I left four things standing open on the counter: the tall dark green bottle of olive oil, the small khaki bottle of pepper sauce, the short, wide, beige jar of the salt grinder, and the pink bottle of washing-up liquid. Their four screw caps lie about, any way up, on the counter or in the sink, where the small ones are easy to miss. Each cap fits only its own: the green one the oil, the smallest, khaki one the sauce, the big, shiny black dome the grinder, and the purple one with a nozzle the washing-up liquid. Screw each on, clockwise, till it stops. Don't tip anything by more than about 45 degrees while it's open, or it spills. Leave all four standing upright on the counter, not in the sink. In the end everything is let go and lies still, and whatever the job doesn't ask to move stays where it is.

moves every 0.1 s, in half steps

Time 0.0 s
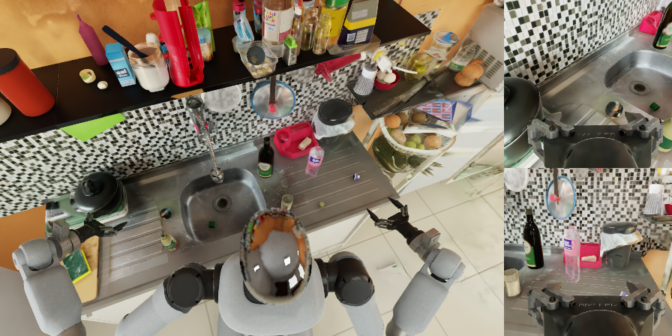C558 R615751369455525586589499546102e599766240 L368755356539560570586503449102e386723233

R490506506499494494500 L510508494502502500500
R483512512499490485500 L520514486502504498500
R461526526496478470492e560452489 L542534469505508495500e525486463
R443538534495468458492e585434495 L563546457510514494500e536484451
R428548537493460451488 L573564443508512494494
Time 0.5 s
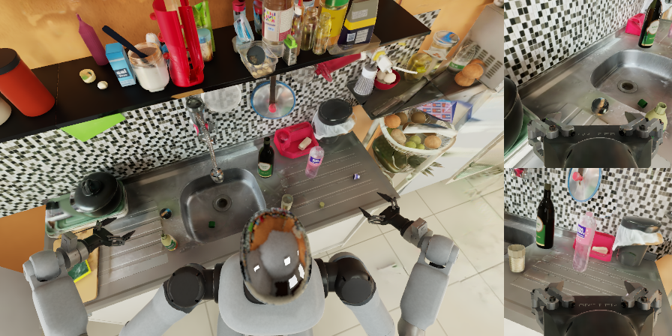C558 R607758375449539577576479561095e611757241 L377763348545555570582504443101e392723225

R427550541491458449493 L579562442510512490494
R423548542487460448488 L585562443515510487493
R421548539483460447491e616408574 L584560445518506486500e565504449
R422548529472464451485e624382602 L580556446518502486495e562492453
R424552519461470454489 L572556447515500487500
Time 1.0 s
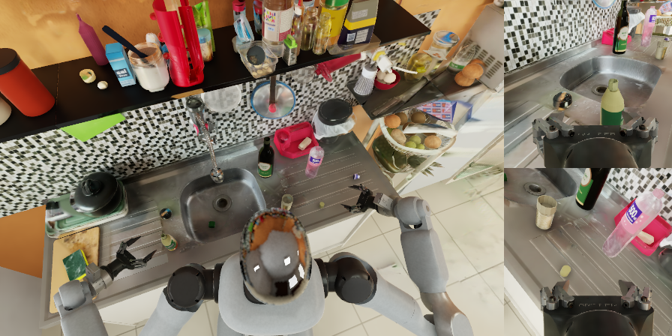C558 R590771384453573550539467586077e637734261 L397778333555539574579504439093e408726213

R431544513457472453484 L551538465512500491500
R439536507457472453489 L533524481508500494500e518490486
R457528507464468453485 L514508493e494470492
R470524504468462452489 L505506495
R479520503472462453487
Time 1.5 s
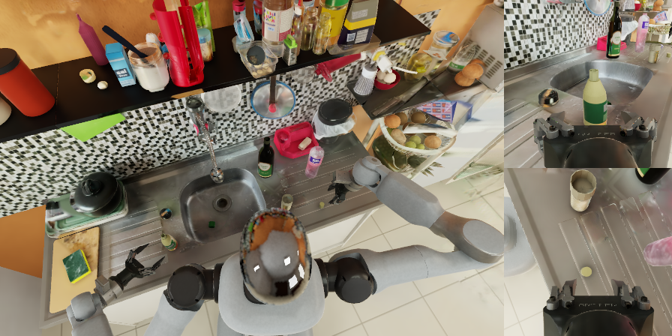C558 R578779384481597511503489599055e647687306 L403782329556534576580504440091e413725210

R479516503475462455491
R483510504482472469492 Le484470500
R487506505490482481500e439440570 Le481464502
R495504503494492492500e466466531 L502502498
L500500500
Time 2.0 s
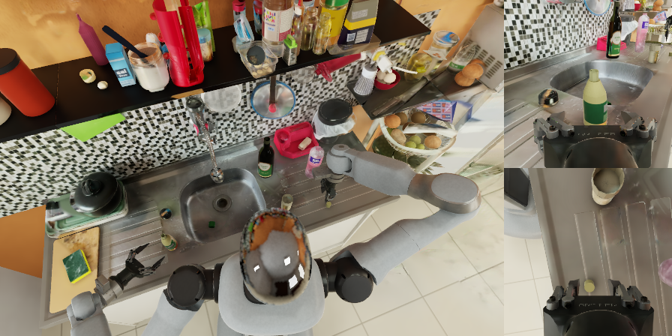C558 R575780385499600498483502599046e632667329 L403782329556534576580504440091e411721210

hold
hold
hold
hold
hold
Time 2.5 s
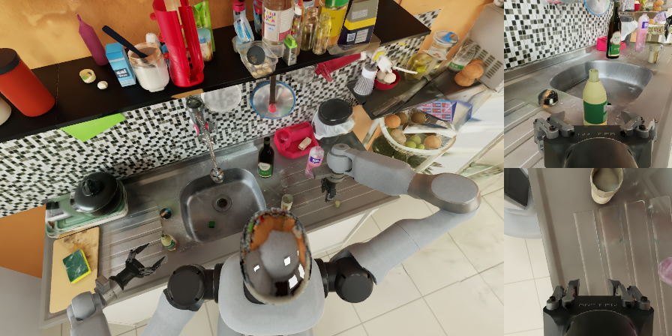C558 R575780385500600497484502599046e633668329 L403782329556534576580504440091e410721210

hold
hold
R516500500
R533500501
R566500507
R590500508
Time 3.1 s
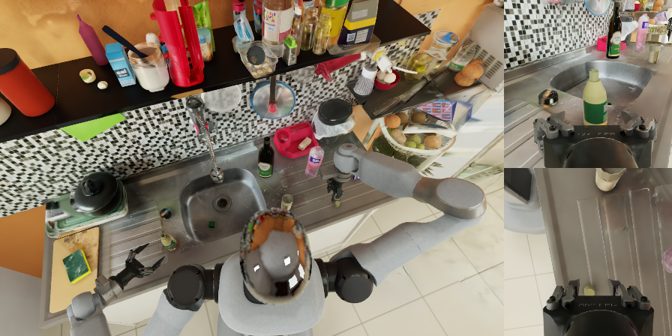C558 R584781385500600497482503598046e635669325 L403782329556534576580504440091e410721210

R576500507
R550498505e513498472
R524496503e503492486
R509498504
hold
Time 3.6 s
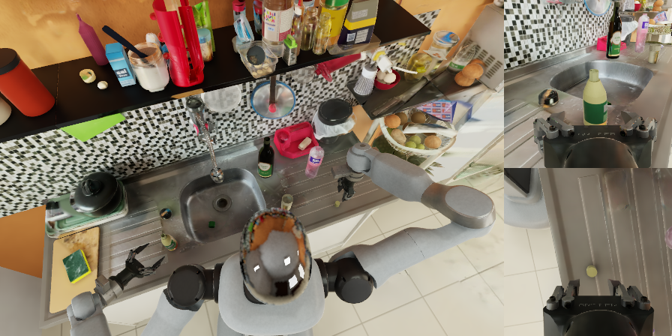C558 R593780386500600497483503599046e638670320 L403782329556534576580504440091e410721210

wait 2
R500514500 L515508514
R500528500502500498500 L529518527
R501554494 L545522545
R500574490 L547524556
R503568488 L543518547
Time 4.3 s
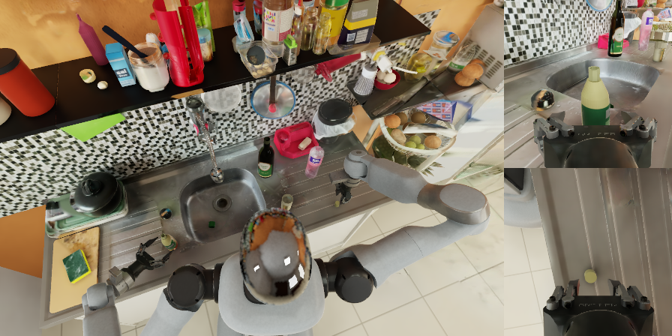C558 R593792386500600498483501599046e638673323 L410787339555534576580504440091e408724212

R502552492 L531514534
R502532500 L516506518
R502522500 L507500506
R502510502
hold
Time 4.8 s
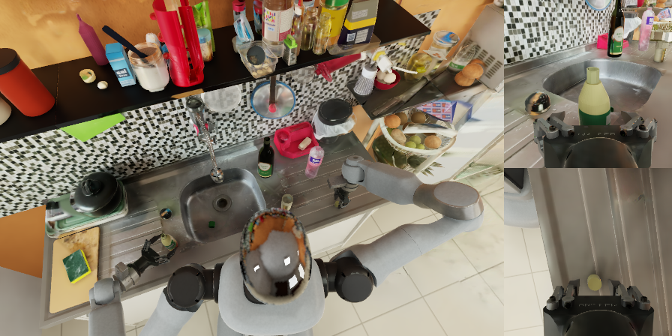C558 R593798385500600498483502599046e638675325 L413789342556533576580504440091e407726214

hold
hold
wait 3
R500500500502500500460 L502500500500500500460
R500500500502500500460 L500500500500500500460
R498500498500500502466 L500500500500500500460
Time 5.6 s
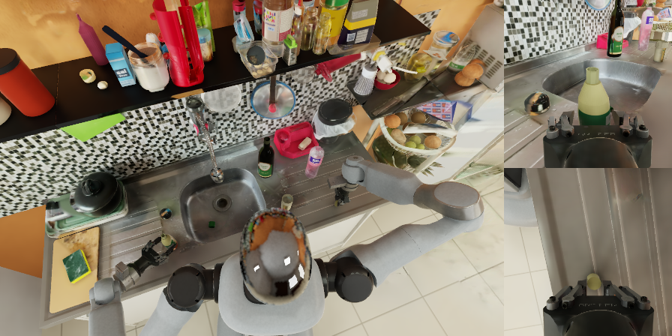C558 R593798385500600499483501599022e638675325 L413789342556534576580504440057e407726214

R500500498500500500479 L500500500500500500460
R500500498500500500479 L500500500500500500460
R500500498500500500479 L500500500500500500460
L500500500500500500460
L500500500500500500460
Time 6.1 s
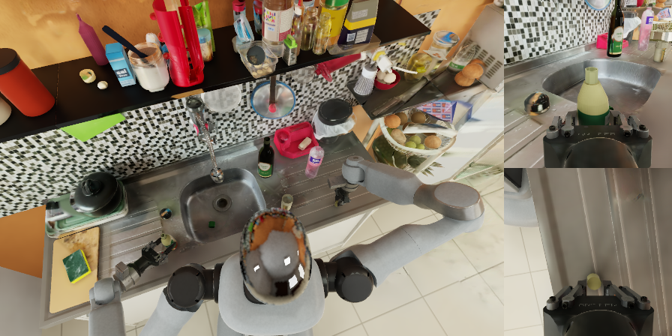C558 R593798385500600499483501599022e638675325 L413789342556534576580504440049e407726214

R500486500 L500490500
R500472500 L500480500
R486448509509486498490 L527464508497514503490
R472430514516474493490 L554454514494528507490
R450434519525456489490 L590458527493546511490
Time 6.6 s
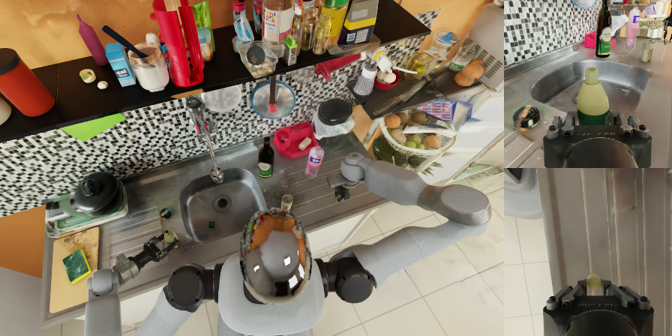C558 R591788388504600507471494595022e638671321 L420783343564539566571504429049e401722218

R439446525532442485490 L610476529491556514490
R430452519532438485490 L620480532493562521490
R430454519532438485490 L616480531495560523490
R434456520532438485490 L617478529498558528490
R434456518532440485490 L617480529503556533490
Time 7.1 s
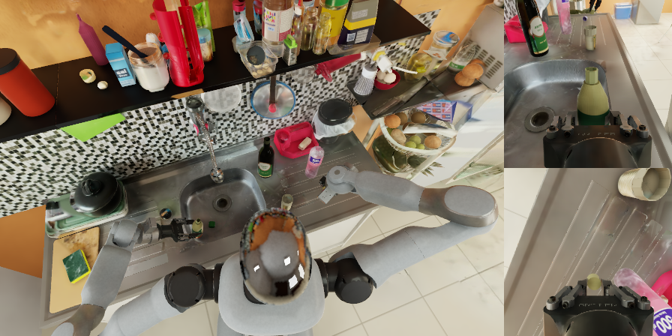C558 R575775397504591541424477560022e636664319 L446780349577559525525508403049e377715246

R435456516533440483490 L615480528508550535490
R435458516533440483490 L611482527511544533490
R435460514530440484490e506500485 L582486517509532523490
R436460510529440482490e510506482 L553488510509520516490
R434460510530440484490 L521496505505508507490
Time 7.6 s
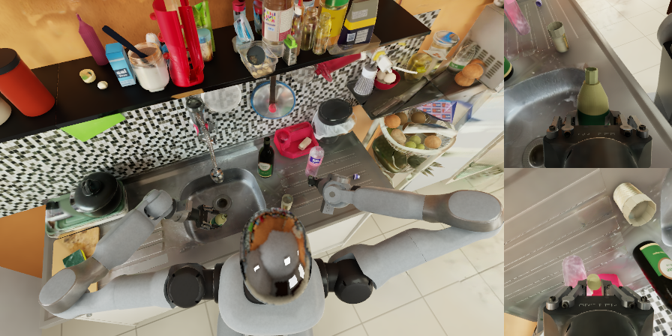C558 R558762404487575565402481502022e636661315 L464778353567574508494516402049e367707275

R433462507530440484490 L512494501
R435468497527442482490
R432470491527442480490
R431472486525440479490
R432476484523440479490
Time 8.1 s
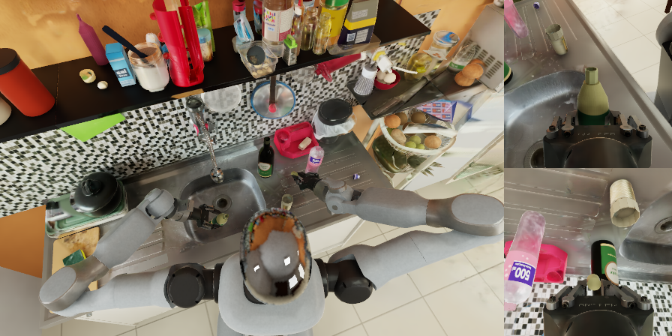C558 R539753403460561568416504446022e635659312 L465777354567574508493517402049e366706276

R433478479524442475490
R431480470525442473490
R425482460523440472490e474470517
R423484458521442472490e466466521
R421488451521442470490
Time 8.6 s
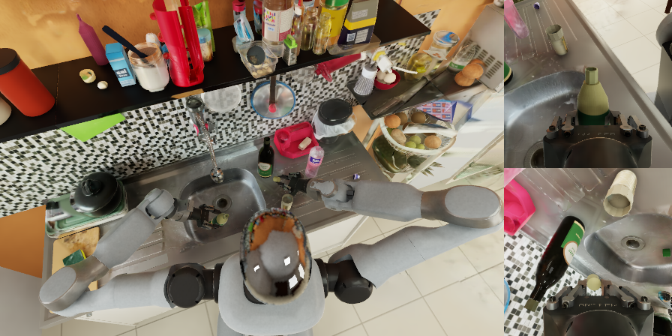C558 R518747393440560553461535415022e628651315 L465777354567574508493517402049e366706276

R417492442522442468490
R414494435520442466490
R411494430520440466490
R412494427521440464490
R411494424521442464490
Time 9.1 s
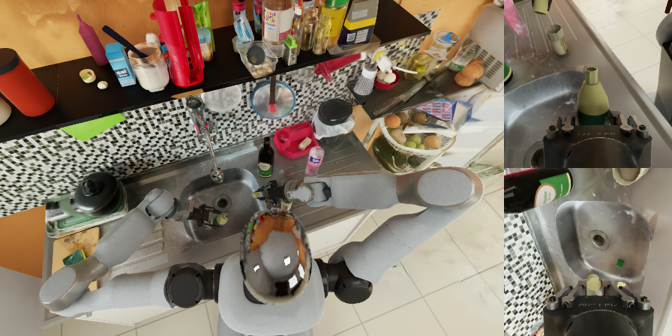C558 R495746374438573531522553418022e607635322 L465777354567574508493517402049e366706276

R411494424521442464490
R411496424521440464490
R411500432522444468490
R411506439519448471490e396482525
R440516466510470482490e439506543
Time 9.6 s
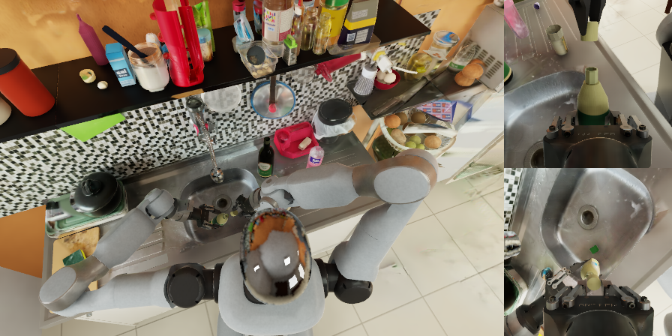C558 R474748356451585517570551450022e581625325 L465777354567574508493517402049e366706276

R463520493503492497490
R485516501
R496506499e499508514
Re504506509
hold
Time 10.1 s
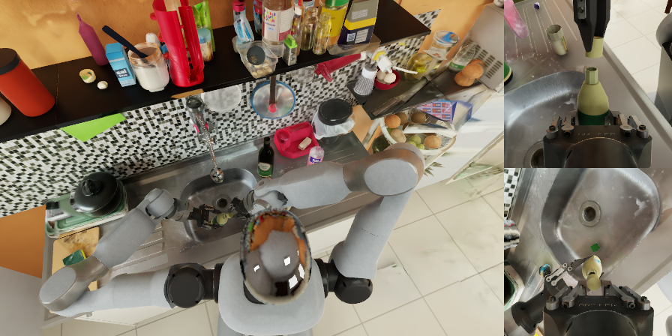C558 R471750356451586517571550451022e578627331 L465777354567574508493517402049e366706276

hold
hold
R495506505
R490514510
R488522508e498526545
R490522506e505534550
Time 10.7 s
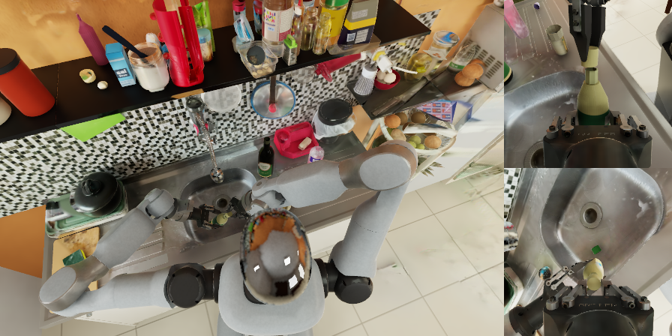C558 R470753358451586517571550452022e576630336 L465777354567574508493517402049e366706276

R488518497
R490512500
R491514502e503526533
R491516504e507534541
R489516502
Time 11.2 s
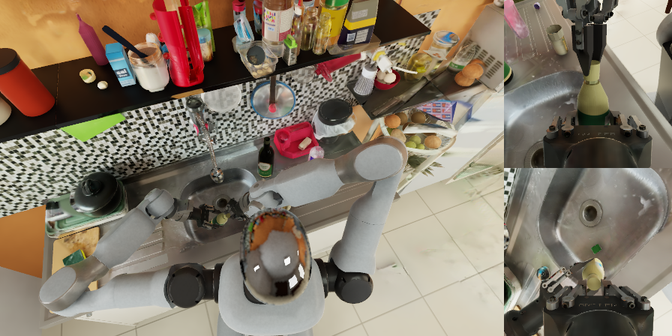C558 R467757358451586517571550451022e577637344 L465777354567574508493517402049e366706276

R489516502
R491512502e502526529
R496508499480536506490e523548544 L505494497
R498506498458572513490 L509492496
R498504498453582516490 L511490496
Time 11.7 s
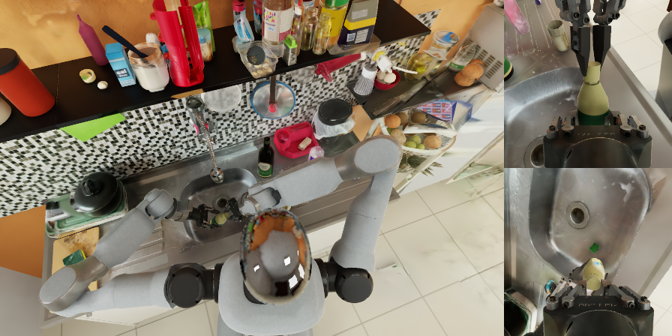C558 R467758359452586518546542421022e580645352 L463778354566575509494517402049e366706276

R498504498451584516490 L511490496
R498502498453582516490e502512509 L511490496
R498502498454582514490e493492496 L511490496
R500502502456584513490 L509492496
R498504502456582514490 L507492497
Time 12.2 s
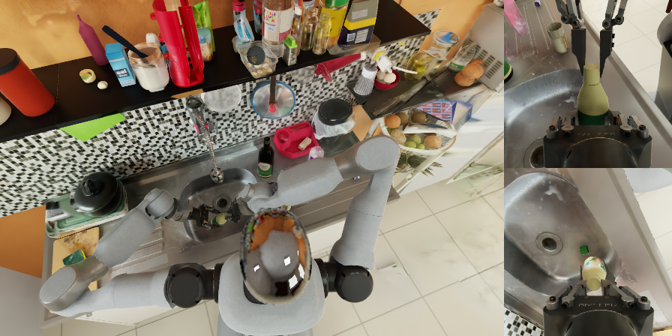C558 R468759359454587517468501405022e582651356 L464778354566574508494517402049e366706276

R497504503456582514490 L504494499
R497502503454584514490 L504496499
R499502504454584514490e515544526 L505494497
R499502504456584514490e520556531 L505494497
R499502504453586516490 L505496497
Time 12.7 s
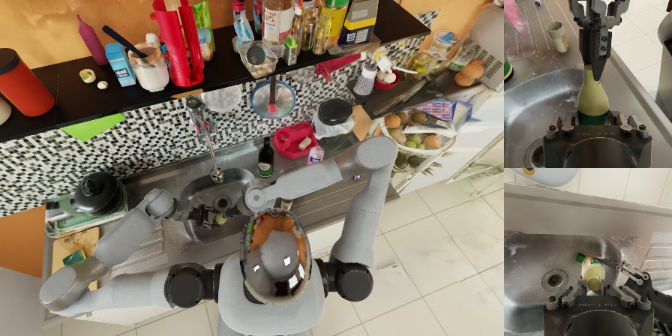C558 R468760357454588515415462464022e584658361 L464778354566574509494517402049e366706276

R501502504454584514490 L507496497
R501502504454584514490 L505496497
R500500500500500500490 L505496497
R500500500500500500490 L505496497
R502500500489522502490 L505498497
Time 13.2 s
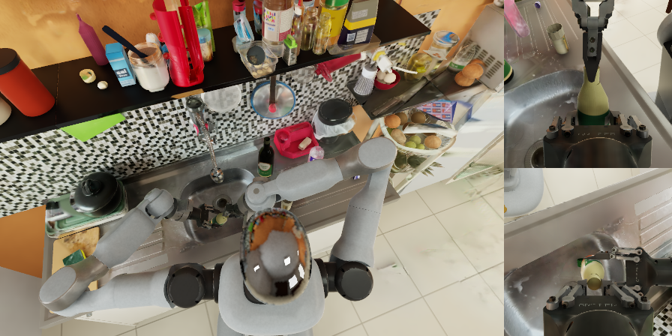C558 R469760357454588514412453504022e586664364 L464777354567574508493517402049e366706276

R500500500493510503490
R502500500
hold
hold
hold
R500500500491518502490
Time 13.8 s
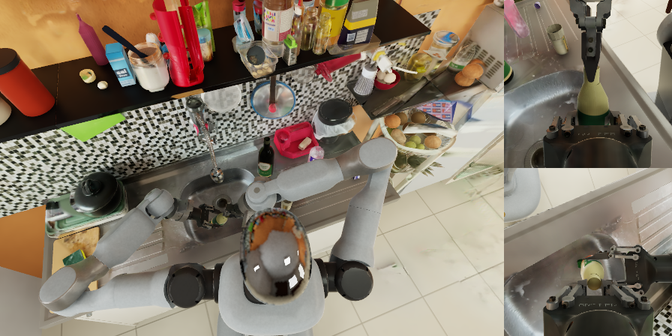C558 R469760356454588514413453510022e587665364 L465777354567574508493517402049e366706276

R500500500483534504490
R500500500500500500490
R500500500500500500490
R502498500496510501490
L498500502
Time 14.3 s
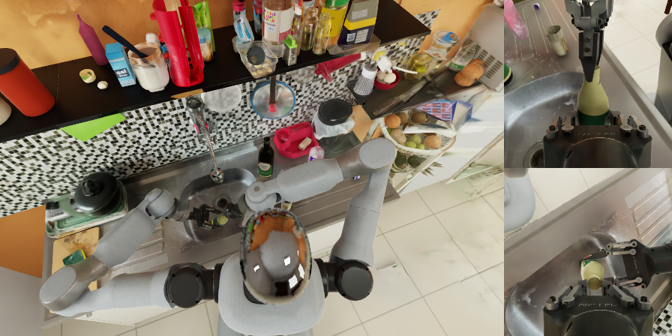C558 R469760356454588514414452520022e587667365 L465777354567574508493517402049e366706277

L496500501
L496500501
R502496500 L498502502
R504494501 L498502502
R506490499 L497502503
R506490501 L495502503
R506490501 L493504503
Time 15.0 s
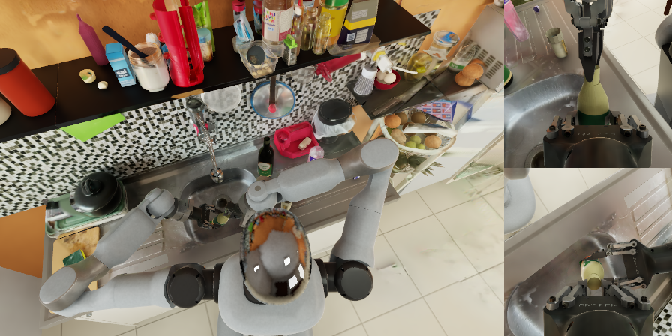C558 R470759356454588514415452521022e588667364 L466776353568573508492518402049e366706277

R500500500 L493506503
R500500500 L491508502
L491508502
L491508502
L491508502
R500500500500500500521 L493508503
R500500500500500500521 L493508503
R500500500500500500517 L494506501
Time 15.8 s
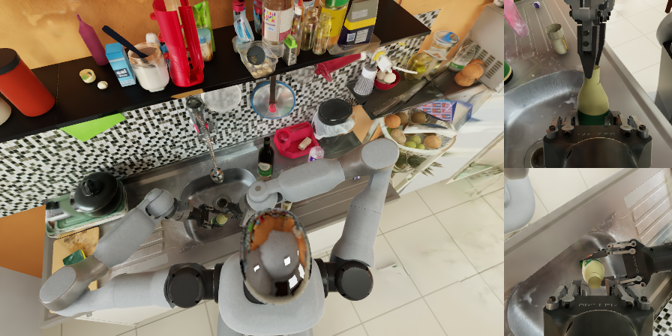C558 R470758356454588514415452521037e589667364 L465777354567574508493517402049e366706277

R500500500500500500505
hold
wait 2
R507488497
R513476495
R537460498502498498500
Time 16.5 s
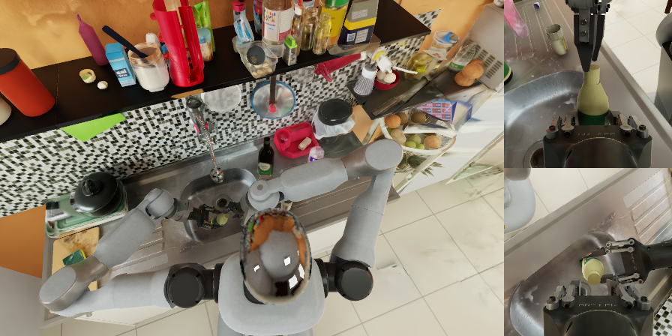C558 R473755356455588514414453521041e592665362 L465777354567574508493517402049e367707275

R557452501505494497500
R584482525512490494500 L486500497497494495490
R603520544516486491500e593498445 L471502493496490491490
R616542549515486487500e593510441 L434508485490478479490
R616540551517486488500 L407510475486468470490
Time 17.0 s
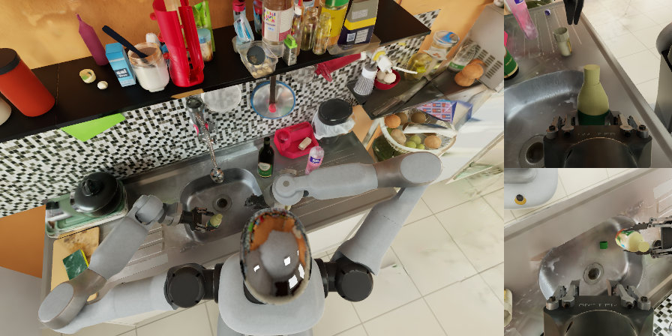C558 R496755366459589521410457504041e613665349 L457776351574566512505513401049e370711263

R616540551517486488500 L385516474489456467490
R616542547515486487500 L382514471493452466490
R614540547515484487500 L378516468497450469490
R614538549515484489500 L378516470502450472490
R612538548513484489500 L378516468505450477490
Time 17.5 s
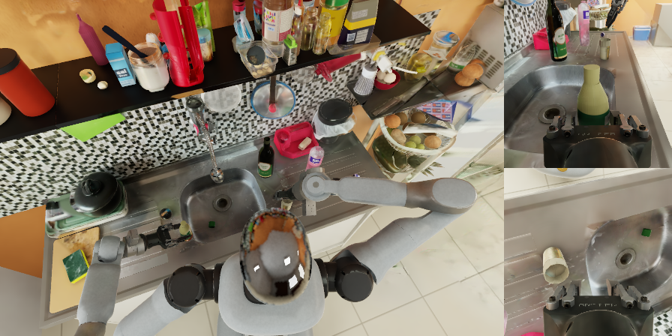C558 R525764380465589530407469482041e634675331 L430778344578543545547505412049e387720231

R614538549513484489500 L377516466508450481490e571504422
R613534553512482491505 L406530472507462487490e548500453
R614534551509478490505 L431548480504474493490
R608530547507478489500 L469546491501488494490
R602526546507480489500 L488540497498494498490
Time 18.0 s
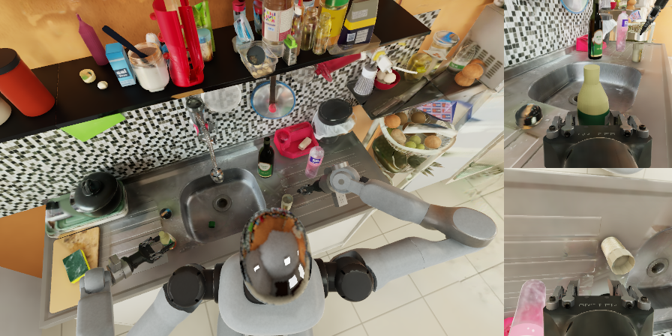C558 R552772394468589533411483458045e646687313 L413785340568534565568504427049e397722221

R593524542504480491500 L498526500
R590520539504480491500 L500514500
R601516544503476486500e485428493 L500508500e490488506
R602514546503474486500e485450501 L500506500e488486506
R608512549502470484500 L500504498
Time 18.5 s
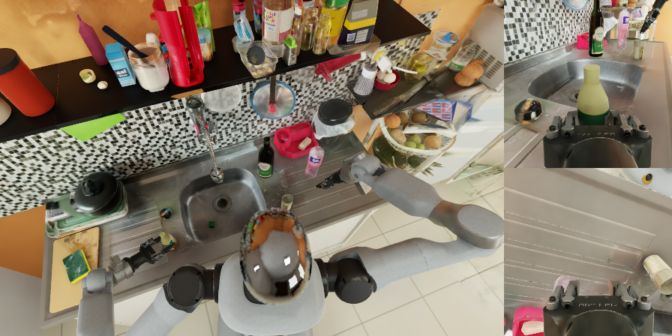C558 R574776404468591528423493436045e644677310 L413788341568534565568504427049e395722222

R608512547499466485500 L500504498
R617510553498462483500
R625512553496458481500e445430570
R629510556497454479500e438438584
R637510556496452474500
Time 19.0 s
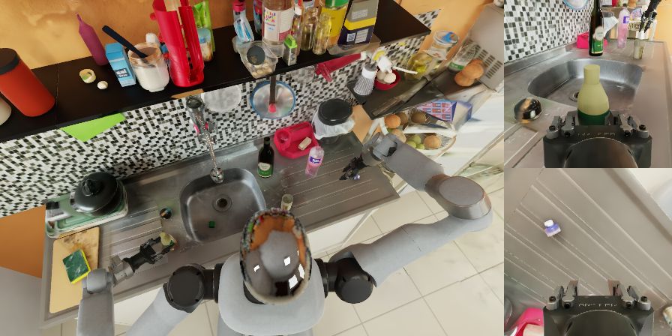C558 R601778416473595514457501410045e634665324 L413788340568534565568504427049e395721222

R629510554495454476505
R621506554495456478505 Le493488503
R589504543497470485500 Le493488505
R560502532500484490500
R528502513499492496500
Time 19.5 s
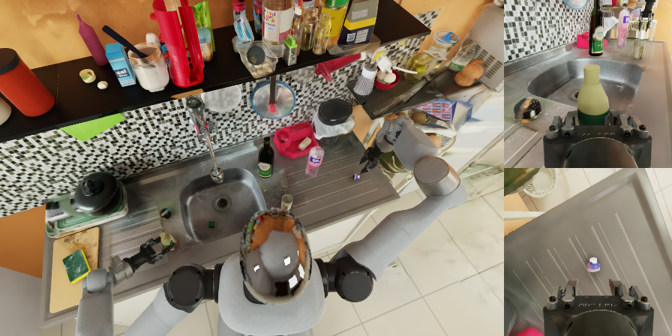C558 R623780425483598505485502401050e626667339 L413788340568534565568504427049e395720222

R509500506
hold
hold
hold
R498516498 L500498500500500500540
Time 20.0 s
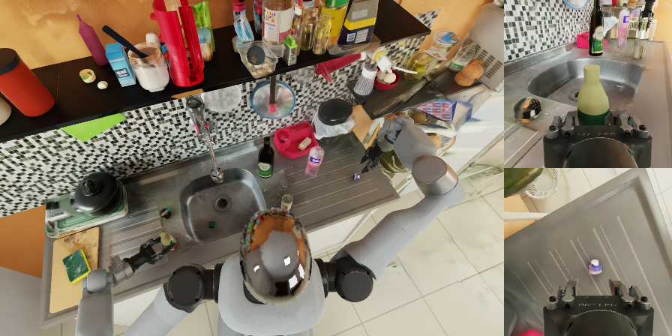C558 R623780426484599505486502401050e625668340 L413788340568534565568504427051e394720222

R497530497500498500500 L500498500500500500540
R494558492500496500500 L500500500500500500537
R492580490498494500500 L500500500500500500519
R491574488 L500500500500500500505
R493554494
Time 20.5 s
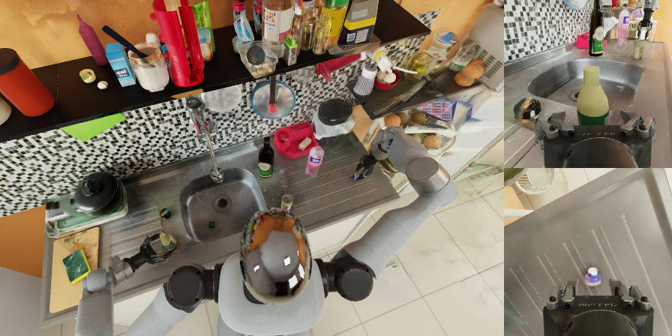C558 R622795425484599504489502401050e625673344 L413788340568534565568504427090e395720222

R493530503 L492496492
R496522501 L483492484
R498512500 L466488468
R498504500 L456484457e502470492
L459488464e497466495
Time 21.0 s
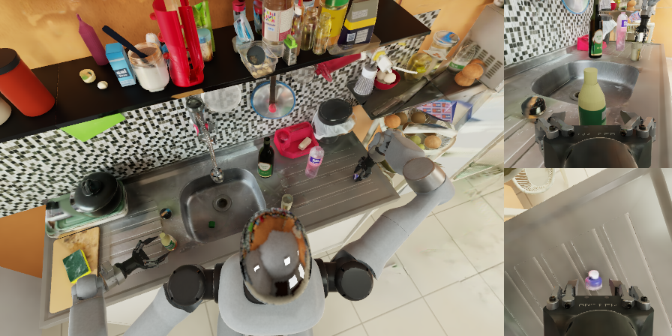C558 R621798425484599504489502401050e624675345 L407785334568533565568504427090e395716220

L471494473
L489496487
L495498495
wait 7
R500502502500498500500
R498504502500496500500
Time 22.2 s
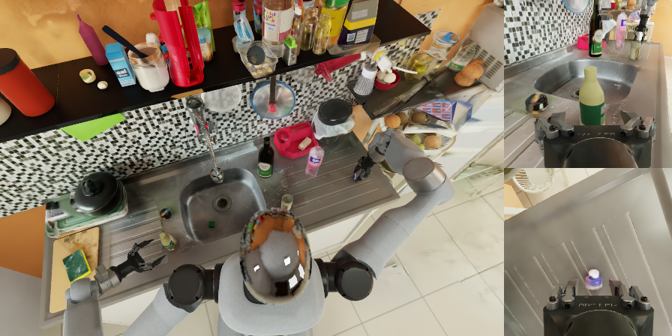C558 R621799425483599504490502401050e624675345 L404784332568534565568504427090e395714220

R498504502500496500460
R502502500500498500460 Le493488505
R502500500500500500460 Le493488505
R502500500500500500474
R502500500500500500474
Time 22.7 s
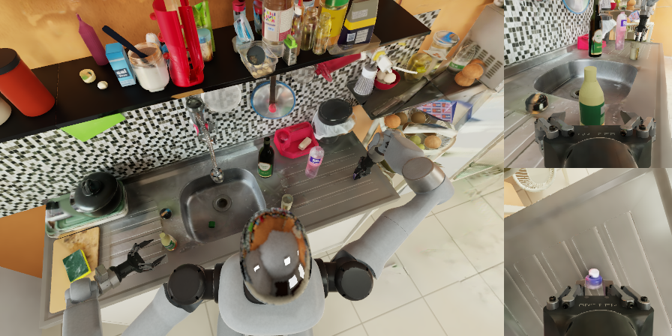C558 R621799425483599503491502400027e624675345 L404784332568534565568504427090e394712221

R502500500500500500474
R502488500 L510492509498504500500
R502476498 L523480517496508499500
R487450495503514503490 L547450537494516499500
R471436485503526507490 L567432550492524498500
R438438476505542515490 L583418560490528500494
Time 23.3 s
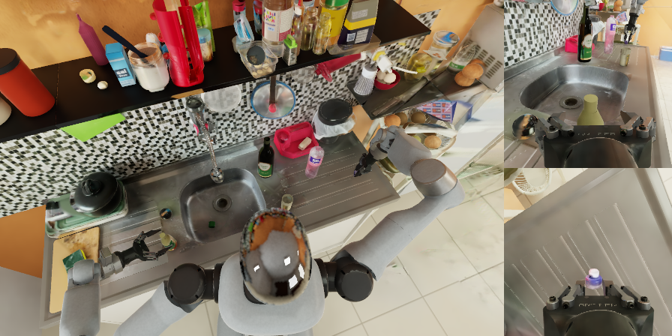C558 R617788424481598508476503403027e628670338 L414774339576537554559498419089e388709227

R417450469506556518490 L585418558488530499494
R407460458506560520490 L591418558490532500492
R401460457505558522490 L594424556491534504495
R405460458505554522490 L605438544493542513493e444504602
R407460460506552520490e531506427 L613448536497548520495e445504623
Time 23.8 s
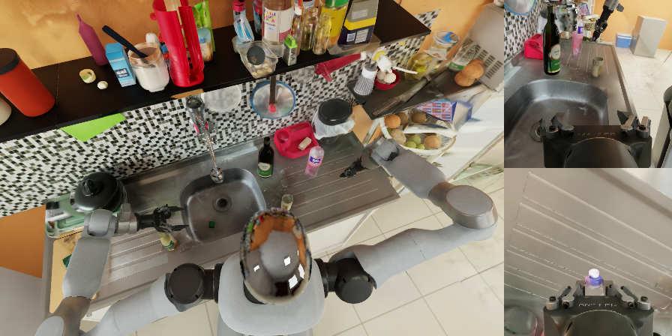C558 R597778416475593527427500431027e639669317 L436756352585546524531492405079e374706250

R413464466504548517490e516496446 L618470521504552528492
R426470465501542513490 L619490509508556535495
R432474466499540512490 L616508496514554538493
R429474469499538514490e493474484 L611516490518552539495
R431474472495538513490e470442504 L612516493524548540493
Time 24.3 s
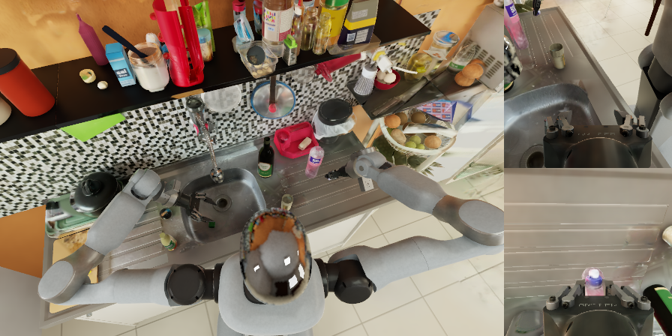C558 R579770409476589538406488468027e640667309 L462758354568573494486505401069e367703286

R439476472492540508490 L618510502532548538495
R436474475488540509490 L622500516539542534493
R430474474485540513490 L623492526544538531495
R431474478478540514490 L618480539548532523494
R428478475472540514490 L616472547549526517500
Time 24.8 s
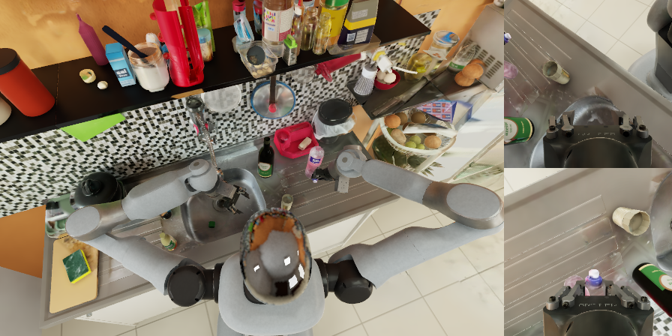C558 R564764402478592533403475506027e631653314 L487758362545589506454529416061e375693322

R431478486466538515490 L610468556552520514495e576428606
R433480489459536517490 L610466558553520510500e586422591
R439482496453532518490 L604468559553520510495
R444486502448526519490 L601468560551518510500
R449490507448522523490e467530581 L594482556543516510495
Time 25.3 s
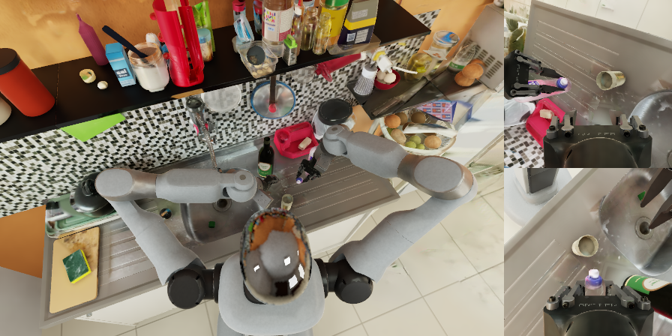C558 R544759396466594497418472550027e614646331 L518750383541580544436560451054e400670345

R453492510446520522490e481552584 L574496560537510510500e623364510
R453494508445520524490 L542512542519504506500e584420503
R455494510450520523490 L515522526
R471498510466514515490 L503518513
R482500508479508510490e507552532 L502508502e515476489
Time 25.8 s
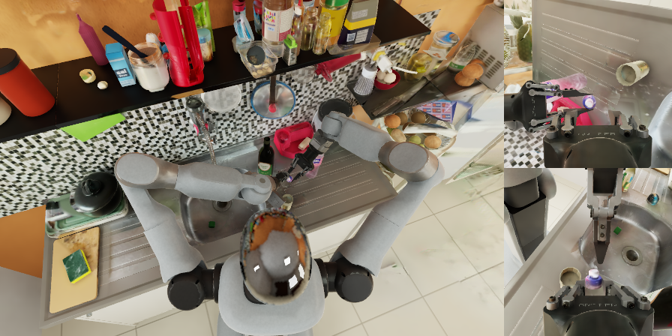C558 R533757395448579467431484571027e609657348 L526752391540575552433563461052e416655347

R489498504490504506490e515536516 Le511474486
R495498503
L500504498
L501504496
hold
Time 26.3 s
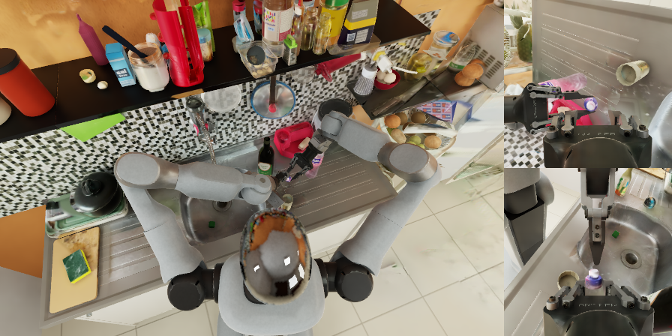C558 R532757395446577465432485572027e611661349 L526752391540575552433563461052e418652346

hold
L507506504
L513510507
L515520516
L516526520e540480503
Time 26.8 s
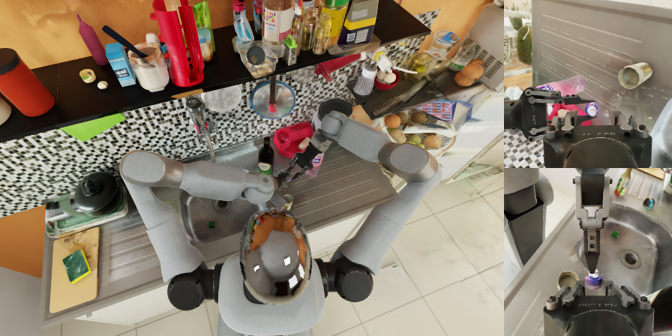C558 R532757395446577465433485572027e611661349 L529755393540575552433563461052e421653348

L514528522e546472498
L509522525
L504518519
L506512512
L505506507e520482492
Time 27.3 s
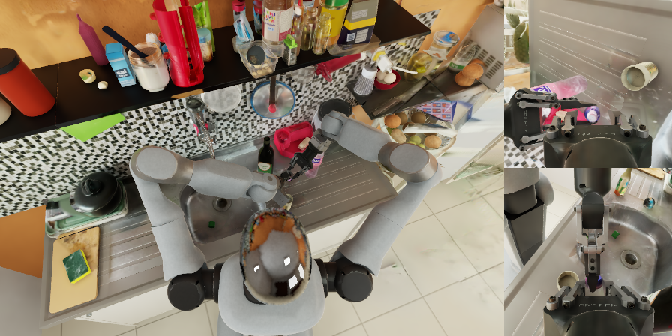C558 R532757395446577465433485572027e611661349 L531760396540576552433563460052e428650349

L501502504e515480489
L497498505
L497500503
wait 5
L497498503
L496498507
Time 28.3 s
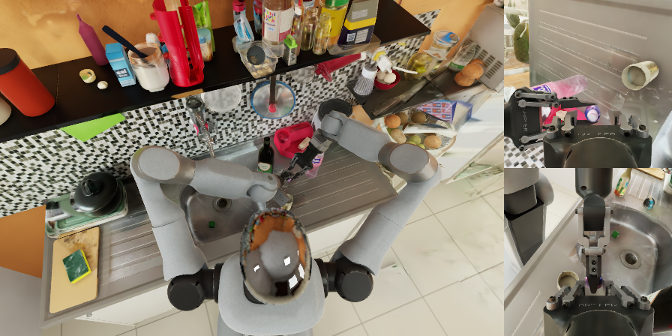C558 R532757395446577465433485572027e611661349 L531759397540575552433563461052e430648348

L497500505500500498460
L498502502500500500460e508490494
L498502498500500500460e510488494
L503500497500500500474
L503502497500500500474
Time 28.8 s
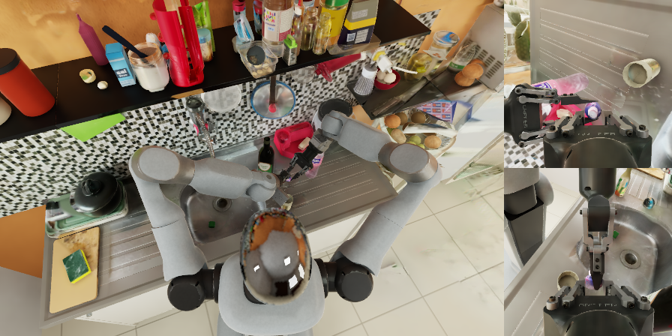C558 R532757395446577466433485572027e611661349 L530759398540575553434563461027e430647347

L503502497500500500474
R500502500500500500519 L500500498
R500502500498500500519 L500500498
R500500500500500500516 L500500498
R500502500500498500505
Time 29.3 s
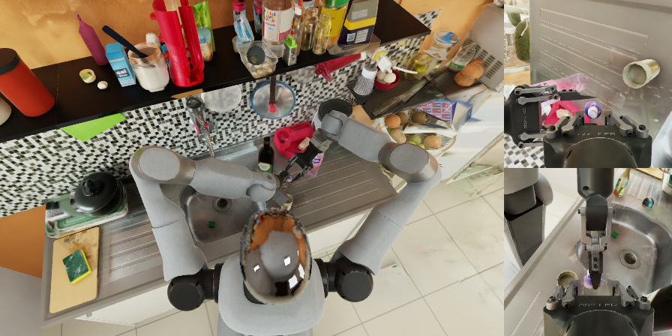C558 R532757396446577466433485572044e611661349 L531759398540575553433563461027e430647347

hold
hold
hold
R509486506
R520472513
R524464520e518508492
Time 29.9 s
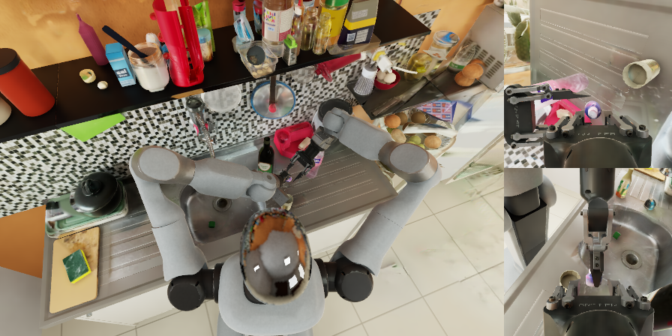C558 R535754396447577464432486571044e612662348 L531759398540575553433563461027e430646347

R524464520e521510490 Le519478488
R530482505499512504500 L491482486e508462467
R533498489496520507500 L477464476
R568512462492536517514 L473458467
R593518445491550523514 L477456464
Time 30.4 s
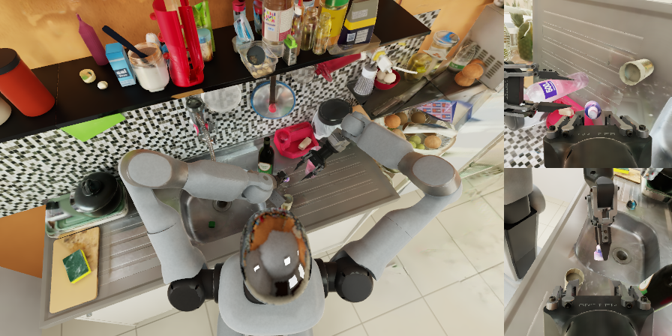C558 R546751395434571475449482584052e625667336 L527752393540575553433563461027e428640339

R606524448486558527520 L489474477e498464456
R595520460487558530513 L498492491e517468469
R584520499487560530519 L496504501
R573516531487562530513e553604393 L498502502
R561516573487560530519e527570447
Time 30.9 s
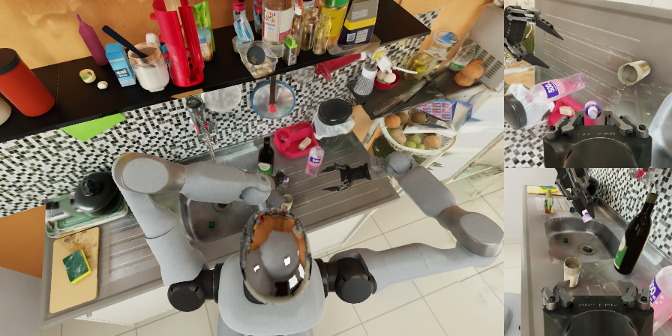C558 R567756395414549511505487599079e647687306 L526750391540575553433563461027e428635334

R552518606489560530513 Le518482484
R545524615488554524517 Le521480482
R541526610489550520511
R525520580493534513509
R514516546494520509505
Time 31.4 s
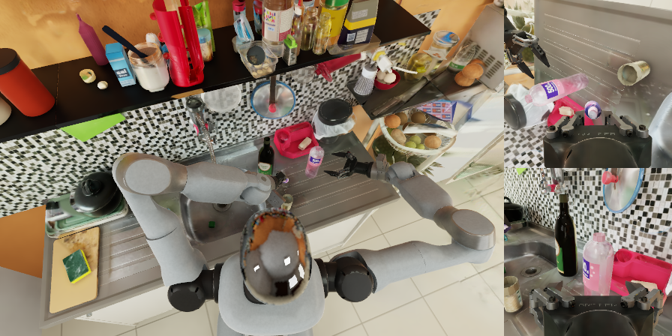C558 R575759421417534544547500588100e647690309 L526750391540575553433563461027e430633332

R507508522497508503500
R503504507 Le511488488
Le510490490
hold
hold
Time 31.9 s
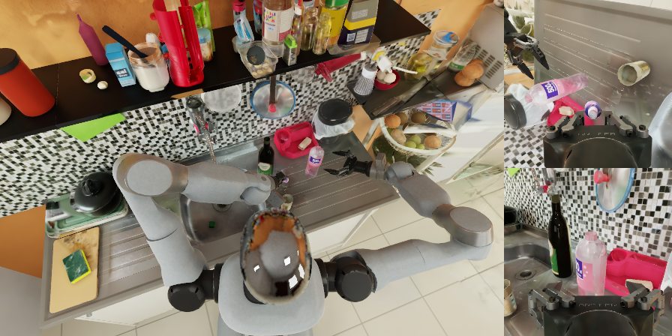C558 R576760423418534545549501587101e647689312 L526750391540575553433563461027e431632331

hold
R489506504
R477510509
R460518515
R446524520
R442526522
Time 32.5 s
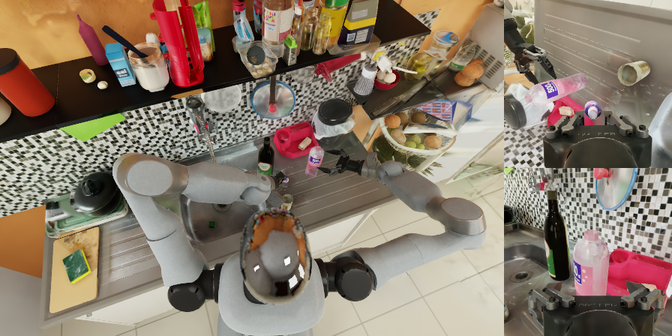C558 R568763428418534546549501587101e644688319 L526750391540575553433563461027e431632331

R446524522
R461518518
R475514513
R490506508
R496502501
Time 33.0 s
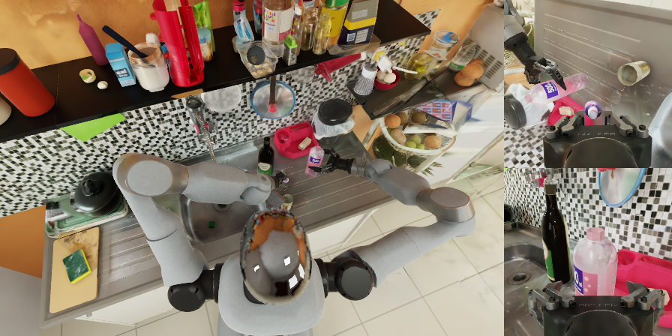C558 R560766431417534545548501588101e641687326 L526750391540575553433563461027e431632331

hold
hold
R500500500500502500460
R500500500500502500460
R498500498500500500460
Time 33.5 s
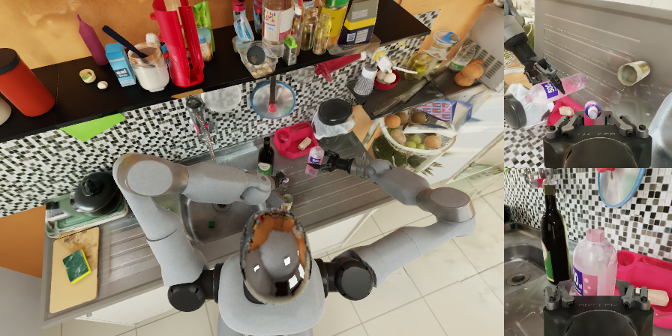C558 R560766431418534546549501587066e641687326 L526750391540575553433563461027e431632331

R502502498500500500460
R502502500500500500460
R502502500500500500460
R502502500500500500460
R502502500500500500460
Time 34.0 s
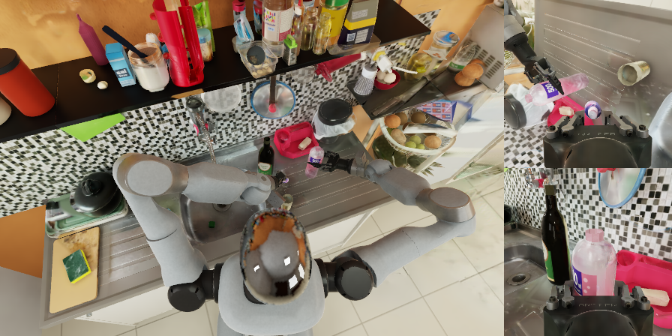C558 R560766431417533546549501587057e641687326 L526750391540575553433563461027e431632330

R502492500 L495482497491504502490
R502482500 L492466492483506504490
R482462490498500491490 L486426499470510507490
R460444478495498485490 L483406492457516511490
R428444455501494476490 L500432518477508503490e480514508
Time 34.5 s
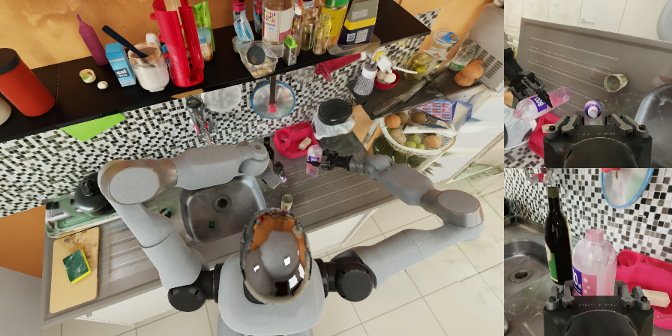C558 R557761428422543545549499587057e642683321 L522737387538588528425547453027e425630325

R414462435506492466490 L514488528e497520530
R407484411515486469490 L507518504
R411496406527484473490 L504504499
R422514400527484480490e520526457 L504498501
R426514401529482482490e519534461
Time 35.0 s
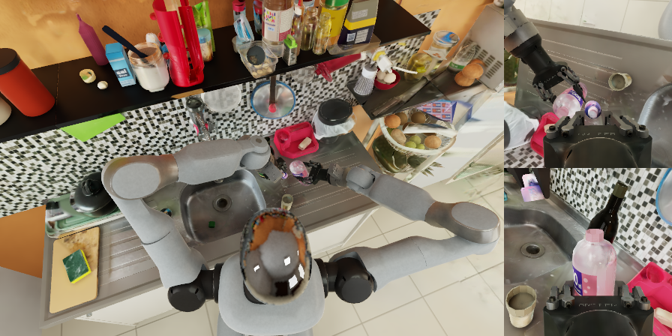C558 R539762409431555548536469588057e645680312 L523738388539588526425547453027e425632328

R446508430521488488490
R460502450512492494490
R483498478507496497490 Le492508506
R490496490 Le492508506
R498496500
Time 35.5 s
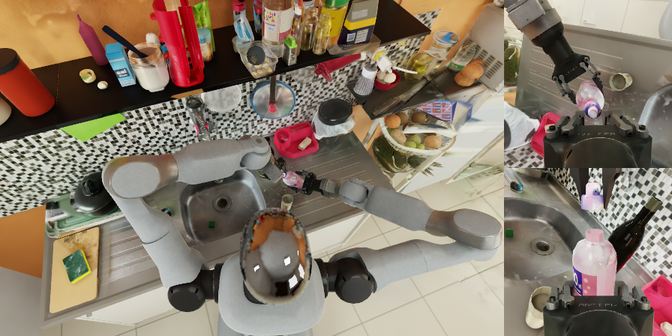C558 R533763400432554549531460587057e646683309 L524738389539588526425547453027e425633329

R498496502
R498496502
R498496500
R498496500
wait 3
L505504503
L512510509
L514520509
L512522509
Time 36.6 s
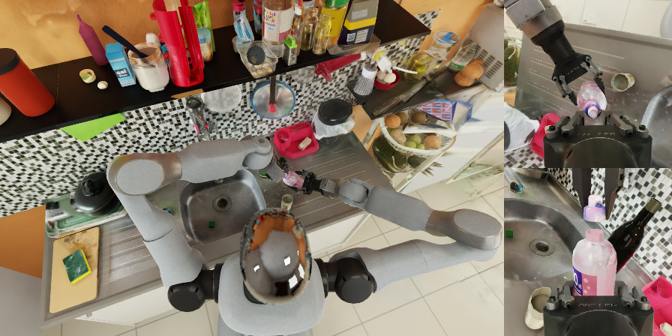C558 R533763400431554549531460586057e646683309 L526741390539588526425547453027e426634332

L509522506
L507516506e499516522
L505516505e497518522
L509514504
L507518506
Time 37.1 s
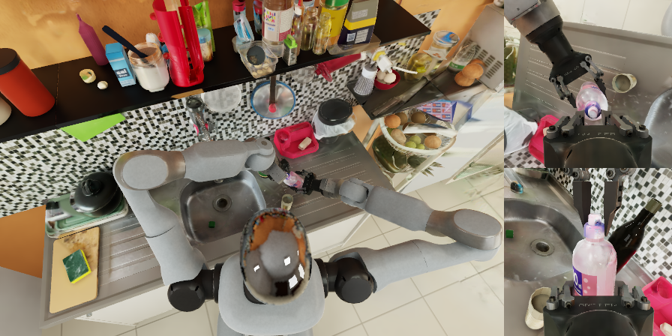C558 R533763400432554549531460586057e646683309 L528744391539588526425547453027e427637336

L509518506
R496496499 L507518506
R492494498 L503514503516534512490e499512514
R489490495 L500510500532570524490e496510509
R487490493 L499510496533580526490
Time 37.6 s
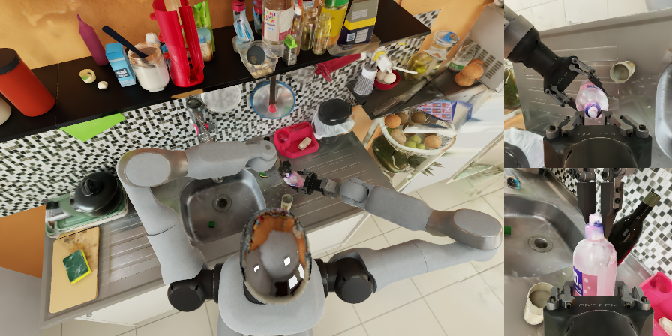C558 R535765401433555550532460586057e646683309 L528746395539588528410543489027e427639338

R487488493 L497510495533578526490
R487488495 L497510495533578526490
R487490495 L495512495533578528490e487518513
R487490493 L495512497533578528490e479528522
R487490495 L495514495533578526490
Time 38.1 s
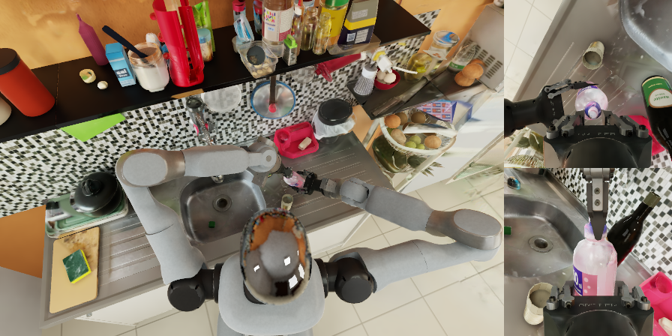C558 R535764401433555550532460586057e646683308 L530744398538588529425512565027e425641340

R487488495 L495514497533578526490
R487490493 L495512497533578526490
R489490495 L495512497533578526490
R491492496 L494510499533578526490e508488494
R493494496 L494510499535578528490e528462476
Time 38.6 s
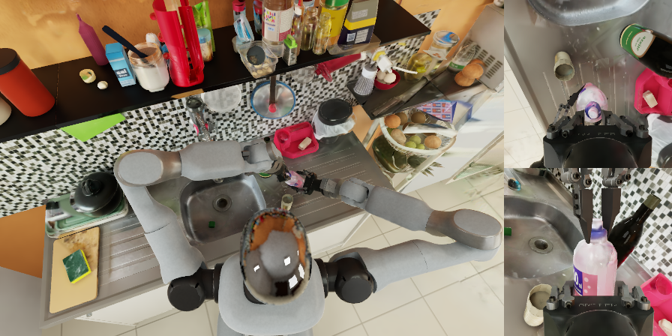C558 R534764401432554550531460586057e646683309 L533742399540587529491472596027e422645342

R493494496 L494510501536578529490
R491494496 L494512501535578528490
R491494494 L494512501535578528490e527472482
R491494494 L494510501535578528490
R489492493 L494510501535580528490
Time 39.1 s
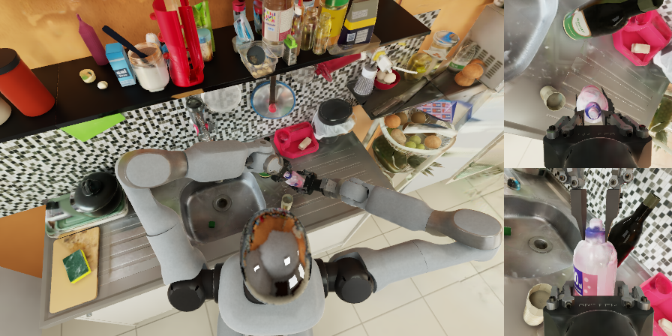C558 R535764401433554550532460586057e646683309 L537742397540587529564451559028e428637337

R489492493 L493508503535578526490
R489492493 L500500500500500500490
R489492493 L500500500500500500490
R493494496 L500502502511522507490
R493496494 L498502500503508503490
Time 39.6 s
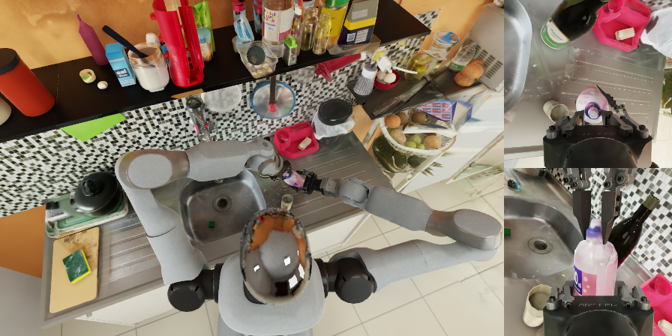C558 R534764401432554550531460586057e646683308 L538742397541587529578450538028e429636336

R493496494 L498500500
R493496494 L497500497
R493498494 L497500497
R493498494
R495498495
R495500495
R495500495 L498502500507516506490
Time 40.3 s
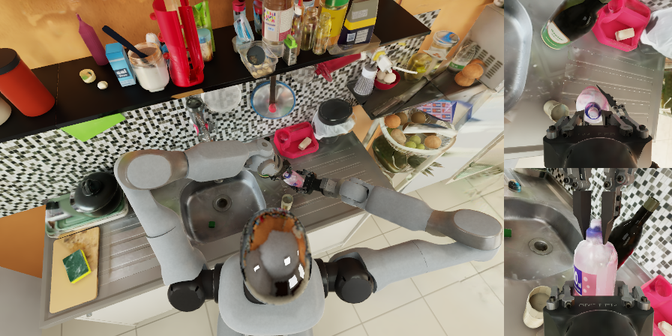C558 R534763401432554550531460586057e646683308 L537741396541586529579450536028e429636335

R495500495 L498502500514532511490
R495500495 L500500500500500500490
R497500497 L500500500500500500490
R497500497 L500500500505510503490
R497502495
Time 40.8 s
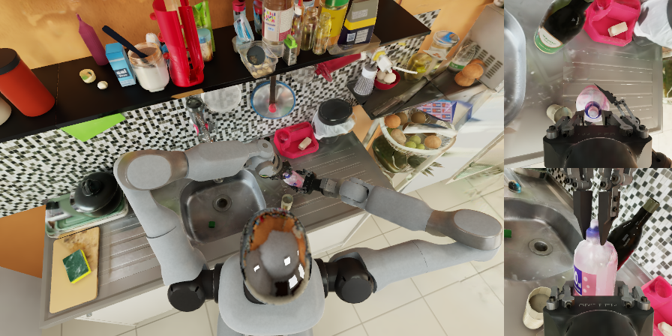C558 R534763401432554550531460586057e646683308 L537741395541587529584452526027e429635335

R497502495
R497502495
R497502495 L498498500
R497502495 L497494497
R499502496 L497490497
R500504498 L497490497e484508500
R502506498 L496488499e481510502
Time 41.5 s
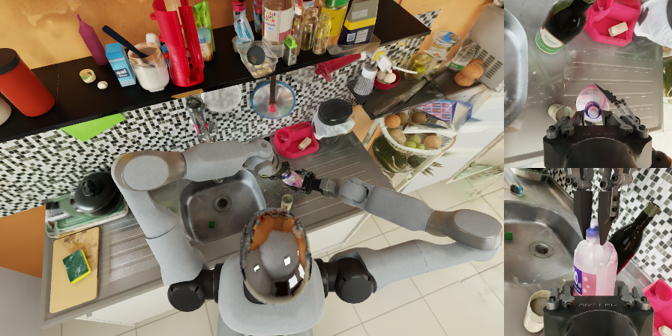C558 R532762400431553549531460586057e646683308 L536740394541587528584452526027e428635334

R506508501 L498490500
R508510502 L498488500
R508510502 L500500500
R509510504 L500500500
R509510504
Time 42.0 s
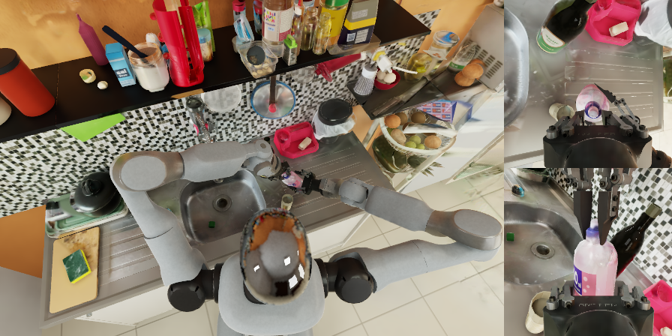C558 R532762400430553549530460586057e646683308 L536740394541587528584452526027e426636334

R509508504
R509506504
R509506504 L500496502500500500521
R507506506 L500496502500500500521
R507506506 L500496502500500500518
R497492503 L498504498498500502506
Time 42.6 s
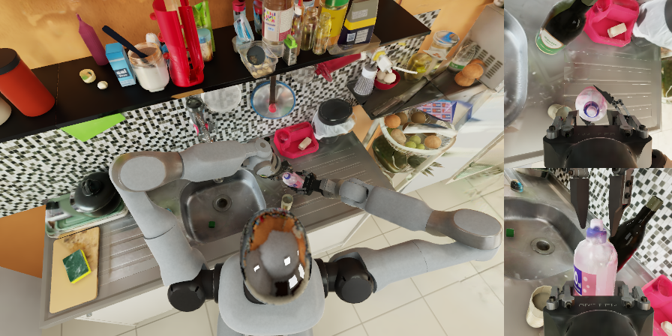C558 R534764400432554549531461587057e646683309 L536739394541586529584452525046e426636334

R496492501 L498504498
R498494502
R498496502
L495490495
L490476491
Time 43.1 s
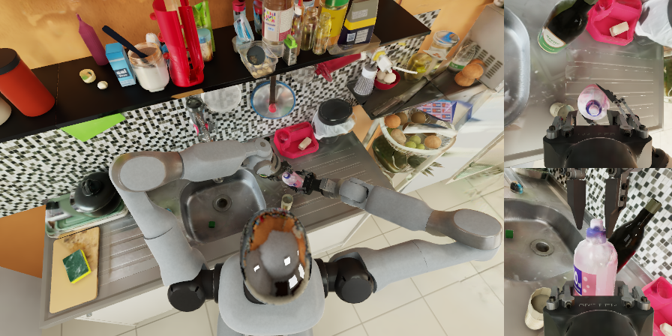C558 R533763400431554549531460586057e646683309 L535738394541587528584452526047e425635332

L470452479500492500500
L453438465498484500500
R509496514491498504490 L435468450496462499500
R520490529484498509490 L424508439494440501500
R549478571472498514490 L415534423489434502506
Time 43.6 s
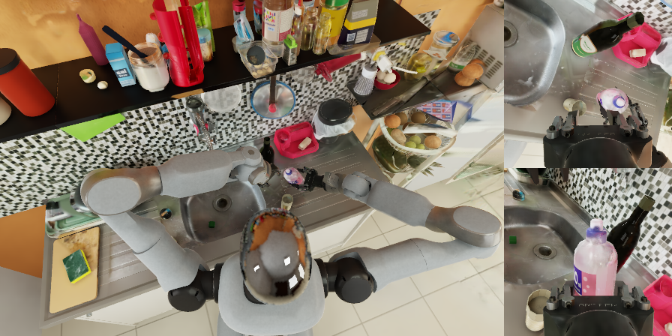C558 R535761403427554541530471591057e644681312 L519731385530588537569453556047e417631318

R568472596460496522490 L414532427489434502506
R595474624467492527490 L416528429491436502506
R605486623471486530490 L419526432491436502500e513470427
R609526599485484529490 L416528438491434502505e522466421
R601548580502482529490e460596604 L405528450493432503500
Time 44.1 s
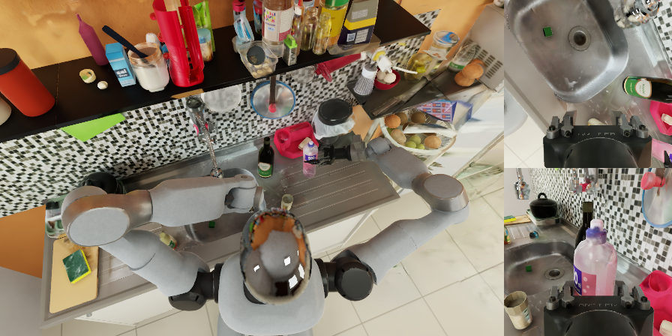C558 R554756425408537516517501598057e635682334 L496739369506592539521461590055e417625301

R565570539501490515490 L404530455492434500505
R530566523 L397530464492434500500e560466399
R502532502 L393532474492432498500e556474416
R498516500 L392534479493430496500
R500508500 L388540489491432494505
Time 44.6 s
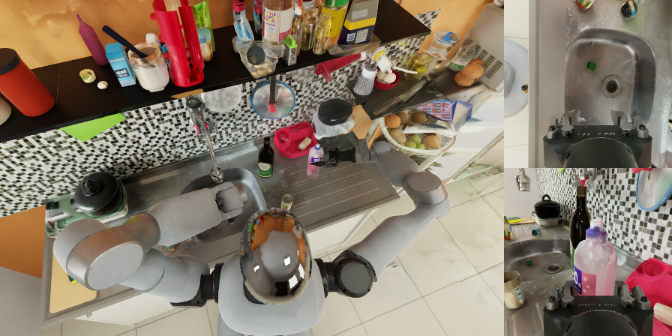C558 R560765429407534514515501599057e632692342 L466748361488595528462469587059e428618283

R500506498 L385542500492432492505e537490492
R500506498 L383544510492432490506e531492515
R500506498 L377544519494432490500
R500506498 L377546525492432488505
R500506498 L376548531492432488500
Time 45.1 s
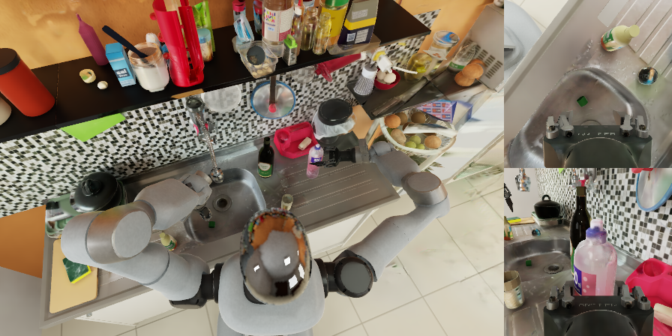C558 R560765429407533514515501599057e632693342 L434761362485598512416481551067e430618291

R500506498e505510495 L378548542495434487500
R500506498e505510495 L379546546497438487500
R505504497 L376546550496438489505
R505504497 L373546551496438489505
R503506497 L376544550498440489505
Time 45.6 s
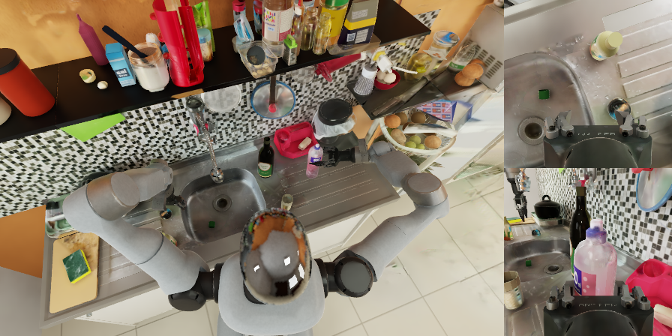C558 R559765429407533514515501599057e632693342 L404774370494600501400494498072e420626310

R503504497 L381542547498444489500e472544578
R503504497 L412530535497460493500e492532564
R502504498 L435518526498474498500
R502504498 L472506514500488498500
R503504497 L485502503
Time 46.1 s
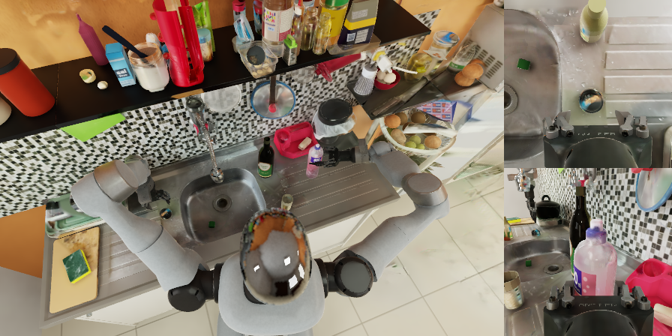C558 R559765429407533514515501599057e632694342 L388780375499600499404499472074e415633321

R500504498
R500504498
R503504497
R501504496
R500504498
R502504498
R502504498
R500504498
R500504498498500500540
R500504498498500500540
R500502498500500500540
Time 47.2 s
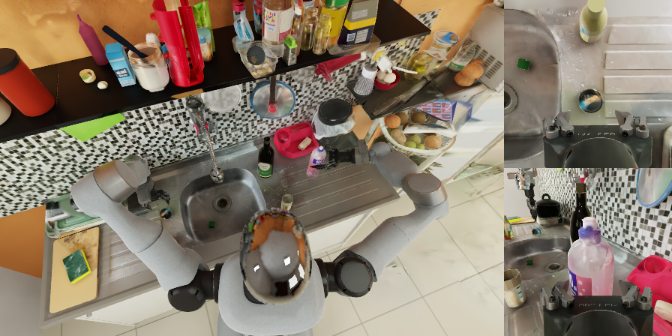C558 R560767428407534514515502599087e632694342 L388780375499600499404499471074e415633321

R500494502502500500522
R500494502502500500507
R500494502
R500496502
hold
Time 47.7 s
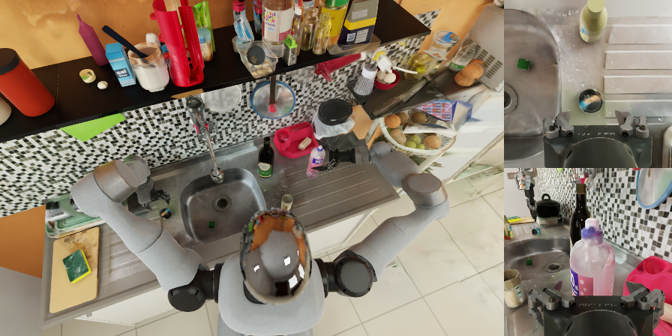C558 R560766429407534514515502599101e632694342 L388780375499600499404499471074e415633321

hold
R511496498
R522492495
R551484491
R573478488
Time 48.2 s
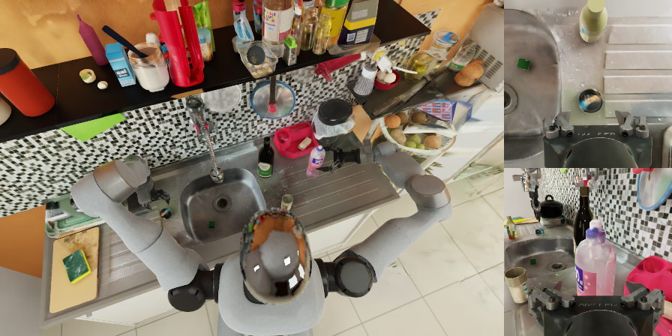C558 R566764426407534513514502599101e634694338 L388780375499600499404499471074e415633321

R573492457500502502500
R559510423499500504500
R517530389500494508494
R478532382505492513494
R432528394512490519493e531534437
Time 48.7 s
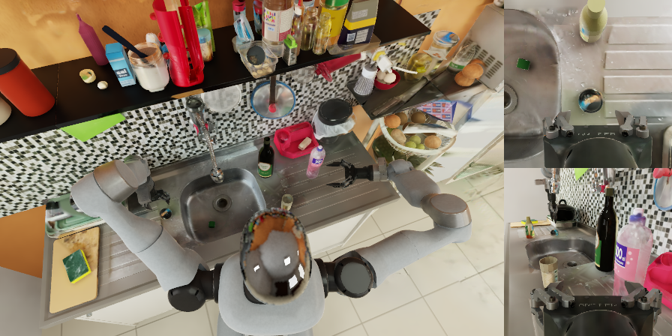C558 R572768405404527512512498599096e643696324 L388780375499600499404499471074e415633321

R404526408515490522500e520540459
R396538419508496518495
R401556422498500510500
R415568425489506502495
R424574429484508496500
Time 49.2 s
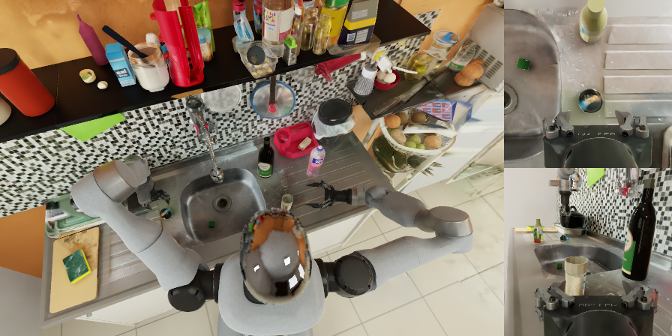C558 R549781388403519514514495599089e645702319 L388780375499600499404499471074e415633321

R447556447486506497500
R463536463490504500500
R481518483
R492510488
R498504498
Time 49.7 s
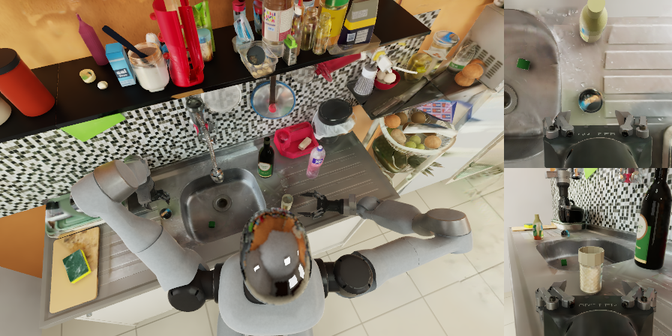C558 R543787382403520516516501599088e645703319 L388780375499600499404499471074e415633322

R498504498
R498504498
R498504498
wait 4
R479506501 L502514500
R458514503 L502530500
R436516502 L504558499
R425516505 L506578499e492538554
R436510504 L507568497e497536549
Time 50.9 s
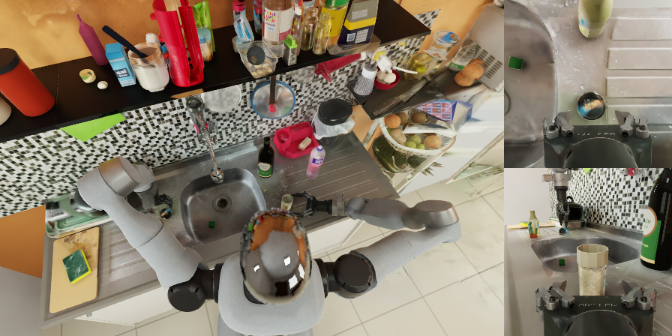C558 R531792384404521516517501599088e642705328 L388792374499600499404499471074e413639328

R451506501 L504550499
R477502503 L503532505
R490498500 L504524501
L501510504
L502504502
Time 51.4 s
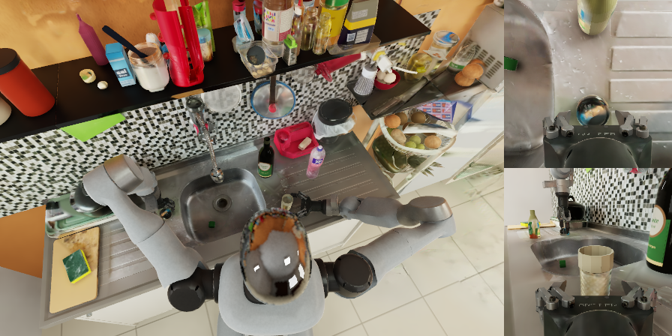C558 R526792384403521516516501599088e640706331 L389799375499600499404499471074e412643333

hold
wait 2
L501502504
L501504506
R500500500500500500460 L501504504500500502460
R500500500500500500460 L500502502500500502460e508500508
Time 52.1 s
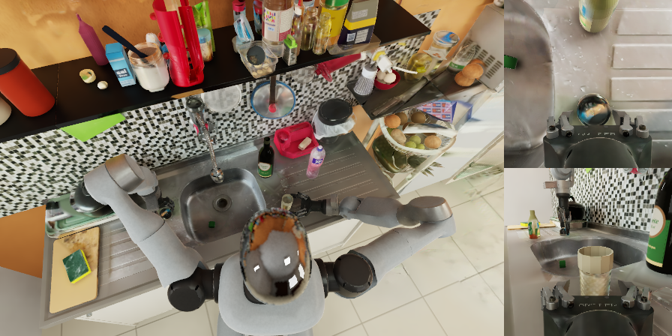C558 R526792384403521516516501599069e640706331 L389799375499600499404498471060e412643334

R500500500500500500460 L500500502500500500460
R500500500500500500460 L500500500500500500460
R500500500500500500460 L498500500500500500460
R500500500500500500460 L500500498500500500460
R500500500500500500460
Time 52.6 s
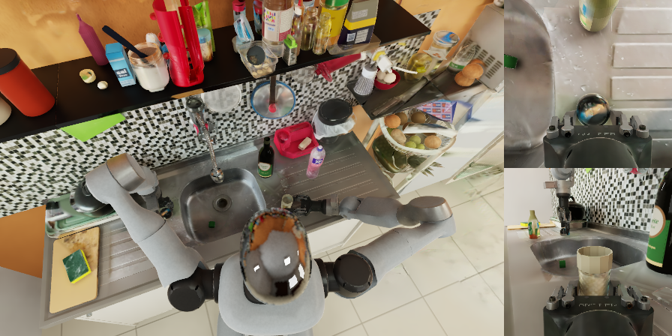C558 R526792384403521516516501599046e640706331 L389799376499600499404498471055e413643334

R500500500500500500460
R500490500 L500486500
R500480498 L500474500
R476460499509498498490 L526454496504498501490
R449448499517498498490 L552442489508498502490
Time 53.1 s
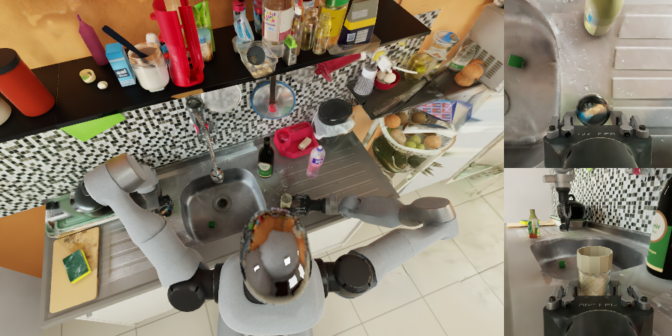C558 R524789384404522516516497599046e640705331 L392792376498600501405498470055e416638330

R411446494525496498490 L595456479516498502490
R389456491530494496490 L622476470520496501490
R376458486531492497490 L641484456519496498490
R378460486532494495490 L640480460518496500490e514468446
R383462483530494496490 L638472464517496498490e498476444
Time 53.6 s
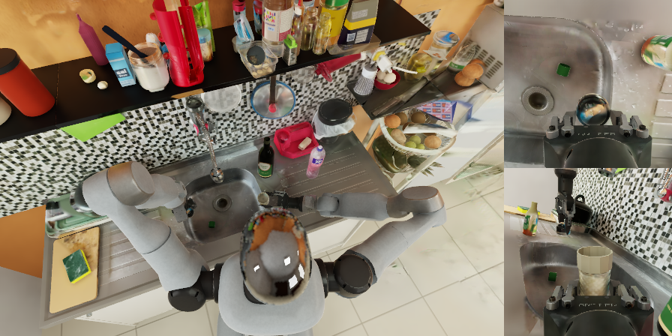C558 R497780384405523520513469594046e634704341 L421785371495598520407503464055e425627318

R387462484530492496490 L640466471516496493490
R417474487521494497490e447484562 L632456481515494495490
R443478489513496499490e454476549 L628450486514496493490e489490460
R475492492506498499490 L624440496512496491490e468498460
R491496494 L623434501513494489490
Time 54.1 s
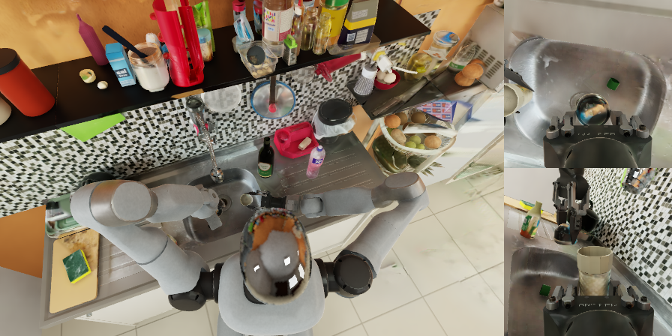C558 R482776382405522521509456589046e624701352 L454772368500594533411515458055e425623308

L619430509513494489490
Re487480511 L617430508511494488490e491500486
Re485478513 L611436515513496489490e488506508
L609444519511496486490
L564482515506498493490
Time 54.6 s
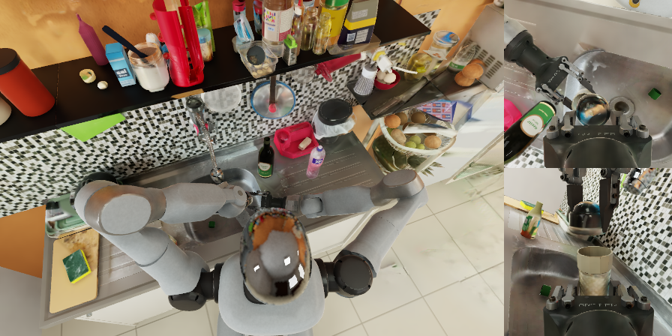C558 R482776382405522520509456589046e622700353 L481758371507591542416528454055e426622306

L525512518
L505516507e494512534
Re490486508 L501504504e486510517
Re490488508
hold
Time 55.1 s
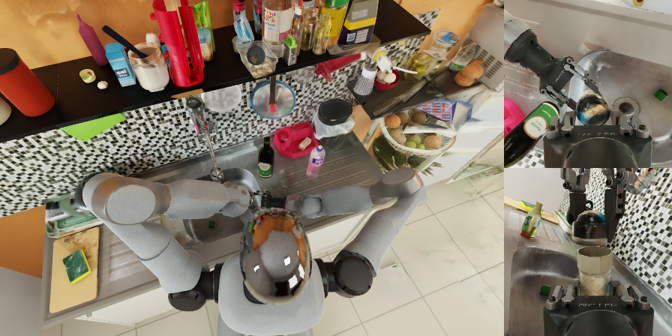C558 R482775382405522521509456589046e622698354 L483760372507590542416528454055e427623311

hold
hold
hold
hold
L502502502
L505510507
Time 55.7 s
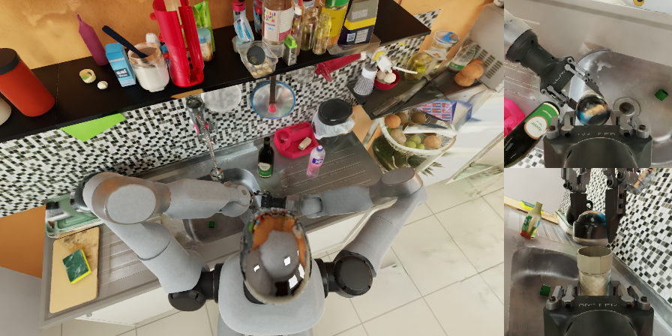C558 R482775382405522521509456589046e621698354 L483761373507590542416528454055e427624312

L506518512
L503522513
L499522512e500514535
L501516506e494514527
L503514505
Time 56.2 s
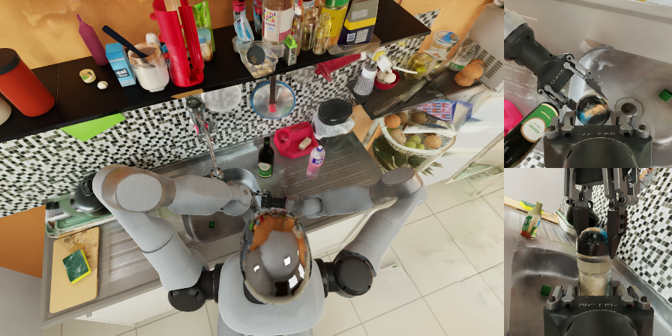C558 R482776382405522521509456590046e621698354 L483765376507590543416528454055e429626319

L503516505
L505518507
L505518507
L505518505
R497494497 L502514502502538519490
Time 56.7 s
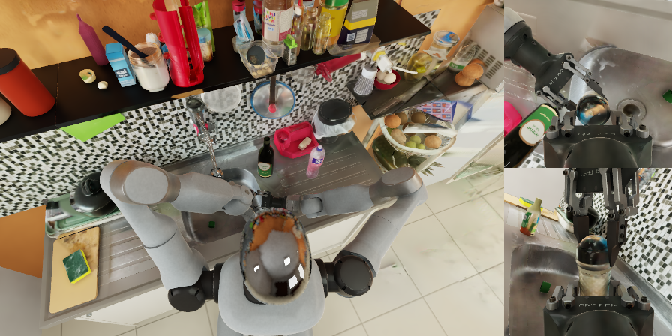C558 R483777383405523521509456589046e621698354 L484768378507590543412526460055e431627323

R495490495 L500508500506576536490
R492486492 L497504497507586543490e507496497
R493490494 L495504495507586543490e484508509
R497496495 L499508496507584543490
R497496495 L497508495507584543490
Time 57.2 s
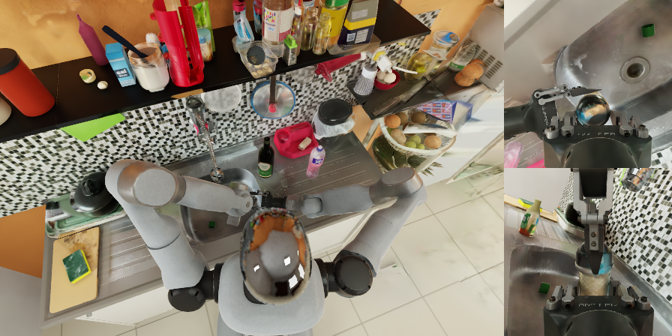C558 R483776383405523521510456589046e621698354 L485767383507589545408488538055e435626322

R497496495 L495508497507586543490e478512514
R497494495 L495508497504584544490e451524524
R497494495 L495508495504584544490
R495494495 L493504494507584543490
R495494495 L491504496507584543490e479508503
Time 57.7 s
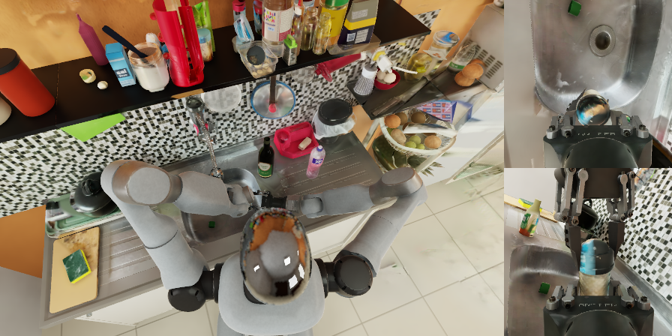C558 R483776383405523521510456589046e621698354 L488766385508589545467459585055e432627323

R497494495 L491504496506584545490e485506503
R497496493 L500500500500500500490
R499498496 L500500500500500500490
L500500500502522511490
R499502496 L498500498501508504490
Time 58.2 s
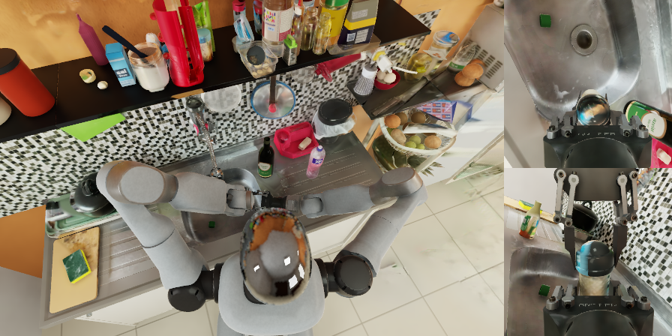C558 R482775383405522521510456589046e621698354 L490765385509589545504454589055e428629324

hold
Le514492493
Le514492493
L498500502500516508490
L500500500500500500490
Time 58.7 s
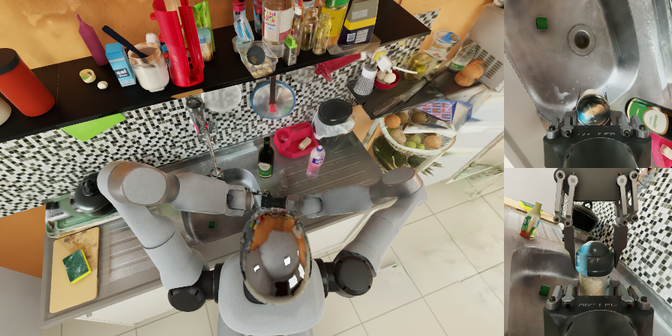C558 R482775382405522521509456589046e621698354 L490765384509589545507454589055e429628323

L500500500500500500490
L500498500501508504490
L500498500
hold
hold
L498494500
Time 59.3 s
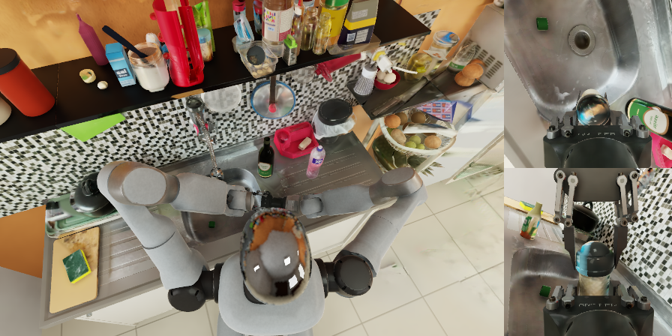C558 R482775382405522521509456589046e621698354 L490765384509589545509454588055e429628323

L498490498
R502504502 L499488496
R503506505 L501488496
R505508505 L500500500
R506510508 L500500500
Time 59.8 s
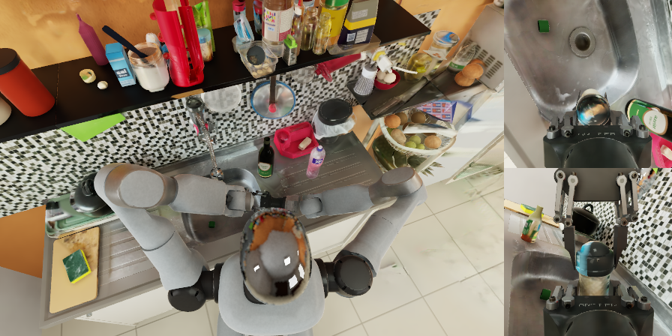C558 R481774381404521520509456589046e621698354 L490764383508589545509454588055e428627321

R506510508
R506508508
R506508508
R506508508
R506508508
R506508508
R506508508 L500498500500500500517
R506510508 L500500500500500500517
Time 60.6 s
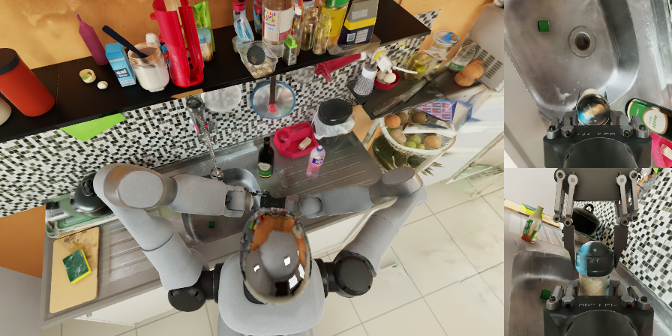C558 R481775381404521520509456589046e621698354 L490764383509589545509454588061e428627321

R506510508 L500500500500500500515
R501498504 L500502498498498502506
R501498504
R501498504
L497504497
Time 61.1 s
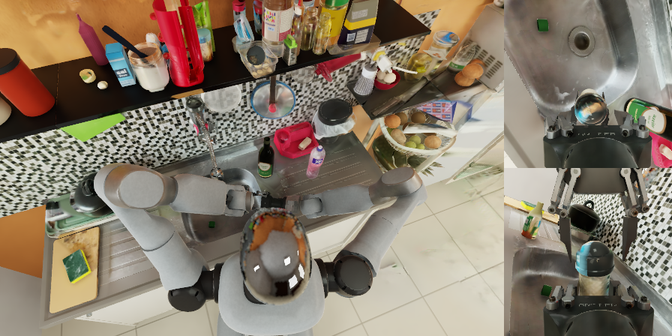C558 R482776382405522520509456590046e621698354 L490764384508589545509454588071e428626319

L497502497
L497490493
L496478489
L497448477
L494428464e482468389
R514506501496500499490 L488476481493482484500e483486441
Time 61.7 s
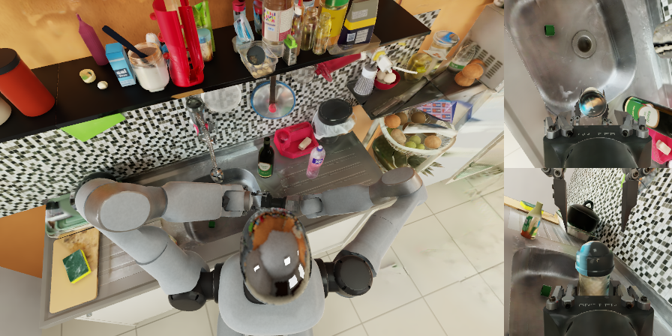C558 R482776382405522520509457590046e622698353 L489754378509589544506456589071e424624309

R526512502490502498490e510490490 L476536499484462472500
R562530506480504497490 L466578507475452466495
R587540504470506497490 L471588512475450464495
R614544512466508498490 L460590511479444468494e449560572
R619532509467506503490e563512424 L455586508482442471500
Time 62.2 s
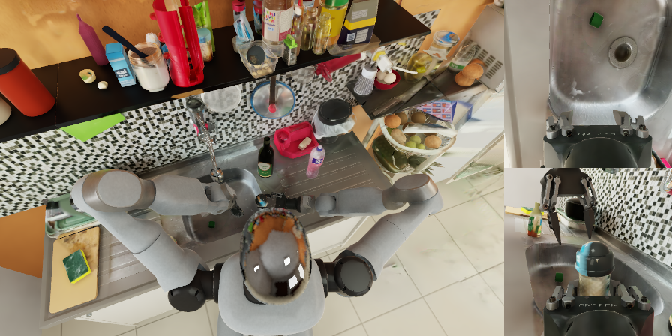C558 R501782382405527517512480597046e630696345 L478774380520592533455478587066e412635321

R626522514470506507490e565522414 L447580500485442476500
R626510514470508514490 L436574494486438480500
R600520513479506512490 L429566486489436487495
R574538507486502507490 L423562478492436492495
R539542501493500505490e506534493 L420556473493436494494e447558506
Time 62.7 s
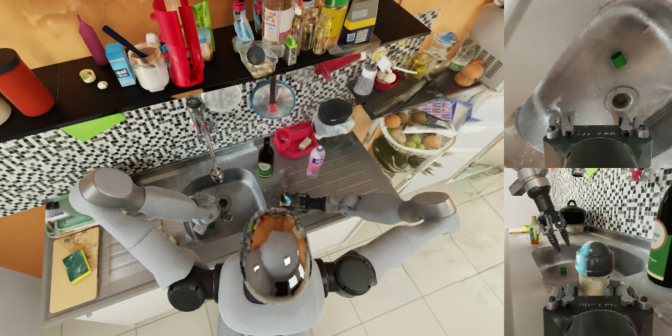C558 R525787384403521515516500599046e639701332 L458793376513593535412494548061e400649328

R514544501e500534498 L419552469493436496500e446560502
R500526498 L422548472494438499500
R498516498 L424546472494442499500
R497506497 L445532479496458499500
R497504495 L464520488498472500500
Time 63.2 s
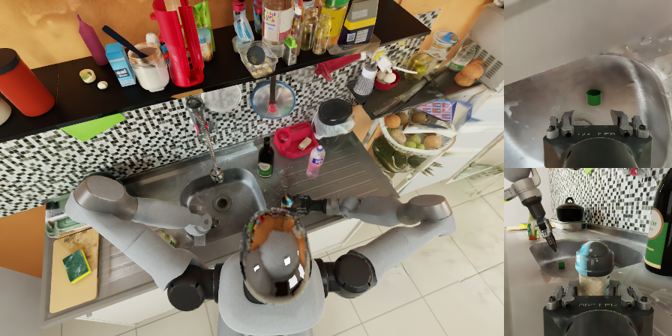C558 R527791385403520516517501599046e639705332 L440803368498594534400497502058e391660328

R499504496 L484508496498488500500
R499504496 L494504499
R499504496
R499504496
R499504496
R500504498
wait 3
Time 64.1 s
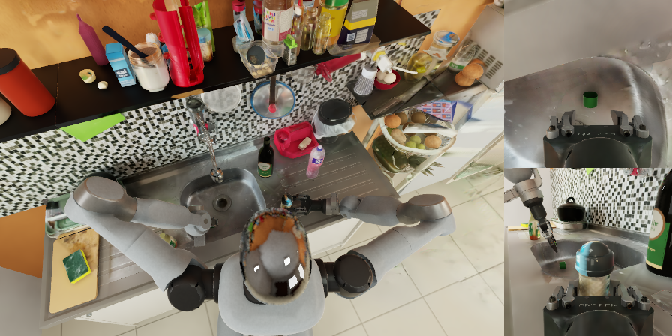C558 R526791384403520515516501599046e639705332 L439804367497594533400497498058e390661328

R500502498498500498540
R500502498498500498540
R500500500500500500538
R500496502500500500519
R502496502500500500505
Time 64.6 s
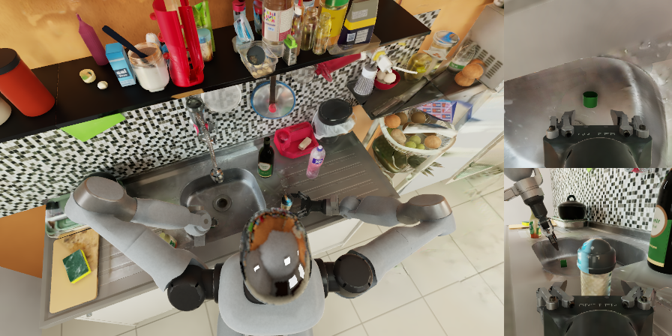C558 R526792384403521515515501599087e639705332 L438804367497594533400497498058e390661328

R499496504
R500498502
hold
R513496499
R526494496
R553488492502500500500
R575484486504500499500
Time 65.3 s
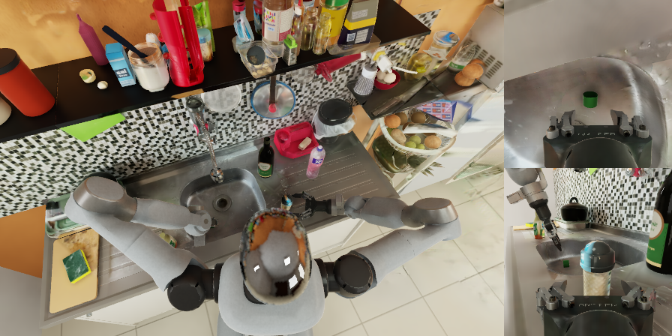C558 R533790382403521514514501599087e642703326 L438804367497594533400497498058e390661328

R573456496528494486493
R555428500549482474493
R518404500559476477487e529490402
R494406488558472478491e521502417
R450422458548464488488
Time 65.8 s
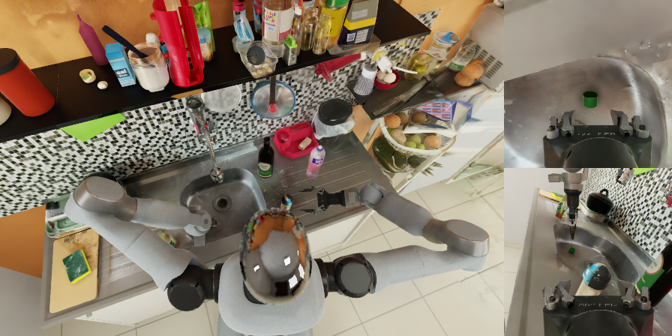C558 R541774379407535507491458590073e648700307 L438804367497594533400497498058e390661328

R413436441538460494492
R392460424525458500491
R385470420518460504495
R385486418512462503493
R384488416509462504495
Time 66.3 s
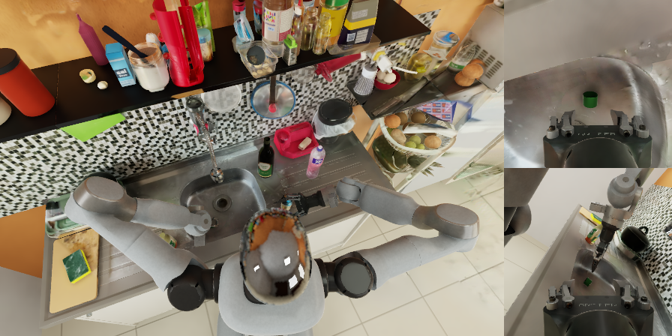C558 R515766361408535483464441572061e644697320 L438804367497594533400497498058e390661328

R391490422509464504494e460512593
R396492425507466504500e452520592
R422492445505474503500
R449496462504482501500
R477500483502492500500
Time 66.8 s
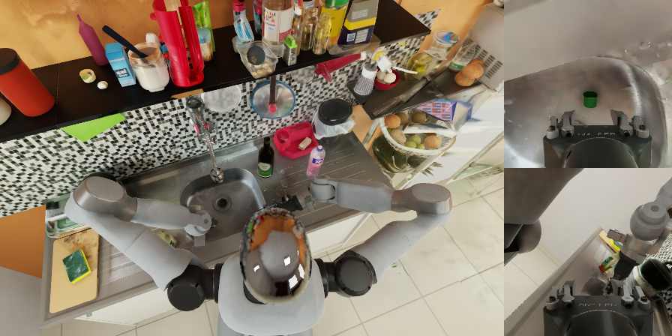C558 R496764348413535465451436559057e635698338 L438804367497594533400497498058e390662328

R494502492
hold
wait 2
L501516504
L500532508500502500500
L502556517502506500500
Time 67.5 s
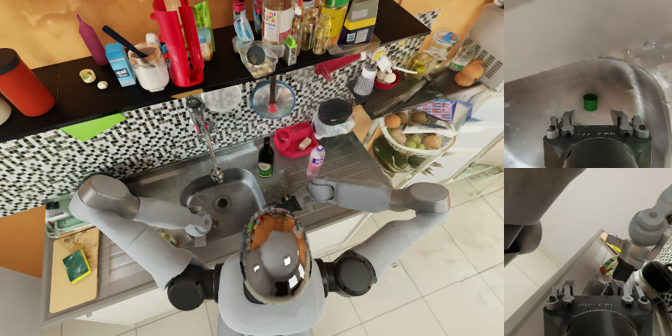C558 R496764347413535464450436559057e635698339 L439809368497594533400497499058e391665332

L503574523502506500500
L499568520
L499550522
L502532517
L501522513
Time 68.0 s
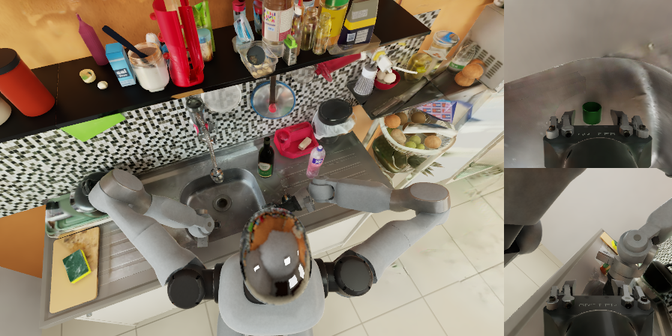C558 R496764347413535464450436559057e635698339 L439822372498594533400497501058e394675342

L503510507
L501502504
L503498503
L503498503
L503500503
L503500503
hold
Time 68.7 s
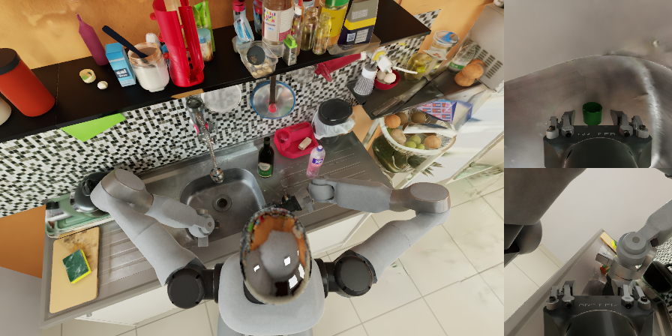C558 R496764347413535464450436559057e635698339 L439823373498594534400497501058e395676343

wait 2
L502500502
L503500505
L501500504500502500460
L500500500498502500460
L498500500500500502460
L496500499500498502470
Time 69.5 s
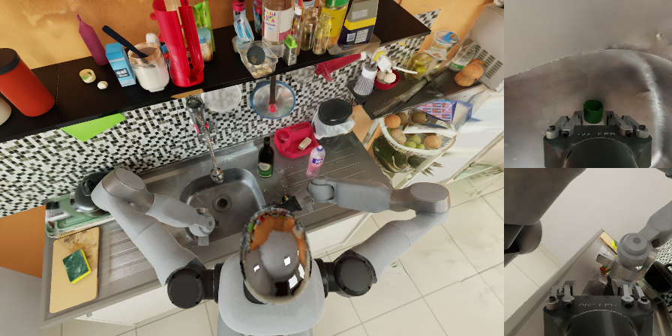C558 R496764347413535464450436559057e635698339 L439823374498594534400497502031e395675344

L498500498500500500470
L498500498500500500470
R493502496 L499490496
R487502493 L499478494
R479506491 L508450494497508493490
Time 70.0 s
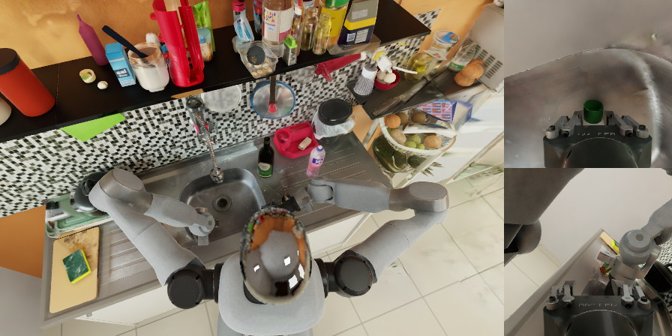C558 R494765347413535465451436559057e634698340 L440819373499594533400498503031e394673340

R474508488 L515428489496518489490
R484506490 L529422498497534477490
R495502495 L541430499493546466490
R498500500 L536432504492548463490e456476398
L533432508494548464490e468492425
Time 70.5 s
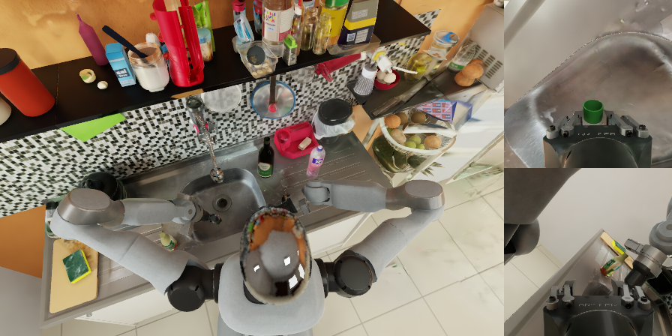C558 R491766346413534464450436559057e632699342 L452802372536591520412526540031e384661318

L535434498496548464490
L540436487495548466490
L548436470493548466490
L554434461493550466490
L557436447492550465490
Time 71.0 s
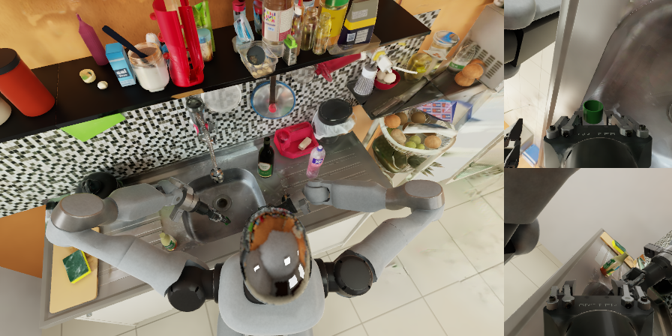C558 R491766346413535464450436559057e632699342 L469786363567574488453554570031e382663315

L563436439494550464490
L562440434493548466490e511520543
L560442434493546468490
L543458454497532477490
L527476471497520485490
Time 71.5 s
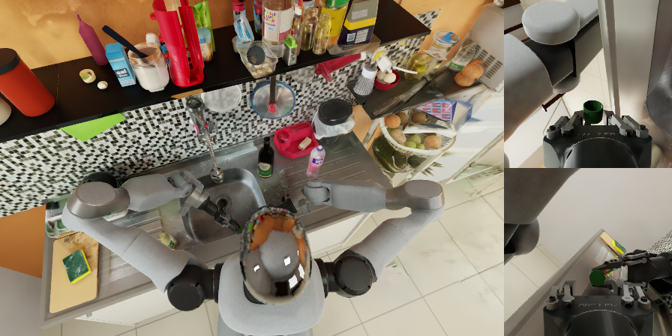C558 R491766346413535464450436559057e632699342 L485772348574552458497565576031e385666325

L513490489499510494490
hold
hold
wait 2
R493498496
R485498494
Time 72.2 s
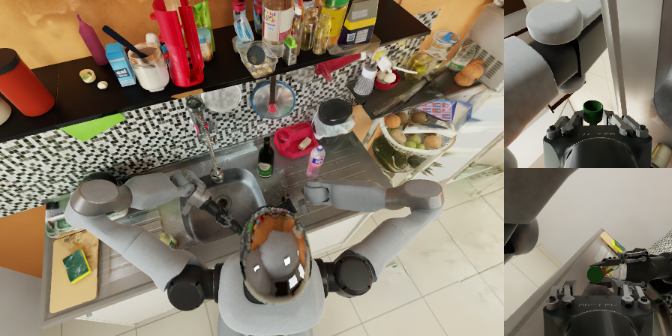C558 R490766346413535465450436559057e632699343 L487771347574551456501565576031e386666327

R476500488502500500500
R470504487
R471508485
R472510487
R480508489
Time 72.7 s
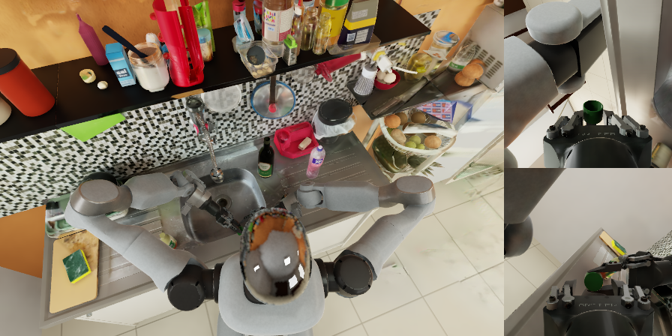C558 R483767343413535465451436559057e628700348 L487771347574551456501565576031e386666327

R485506493
R495502497e490488510
Re494486507
hold
hold
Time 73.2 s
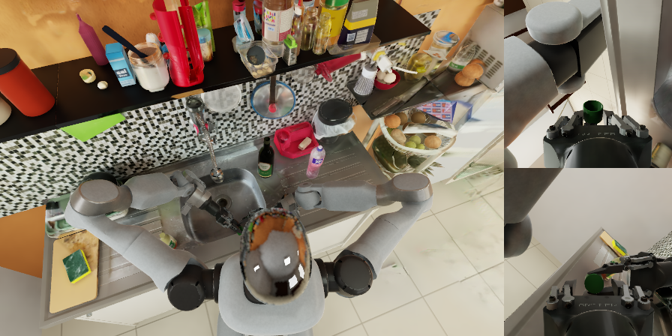C558 R482768343413535465451436558057e626700349 L487771347574551456501565576031e386666327

hold
R500500500500500502460
R500500500500500500460
R500502500500502500460
R500502502500502500469
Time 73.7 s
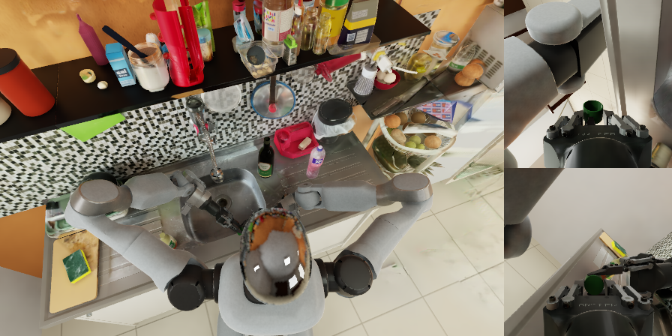C558 R482767342413534465451435558031e626700349 L487771347574551456501565576031e386666327

R500502500500500500469
R502502500500500500469
R502502502 L500500500498500500519
R500502500 L500500500498500500519
L500500498500500500517
L501500496500500500506
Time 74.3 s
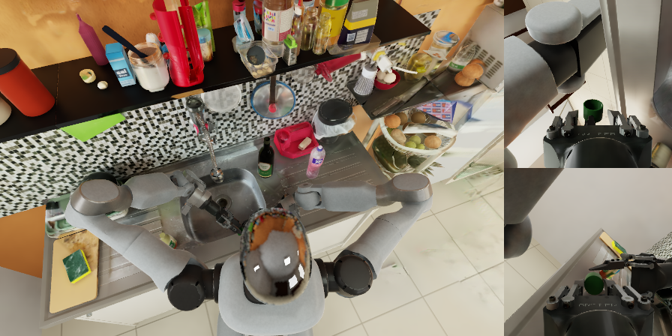C558 R482768342413534465451435559031e626700349 L487771347574551456501565576048e386666327

hold
hold
hold
L484492509
L470482516
L466478525
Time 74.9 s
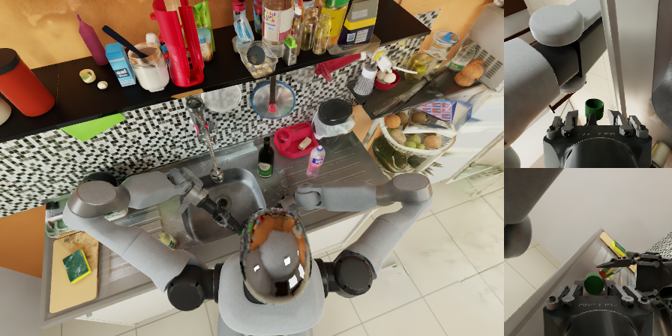C558 R482768342413534465451435559031e626699349 L483769349574551455501565576049e385666325

L466478525
R505494507508496500490 L480488516
R507488514517492498490e498472502 L492496506
R512472536536486496490e498456498
R518462545551478493490
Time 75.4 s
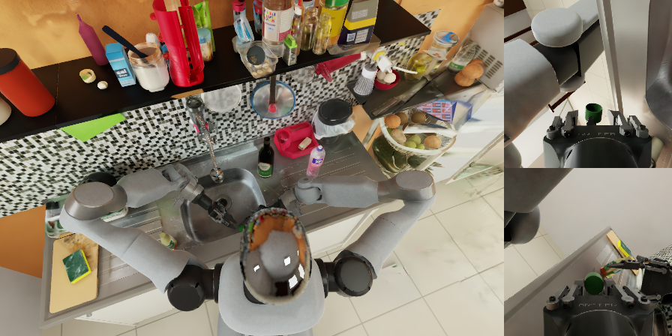C558 R485765346417543465445428542031e626694349 L480767352574551456500565576049e385666323

R518452555561474495490 L498500516495492497500
R520450558563474496490 L498502534491484496500
R520450558563474494490 L490510578484464490506
R522448558563472492490 L488512608476448486506
R522446558561470491490 L479518627473440486509
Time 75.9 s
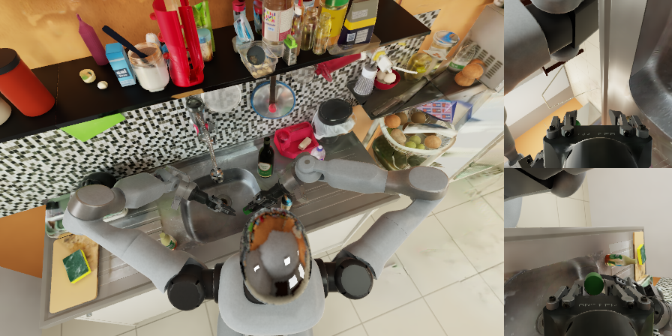C558 R491754361428565476437424482031e626681346 L478768368589538474486576563054e382672325

R519448560561470491490e498472491 L482516631473440486506
R519448560559470491490e495474493 L482518631473440486508
R520446558558470489490 L483516627471440485506e482548496
R520444558559470485490 L484514622469442485508e486544497
R527448560560470481490 L487510618467444482506
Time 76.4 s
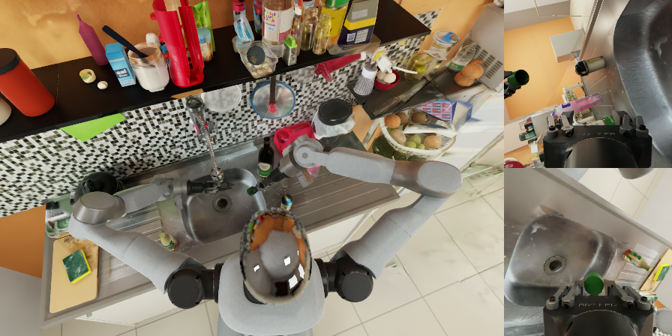C558 R496741377440580497444456430031e621663340 L473772401596523518473593526065e379683326

R531450562559472477490 L497508604461448481509
R530448564557472474490e455400445 L503510593455454480507
R525448559553474473490e458420449 L517504578452462477509
R525448561551476475490 L521500570450466476506
R515462542537482482490 L527496553447474473509
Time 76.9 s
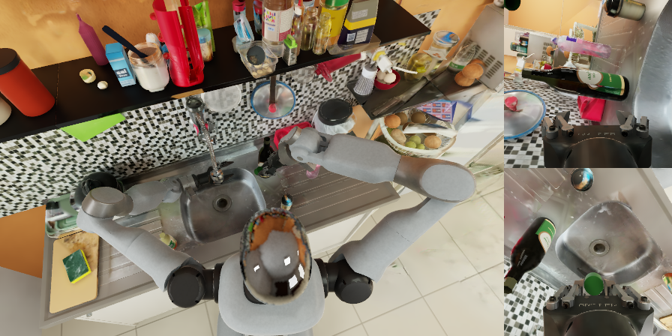C558 R503728393457587525460507409031e613643329 L475774422586519547493596474078e382686332

R509474525523490489490e475460468 L531494544443478471507
R502488509509494496490e469456464 L537490527444486469509e512502519
R505496503 L542486514444492467506e507510514
R503500503 L541484507445496463508
Re473470475 L545484502445500463506
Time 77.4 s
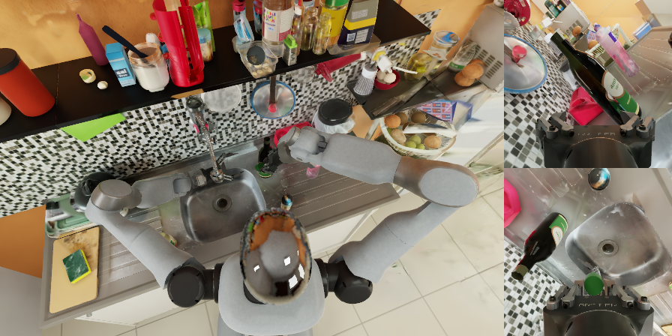C558 R504726395458586529464513408031e609637324 L487769425587516546526565429089e386686338

Re464460467 L546486498445500463508e502526511
R505498503 L544488496444500465506e488546497
L540482497447498463508
Re462466469 L541478499451500464506
Re449456462 L531490497465502475505e492544498
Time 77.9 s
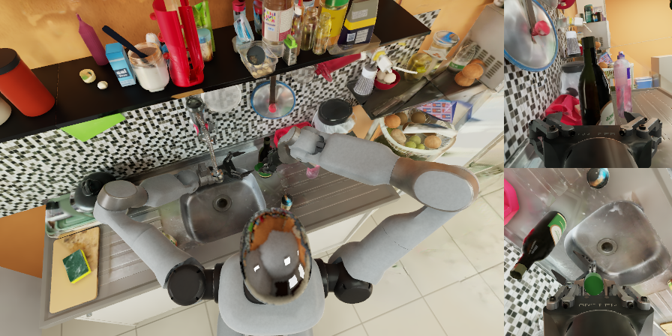C558 R503726395458586529464514408031e603631320 L499762422591509540539513409100e387693340

R505500503 L521494499479500485500e488542491
L505492505490498491500
Re477484484 L504496501
Re477482484
hold
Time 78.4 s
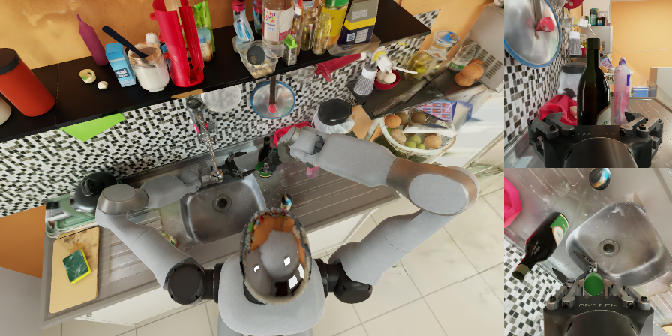C558 R504726395459586530464514408031e599628316 L500761422591507540540505408101e385697339

hold
hold
hold
hold
hold
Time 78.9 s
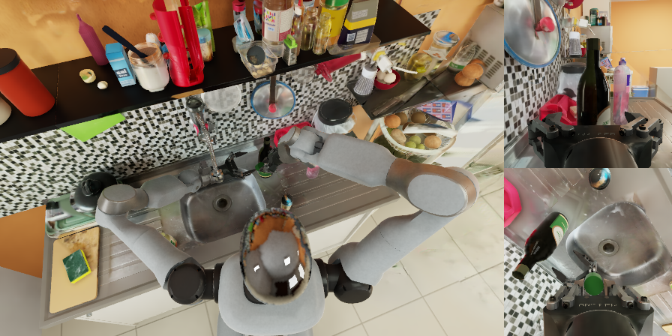C558 R504726395458586530464514408031e598627316 L500761422591507540540505408101e386697339

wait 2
L515502506
L530504511
L551504518
L560506526e529522533
L562504526e533524534
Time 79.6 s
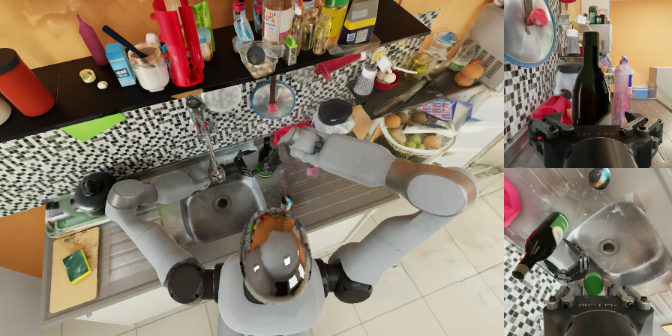C558 R504726395458586530464514408031e598627316 L511762426592507539539505408101e391700345

L557504529
L544502524
L529502517
L509502512
L503500505
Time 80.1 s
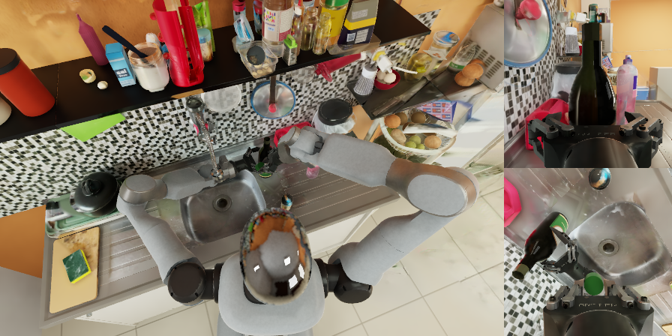C558 R504726395458586530464514408031e598627316 L520763430592507539539505408101e397702351

L497500503
hold
hold
L498500502500500500460
L498500502500500500460
L500500500500500500460
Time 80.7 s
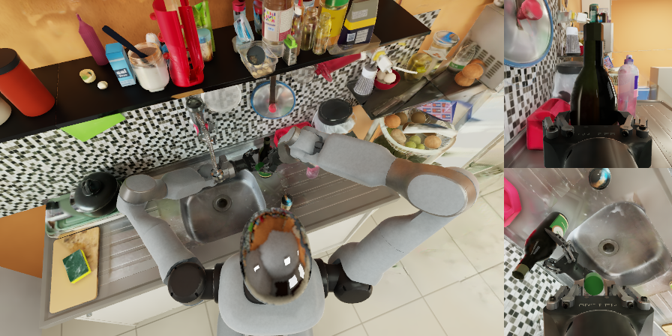C558 R504726395458586530464514408031e598627316 L520763431592507540539505408072e397702351

L500500500500500500460
L500500500500500500460
L500500500500500500460
L500500500500500500460
R491512504502500498490 L500492500
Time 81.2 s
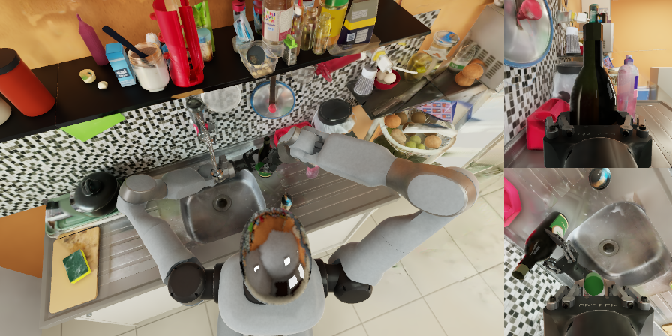C558 R504726396458586530464515408031e598627316 L520763431592507540539505408070e396702350

R484522509 L500484500
R485530505e462488512 L479470495499494494490
R486528507e465490510 L461456491499490487490
R497516505 L430464482497484477490
R500506502 L411476476498480471490
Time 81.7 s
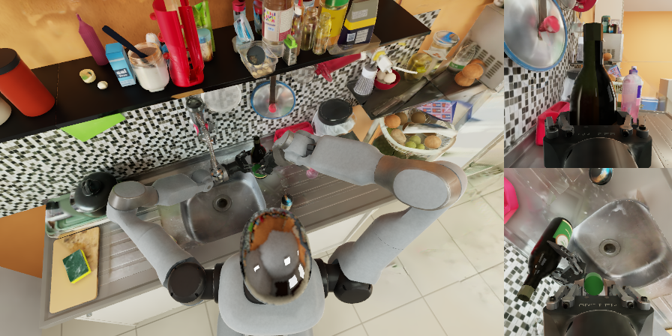C558 R501731397459586530464515408031e592626318 L509759428588500548548498412070e389701343

L400496473502476482490
L401492475510476492490
L423476487527480514490
Re491494494 L439474496539482538490e462478440
Re489494493 L463462502541486544490e468478443
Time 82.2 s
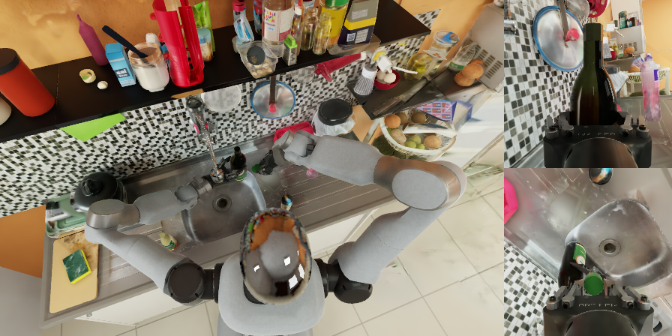C558 R501731397459586530464515408031e591625318 L486763425577502564562523425070e377701327

L477462501539488546490
L507476471531490542490
L520496441522488538490
L542514417508492520490
L553512414497494503490
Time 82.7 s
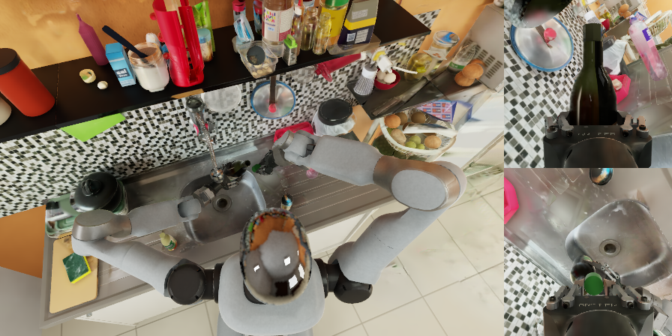C558 R501731397459586530464515408031e591625318 L486768416566515573556555438070e373699318

L544508434
L530500458498500498490
L513490487
L509488496
L508484500
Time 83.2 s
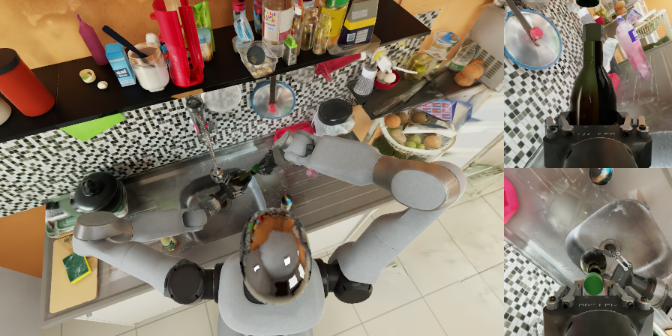C558 R501731397459586530464515408031e591625318 L491771408565518574557553437070e373700318

L506484501
L506484501
L506486501
L504488501
L504492501
L502494502
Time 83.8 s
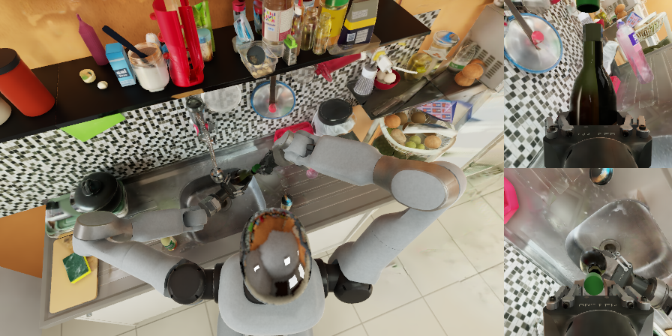C558 R501731397459586530464515408031e591625318 L491769408566516573557553437070e373700318

hold
hold
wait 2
R500508498
R500518498
R496528499
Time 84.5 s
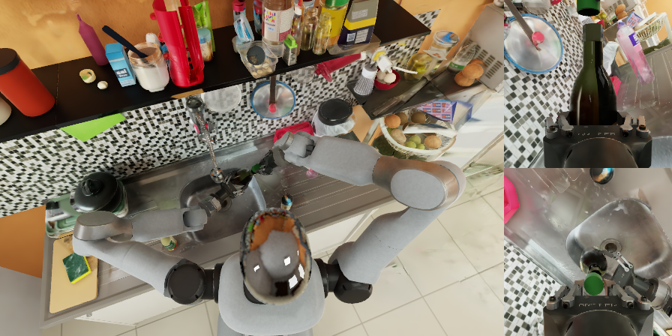C558 R500733398459586531464516408031e590625319 L491769408566516574557554438070e373700318

R492530500
R492526500
R494516501
R496512501e508510520
R495514503e509512523
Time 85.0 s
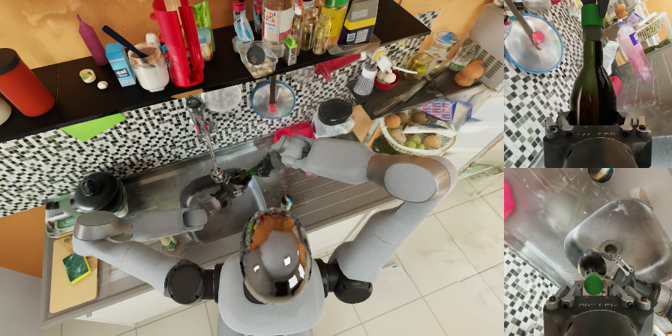C558 R498737398459586531464515408031e589626323 L491769408566516574557554438070e373700318

R495516503
R495514503
R495514505
R495514505
R497510503483536511490e508512518
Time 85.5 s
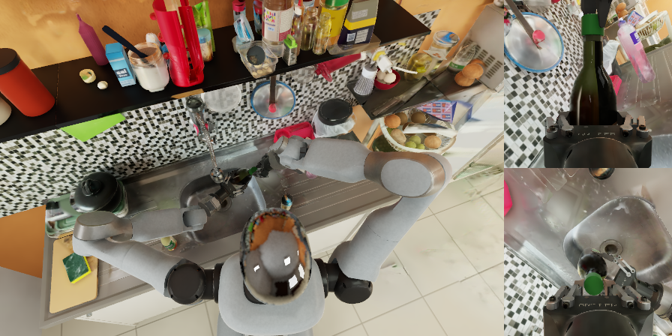C558 R497740399459586531458512410031e588628326 L491769409565516574557554438070e373700318

R500506500464570523490e509510514 L503498497
R501504496459578526490 L507496495
R502504498462578524490 L507496495
R504506501462578524490e501502504 L505496495
R503504503462578524490e512510511 L505496497
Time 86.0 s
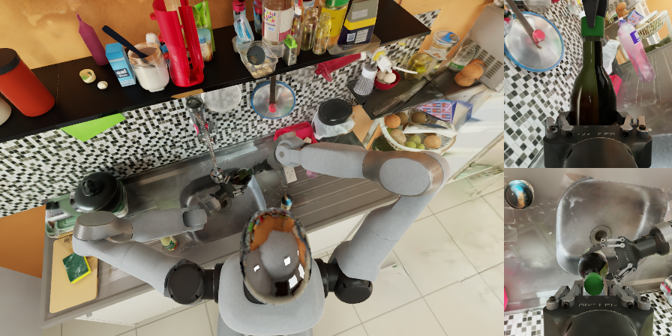C558 R498741398460587529411470465031e588628327 L491769409565516574557554438070e373700318

R504504501461578526490 L505496497
R504504501462578524490 L505496497
R506504501462580524490
R505504503462580524490e530522521
R505504503462580524490e541532528 L495502503
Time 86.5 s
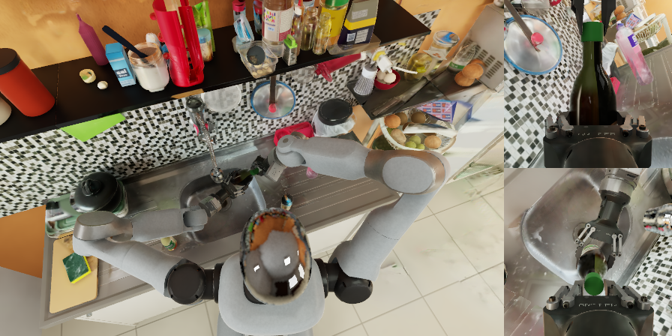C558 R497741397459587527426451546031e591630329 L492769407566516573556554437070e373700318

R504504501459578526490 L493502505
R504504499459578526490 L493502505
R504506499461580526490 L493502505
R504508499461580526490 L493502505
R505508497459580526490e521520515 L493504505
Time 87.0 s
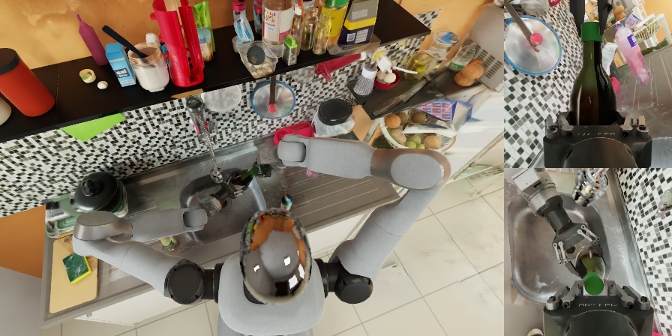C558 R496741397457586527495468594032e597635333 L492768407567516573556554437070e373700318

R500500500500500500490 L495502505
R500500500500500500490 L495502503
R502502498488522508490 L496504501
R502504498493508503490 L498504502
R502504498 L498504502
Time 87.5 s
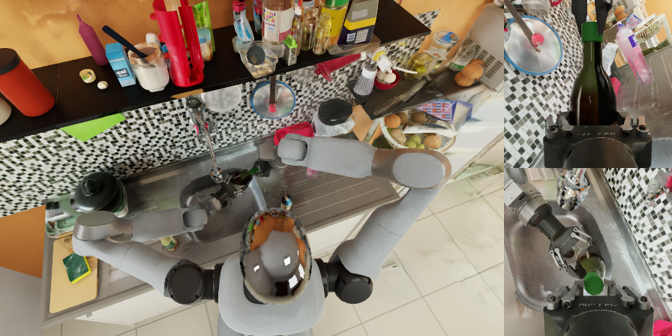C558 R495740397456586527503471596031e598636334 L492768408566516573557554437070e373700318

R502504498e495494495 L498504502
R503502497493516505490 L498504502
R502506498483532511490e493494494
R500500500500500500490
R500500500500500500490
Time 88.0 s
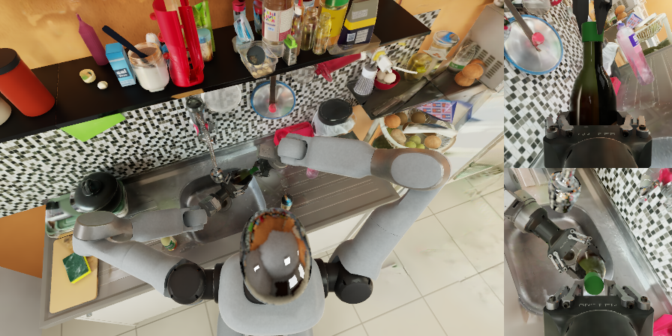C558 R495740397456585527512476596032e597635333 L492768408566516573557554438070e373700318

R500500500495510503490
hold
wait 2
R503496497
R505492495
R505490495e480472471
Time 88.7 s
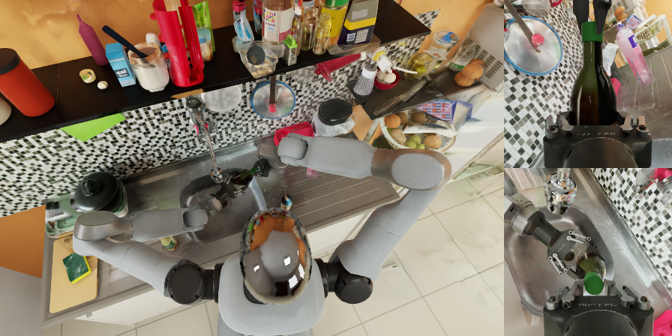C558 R495740397456585527516477596032e597635333 L492768408567515573557553437070e373700318

R500500500 L496504501
R500500500 L493506503
L494506501
R498498500 L496506501
R496498501 L496506501
L496506501
L496506501
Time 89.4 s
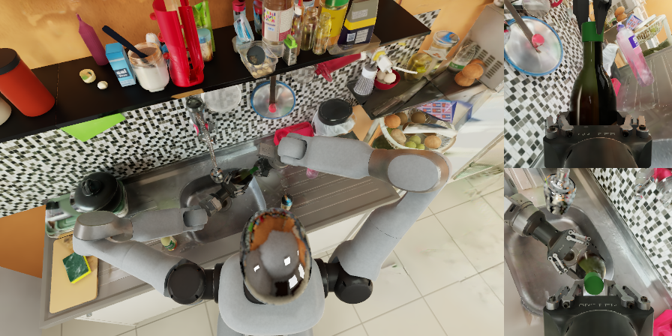C558 R495740397456586527516477596032e594632331 L492768408566515573557554437070e373700318

Re514512509 L496506499
Re514512509 L496504499
L496504501
L498504502
L498504500
R500498500500500502520 L498504500
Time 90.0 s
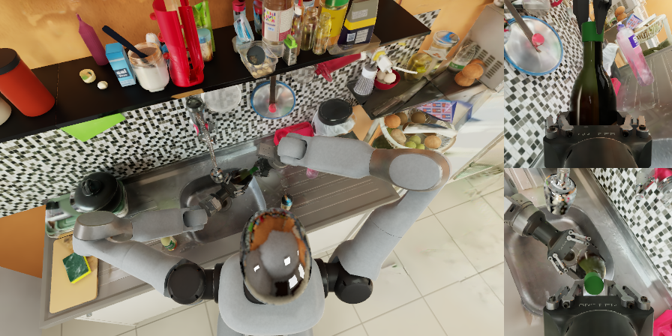C558 R495740397456586527516477596032e595634332 L492768408566515573557554437070e373700318

R500498500500500502520 L498504502
R498498500500500502517
R498500500500500500505 L512488494
L514488493
L509490496
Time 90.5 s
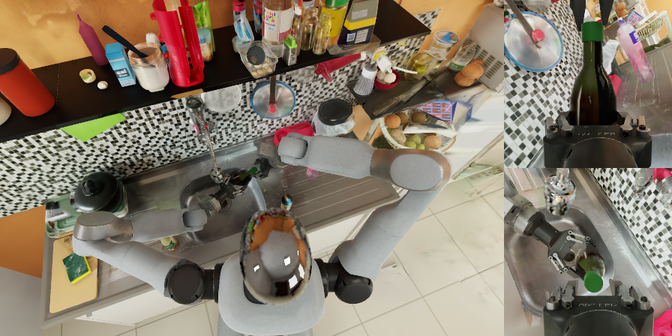C558 R495740397456585527516478596050e596634331 L491770408565516574557553438070e373700318

L504492499
R510480492 L504494499
R520460486 L502498498
R526448485e504468437
R526450485e493464431
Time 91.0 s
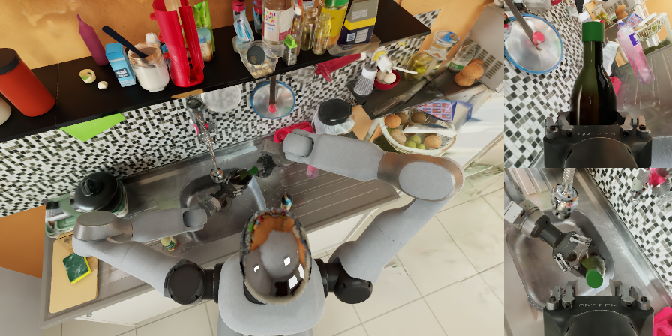C558 R499732394455585527516478596050e597631324 L491769408566516574557554438070e373699318

R518470494 L499492504495504495490
R506492499 L500482508492510488490e499486496
Re475482482 L493458521489518475490e496484491
Re468478478 L490452526483524465490
R506502501 L486448536482524463490
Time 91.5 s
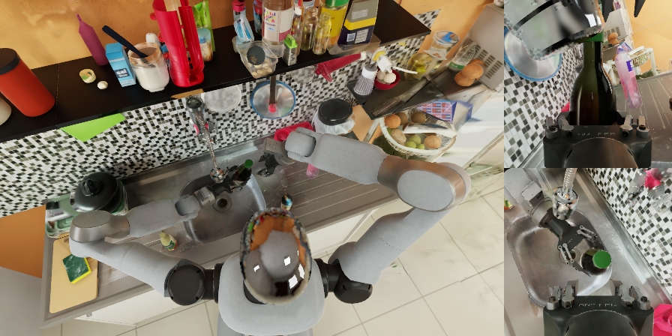C558 R500729393456585527516477596050e594626318 L493759409580508560554532423070e373697318

L489444540482526463490
L506450545483526467490
Re478486487 L519462552482522471490e528522558
Re477486484 L550482559481518483490e539528571
L571496567483514492490
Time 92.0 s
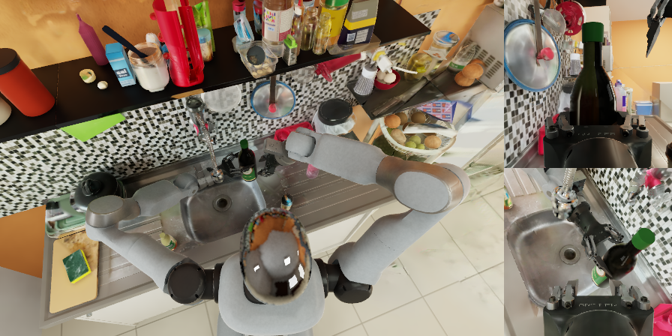C558 R500730393456585527516478596050e592625316 L501748419591496541541505409070e380700331

L586514563491508504490
L589534559494500515490
L574548546496496516490
L560548534499498512490
L526550520498498508490
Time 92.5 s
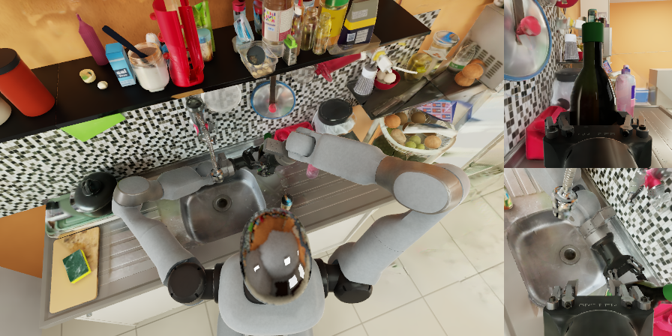C558 R500729393456585527516478596050e591624316 L520757429592506539539506408070e394700348

L502546511
L490532506
L495518505
L497506503
L498506502
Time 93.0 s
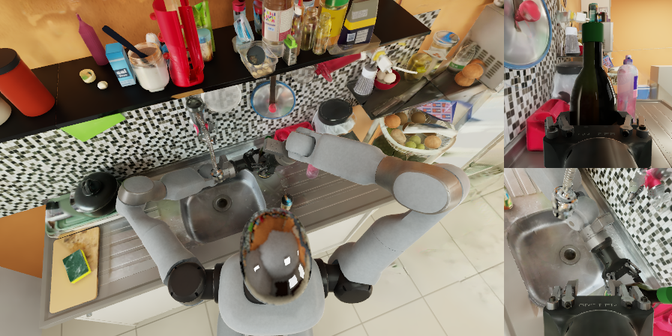C558 R500729393456585527516478596050e591624316 L520762430591507540540506408070e396703350

L498504502
L498504502
L498506502
L498506502
L498504502
L498504502
L498504500
L498504500
L498504500
L498504500498500500534
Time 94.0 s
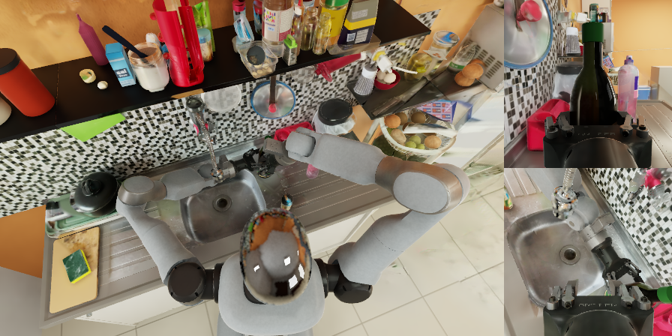C558 R500729393456585527516478596050e591624316 L520762431591507540540505408071e396703350

L498504500498500500533
L500504498500500500530
L500506498500500500513
L500506498
hold
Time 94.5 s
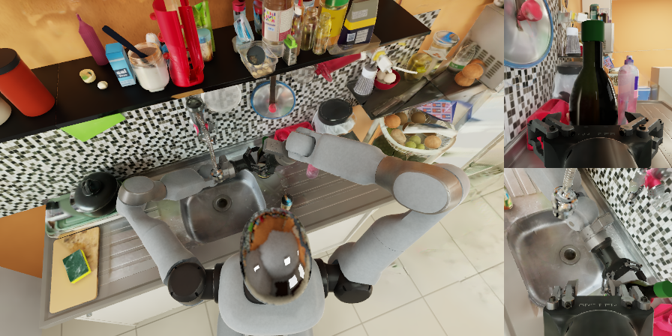C558 R500729393456585527516478596050e591624316 L520763431591507540540505408102e395703349

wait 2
L481508494496502499500
L464512486495504497500
L423516476495502497500
L400516463495502497500
L421498470502496502500
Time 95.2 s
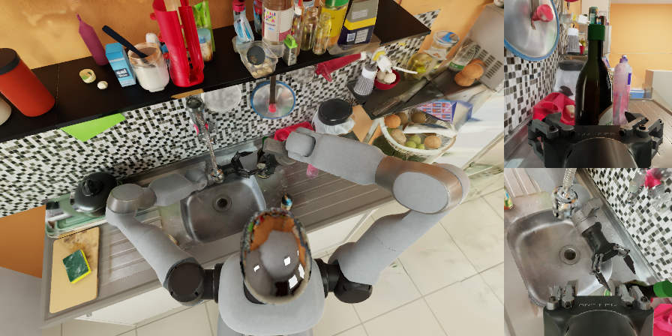C558 R500729393456585527516478596050e591624316 L504765425592507539539502408102e388704342

L462476477507494506500
L496468481506500501500
L500492490
L501504496
hold
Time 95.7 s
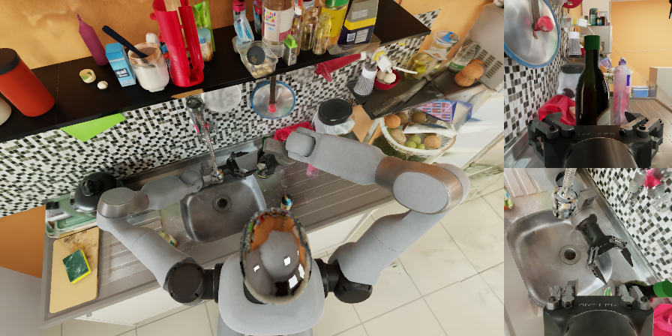C558 R500729393456585527516478596050e591624316 L502761423591507540540505408102e384701338

hold
hold
hold
hold
hold
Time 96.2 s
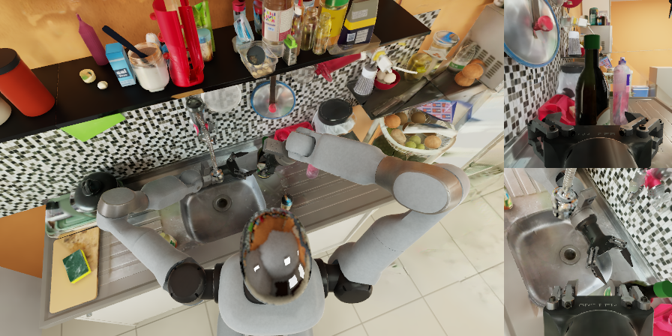C558 R500729393456585527516478596050e591624316 L502762423591507540540505408102e384701338

hold
hold
hold
hold
hold
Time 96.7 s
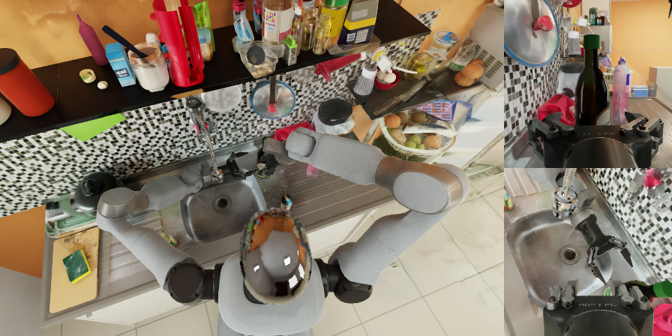C558 R500729393456585527516478596050e591624316 L502762422591507540540505408102e384701338

done
